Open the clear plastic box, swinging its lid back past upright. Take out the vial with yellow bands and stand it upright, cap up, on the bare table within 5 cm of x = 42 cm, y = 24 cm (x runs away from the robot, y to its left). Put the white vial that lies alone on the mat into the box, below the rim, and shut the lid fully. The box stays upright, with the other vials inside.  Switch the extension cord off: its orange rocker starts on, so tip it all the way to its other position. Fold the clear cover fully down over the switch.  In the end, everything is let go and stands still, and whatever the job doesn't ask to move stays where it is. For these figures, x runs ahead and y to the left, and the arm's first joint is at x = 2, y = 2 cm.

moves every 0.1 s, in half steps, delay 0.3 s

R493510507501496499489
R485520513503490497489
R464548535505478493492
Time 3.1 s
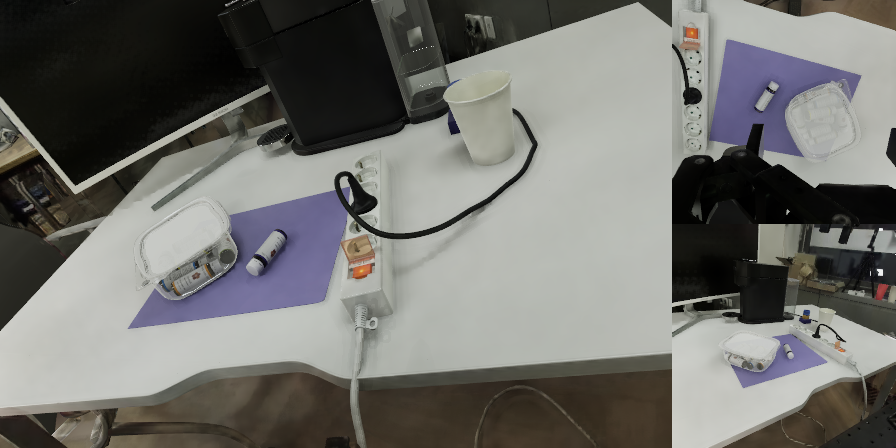C532 R429498356490599505401490495088e395409242

R447572554508464490500
R427600572509452486500
R416618583511444485500
R410628588512440484500
R411630589512438484500
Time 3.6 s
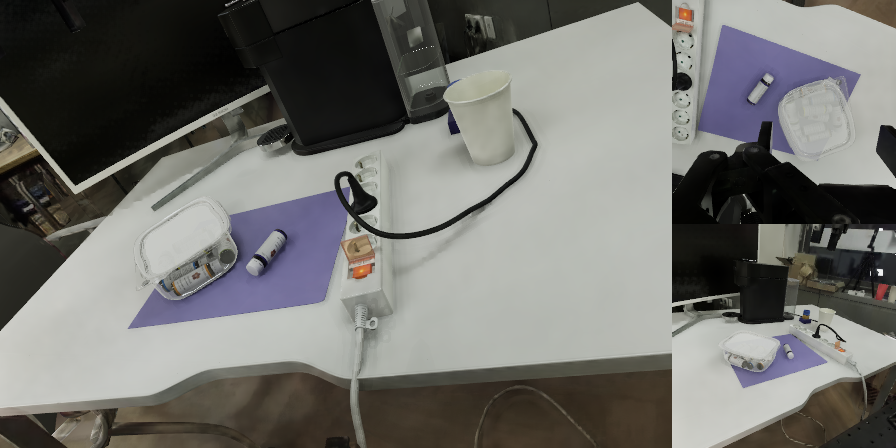C532 R424503361492599507401493485077e396408245

R412630591512438484500
R414628592512438484500
R414628595512438484500
R412630597512438484500
R413628601512438484500
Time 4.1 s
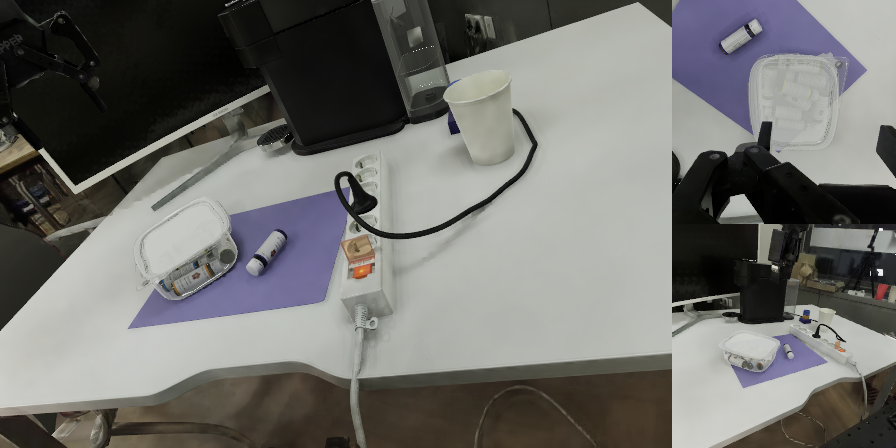C532 R406526377498599513413505451077e397406264

R415626605511438482500
R423614600509442483500
R429604595511448485500
R444584581509458489500
R456568570508464490500
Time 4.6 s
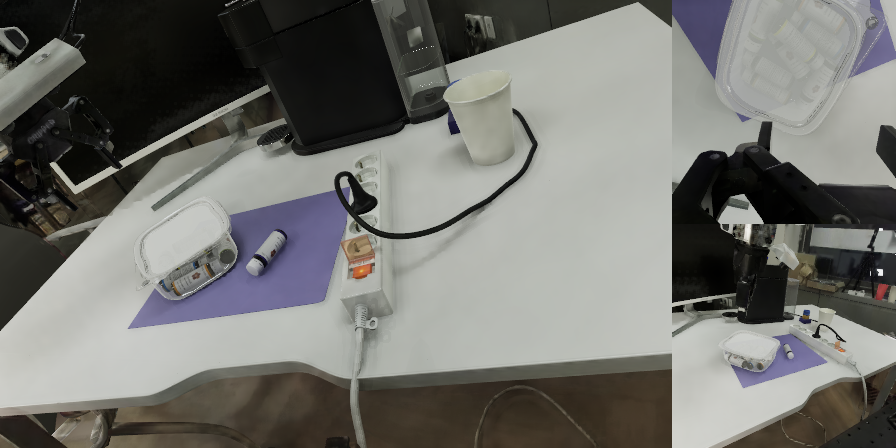C532 R387551392502598521441518421077e392411293

R469546555507474493500
R477530546506478495500
R484518533504484496500
R492508527504488496500
R495502521504492499500
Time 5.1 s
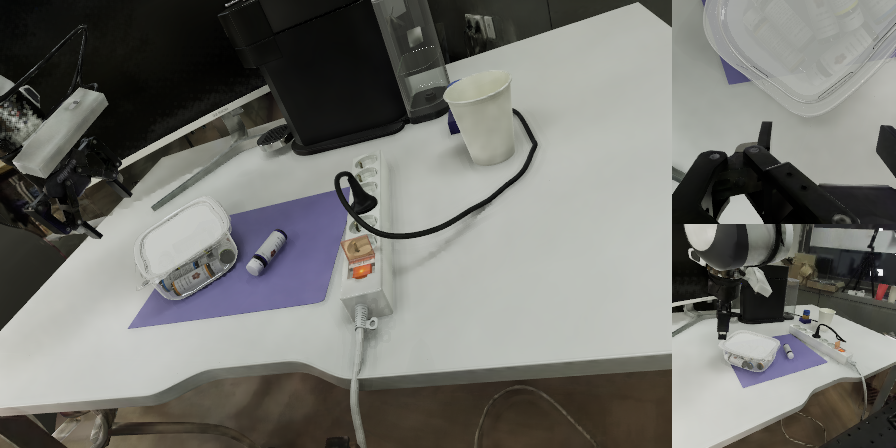C532 R379564402503597524458523412077e387419309

R498498515504494499500
R501498513504494499500
R499498511504494499500
R501498510
R502498509
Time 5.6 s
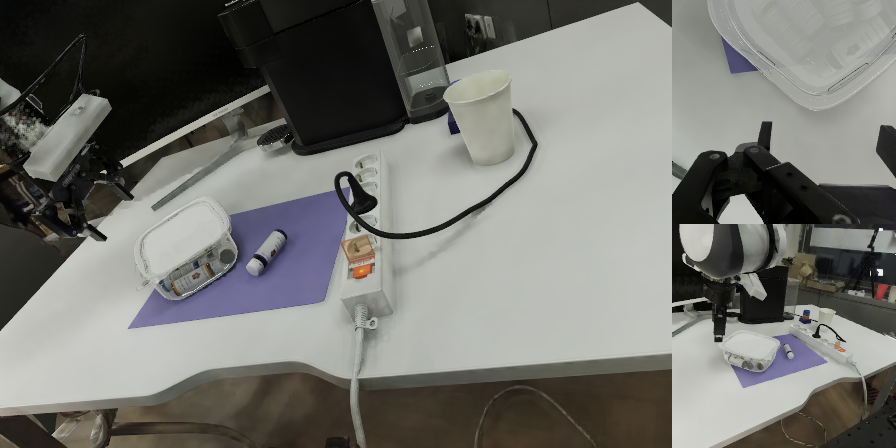C532 R377566404503597525462524411077e386421312

R503498506
R503500503
R501500501
hold
hold
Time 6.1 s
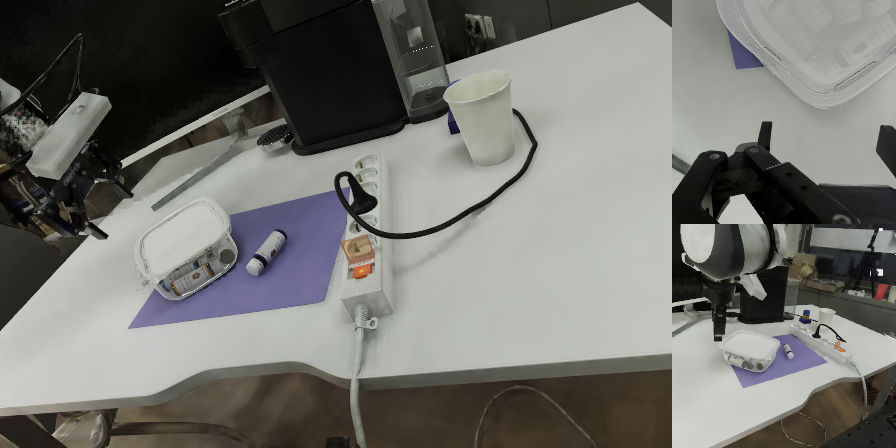C532 R377565405502596527464526410077e386421313

hold
R497512506
R495524510
R491554522499502501500
R486582535
R487592536
R489596535
R495580524
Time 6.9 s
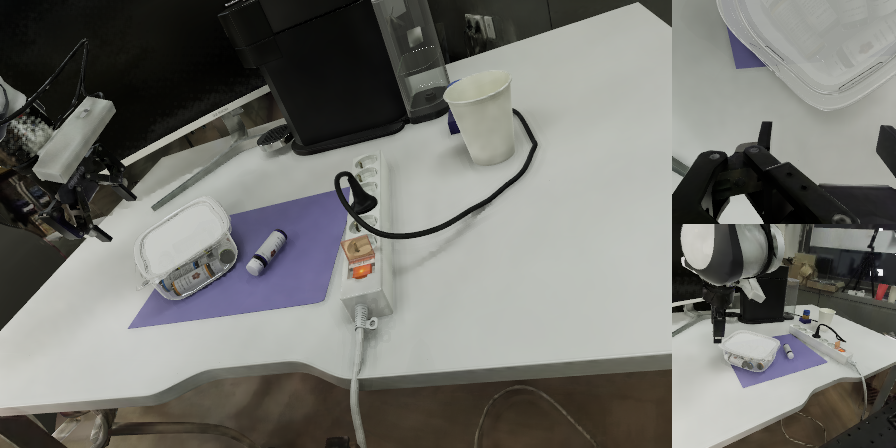C532 R377568407502596527465526410077e386423316

R498560515500506500500
R503534506500506500500
R504512499499506501500
R505496493499508501500
R506488489497508503500
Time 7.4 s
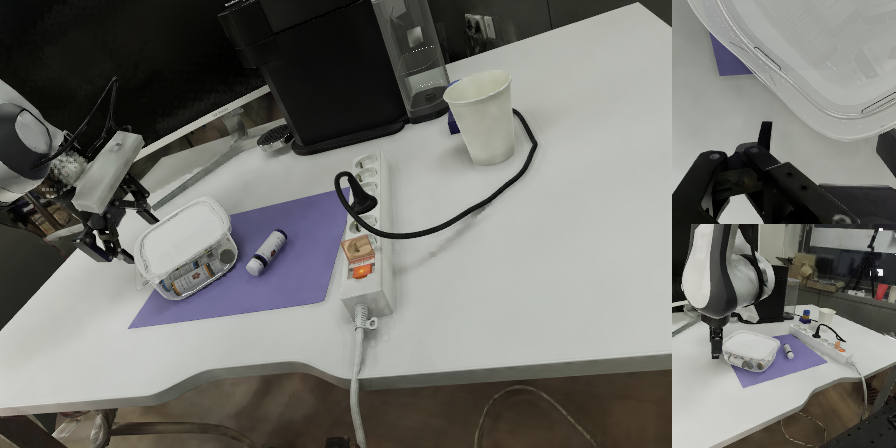C532 R377583410503597526466525409077e384434326

R508486485497508503500
R509484481496506501500
R511482476494506503500
R511480471494506503500
R510480469494506503500
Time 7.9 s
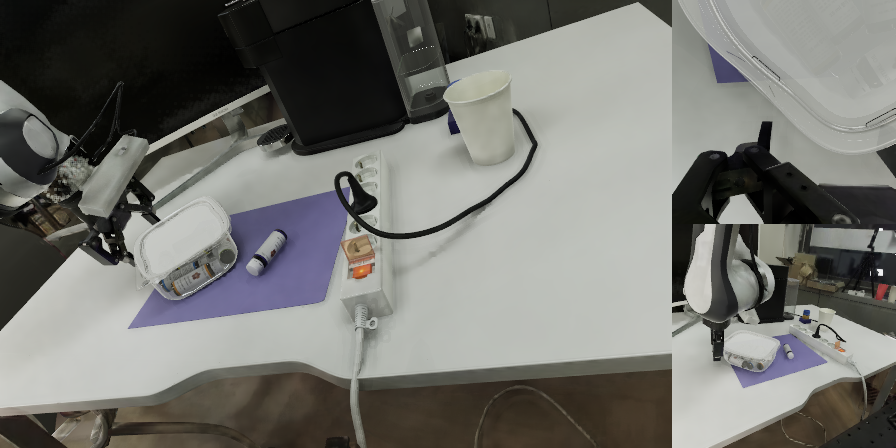C532 R378585410503597526466525409077e383435327

R507478466493506501500
R504480469494504503500
R503482470494504503500
R501482472494504503500
R503484473494504503500
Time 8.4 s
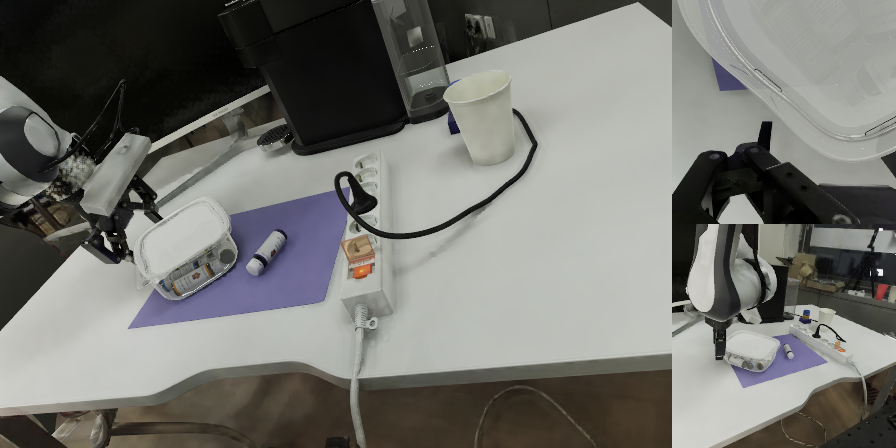C532 R379584410503597526465525410077e384434327

R501484475494504503500
R500486479494504503500
R499486482
R499488484
R502488487
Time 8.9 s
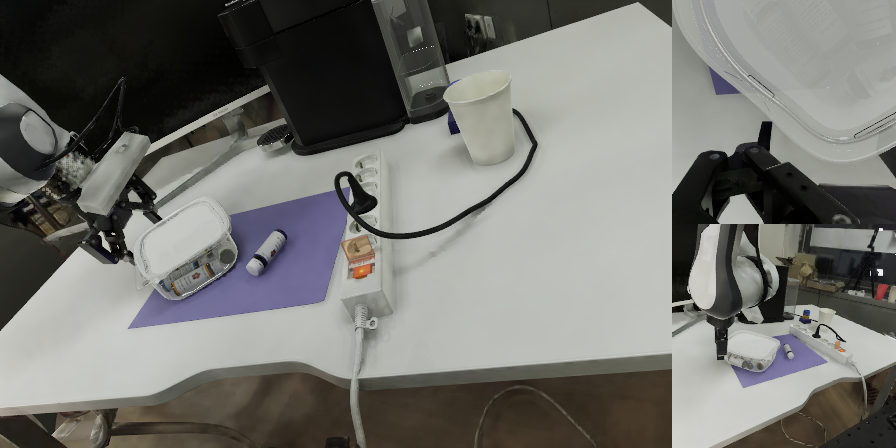C532 R380583408503597524464524410077e385433326

R503490489
R503488489
R505486487
R506480489
R505476490
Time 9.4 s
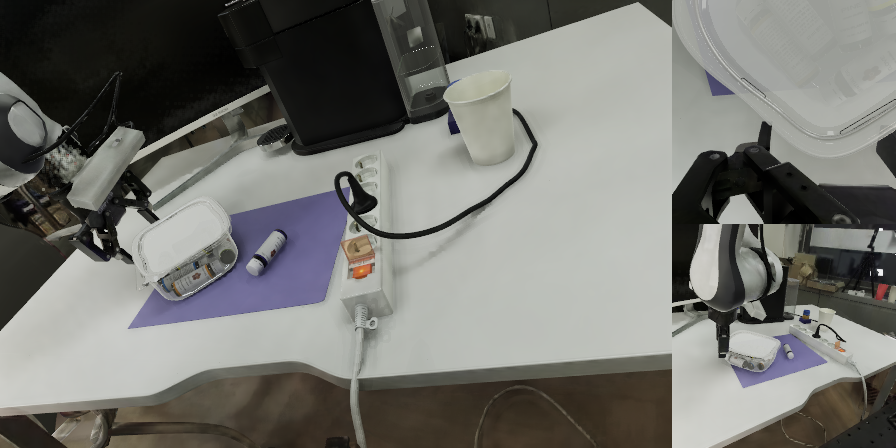C532 R380580405503597523463523410077e386429323

R505474490
R505474490
R509480489500488500500
R510486488500478500500
R516494488499464499500
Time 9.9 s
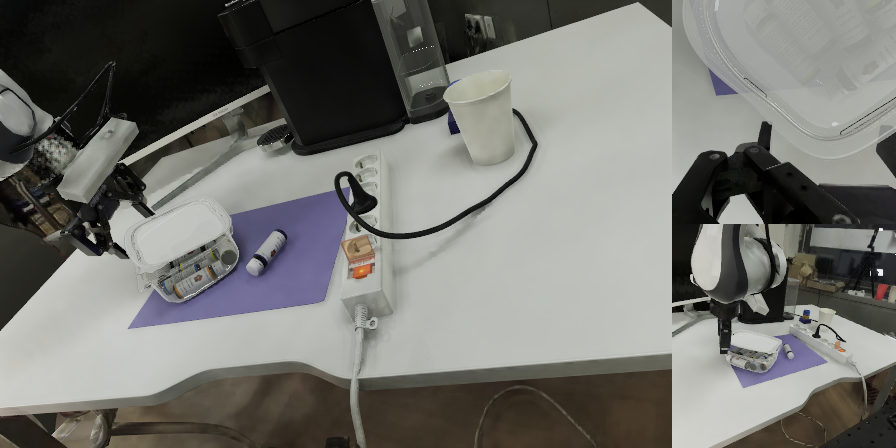C532 R381576404503597523462522410077e387427320

R522496491499454499500
R521490502498462491500
R516482512498474486500
R508470520495484477500
R502460528493486471500
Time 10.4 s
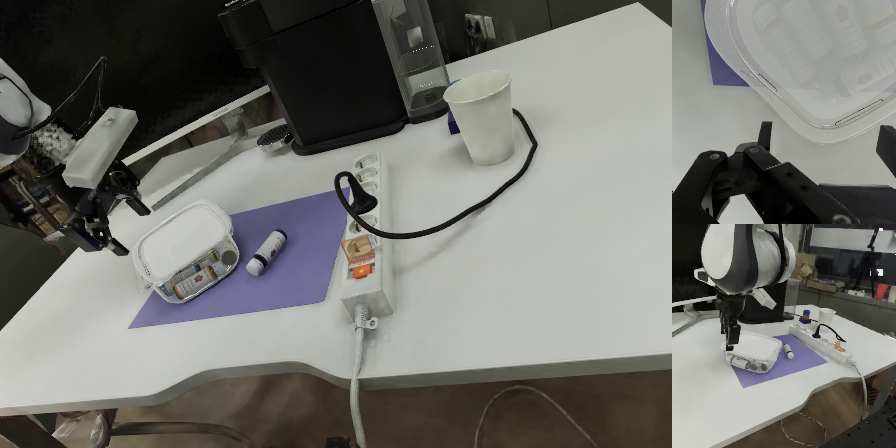C532 R383573401499597522478522405077e392424317

R504450537492488464500
R509444543492490461500
R522442548491492457500
R532442550491492454500
R546444553492490453500
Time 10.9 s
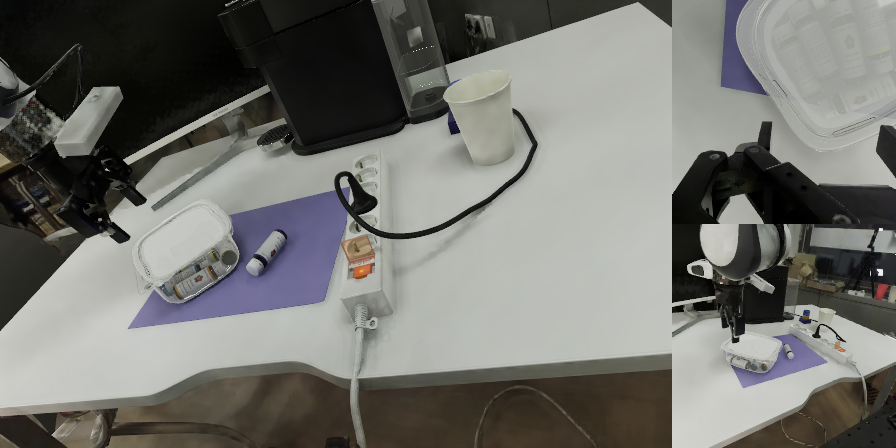C532 R386567401512598517493518402077e389421313

R551446556492490453500
R538464547496494466500
R519484539500498479500
R504500531503500489500
R499508528502500493500
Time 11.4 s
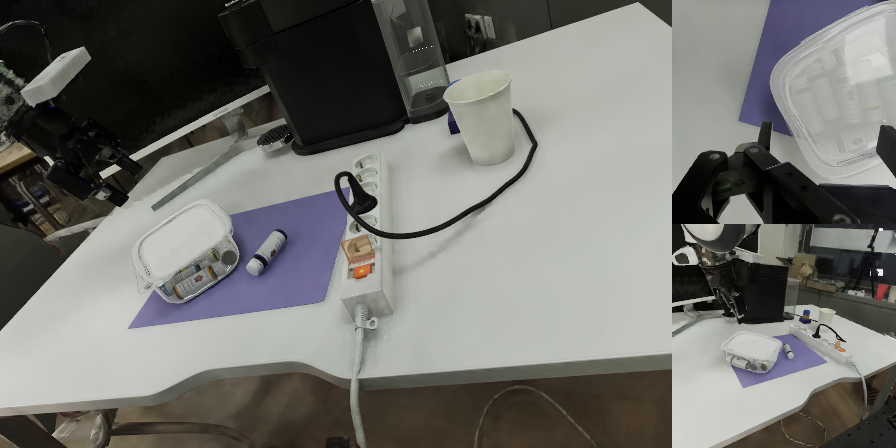C532 R394554406539592511506509401077e384419309

R497512527503500494500
R496512528
R495512524
R495512518
R498508513
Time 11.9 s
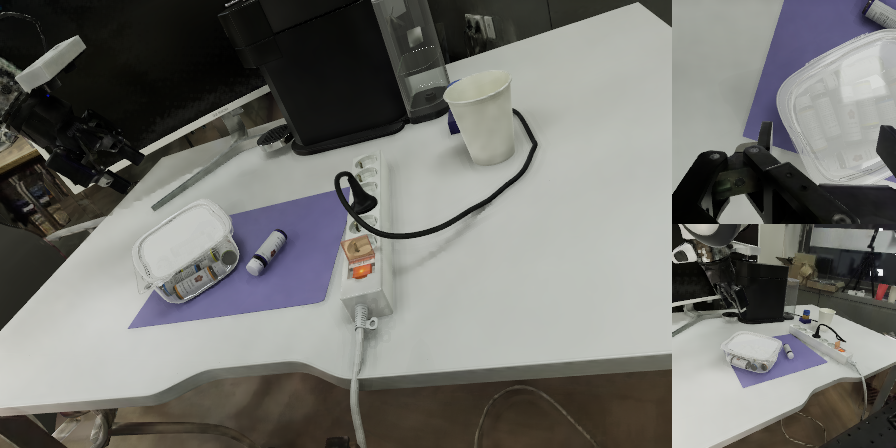C532 R395553407542590511506509401077e383419310

R501502507
R501498501
R501496499
R500496497
R499496496
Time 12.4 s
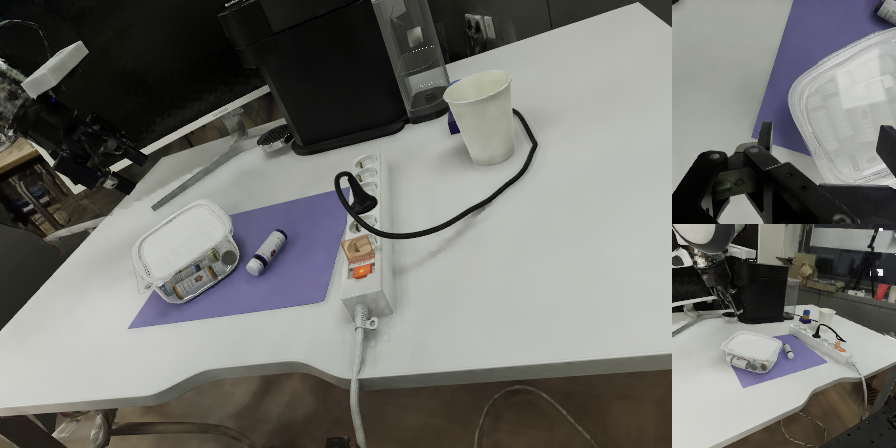C532 R394555410544589512506510401077e381422312

R499496496
R499496496
R499496496
R499496496
R499496496
R499498496
R499500496
R499502493
R499502493
R499502496
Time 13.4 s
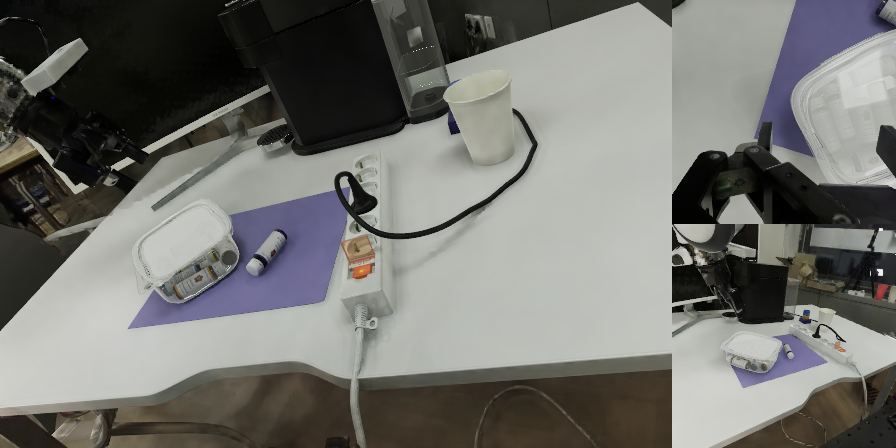C532 R395554411544589512506510401077e382421312

hold
hold
hold
hold
R499506487501508504500
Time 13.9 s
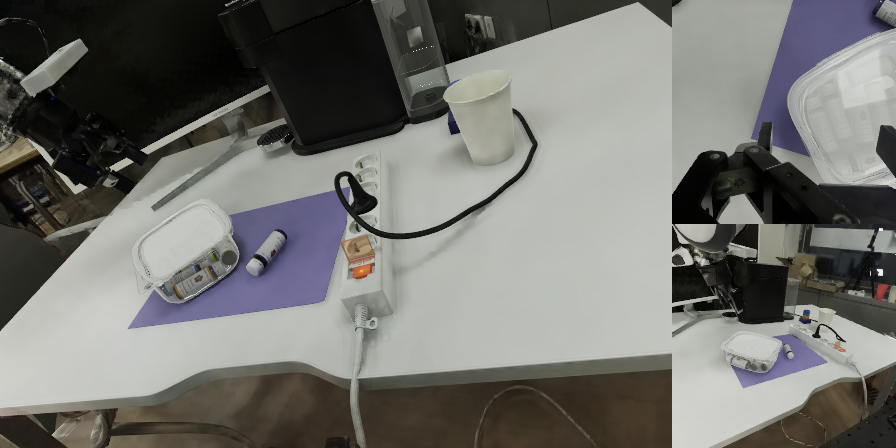C532 R395554410543589512506510401077e382421311

R501510472501514507500
R505522431505536517500
R506530394506554527500
R508538357508574536500
R509542332511584542500
R512542324512590543500
R512542321511590542500
R520546344507582537500
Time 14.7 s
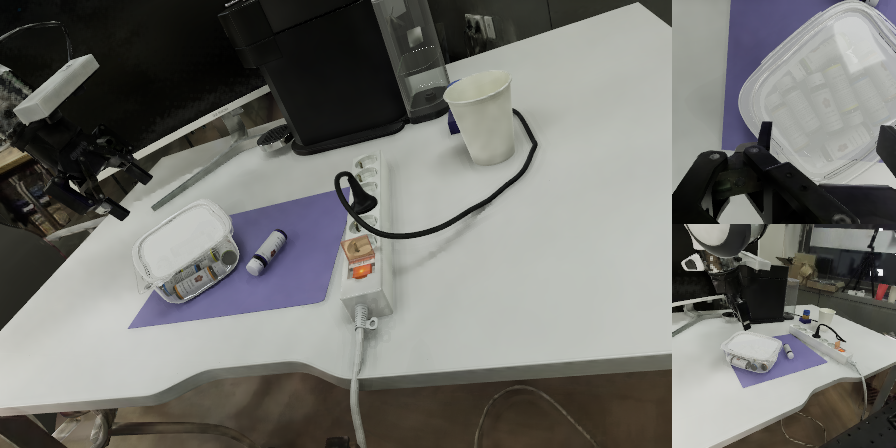C532 R396561393532595503473512405077e385418307

R526550371506574533500
R528554409503560524500
R528556439501548518500
R520556474499530511500
R510558499498518507500
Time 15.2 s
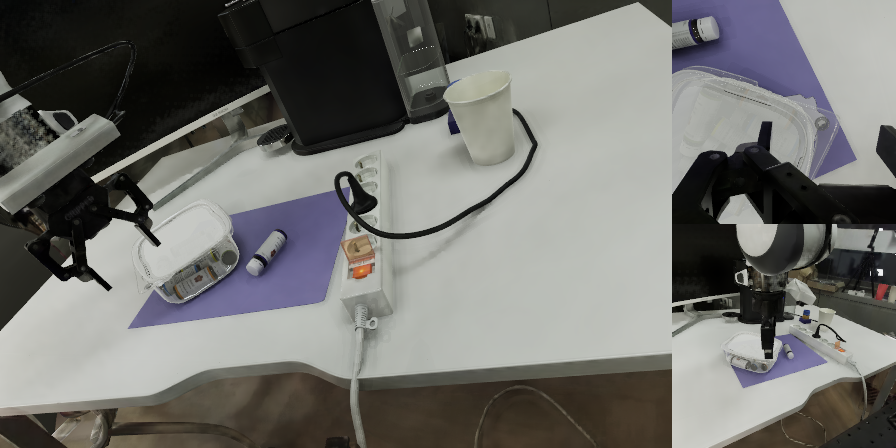C532 R400571364509600497428504431077e391414301

R499554517498508504500
R493548525
R490536536
R488526543
R487518545
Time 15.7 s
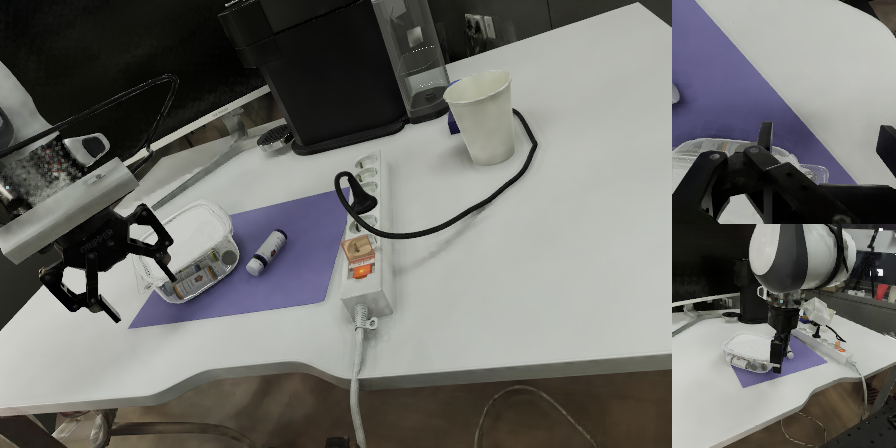C532 R402578359504600496419501441077e393415304

R484516545
R482514543
R480514543
R481514536
R483514532
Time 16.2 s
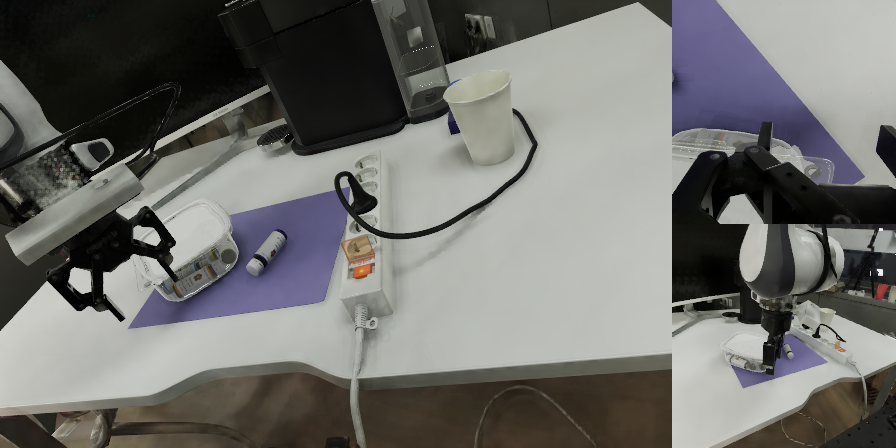C532 R399580364503600497420501440077e392418308

R486514523494504500500
R491514519494504500500
R495500510494504500500
R501488501494504500500
R495454513500498500500
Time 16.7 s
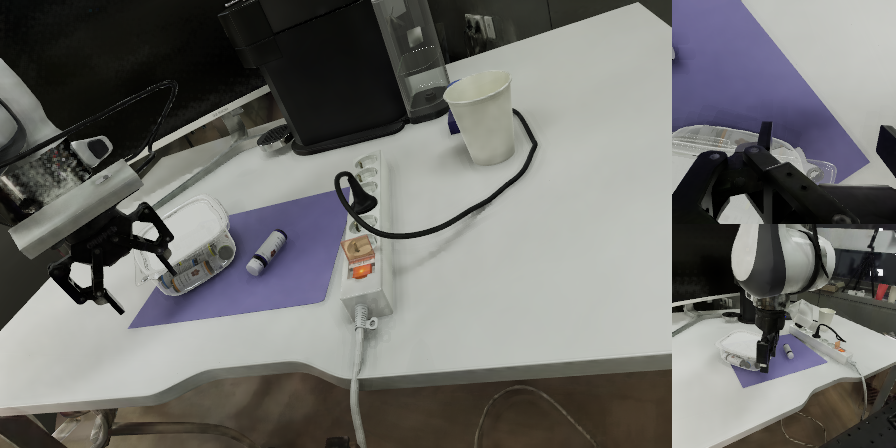C532 R397580367503600498420501440077e392418309

R488422525503492500500
R469412561510478499500
R452416590516468496500
R438442622519458494500
R430472643520450492500
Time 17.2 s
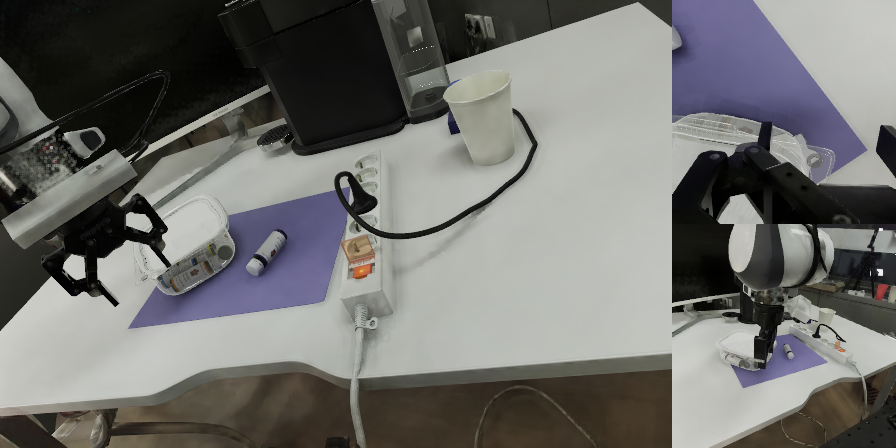C532 R396575370503600500422502438077e391417307

R432496648520450492500
R435512651522452491500
R449526634516460491500
R457530616513466491500
R470528592510474493500
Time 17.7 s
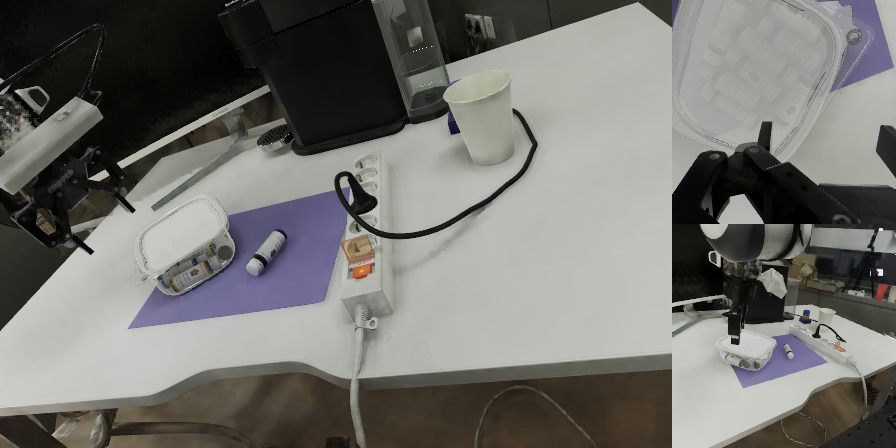C532 R384563390504599516441515421077e389415303

R480524576506480495500
R489522553504486496500
R492518542502490496500
R496516531500492497500
R498516524500494497500
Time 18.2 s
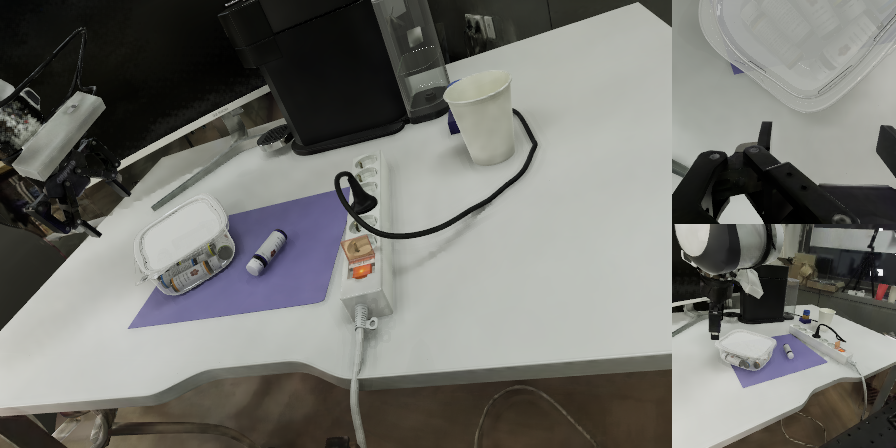C532 R376564406503597525455524414077e386420312

R499516520
R501516518
R501516518
R501516518
R501516516
R501512513
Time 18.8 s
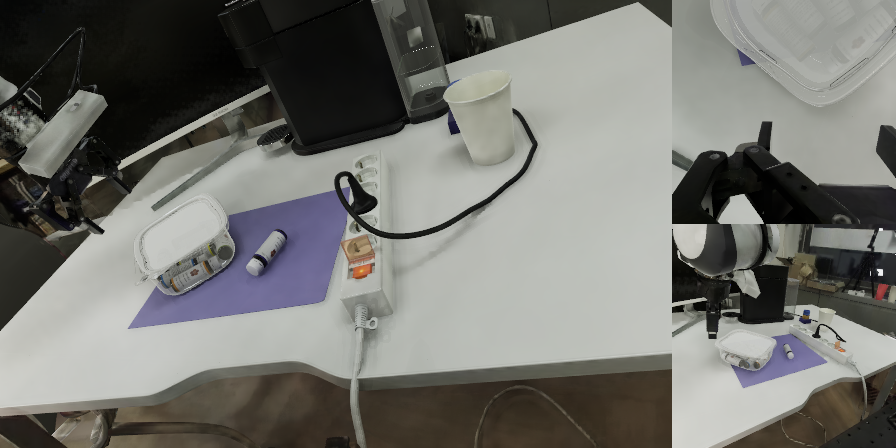C532 R376564408503596526458525413077e385422313

R501508507
R501502504
hold
R501494499
R502494496
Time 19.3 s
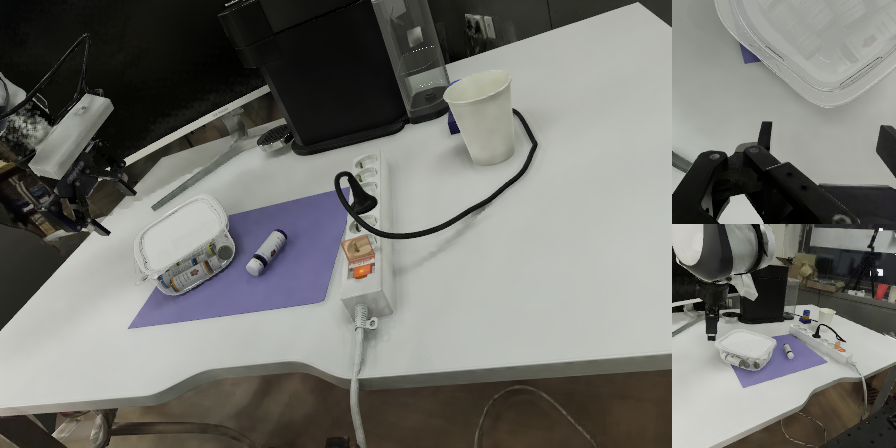C532 R375567410503596526459525412077e385424316

R502496496
R500496494
R500496494
R500496494
R500496494
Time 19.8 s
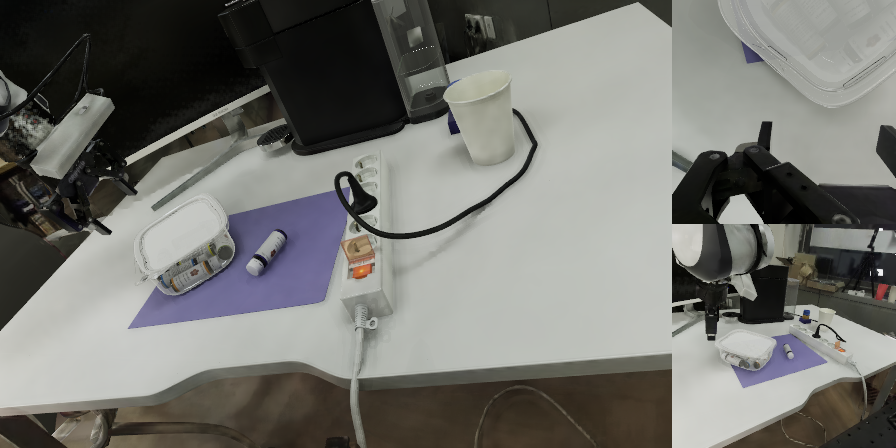C532 R376567411504596526459526412077e385424316

R500496494
R500496494
R500496494
R500498494
R500498494
R500500494
R500500494
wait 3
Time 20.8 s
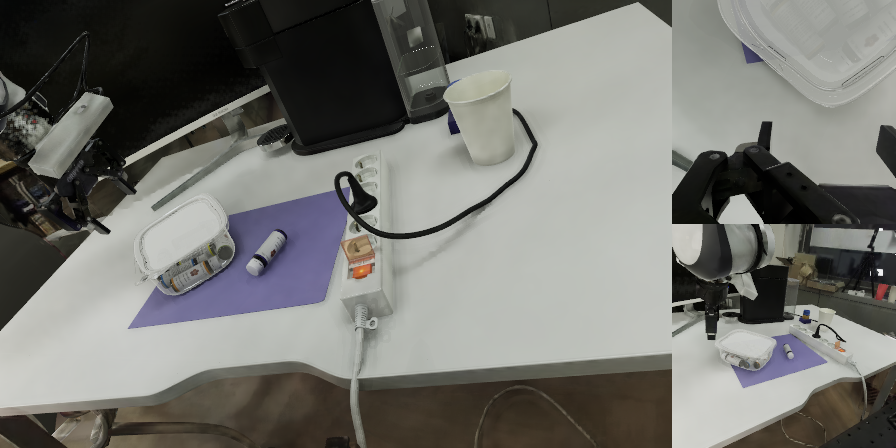C532 R376566410504596526459526412077e385423315

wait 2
R497514506
R495526510
R491558519
R484590530
R487604539
R488610546
R495596542
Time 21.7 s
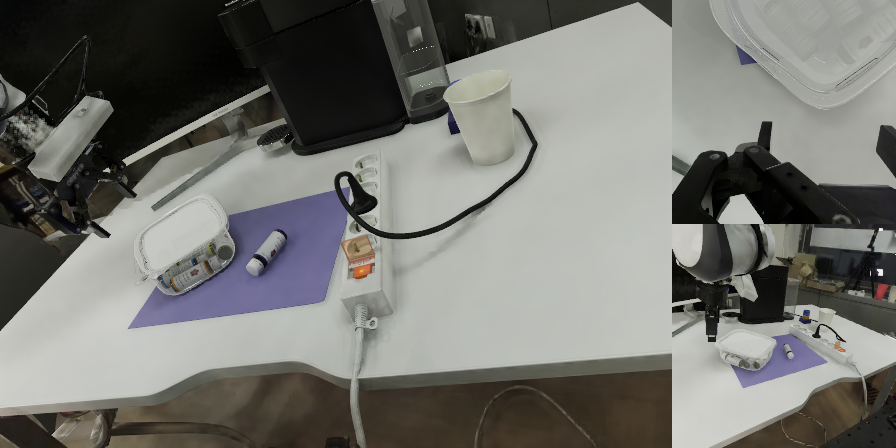C532 R375568409504597525460525412077e384425317

R501578537
R503550527
R503530521503502503500
R505514514
R505506512
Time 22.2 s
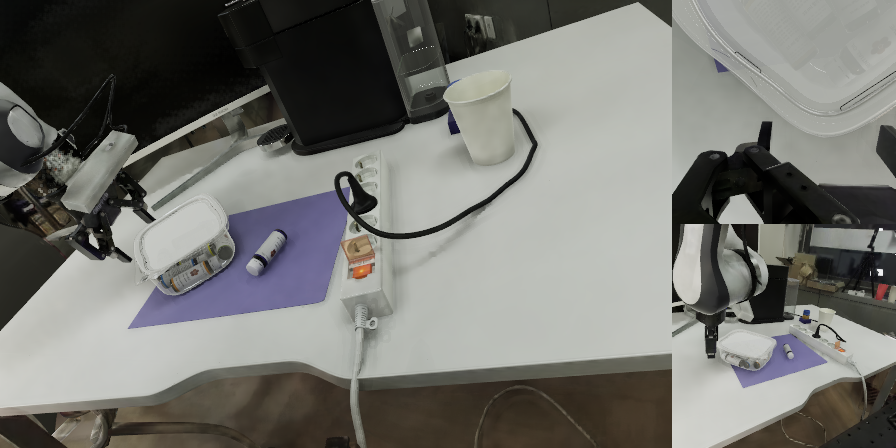C532 R375583411504597524461524411077e382433325

R505504506
R504502502500502503500
R504500496
R506498492
R506496489497500503500
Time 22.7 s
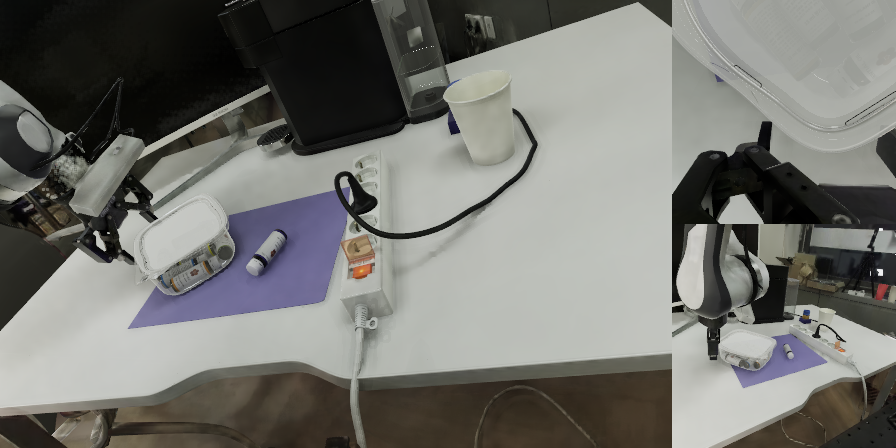C532 R376584411504597524460524411077e382435327

R506496489
R503496492
R499498493
R497500494
R495502494
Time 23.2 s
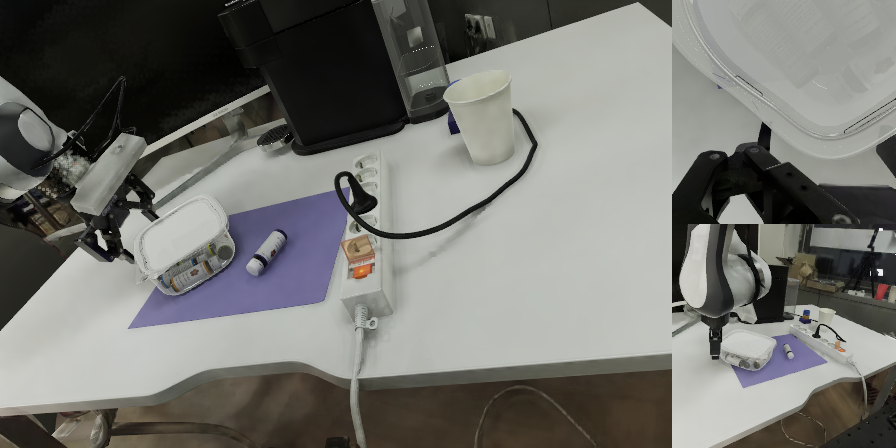C532 R378584411504597523459523412077e383434326

R499502496
R500500497
R502496496
R505494493
R505490490
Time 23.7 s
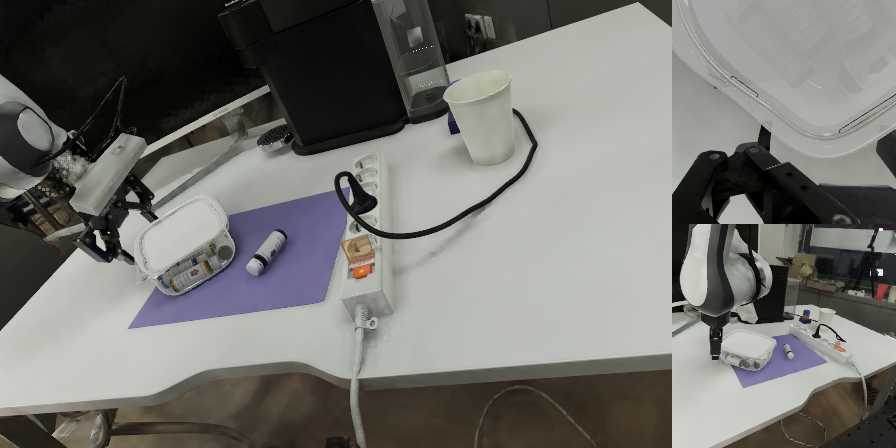C532 R377584410503597523459522411077e384434326

R506488486
R508482485
R509478483
R508472482
R509468481
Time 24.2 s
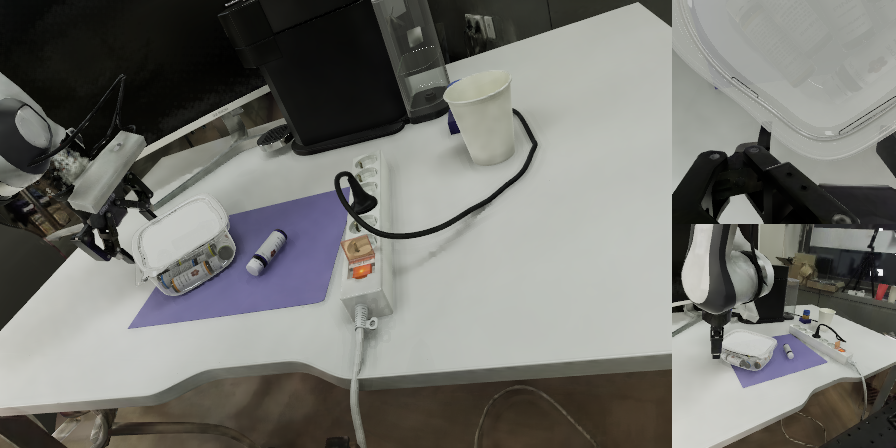C532 R378582409503597523459522411077e385432325

R509466481
R508466482
R512472481500490500500
R515478481500480500500
R519486482500466500500
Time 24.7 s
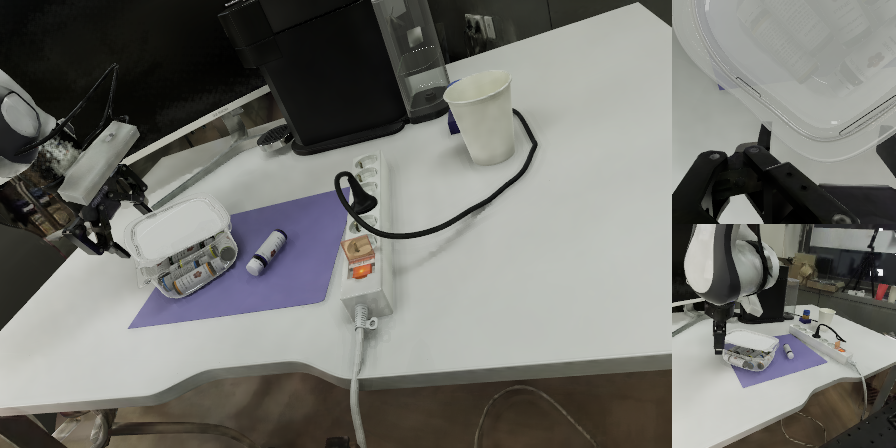C532 R379577407503597523459522411077e387428321

R523492484500458500500
R523486495499466493500
R521480505496476484500
R512468513493484477500
R505458520491488470500
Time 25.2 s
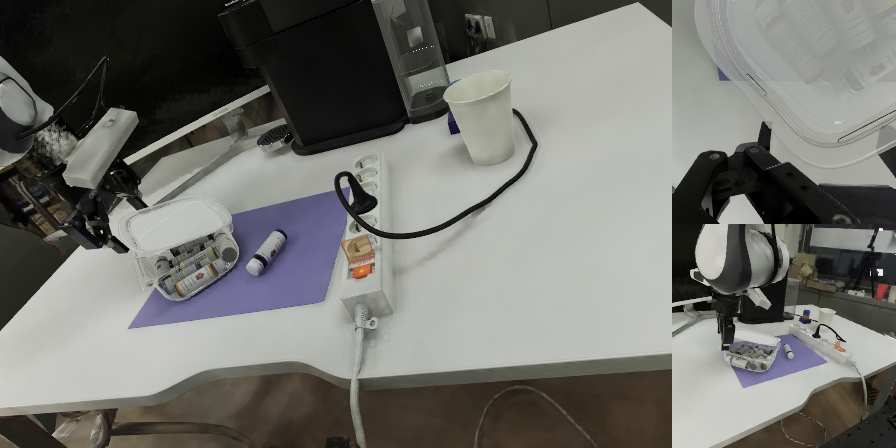C532 R381574404499597523475522406077e392425318

R506448530492490464500
R510442537492492461500
R522438542491492457500
R532438547491492454500
R546440550492492453500
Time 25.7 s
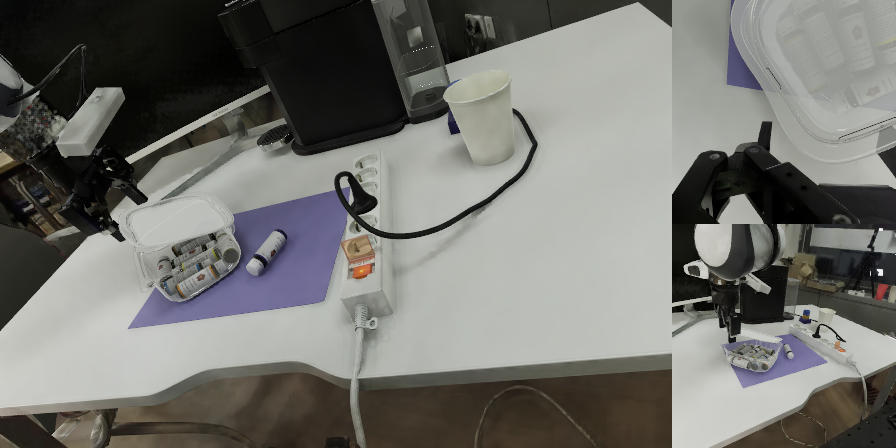C532 R385567404514598516493517402077e389422314

R551442553494492452500
R538462544497496464500
R520480536502500479500
R506498530503502489500
R500506524505504493500
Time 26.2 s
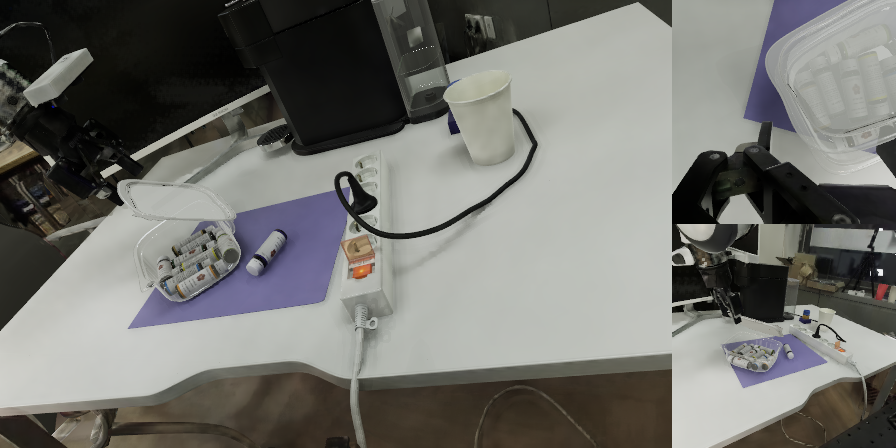C532 R392556408537592510504509401077e384421311

R498508524506504495500
R496508525506504495500
R495510524504504496500
R495510518
R497506511
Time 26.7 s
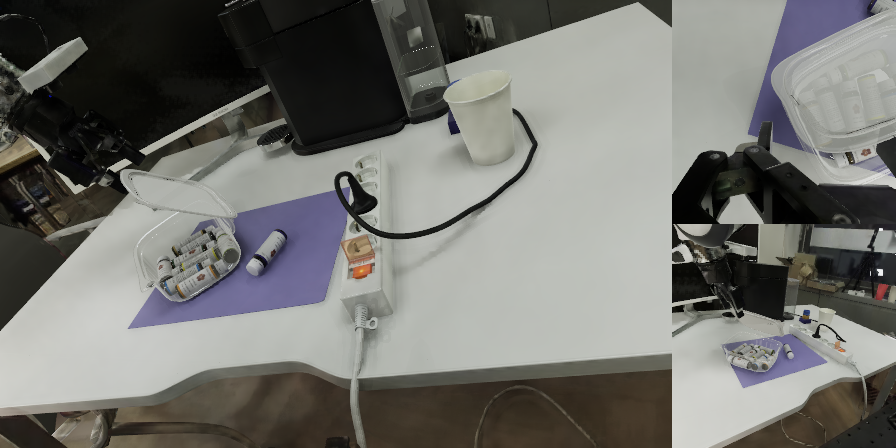C532 R394553410542590510505509401077e383421312

R501502504
hold
R503496497
R502496496
R499496496
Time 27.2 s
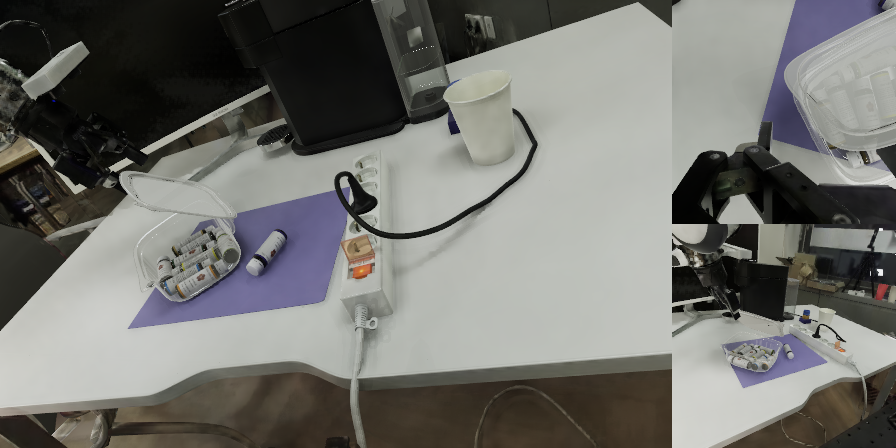C532 R393555413544589511504510401077e381423314

R499496496
R499496496
R499496496
R499496496
R499496496
R499496496
R499498496
R499500496
R497502494
R497502494
R497502494
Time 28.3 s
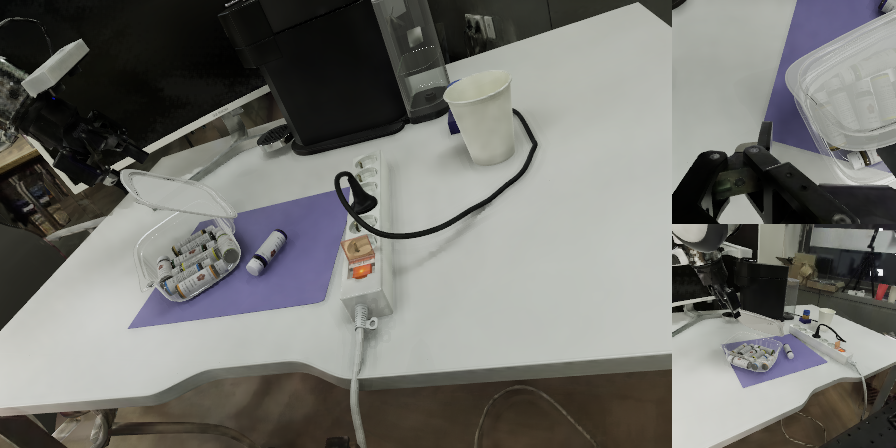C532 R393554413544589511504511401077e381423314

R499502496
hold
hold
hold
hold
hold
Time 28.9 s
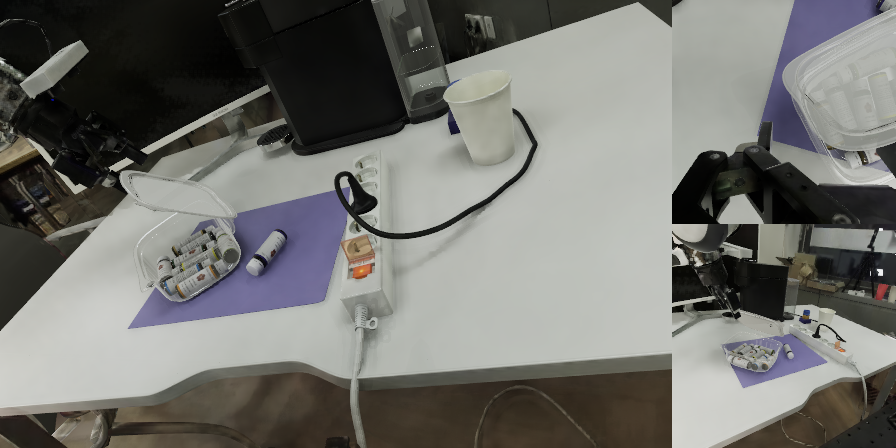C532 R393554412544589511504510401077e381423314

R522486512496494490500
R546472523493490477500
R569464537491490470500
R580462552492490467500
R585472558491490470500
R585484560491490473500
R582498560493492477500
R581508562494494481500
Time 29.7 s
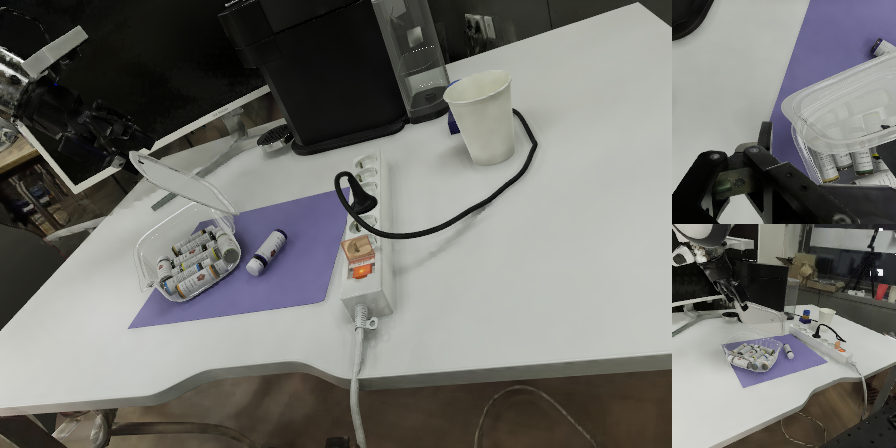C532 R402549414554584509509505401077e382423314

R572512558496496487500
R564514555498498491500
R553514552499498493500
R545514549500496494500
R521520529500494500500
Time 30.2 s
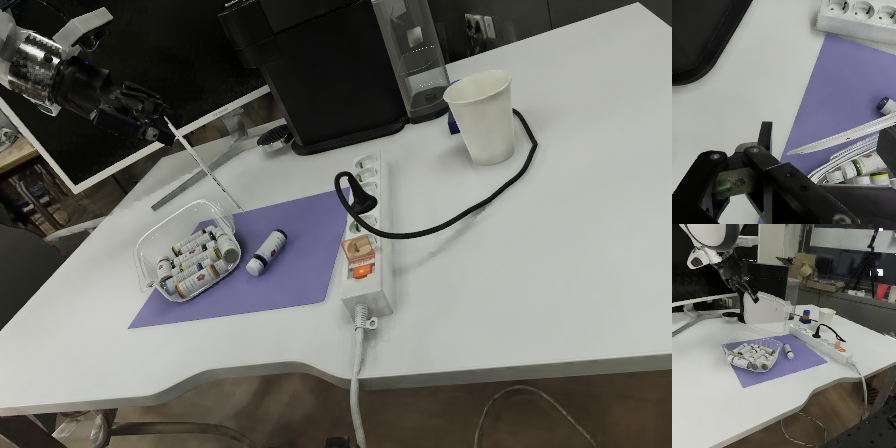C532 R416547420562578508512500401077e383426318

R501528510500490503500
R473544468498484513500
R454560429495478521500
R437572390493474528500
R428570365493472534500
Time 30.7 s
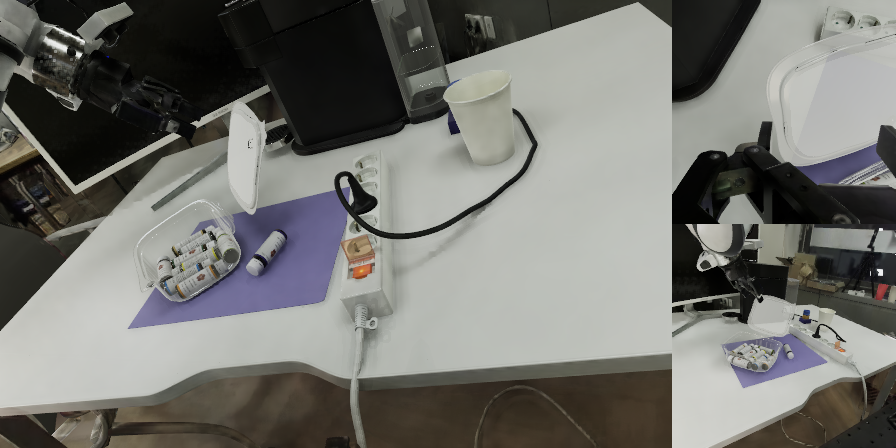C532 R422549422562578508513500401077e384427320

R431572365494474532500
R439572374496478528500
R453574404499484520500
R463578430501492513500
R476568459502498509500
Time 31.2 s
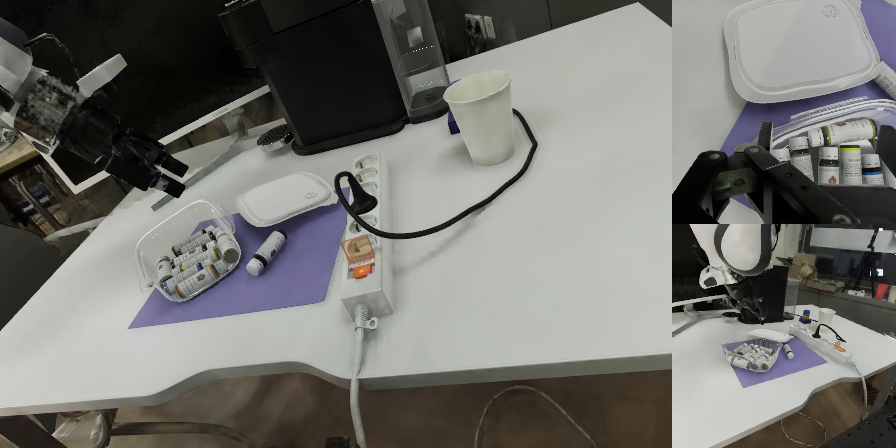C532 R411563404547587512527498404077e386423315

R485558481
R492544497
R497532506
R499522511
R502516514
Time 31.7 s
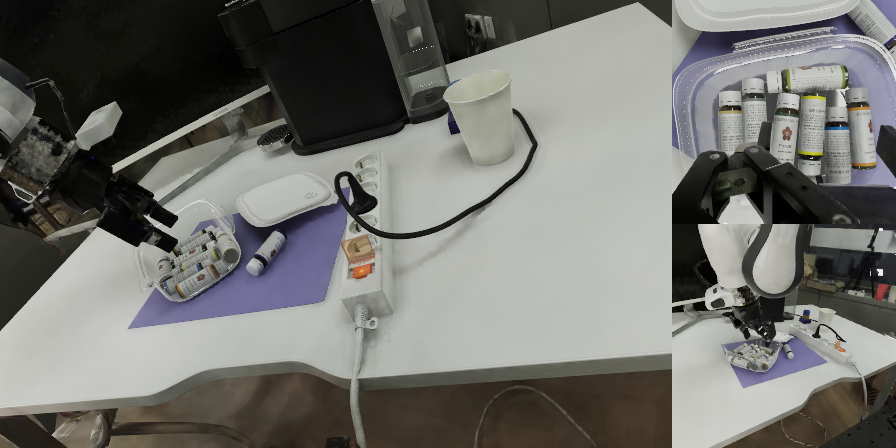C532 R405574390540591512533498406077e386423315

R504512516
R504510516
R504510516
R504510516
R502510514
R501510513
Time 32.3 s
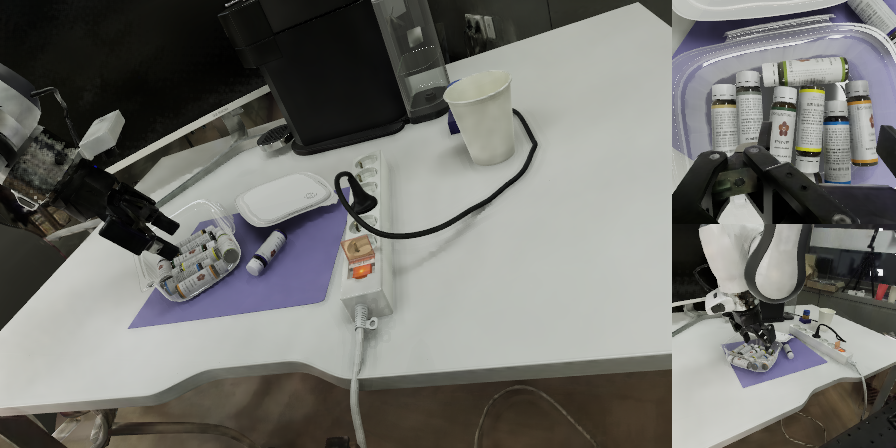C532 R404577389539591512533499406077e386424316

R499506511
R500504508
R501500504
hold
hold
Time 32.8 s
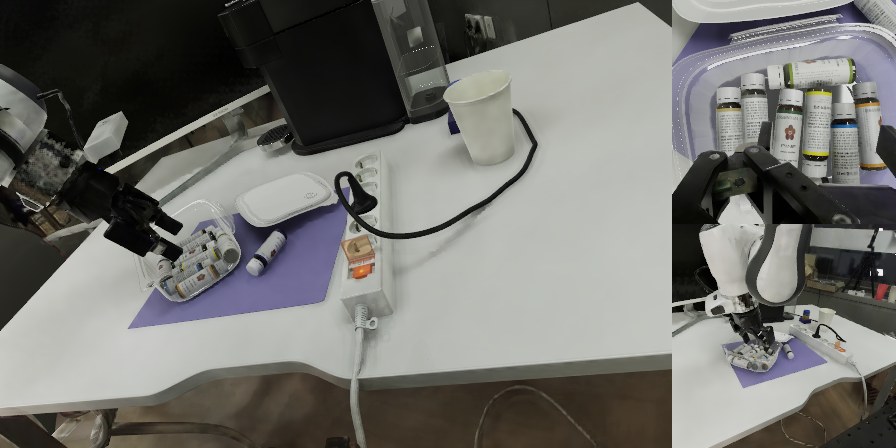C532 R404578391540591514532500405077e385425317

hold
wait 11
R500498497500500500460
R500498497500500500460
R500498497500500500460
R500498497500500500460
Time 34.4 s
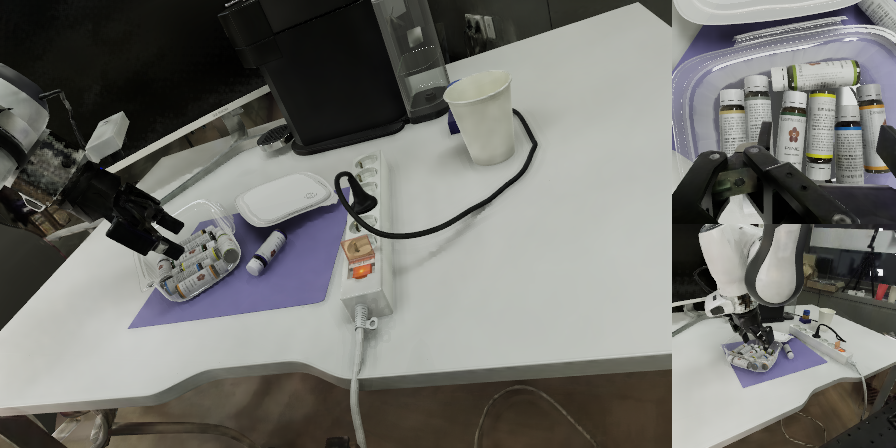C532 R404578391540591514532500405074e384425318

R500500497500500500460
R500500497500500500469
R500500497500500500478
R500500500500502500487
hold
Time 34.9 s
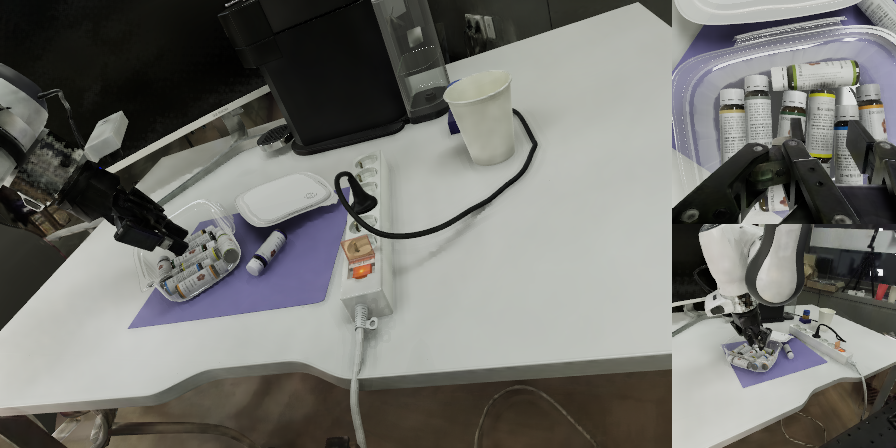C532 R404578391540591514533500406029e384425318

hold
hold
hold
hold
hold
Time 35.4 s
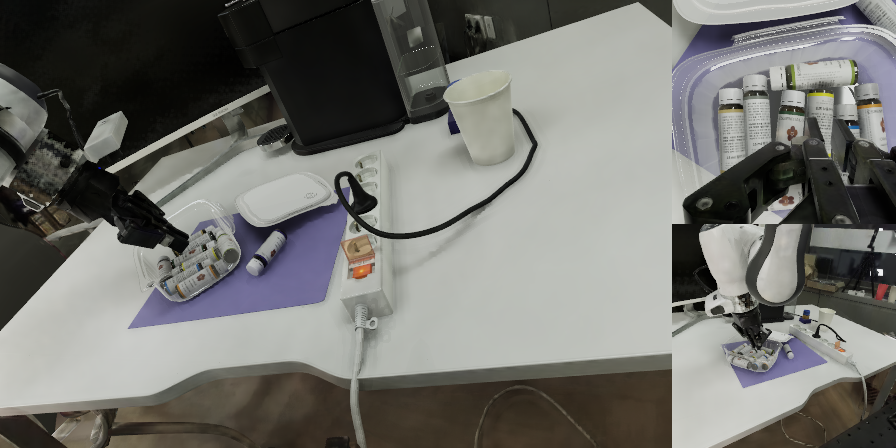C532 R404578391540591514532500405016e384425318

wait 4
R500508500
R500514497
R500522497
R500530494
R500536494499502499500
R499540496
R497540500
R496540504
R494534508
R495528510
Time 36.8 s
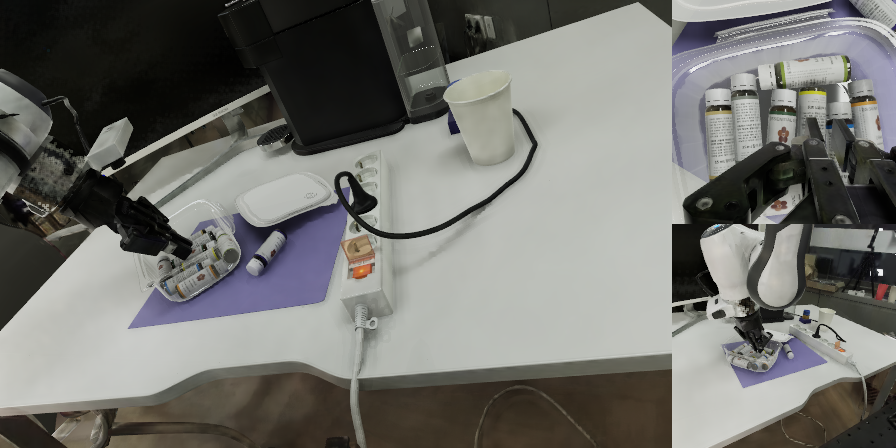C532 R405581389540591512529499404016e384426319

R498522513
R498516513
R498516513
R499516511
R499516511
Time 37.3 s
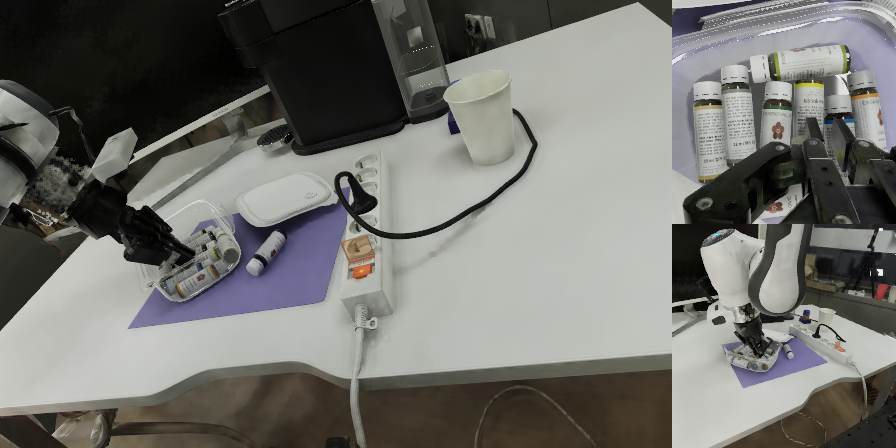C532 R404584388540591511529499404016e383428321

R500516508
R500514506
R501514501
R501514499
R503512494
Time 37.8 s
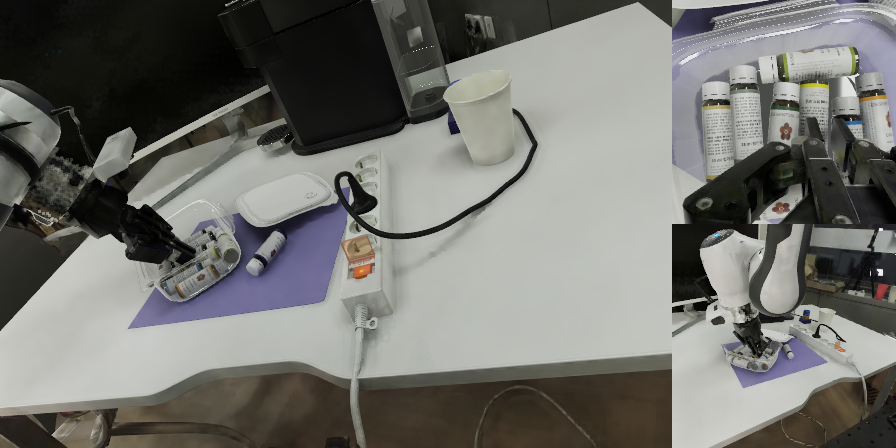C532 R404584390540591513530500405016e382429321

R503512492
R502516490497502500511
R502520490497502500511
R500524492497502500508
R499526493
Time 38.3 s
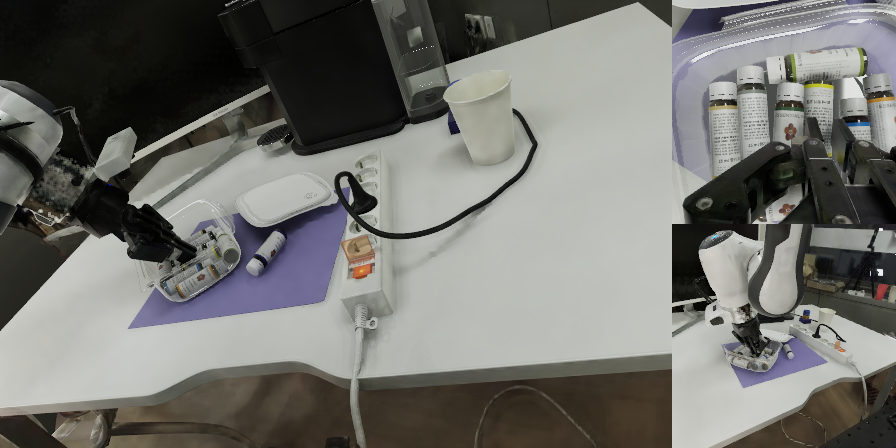C532 R404584391540590514531501405017e382430322

R499522493
R499524493
R499524493
R499524493
R499524493
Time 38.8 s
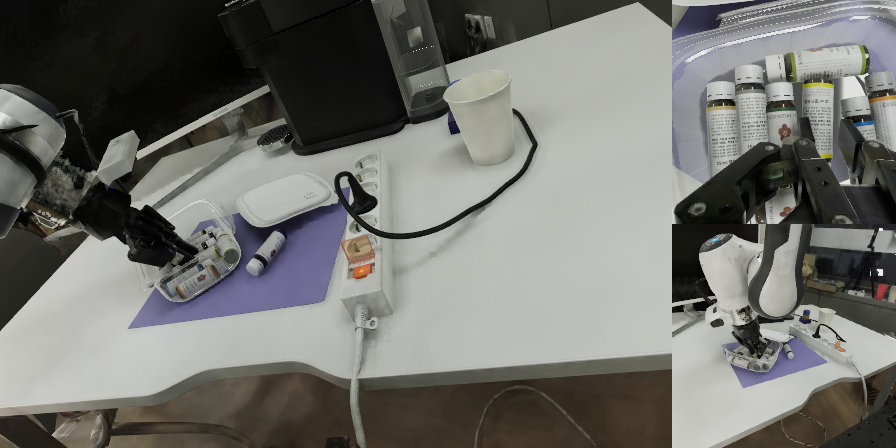C532 R404585391541590513530501405026e382430323

R499524493
R499524493
R499524493
R499524493
R499524493
R499524493499500501473
R499524493499500501473
R499522493499500501477
R499520493499500501479
R499520493499500501479
R499520493499500501479
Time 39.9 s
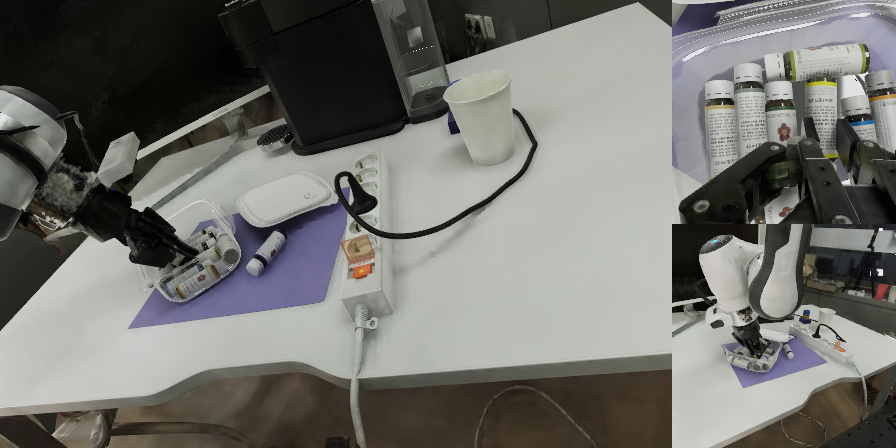C532 R404586390541590514530501405021e381431323

R499520493
R499520493
R499520493
R499520493
R499520493
R499520493
R499520493
R499520493
R499520493
R499520493
R499520493
R499520493
R497504494497502503490
R496488493496502504490
R495452491494502508490
R492418491494500511490
R488392487498506513490
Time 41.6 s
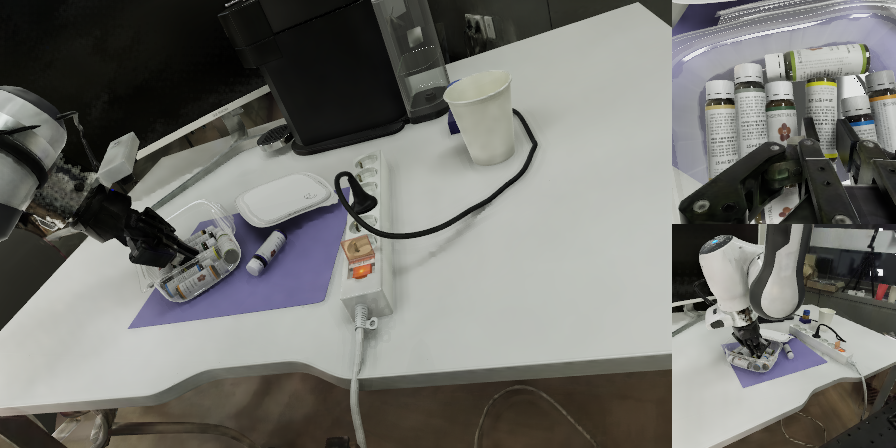C532 R404586390541590514530501405021e382430322

R488372481502512511490
R477380469514532506490
R469396460524550502490
R457420453534572499490
R453438451541582495490
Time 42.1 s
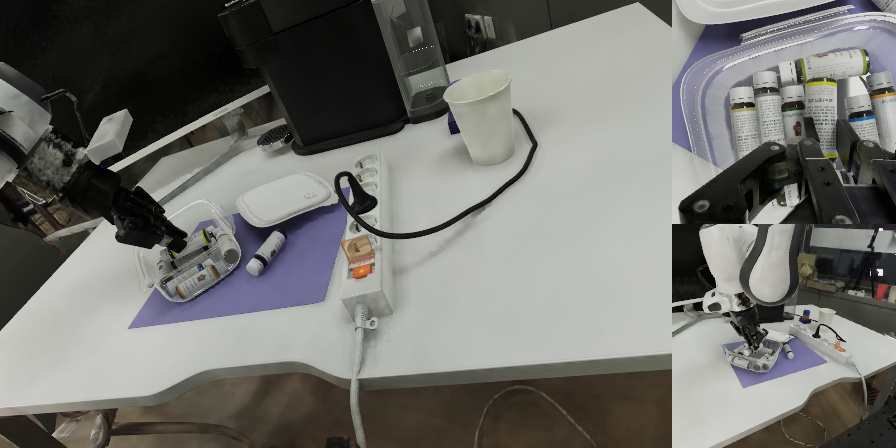C532 R402574393536592514523506403021e385424316

R465454459533564494490
R469458463539572492490
R473458468543584491490
R470456468553596490490
R460454471560600489490
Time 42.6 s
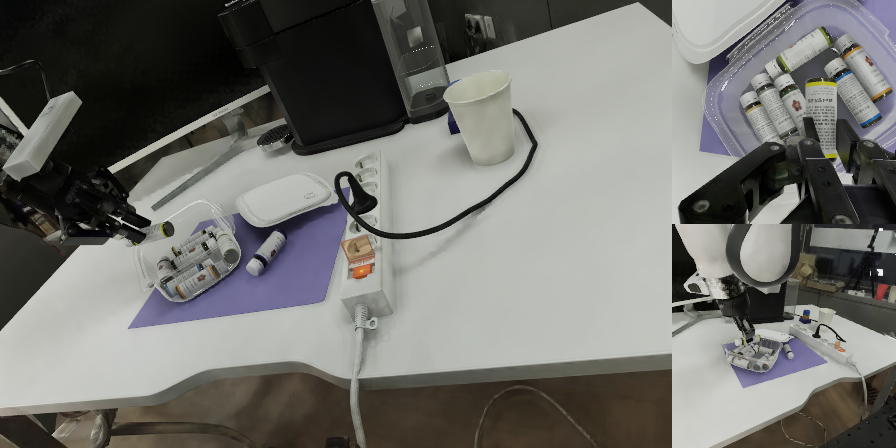C532 R394567389543589517485526405021e382419308

R457456477564598487490
R457460480566598489490
R458470481570596490490
R459482478571596492490
R457492477575594491490
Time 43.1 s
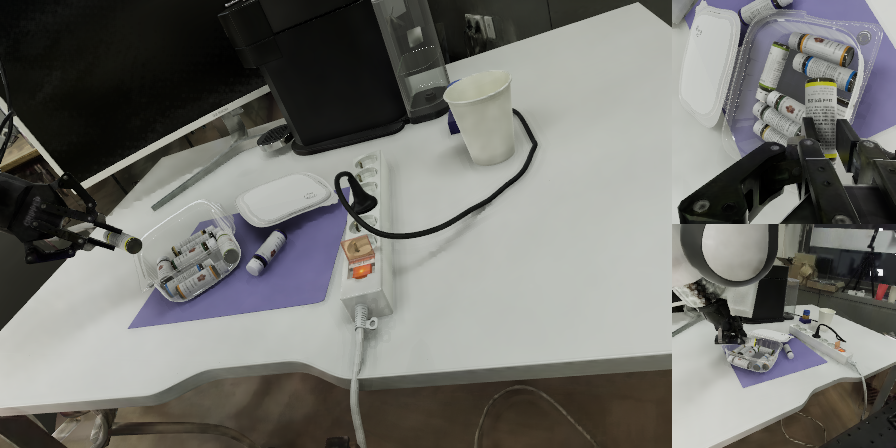C532 R386563384557580517439555443021e375419305

R456500478577592489490
R453506478581588488490
R453510478583586487490
R453514478584584485490
R454516480586582484490
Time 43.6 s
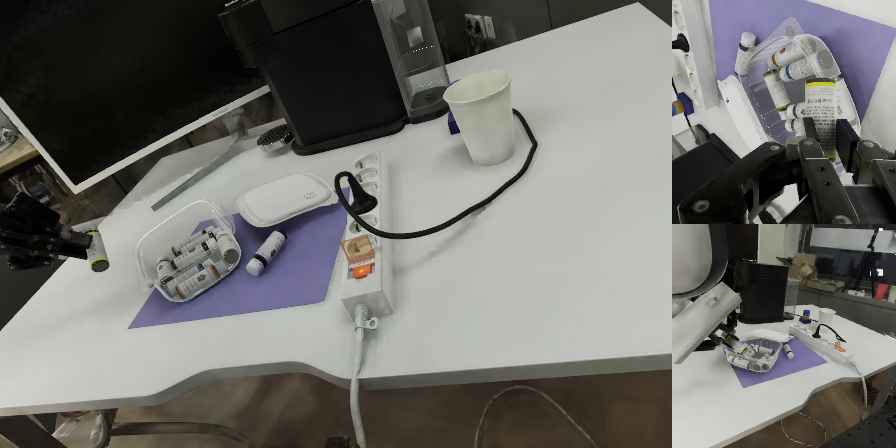C532 R377562381570570517428568516021e364422304

R454518480587580483490
R453520481589578481490
R457522482581572482490
R460524483574566484490
R468532486557554486490
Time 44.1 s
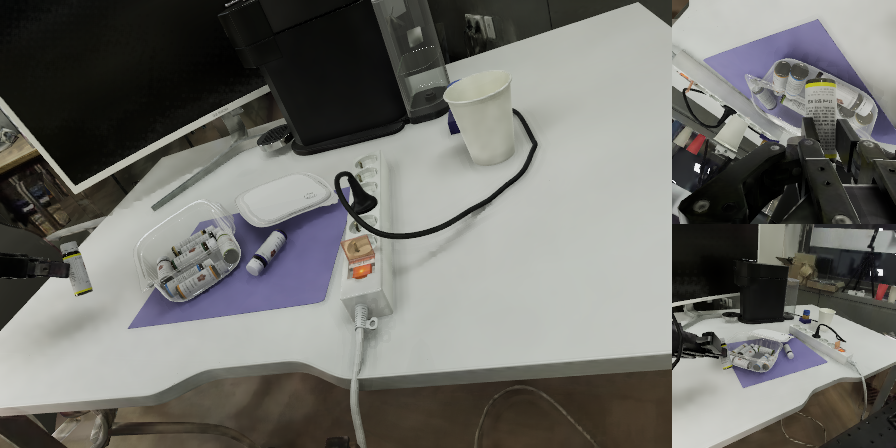C532 R367566377581556514458542580021e350433306

R477538486543546488490
R488544490524530491490
R493546490510520493490
R498536489502514496490
R498526489497510497490e475536493
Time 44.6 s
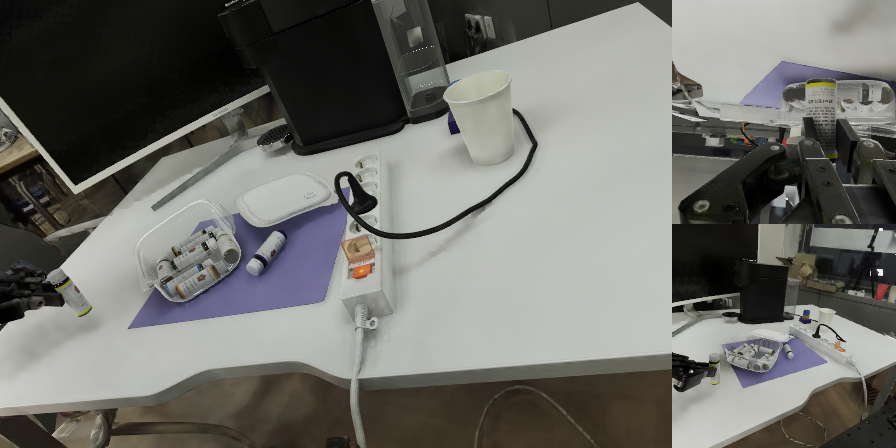C532 R361574376588546507490503600021e337447307

R496514487494508500490e478526488
R495510488494506500490
R491506487493504501490
R492508485489504502490
R492508485490504504490
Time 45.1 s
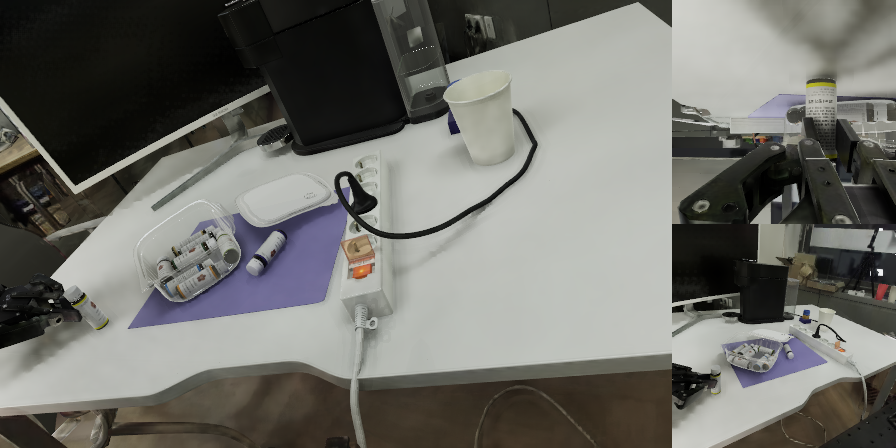C532 R361582376590543505496496600021e332456308

R494508484488504505490e496506496
R494508484488504505490
R494508484487504504490
R494508484487504504490
R494508484488504505490
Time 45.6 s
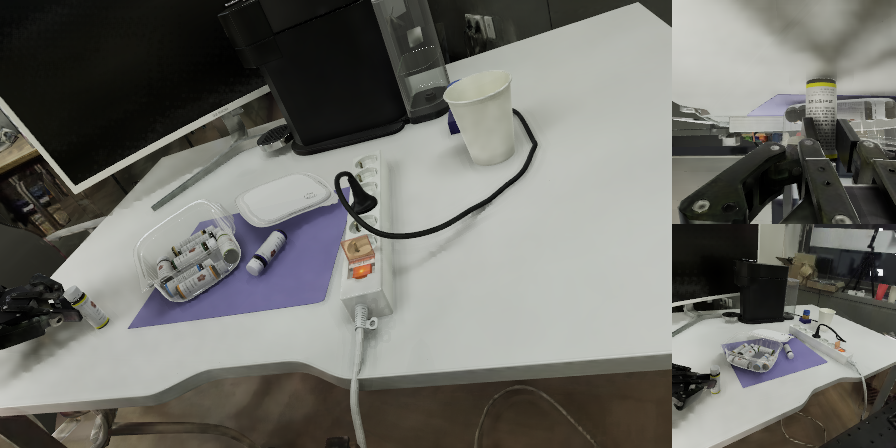C532 R361582376590543506496495600021e331458307

R494508484490504504490
R494508484490504504490
R494508484493504504490
R494508484494502503490
R495508486
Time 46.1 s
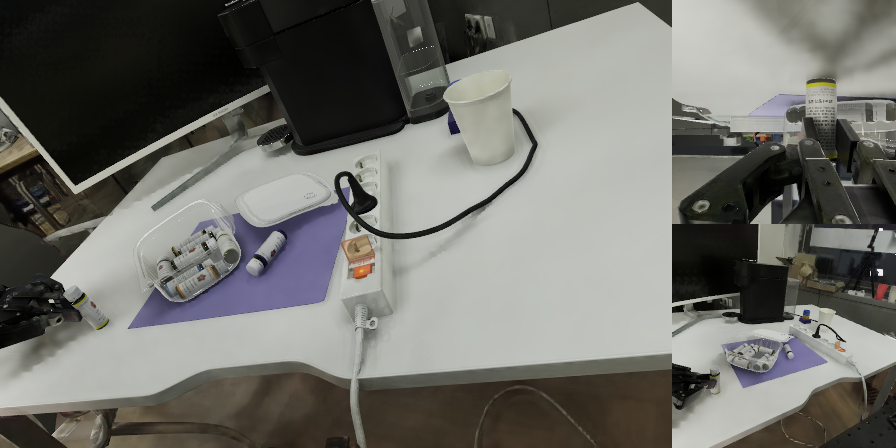C532 R361582376590543504496497600021e330458306

R496508487
R496508487
R496504487496502501529
R496498487496502501529
R496498487496502501529
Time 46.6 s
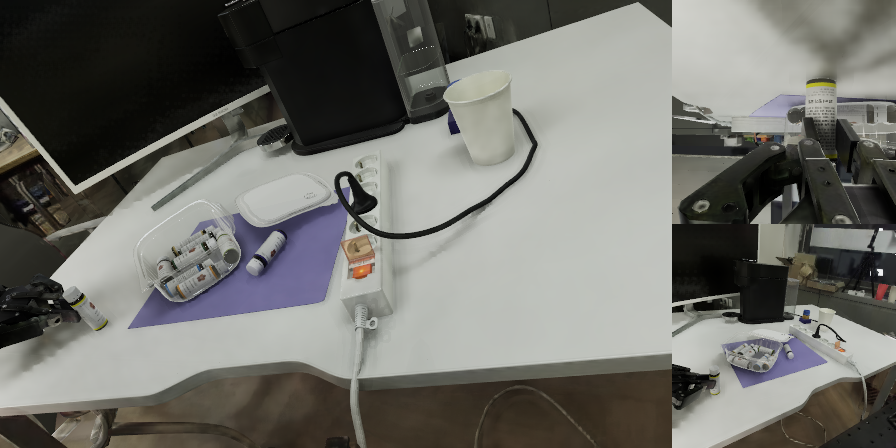C532 R361582376590543504497499600021e330458306

R498494491497500500521
R489482494497500500512
R480472496
R466452496496500504500
R458432495493498507500e507454472
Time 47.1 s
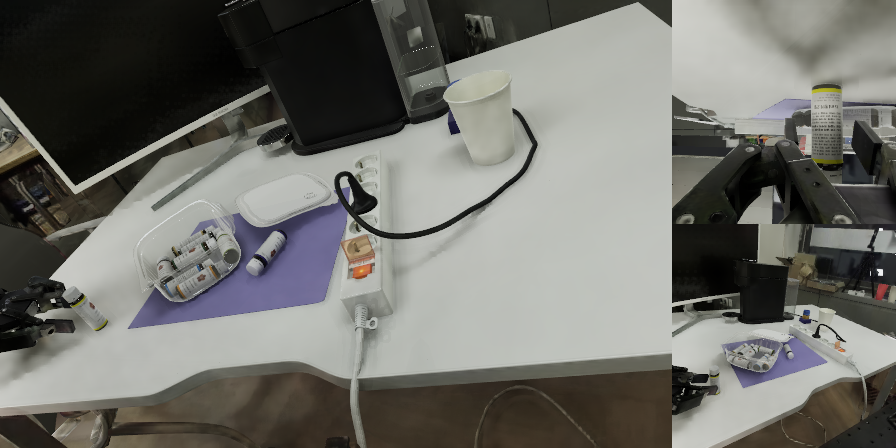C532 R360583375590544503497499600048e330458305

R468400491484492520500e537396463
R481372491476484533500
R511374485470474547500
R541388476465468559500
R572414469463462563500
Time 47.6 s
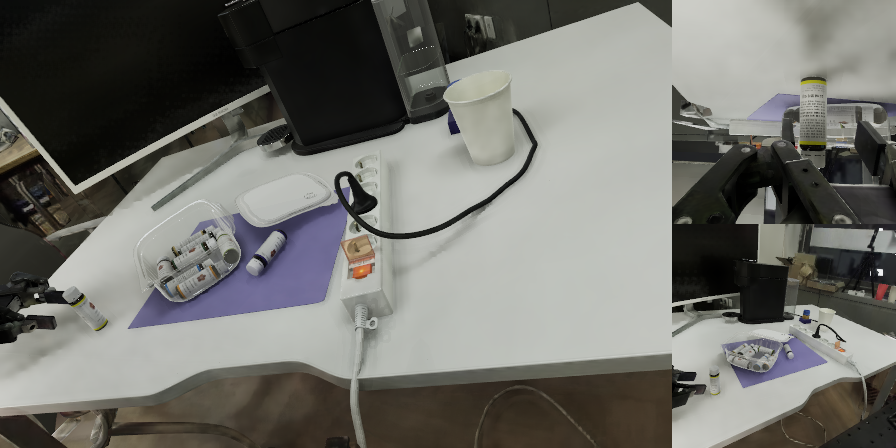C532 R353578377587549505493502600050e331454303

R588438463465458565500
R608460461469456564500
R618474460472454561500
R636488462479452557500
R650496466485452555500
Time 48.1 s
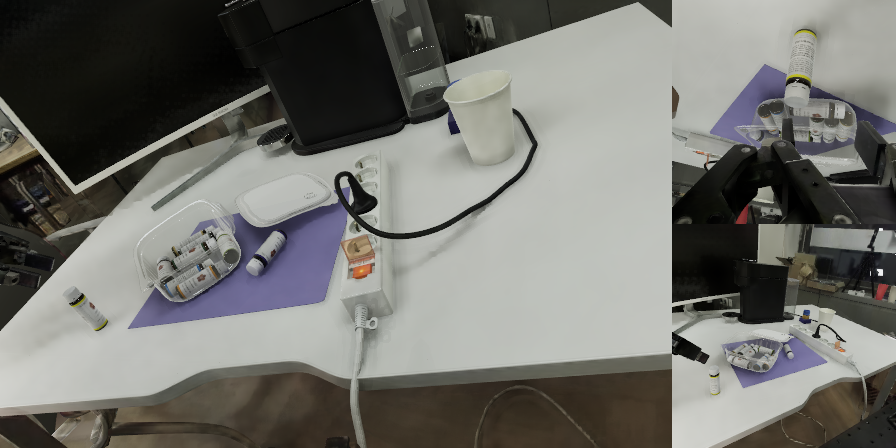C532 R360564381562578509467515593050e353427300

R660504468489452550500
R656506469492456548500
R609502471496466534500
R606504476497466535500
R606508482497462538500
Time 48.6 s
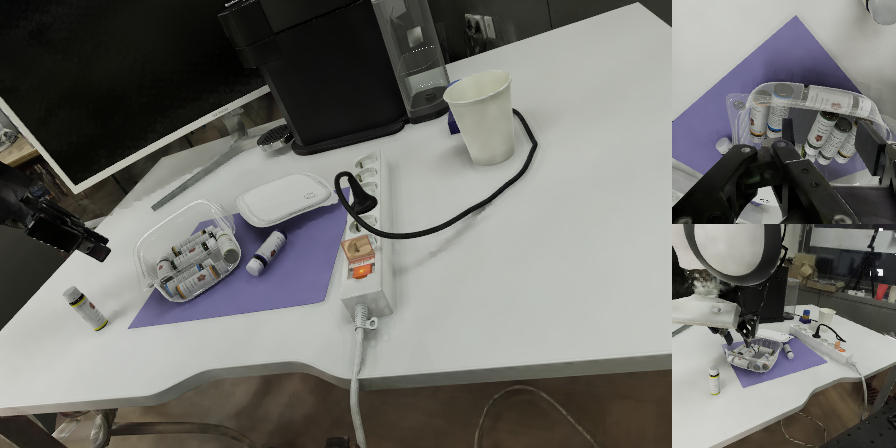C532 R390566381530594514439508579050e376416301

R602510488494462538500e629496504
R614506491498464537500e637498499
R632504493498462537500e649504494
R623500496501464534500e639504486
R630502503503462536500e644512485
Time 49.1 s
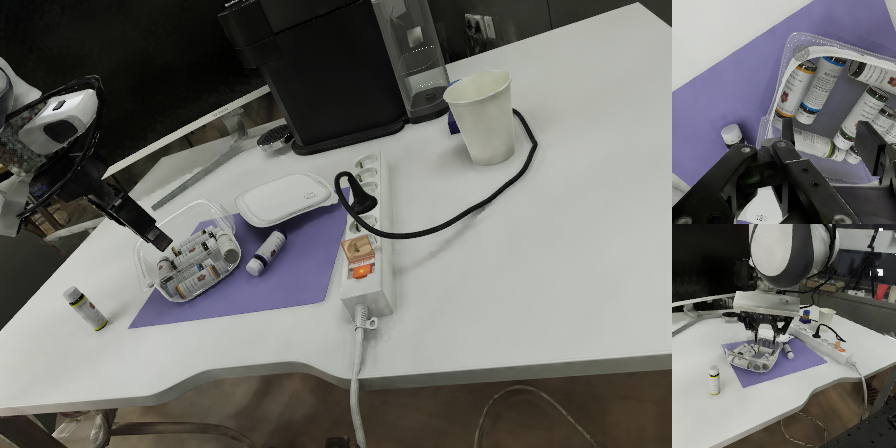C532 R405569380512598514428499569050e391415304

R634506507503460538500e648522487
R620510510500462535500e632528490
R601510516500466533500e616530494
R567510517500474527500
R530508516500480521500
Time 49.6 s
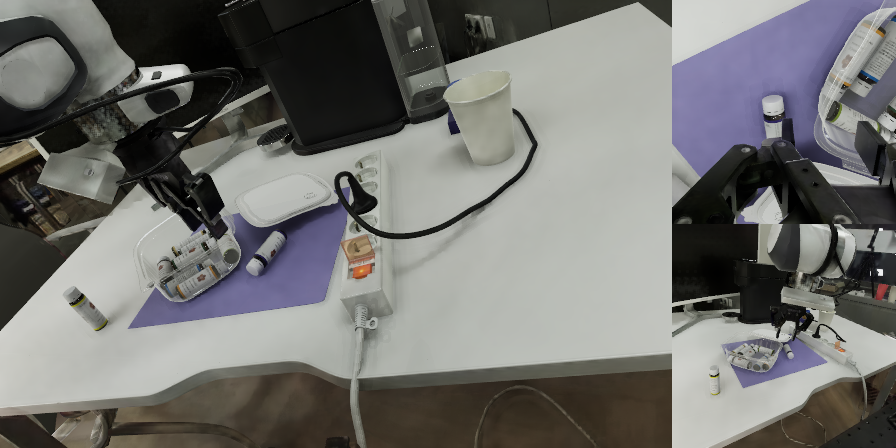C532 R429570379492599514418485556050e411417304

R499504514499486514500
R487498509498488510500
R484492504498492507500
R486490499497494506500
R490488495498494504500
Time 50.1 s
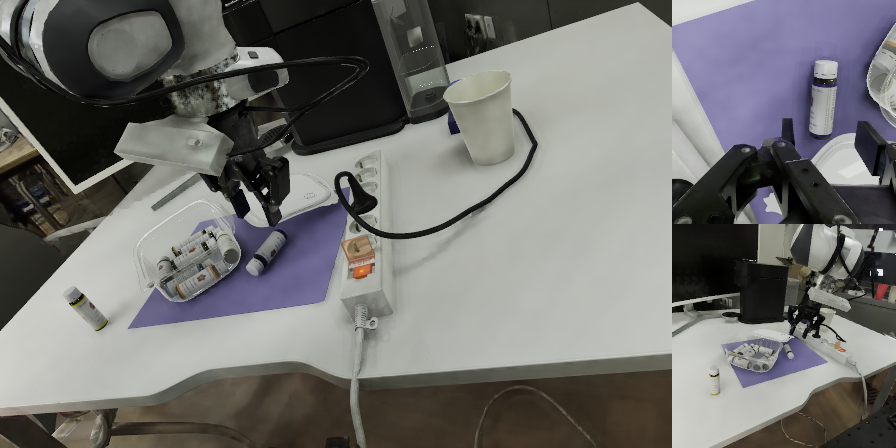C532 R441573381480597513415476547050e425421304

R490488492498494504500
R490490492498496504500
R493490493
R497490494
R499492496
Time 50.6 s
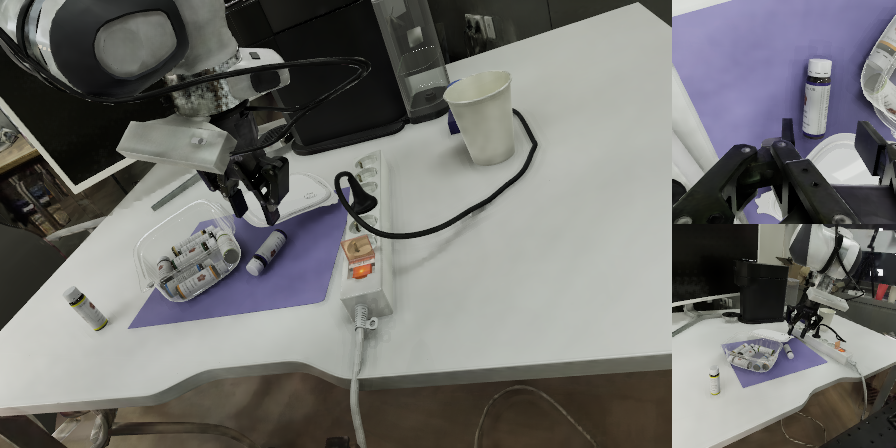C532 R440573382478597512415475546050e426422304

R499492496
R497494497
R497496497
R499498496
R499500496
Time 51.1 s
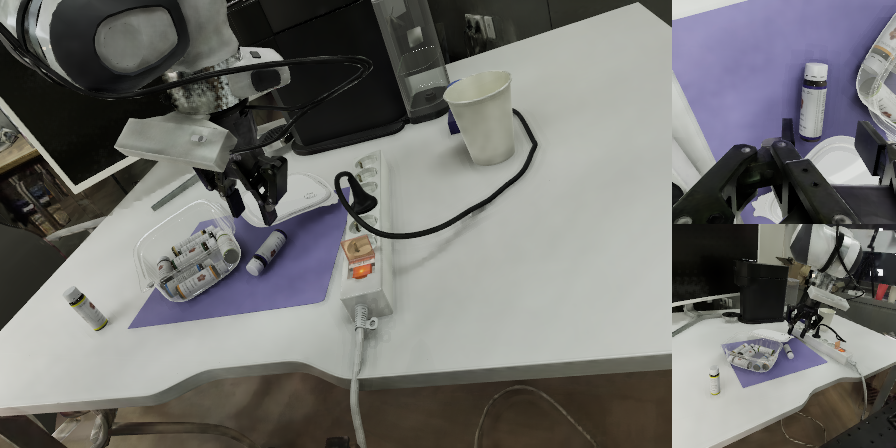C532 R439572382477597512415474545050e426422303

R500502494
R500502494
R499502496
hold
hold
hold
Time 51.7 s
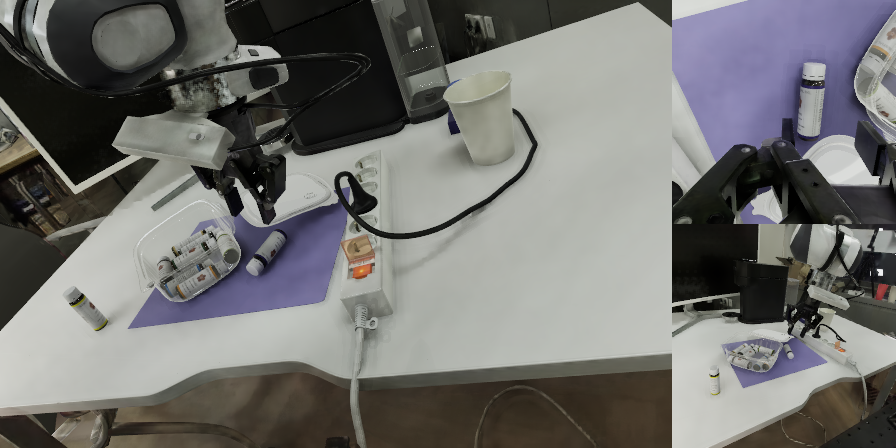C532 R439572381477597512415474545050e426421303

hold
hold
R499514501500500500487
R496530504501502501487
R491554508503502503490
R487578515504502504500
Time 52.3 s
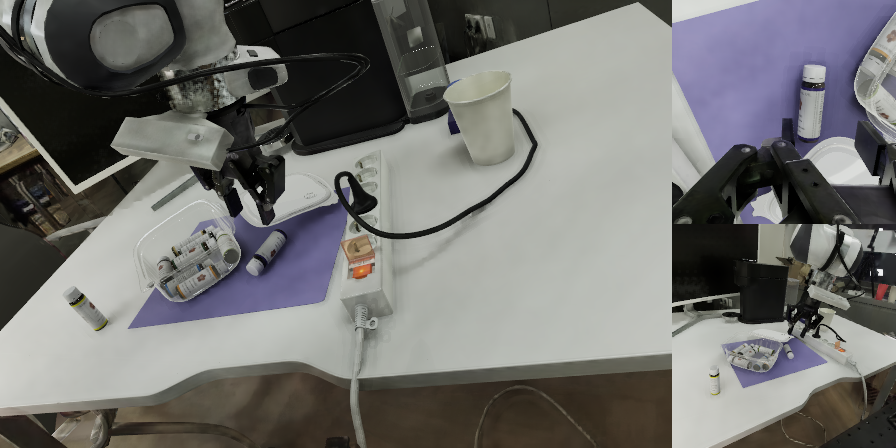C532 R439572381477597512414474545047e426422303

R484586518504502504500
R482588522504500504500
R483576526
R487564531
R494548532
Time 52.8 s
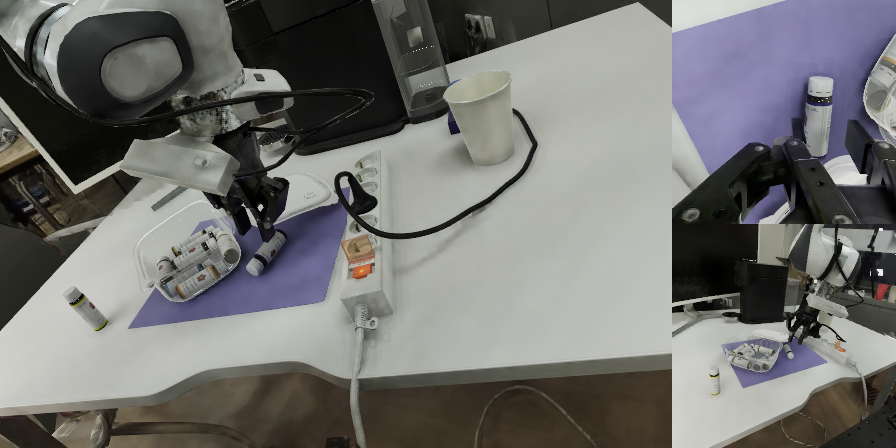C532 R437580379475596512416473546037e429425306

R497536530
R502528526
R505522523
R505518520
R506518519
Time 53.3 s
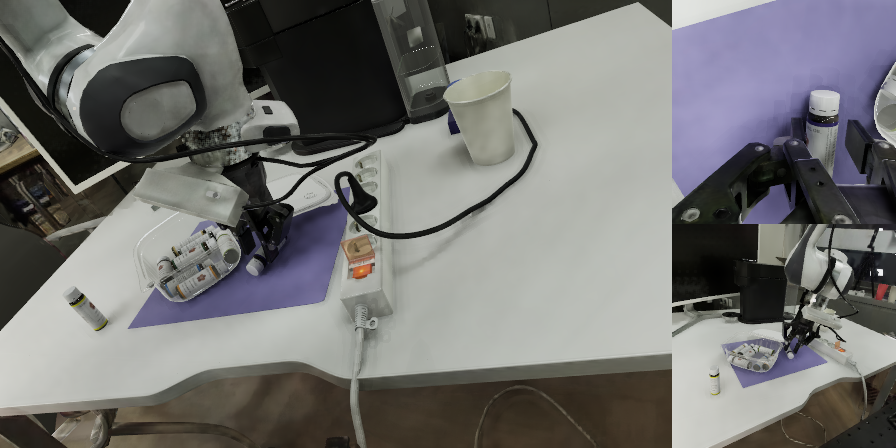C532 R434587381474596512416471546037e433430310

R505518517
R505518517
R504518516
R504514510
R503510506
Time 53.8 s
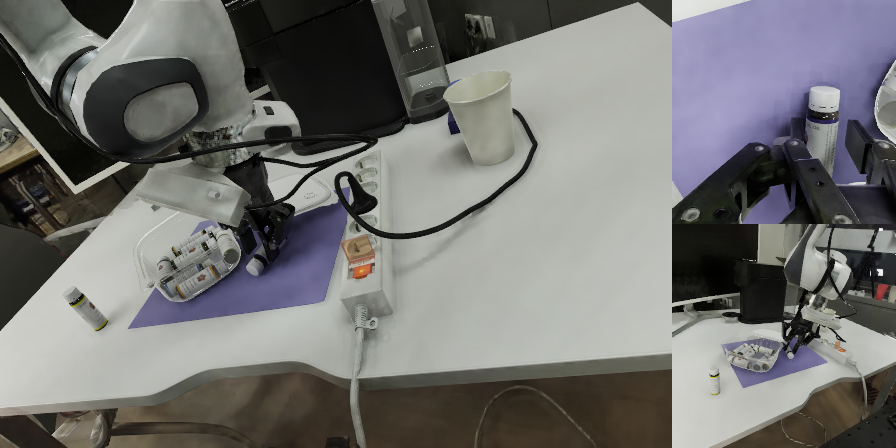C532 R435587382474596513416471546037e434431311

R501504501
hold
hold
hold
R500498497500500500463
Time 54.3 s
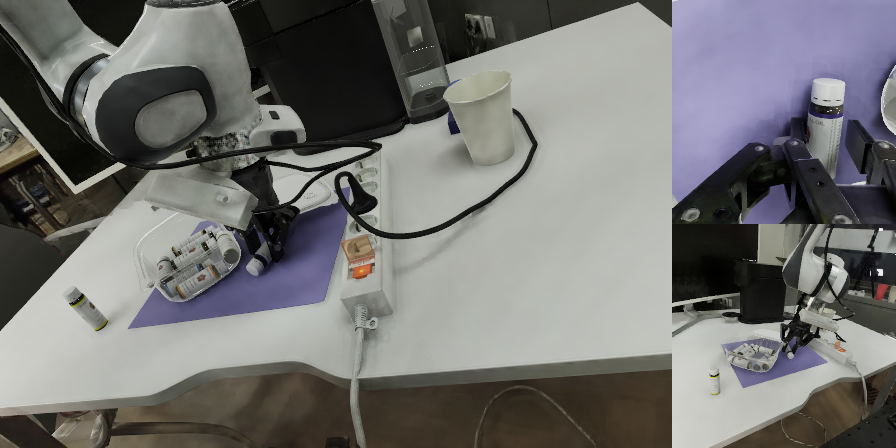C532 R435589384474596514416471545037e434433313

R500498497500500500463
R500500497500500500466
R500498497500500500475
R500498497500500500478
R500498497500500500478
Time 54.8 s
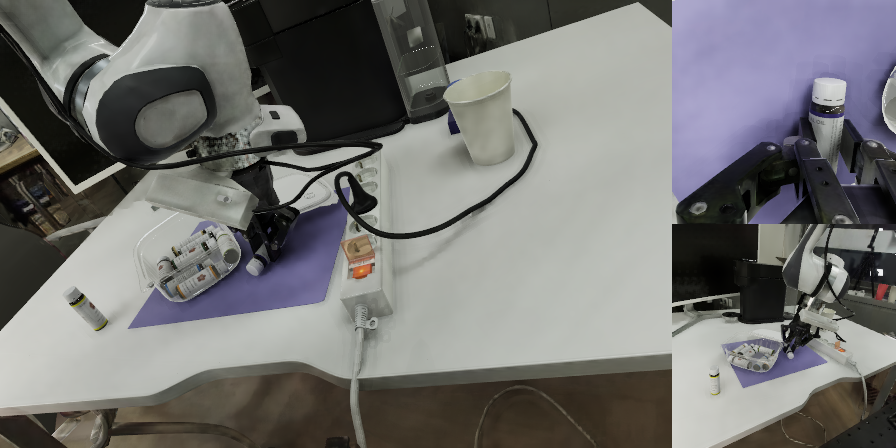C532 R435589384474596514416471545022e434433312

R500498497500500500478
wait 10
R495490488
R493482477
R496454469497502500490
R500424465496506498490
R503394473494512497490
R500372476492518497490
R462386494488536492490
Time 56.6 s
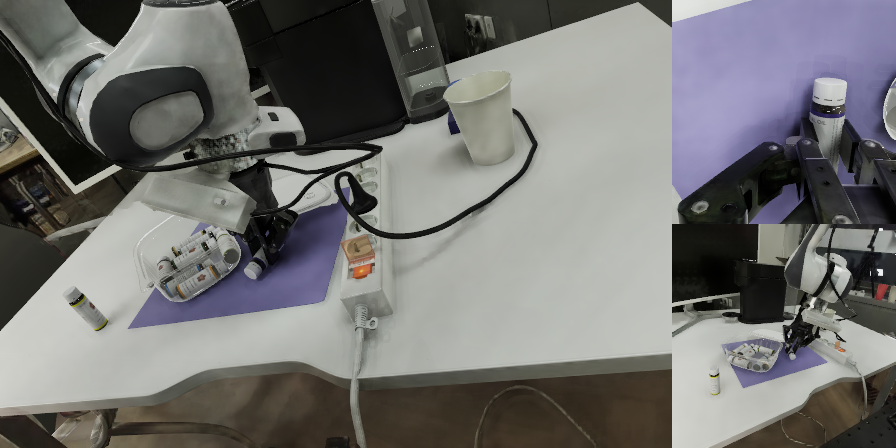C532 R435588381475596513416471546022e433431311

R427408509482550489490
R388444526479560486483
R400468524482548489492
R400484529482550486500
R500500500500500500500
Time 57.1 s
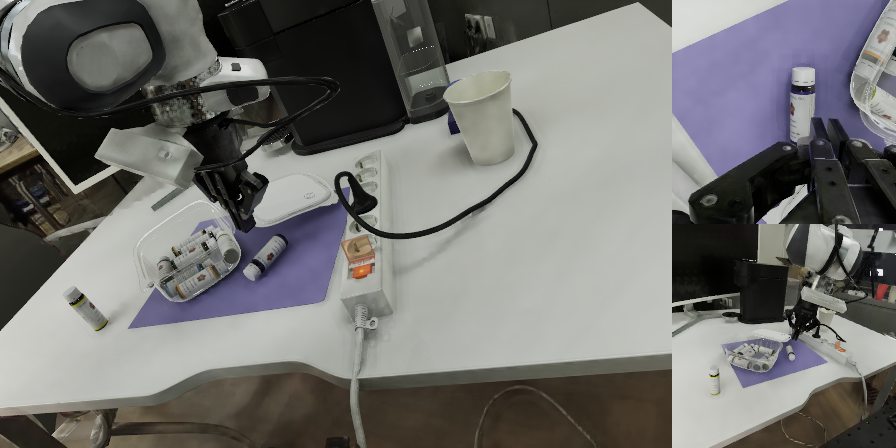C532 R433572380482598512423478560004e422420304

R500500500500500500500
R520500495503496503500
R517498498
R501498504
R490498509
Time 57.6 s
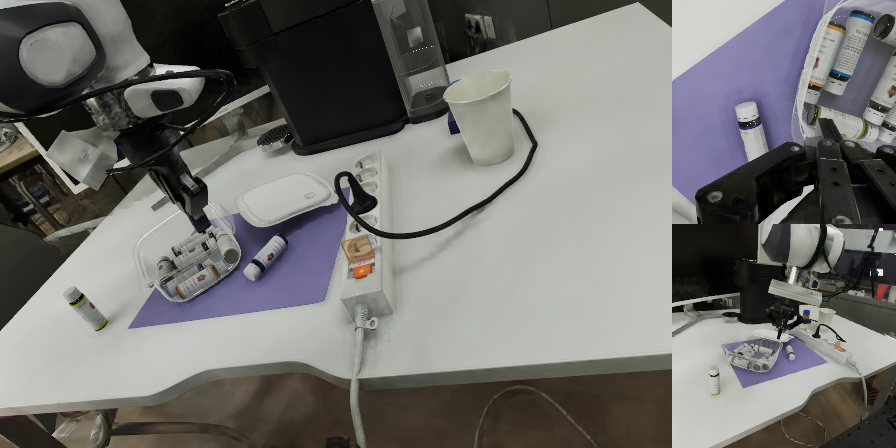C532 R422570382488599508431486571000e411418305

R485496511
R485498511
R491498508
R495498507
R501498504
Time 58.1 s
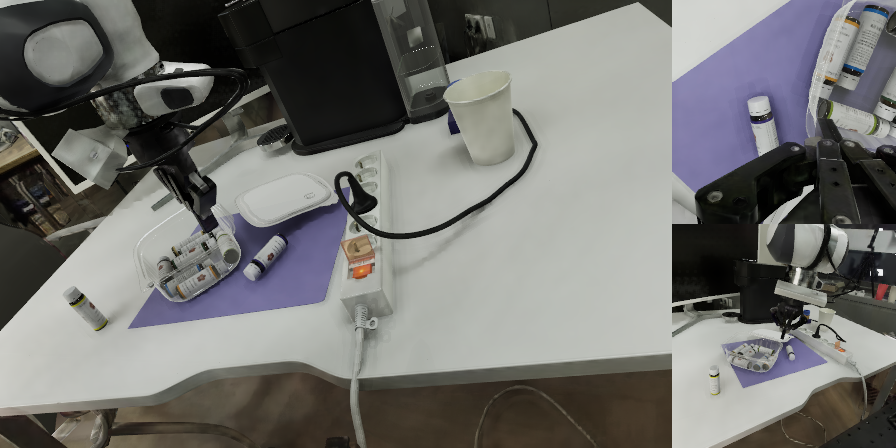C532 R423570382487599508431485571000e412418305

R501498504
R501498504
R515502502501494501535
R530506500504490502535
R561514493506482503532
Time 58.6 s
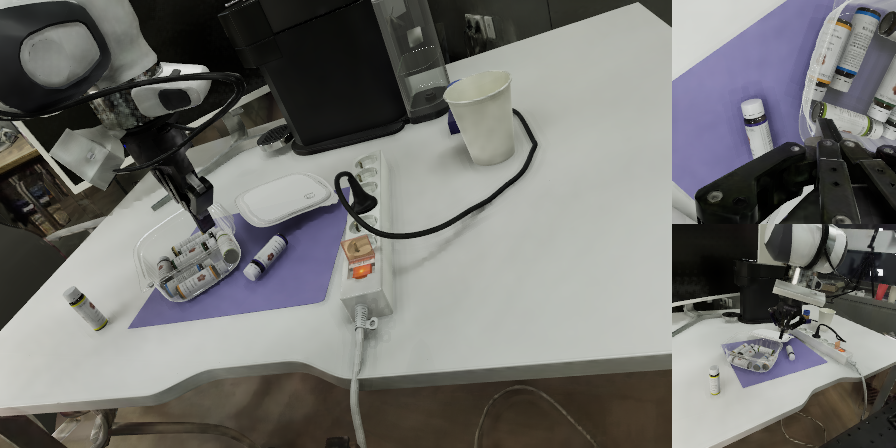C532 R421570382486599509432484571000e413418305

R587524488508474506523
R587540491510472508515
R575554496510474508506
R538572506507480507500
R505584517505484506500
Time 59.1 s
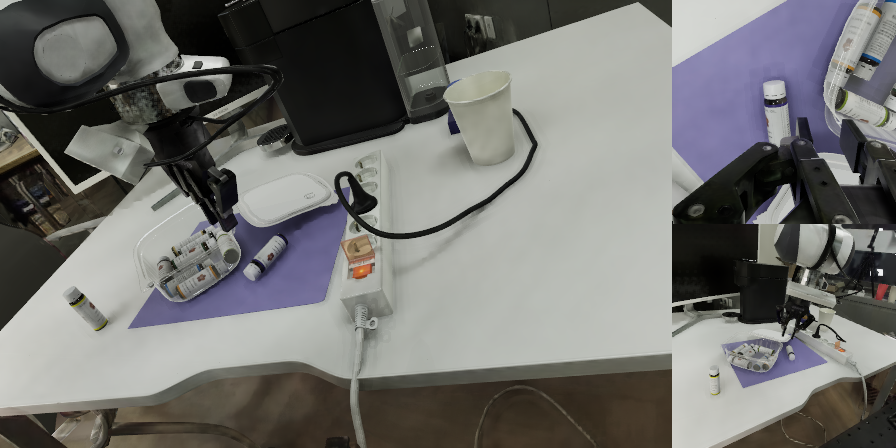C532 R430570381485598511425481564032e417419304

R483582523504490504500
R478576526503494503500
R482562522
R489552518
R494540514
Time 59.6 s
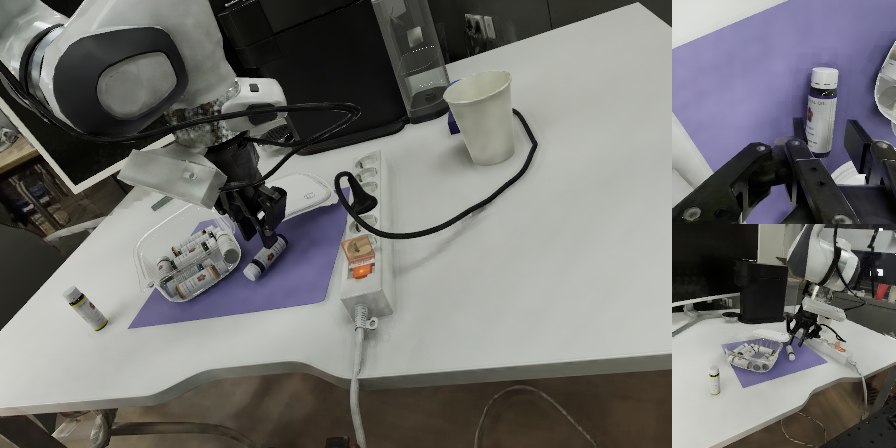C532 R437581380481597513420477555035e428426308

R497530511
R500522508
R503516506
R504512504
R503510503
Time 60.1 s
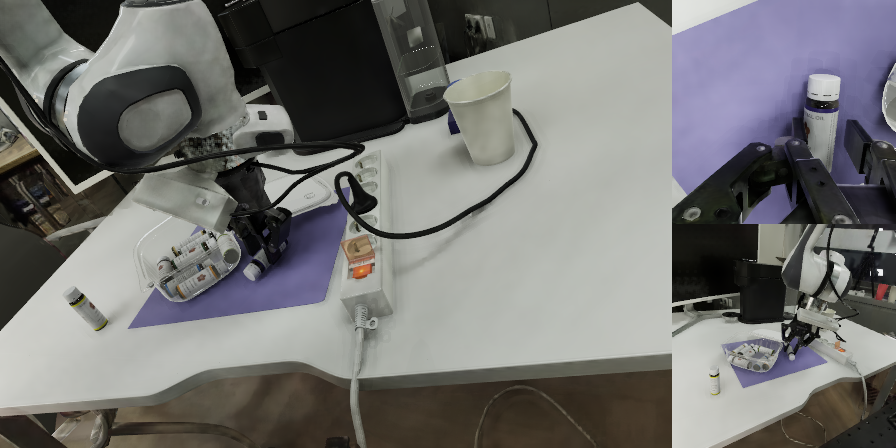C532 R435588382479597514420475554035e432431312

R503510503
R503510500
R503510500
R503510500
R503506500
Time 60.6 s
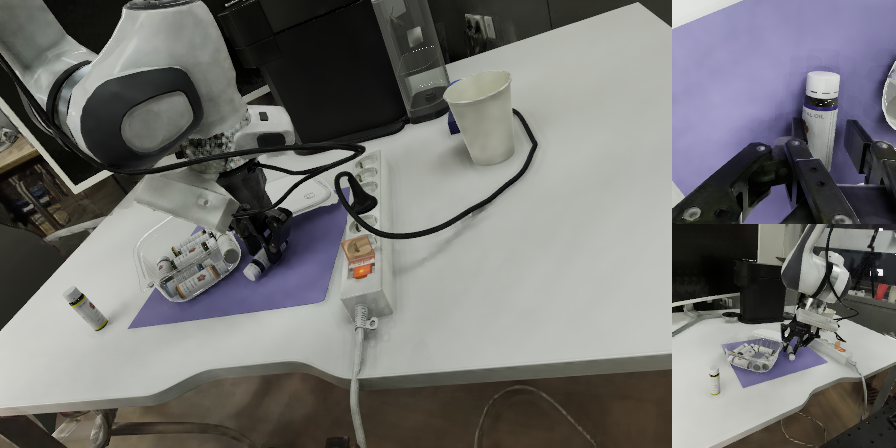C532 R435589382479597514419475554035e432432313

hold
R501502499500502500465
R501502499499502501465
R499502499499502501468
R497502500499502501477
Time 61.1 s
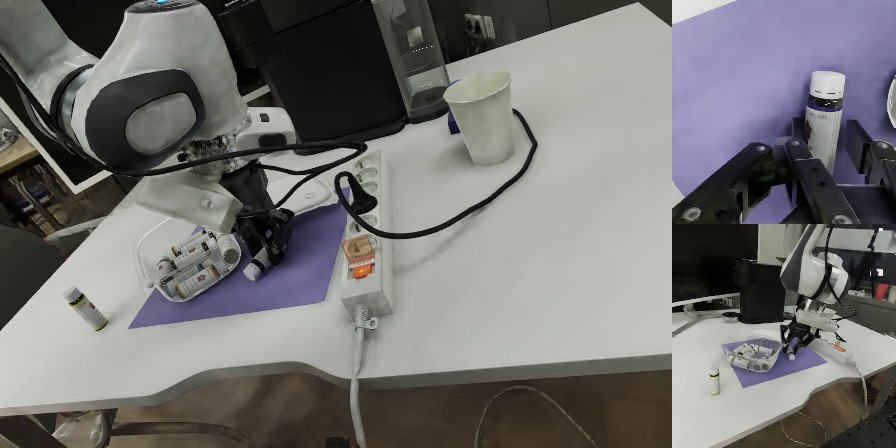C532 R435590382480597513418476553033e432432314

R496502498499500501477
R496502498499500501477
R496502498
R496502498
R496502498
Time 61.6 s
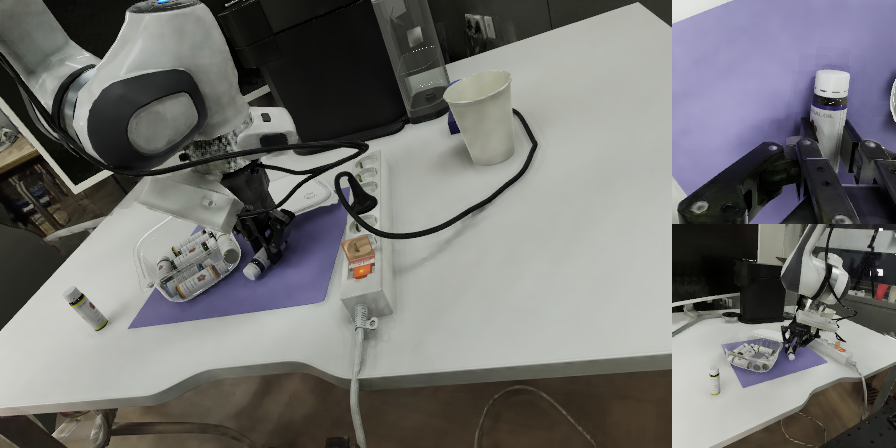C532 R436590382480597513419476553023e432432313

R496502498
R496502498
R496502498
R496502498
R496502498
R496502498
R496502498
R496502498
R496502498
R496488493
R498474489
R502438482499502501490
R507402475497506500490
R501374477494516497490
R488356478492524494490
R438380494488542490490
R399410508484552485490
R404444504487542485490
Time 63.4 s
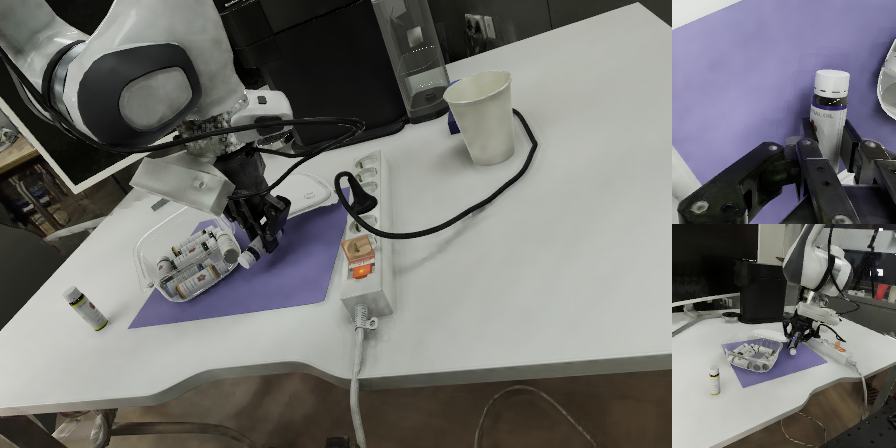C532 R437582383480597512421477557023e428428311

R392464512487546485490
R433476501491536490490
R427478512488546487490
R428488517488546487490
R421494526488548487490
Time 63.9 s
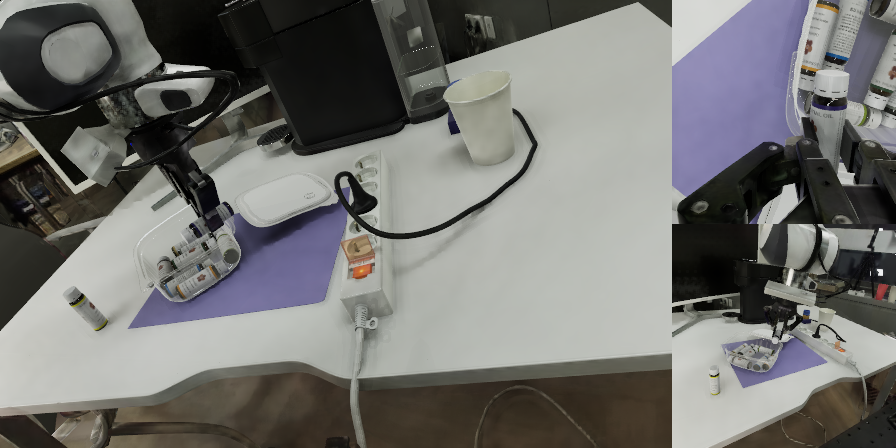C532 R420572387490599507439488578023e411420309

R438520524492534491490
R464548520495522494490
R495562510496512498490
R512564508499506499490
R515550511
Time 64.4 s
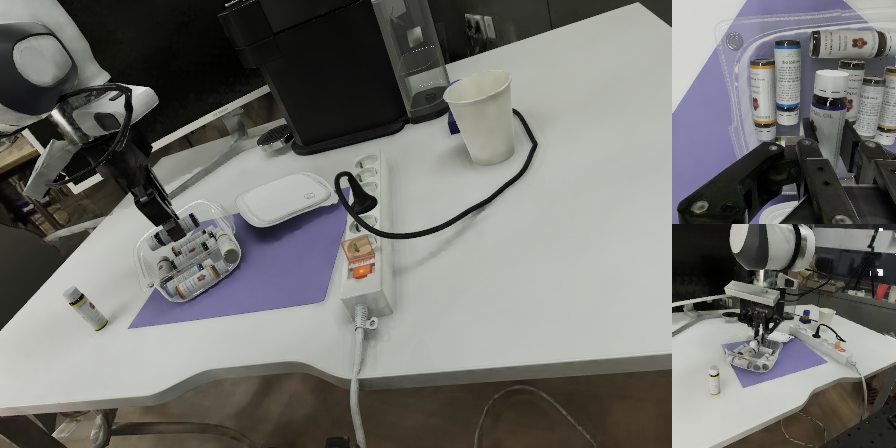C532 R405573390498600501460498592023e401421313

R509536513
R504518516
R501506516
R500502508
R501498507
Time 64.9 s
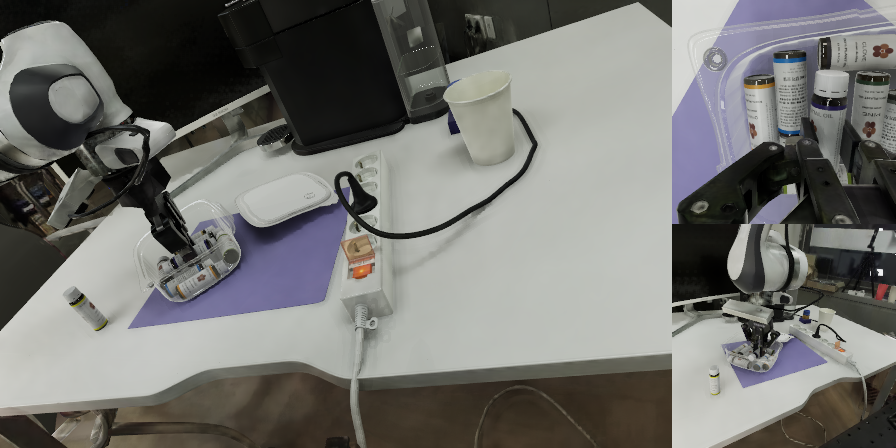C532 R405585390499600499463501593023e400428321

R501494504
R501492504
R503492503
R501492501
R500492500
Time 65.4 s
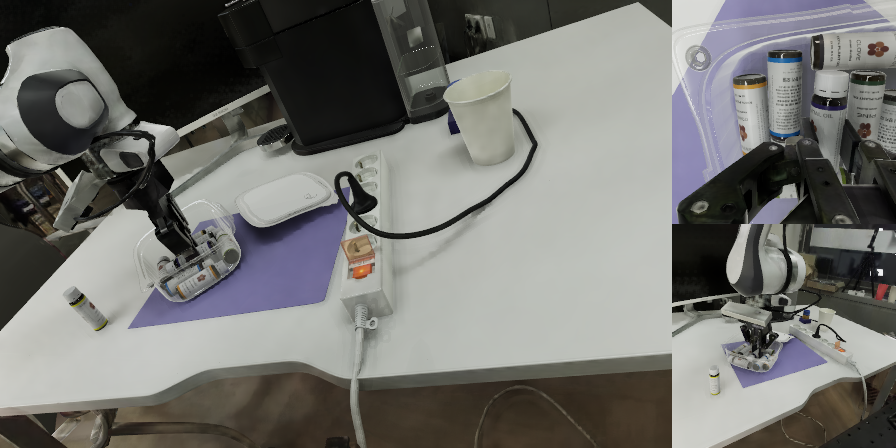C532 R405586391499600499463500593023e400429323

R499494499
R500494497
R499494496
R499494496
R499494496
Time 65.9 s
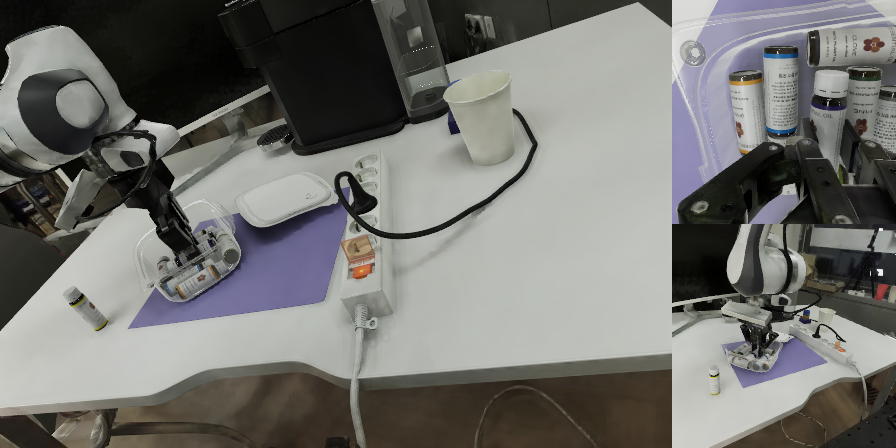C532 R405586392499600500463499593023e400429323

R499494496
R499496496
R499496496
hold
hold
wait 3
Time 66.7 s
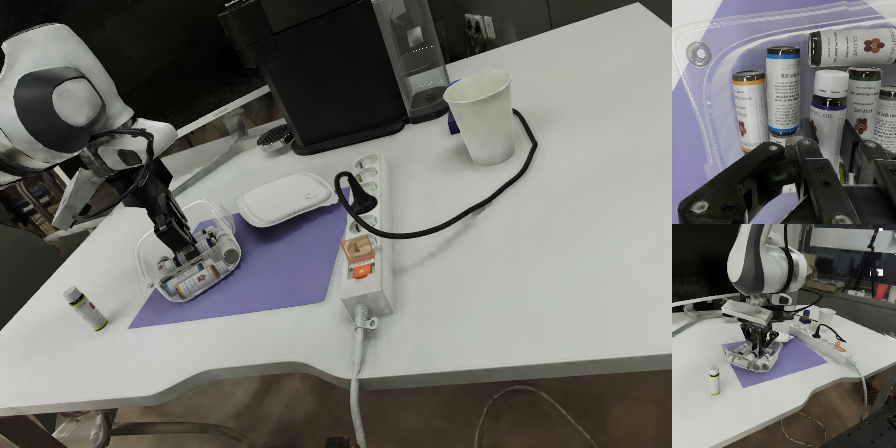C532 R405585391499600501463499593022e400429322

R499502501500500500514
R499502501500500500506
R499502501500500500506
hold
hold
hold
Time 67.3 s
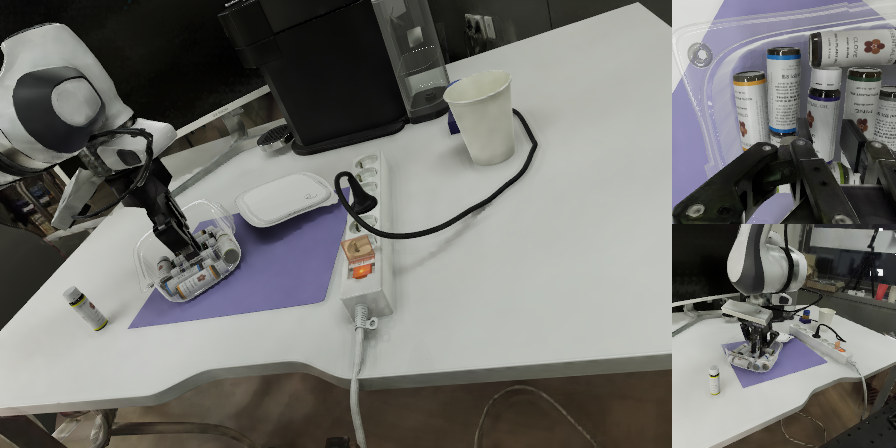C532 R405585391499600501463499593029e400428322

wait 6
R501488501
R501474501
R506442500500504503500
R509412498500506503500
R526408487501518513500
R542414478502530520500
R562440467506544530500
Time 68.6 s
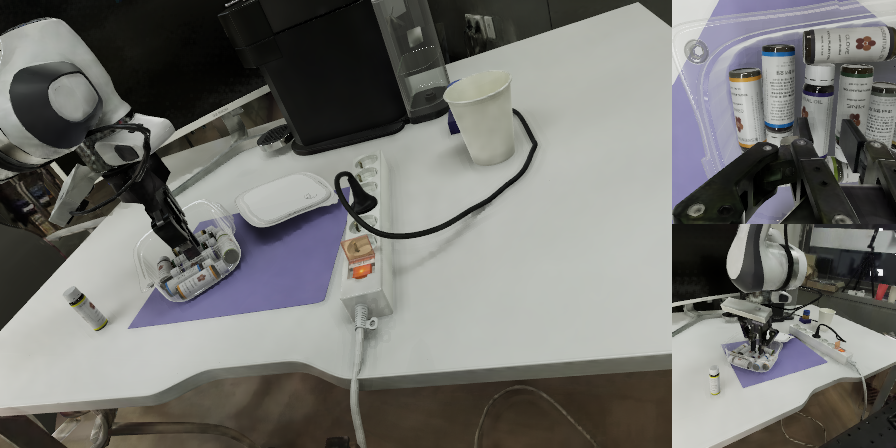C532 R405582392499600502464498593028e401427320

R580464463505552536500
R587482461508556541500
R588490466509560543500
R585490471511560544500
R582488477511562544500
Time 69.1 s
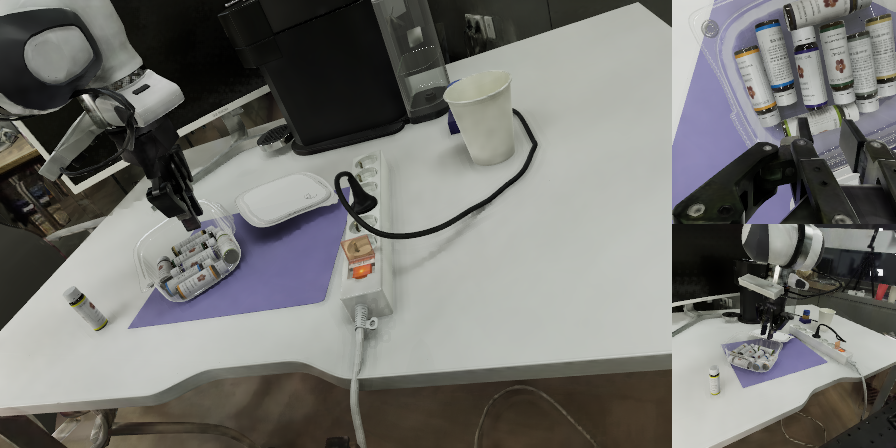C532 R415571391486599508491491599028e407420311

R576490482514560544500
R574494489514560544500
R562512497514558544500
R554530505514556544500
R530560516511546542500
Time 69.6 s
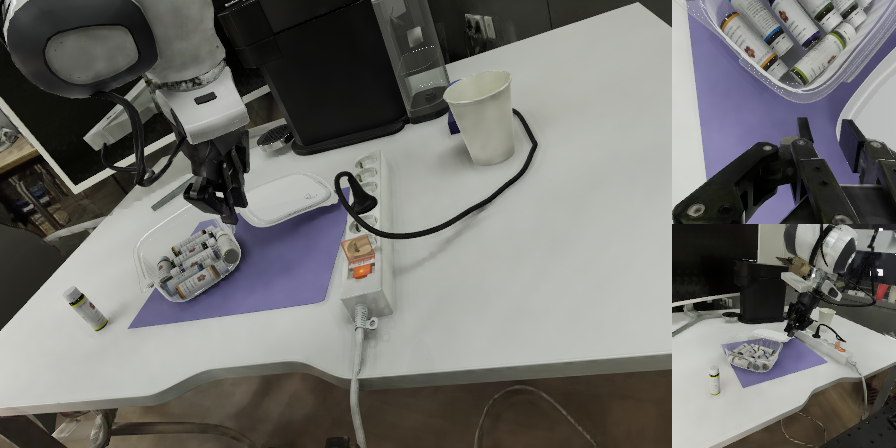C532 R435569383468591526541489590028e421421305

R512584522510538540500e592576538
R499592531507522529500e580580546
R496588534508512520500
R498572534507504510500
R504556531508502506500
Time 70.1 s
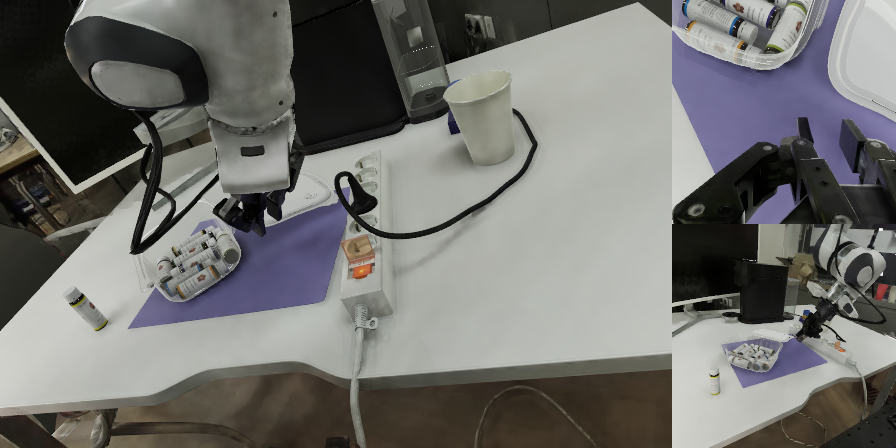C532 R442577380459582540568498574028e431425304

R509536527507500502500
R510524523507500499500
R512512519507500499500
R511508517507500499500
R509504516
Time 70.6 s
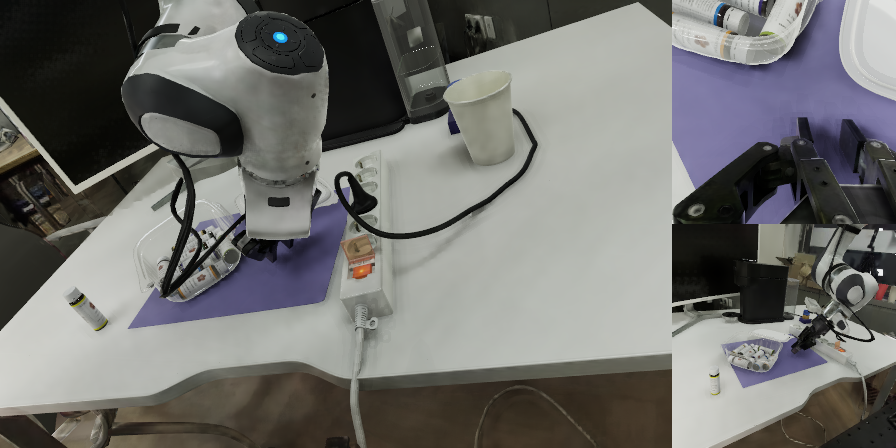C532 R440588382455579541570503571028e439435310

R509504513
R509504513
R509504513
R508504512
R505504509
R501504504
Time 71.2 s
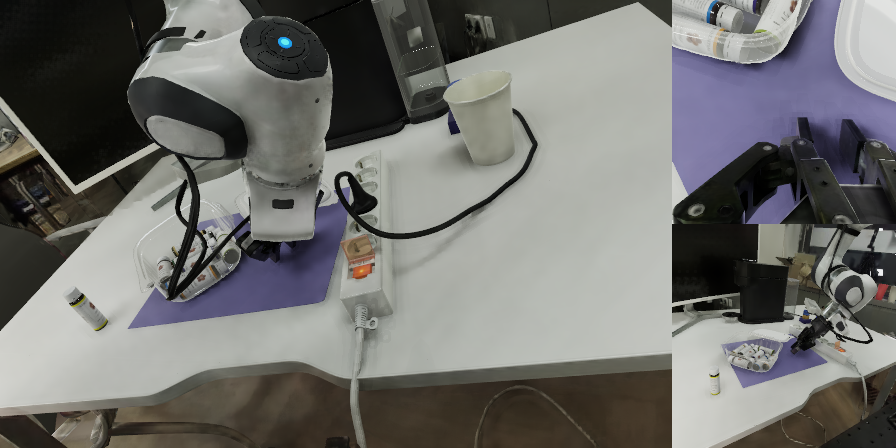C532 R441589383455579542570502571028e439436311

hold
R497498503
R496498501
hold
hold
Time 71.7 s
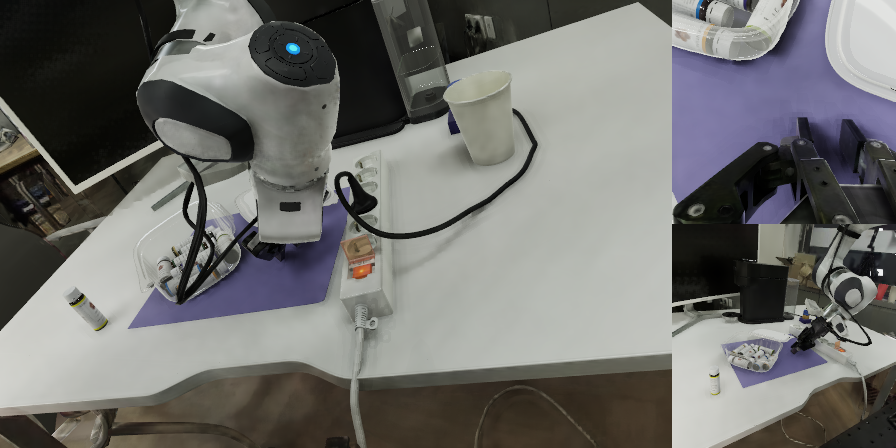C532 R442590384455578544570500571028e441437311

hold
hold
hold
R495500507499500499521
R492500515499500499521
R486500523497500500518
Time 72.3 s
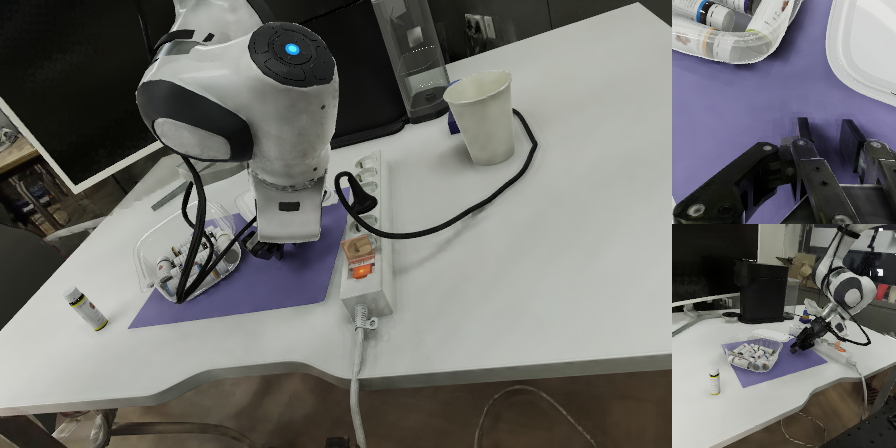C532 R441589385455578544570500571028e441437311

R485502528497502500510
R488504525
R489506521
R494506514
R497506508
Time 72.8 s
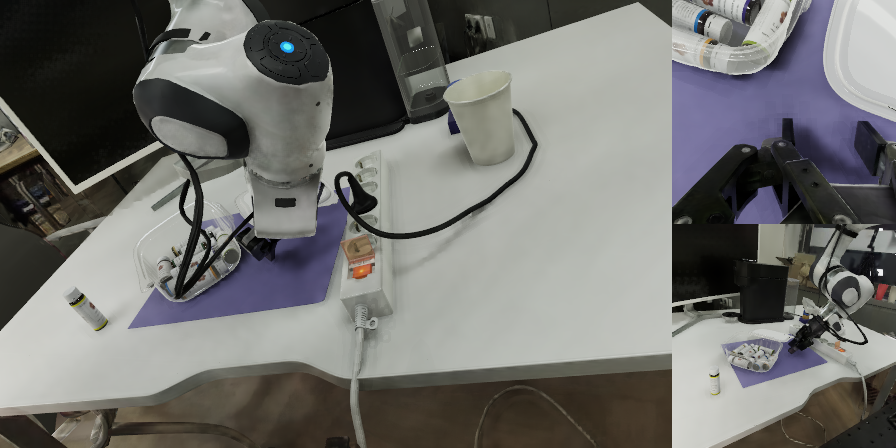C532 R440589387455578544570500572050e440437311

R498504507
R500504506
R500492506
R500480506
R503464503
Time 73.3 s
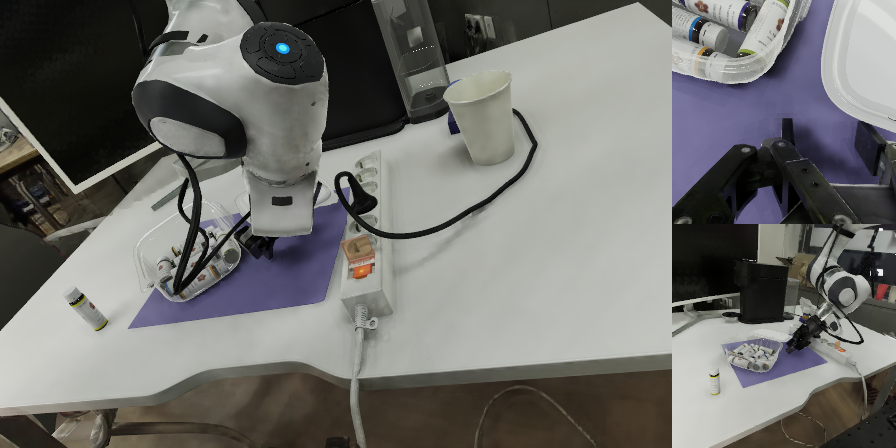C532 R439589389455578544570500571050e440438312

R504448502
R504436499
R502426493
R494418487499500501500
R484414479499504501500
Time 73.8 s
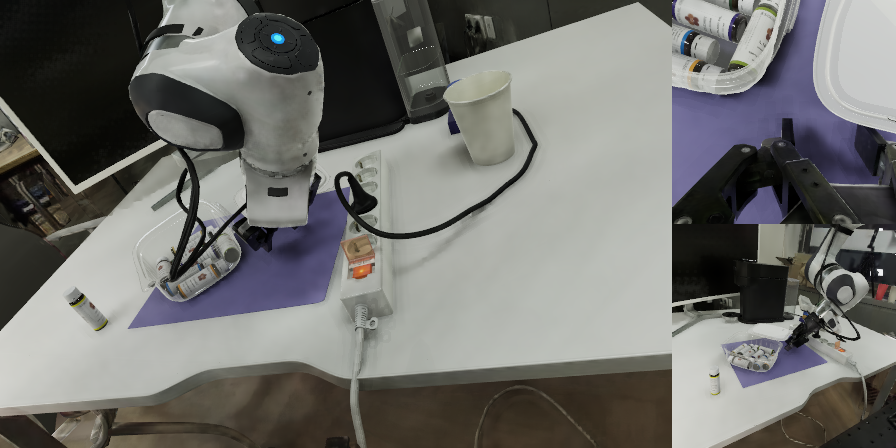C532 R440587391456578545572500570050e439436312

R474412472497508503500
R463410469497510503500
R452412465498512504500
R446416462500514503500
R441428456503514503500
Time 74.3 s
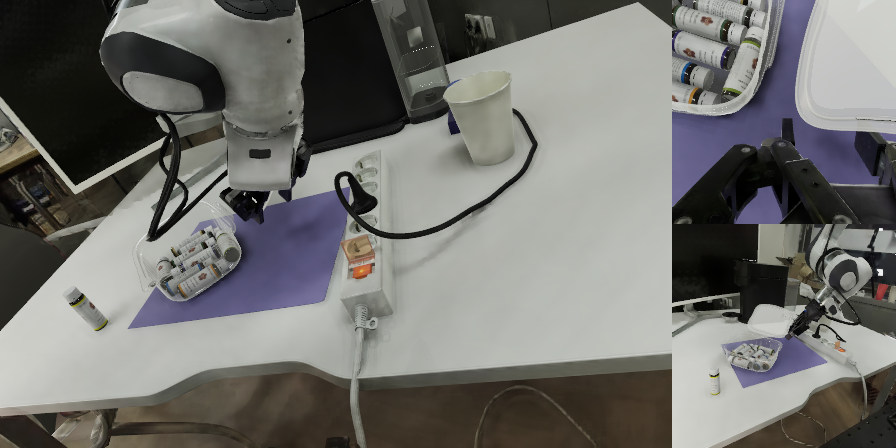C532 R441576394459579546575499566050e433429308

R440442452503514503500
R444460454510496496500
R448474455516478488500
R452486460528454477500
R451492467535436470500
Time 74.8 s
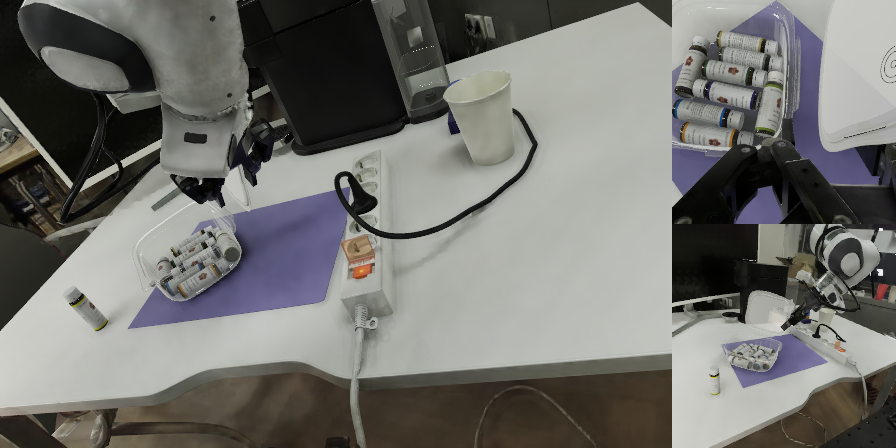C532 R432565391461576552581501558050e424421303

R446498468544424468500
R442502469548418467500
R441510468550418468500
R441516468550418468500
R446524471544426471500e512512513
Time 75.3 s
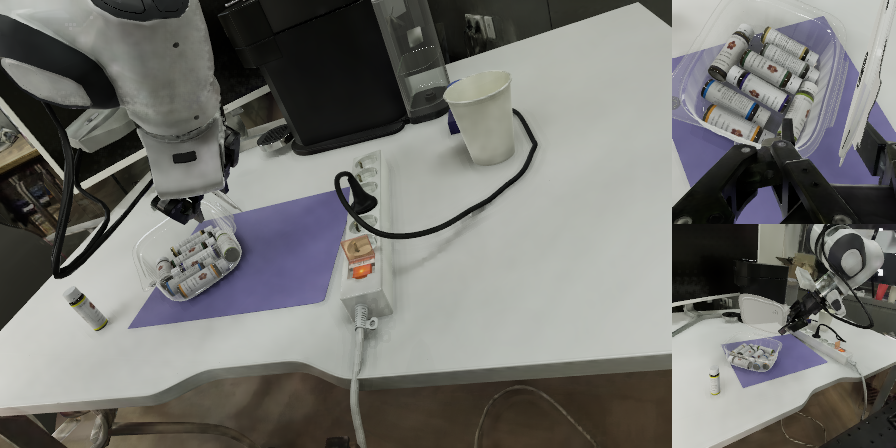C532 R422564387456574552553475581050e422419301

R450530472541434474500
R466526466532446479500
R479520459526454484500
R498508456517468492500
R508500455512478495500
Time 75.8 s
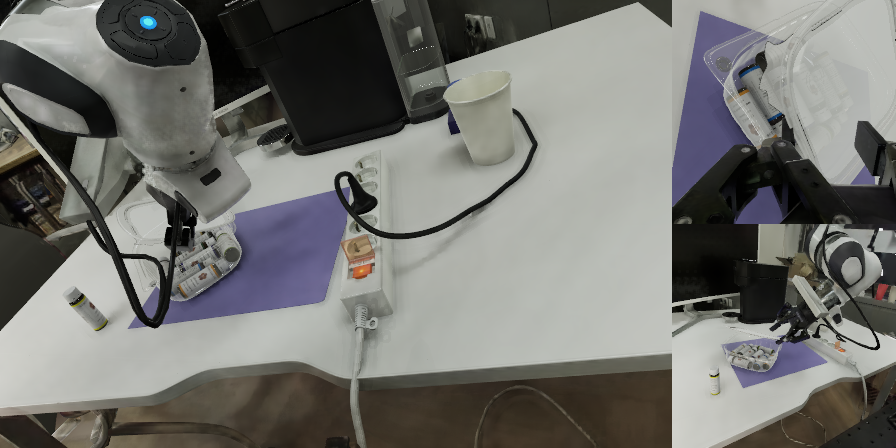C532 R414569383448571548512450586050e423420303

R509496459507486499500
R506492465506490500500
R501490472506492500500
R498488474506492500500
R497488479506492500500
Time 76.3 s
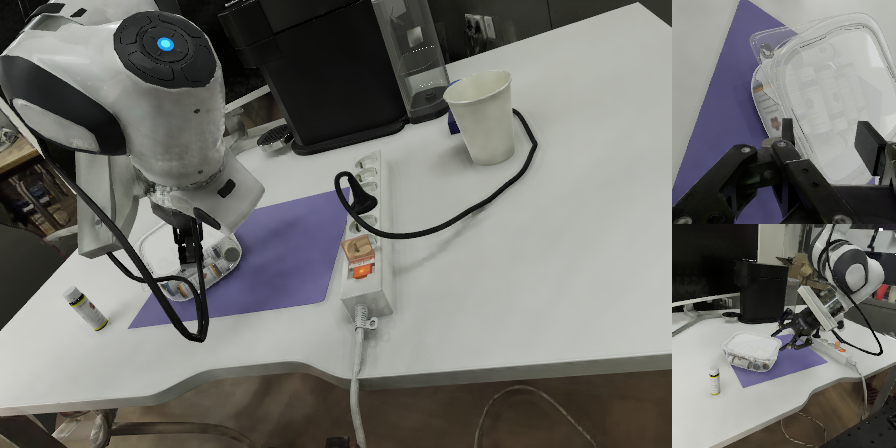C532 R414572379446570546497444583050e425422304

R497486479504492502500
R498486480504492502500
R498486480504494502500
R499488482504496502500
R501488486
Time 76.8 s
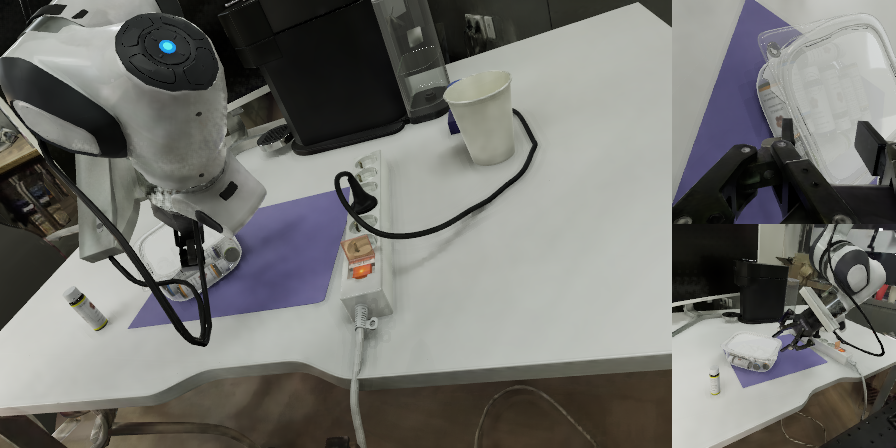C532 R414572378445570546496443582050e426421303

R500492492
R500494497
hold
hold
R497502503
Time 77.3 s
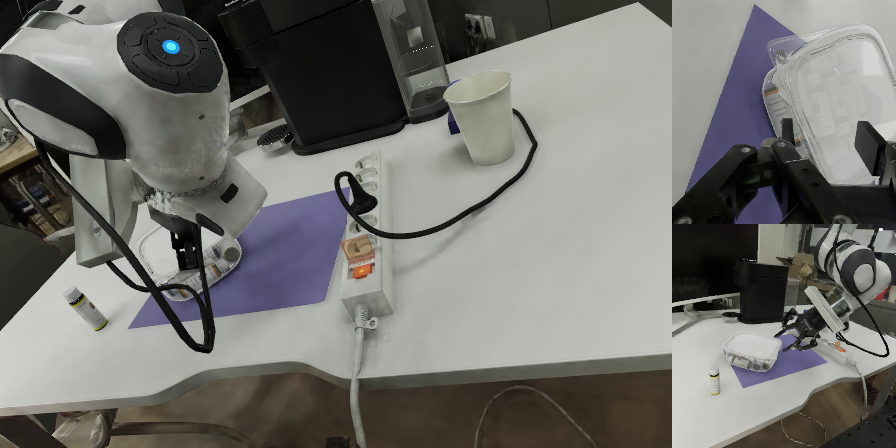C532 R414570376444569546495442581050e425421302

R497504503
R497504503
R497504503
R497504503
R497504503
R497504503
R499504501
R500504503
R500504503
R501504501
R503502503
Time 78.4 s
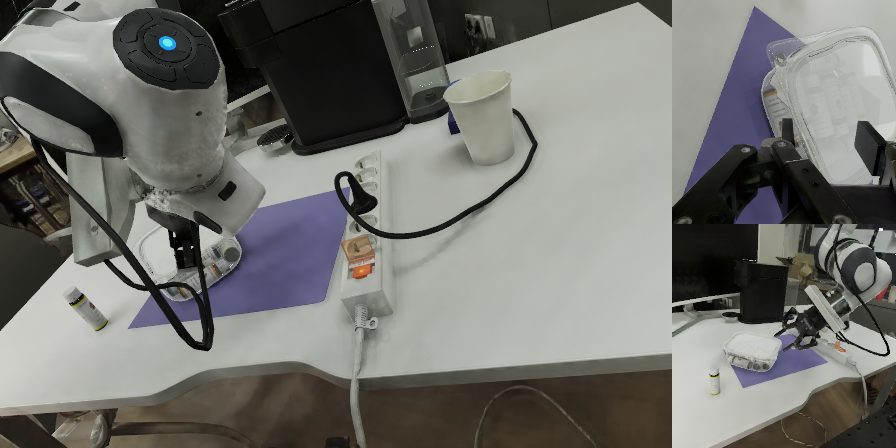C532 R413570375443569546495442581050e425420301

R503502503
R503500503
R504500504
R509492495499500499482
R515482487499500499482
R538470471494504487485
R560458456488510475494
R589458452475518452500
R601458451463524433500
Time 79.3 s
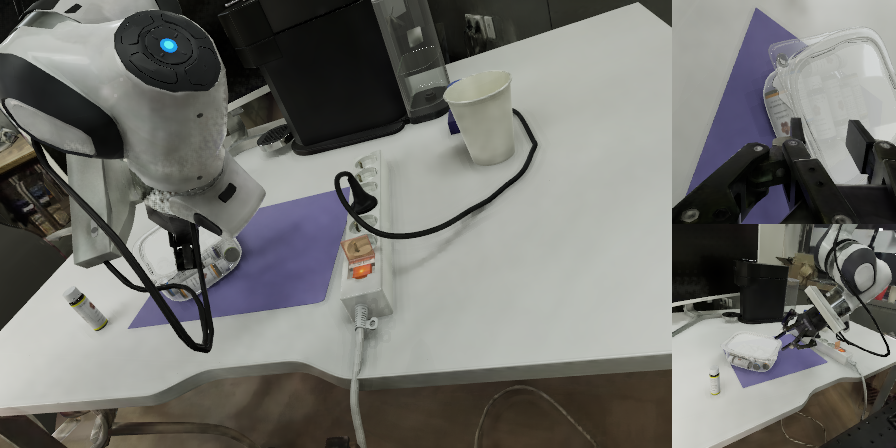C532 R414570375444569546495442581035e424420301

R605462452458528422500
R601466459458530416500
R603476455464530419500
R610488448467530422500
R624504440471530424500e365524575
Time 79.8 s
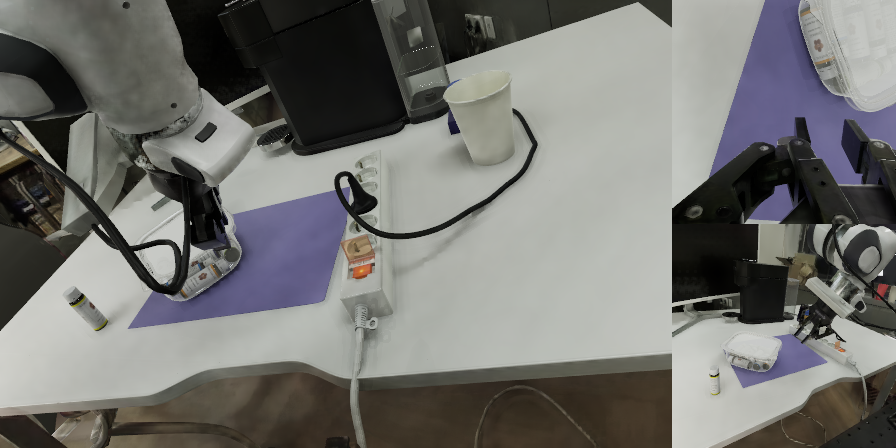C532 R433567369476590536490461592032e414414297

R645510433471532421500e322556611
R666512432470532411500e291590639
R690510435468532399500e263632665
R695510449473528400500e280646666
R697504466478522401500e302654657
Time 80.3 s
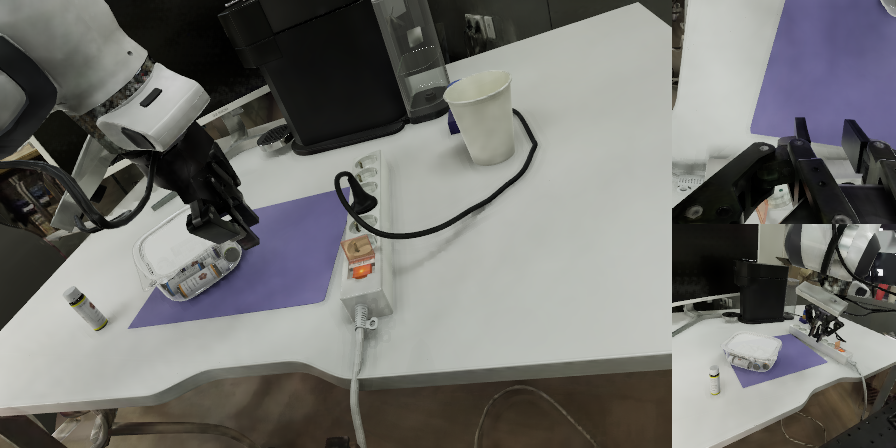C532 R445569361510598518495482598032e400417304

R672496495487514417500e347640629
R627502514493504442500
R574512513496500469500
R551510505496500484500
R531502504499500493500
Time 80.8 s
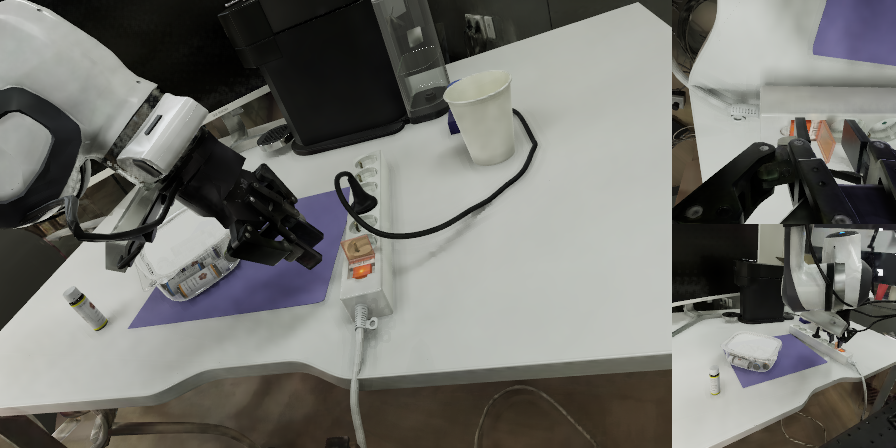C532 R466574354549587503503495600032e381430322

R518498505
R513496505
R513496502
R511496501
R510496499
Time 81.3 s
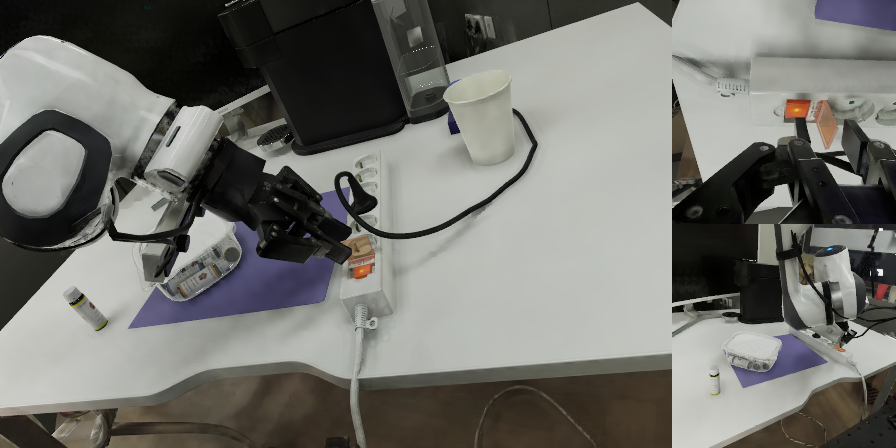C532 R471575354554584502503496600032e376438328

R507498499
hold
hold
R496500501
R496500501
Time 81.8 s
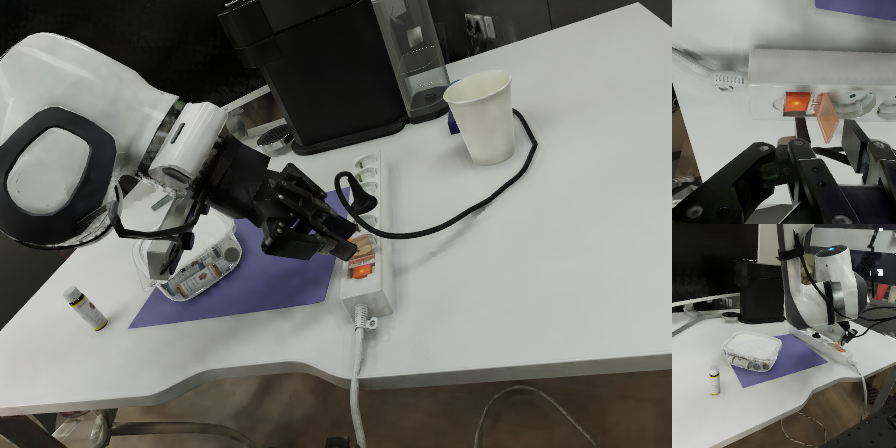C532 R473575354555584502503496600032e377438328

R496500501
R496500501
R496500501
R496500501
R496500501
R496500501
R496500501
R496500501
R497500500
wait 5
R502508496
R505514493
R509522489
R516524488
R517522489
R516520494
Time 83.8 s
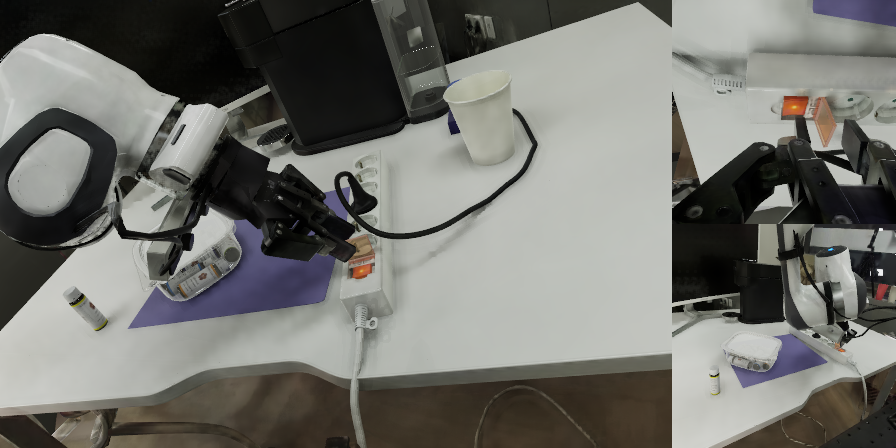C532 R472576354554584502503496600032e378438329

R514520498
R511520501
R510520502
R511522501
R514520501
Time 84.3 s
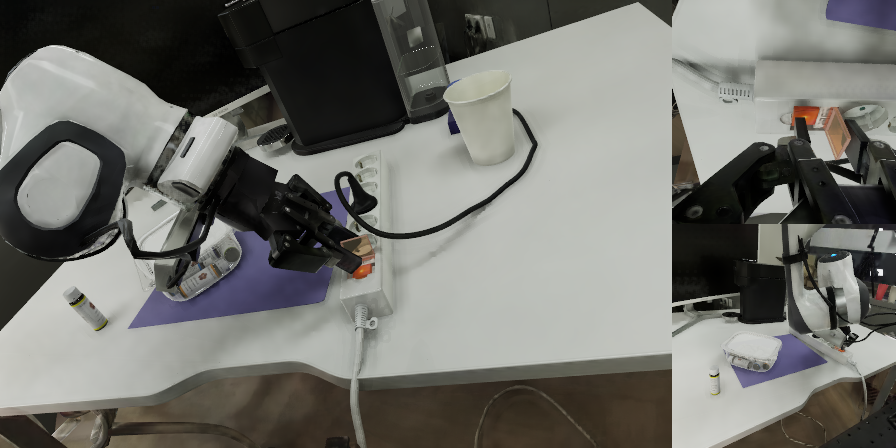C532 R473579353553585502503496600032e382439330

R516520499
R517518498
R517516498
R516516496
R516516496
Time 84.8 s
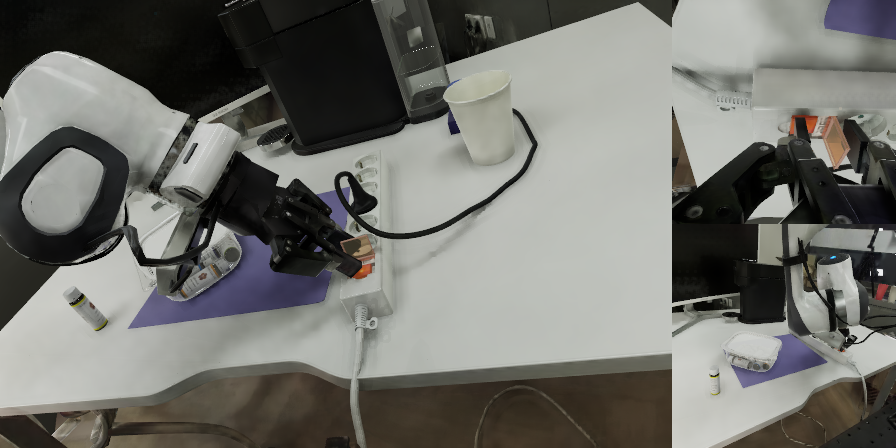C532 R472580353553585503502495600032e384439331

R514516498
R513516496
R510514496
R504514496
R500500500500500500500
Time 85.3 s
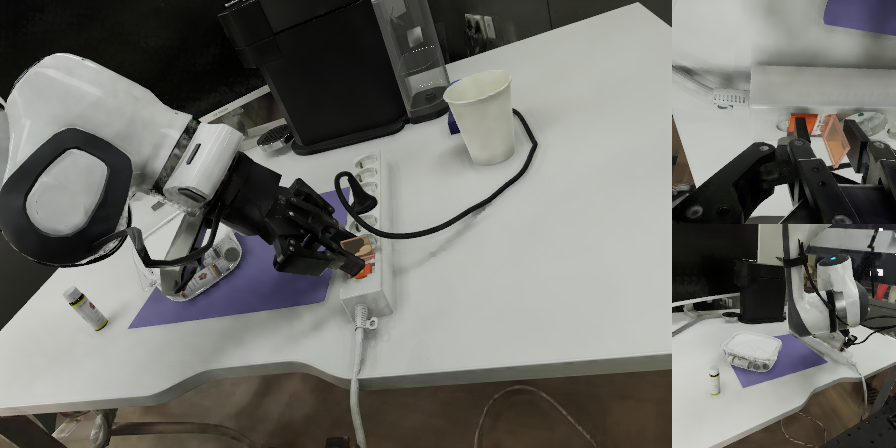C532 R473580353554584503502495600032e384440331

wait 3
R499494499494504500500
R499488499490506501500
R497480497484510501500
R496474498482512501500
R493474495485510498500
R495478491489508497500
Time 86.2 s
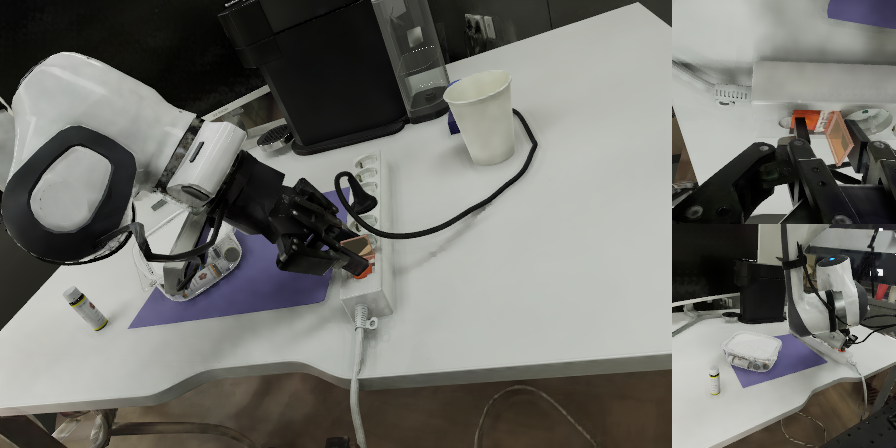C532 R474580352553585499504499600032e380442331

R498484480494506497500
R501490472497506497500
R502490466
R497490462
R495490462
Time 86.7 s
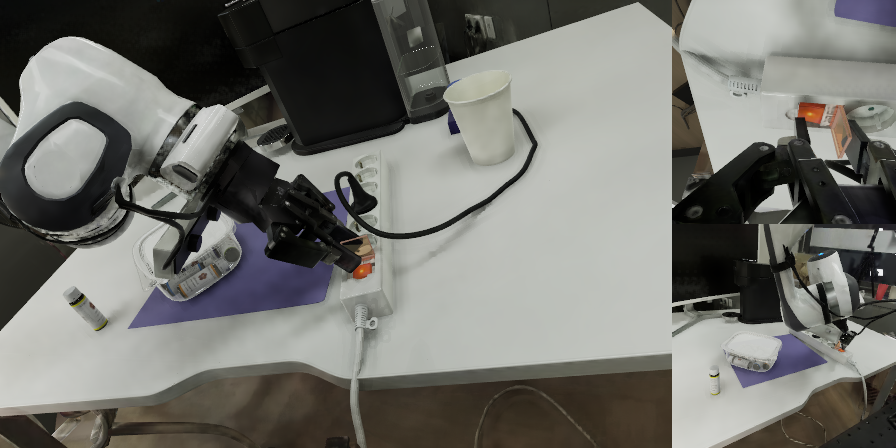C532 R473578352554584491507506600032e368445330

R493494460
R492498464
R490500471
R488500484
R489502491504500504500
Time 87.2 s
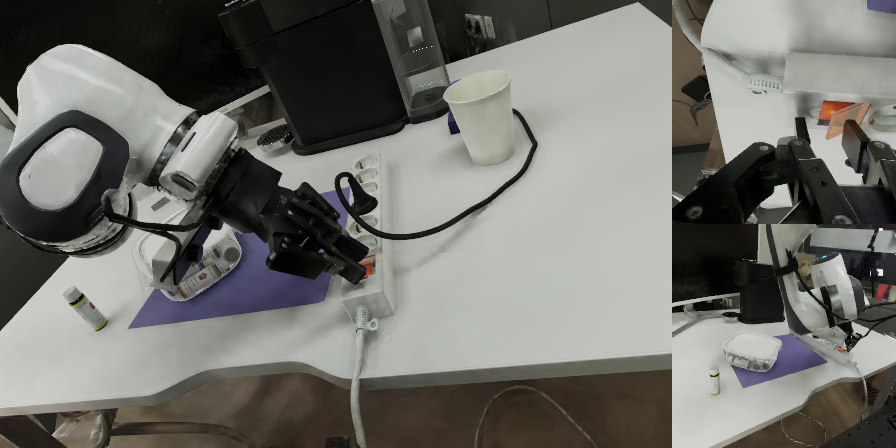C532 R474579346555583489509508599032e368446331

R487502495504500504500
R486506494504500504500
R483508494503500506500
R482510492501500507500
R482510492501502507500
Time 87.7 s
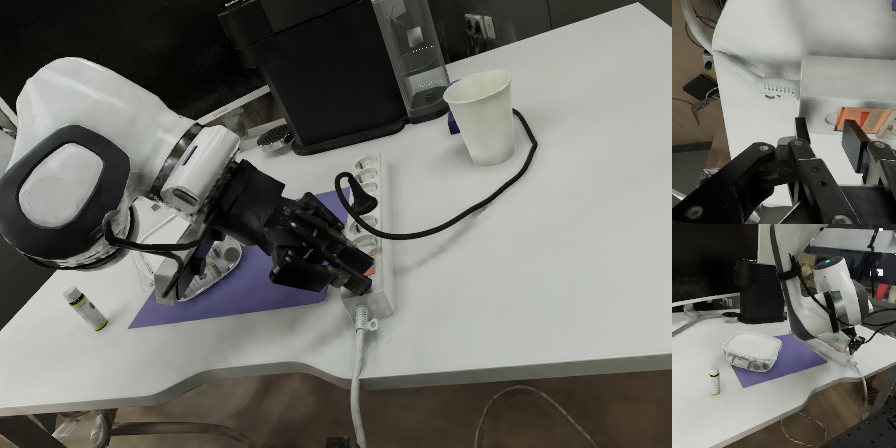C532 R475580344556582489509507599032e371447332

R482510492500502508500
R482510492500502508500
R482510492500502508500
R482510492500500508500
R482510492500500508500
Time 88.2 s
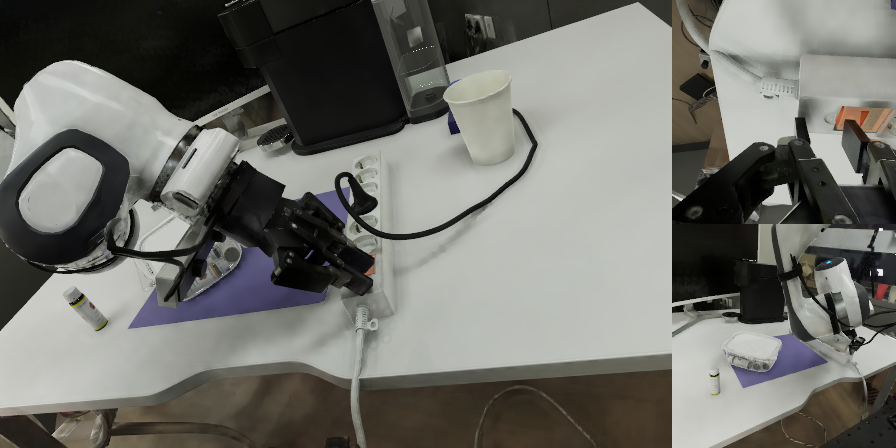C532 R475580344557582490509506599032e372446332

R482510492498500507500
R482510492498500507500
R482496492498500507500
R482480492498500507500
R469460493498500507500
R458442492498500507500
R452436495498500507500
R445444493500500508500
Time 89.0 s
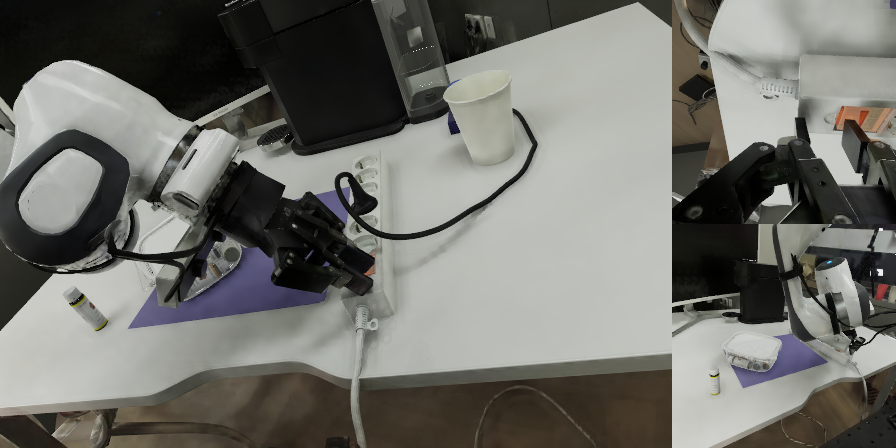C532 R475580344556582490509505599032e370445331

R451460491502502509500
R462472488502502509500
R474480486502504509500
R479484486504504507500
R482486489504504507500
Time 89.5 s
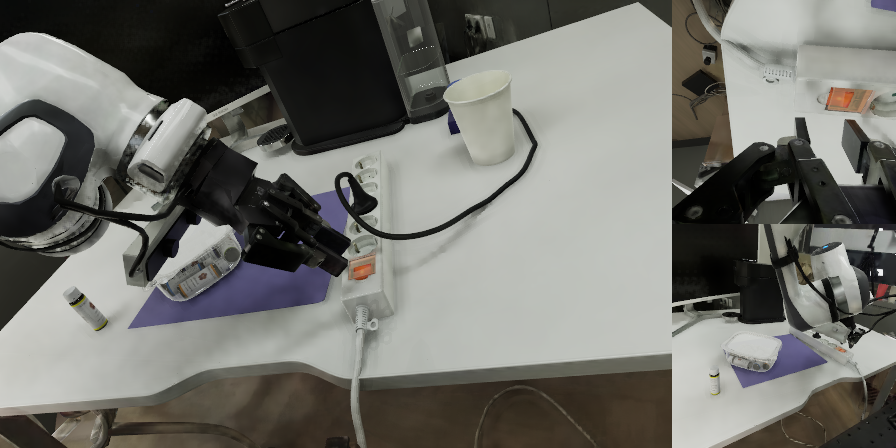C532 R471572345557582490507507599032e362443326

R481488491504504507500
R480488493504504507500
R480488493504504507500
R480490496504502507500
R483494496503500506500
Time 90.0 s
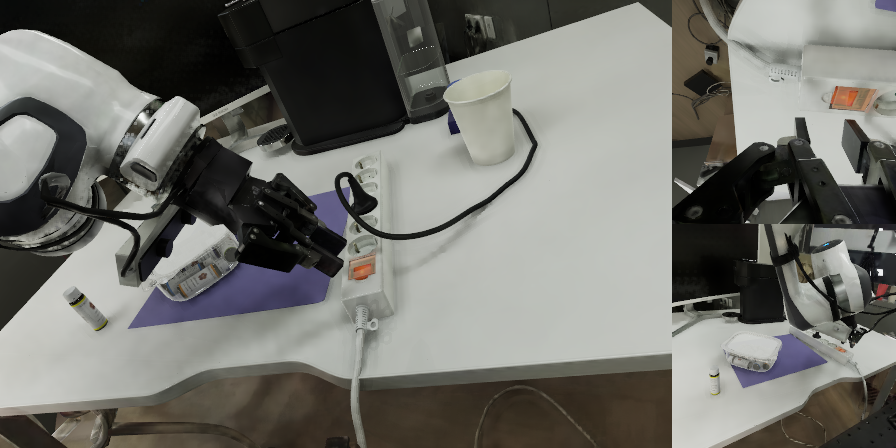C532 R471572344556582489508507599032e361442324

R490496498
hold
hold
R506500500
R506502500
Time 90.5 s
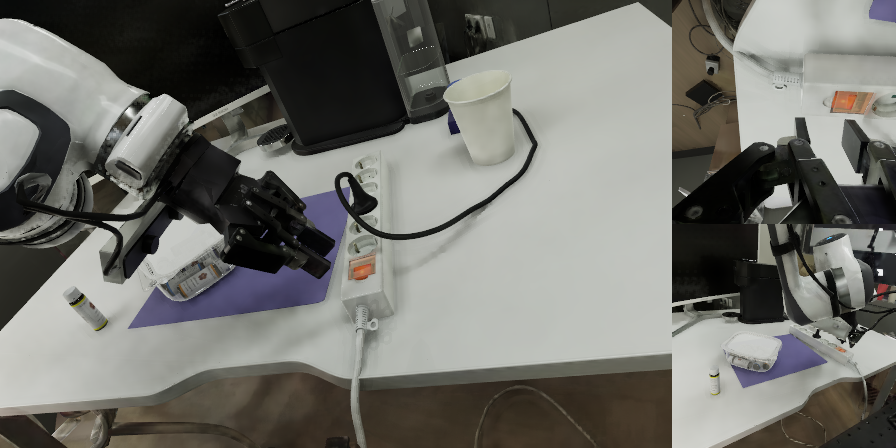C532 R468570344554584490510505599032e361439322

R504502502
R504502502
R504502502
R504502502
R504502502
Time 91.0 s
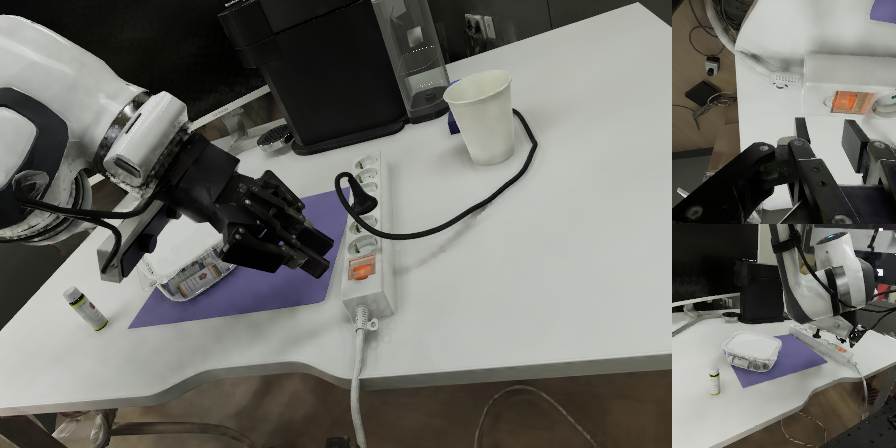C532 R468570343553584490509506599032e361438321

R504502502
R504502502
R504502502
R504502502
R503502503
R501502504
R501502504
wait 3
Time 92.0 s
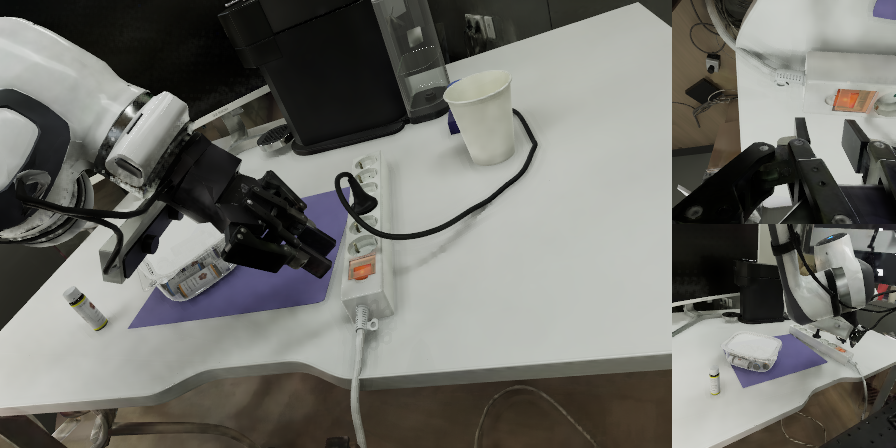C532 R468570343554584490508506599032e361439322

hold
hold
hold
hold
hold
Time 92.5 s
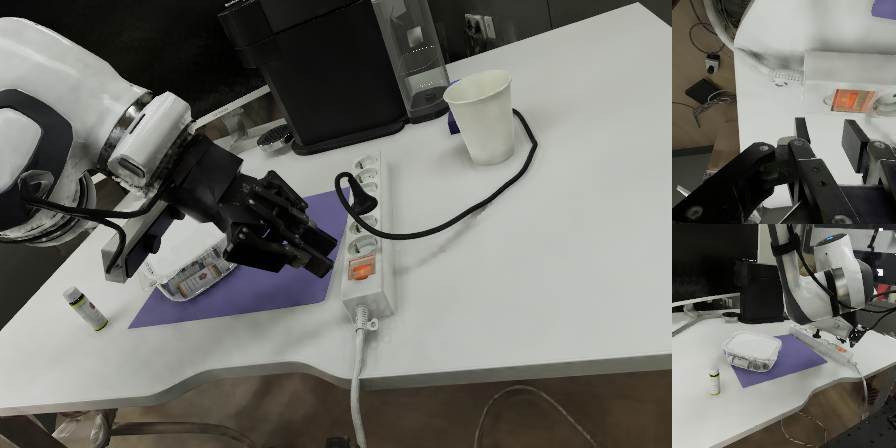C532 R468570344554584490509506599032e361439322

hold
hold
hold
hold
hold
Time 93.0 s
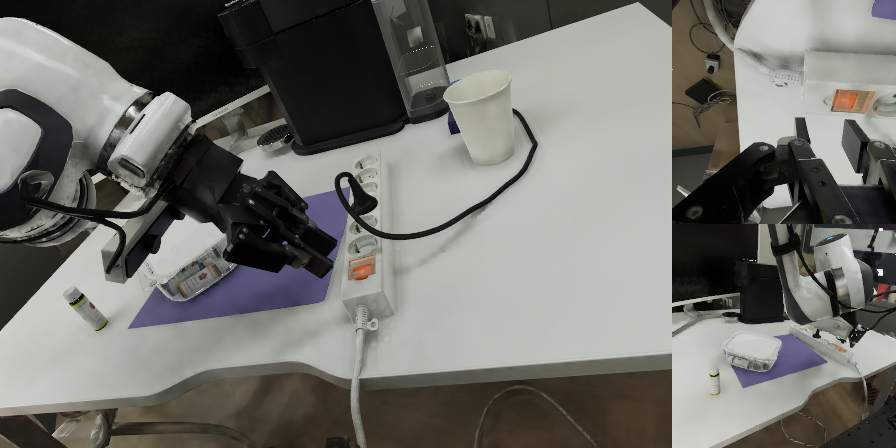C532 R468570344554584490509506599032e361439322

hold
hold
hold
hold
hold
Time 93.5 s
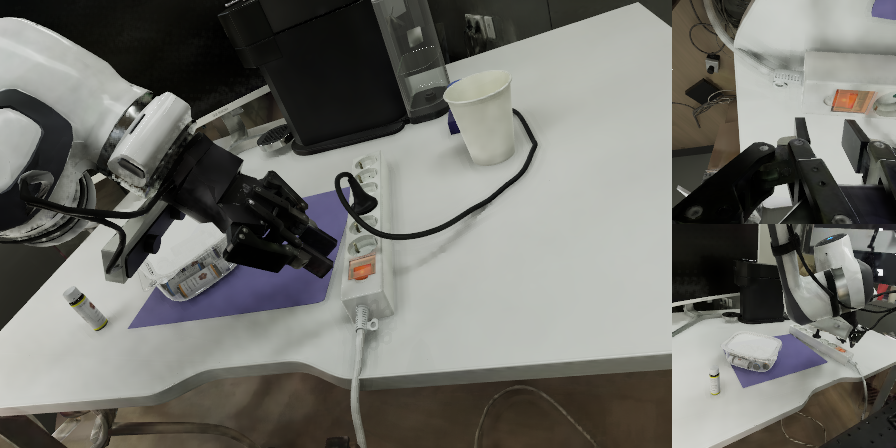C532 R468570344554584490509506599032e361439322

done
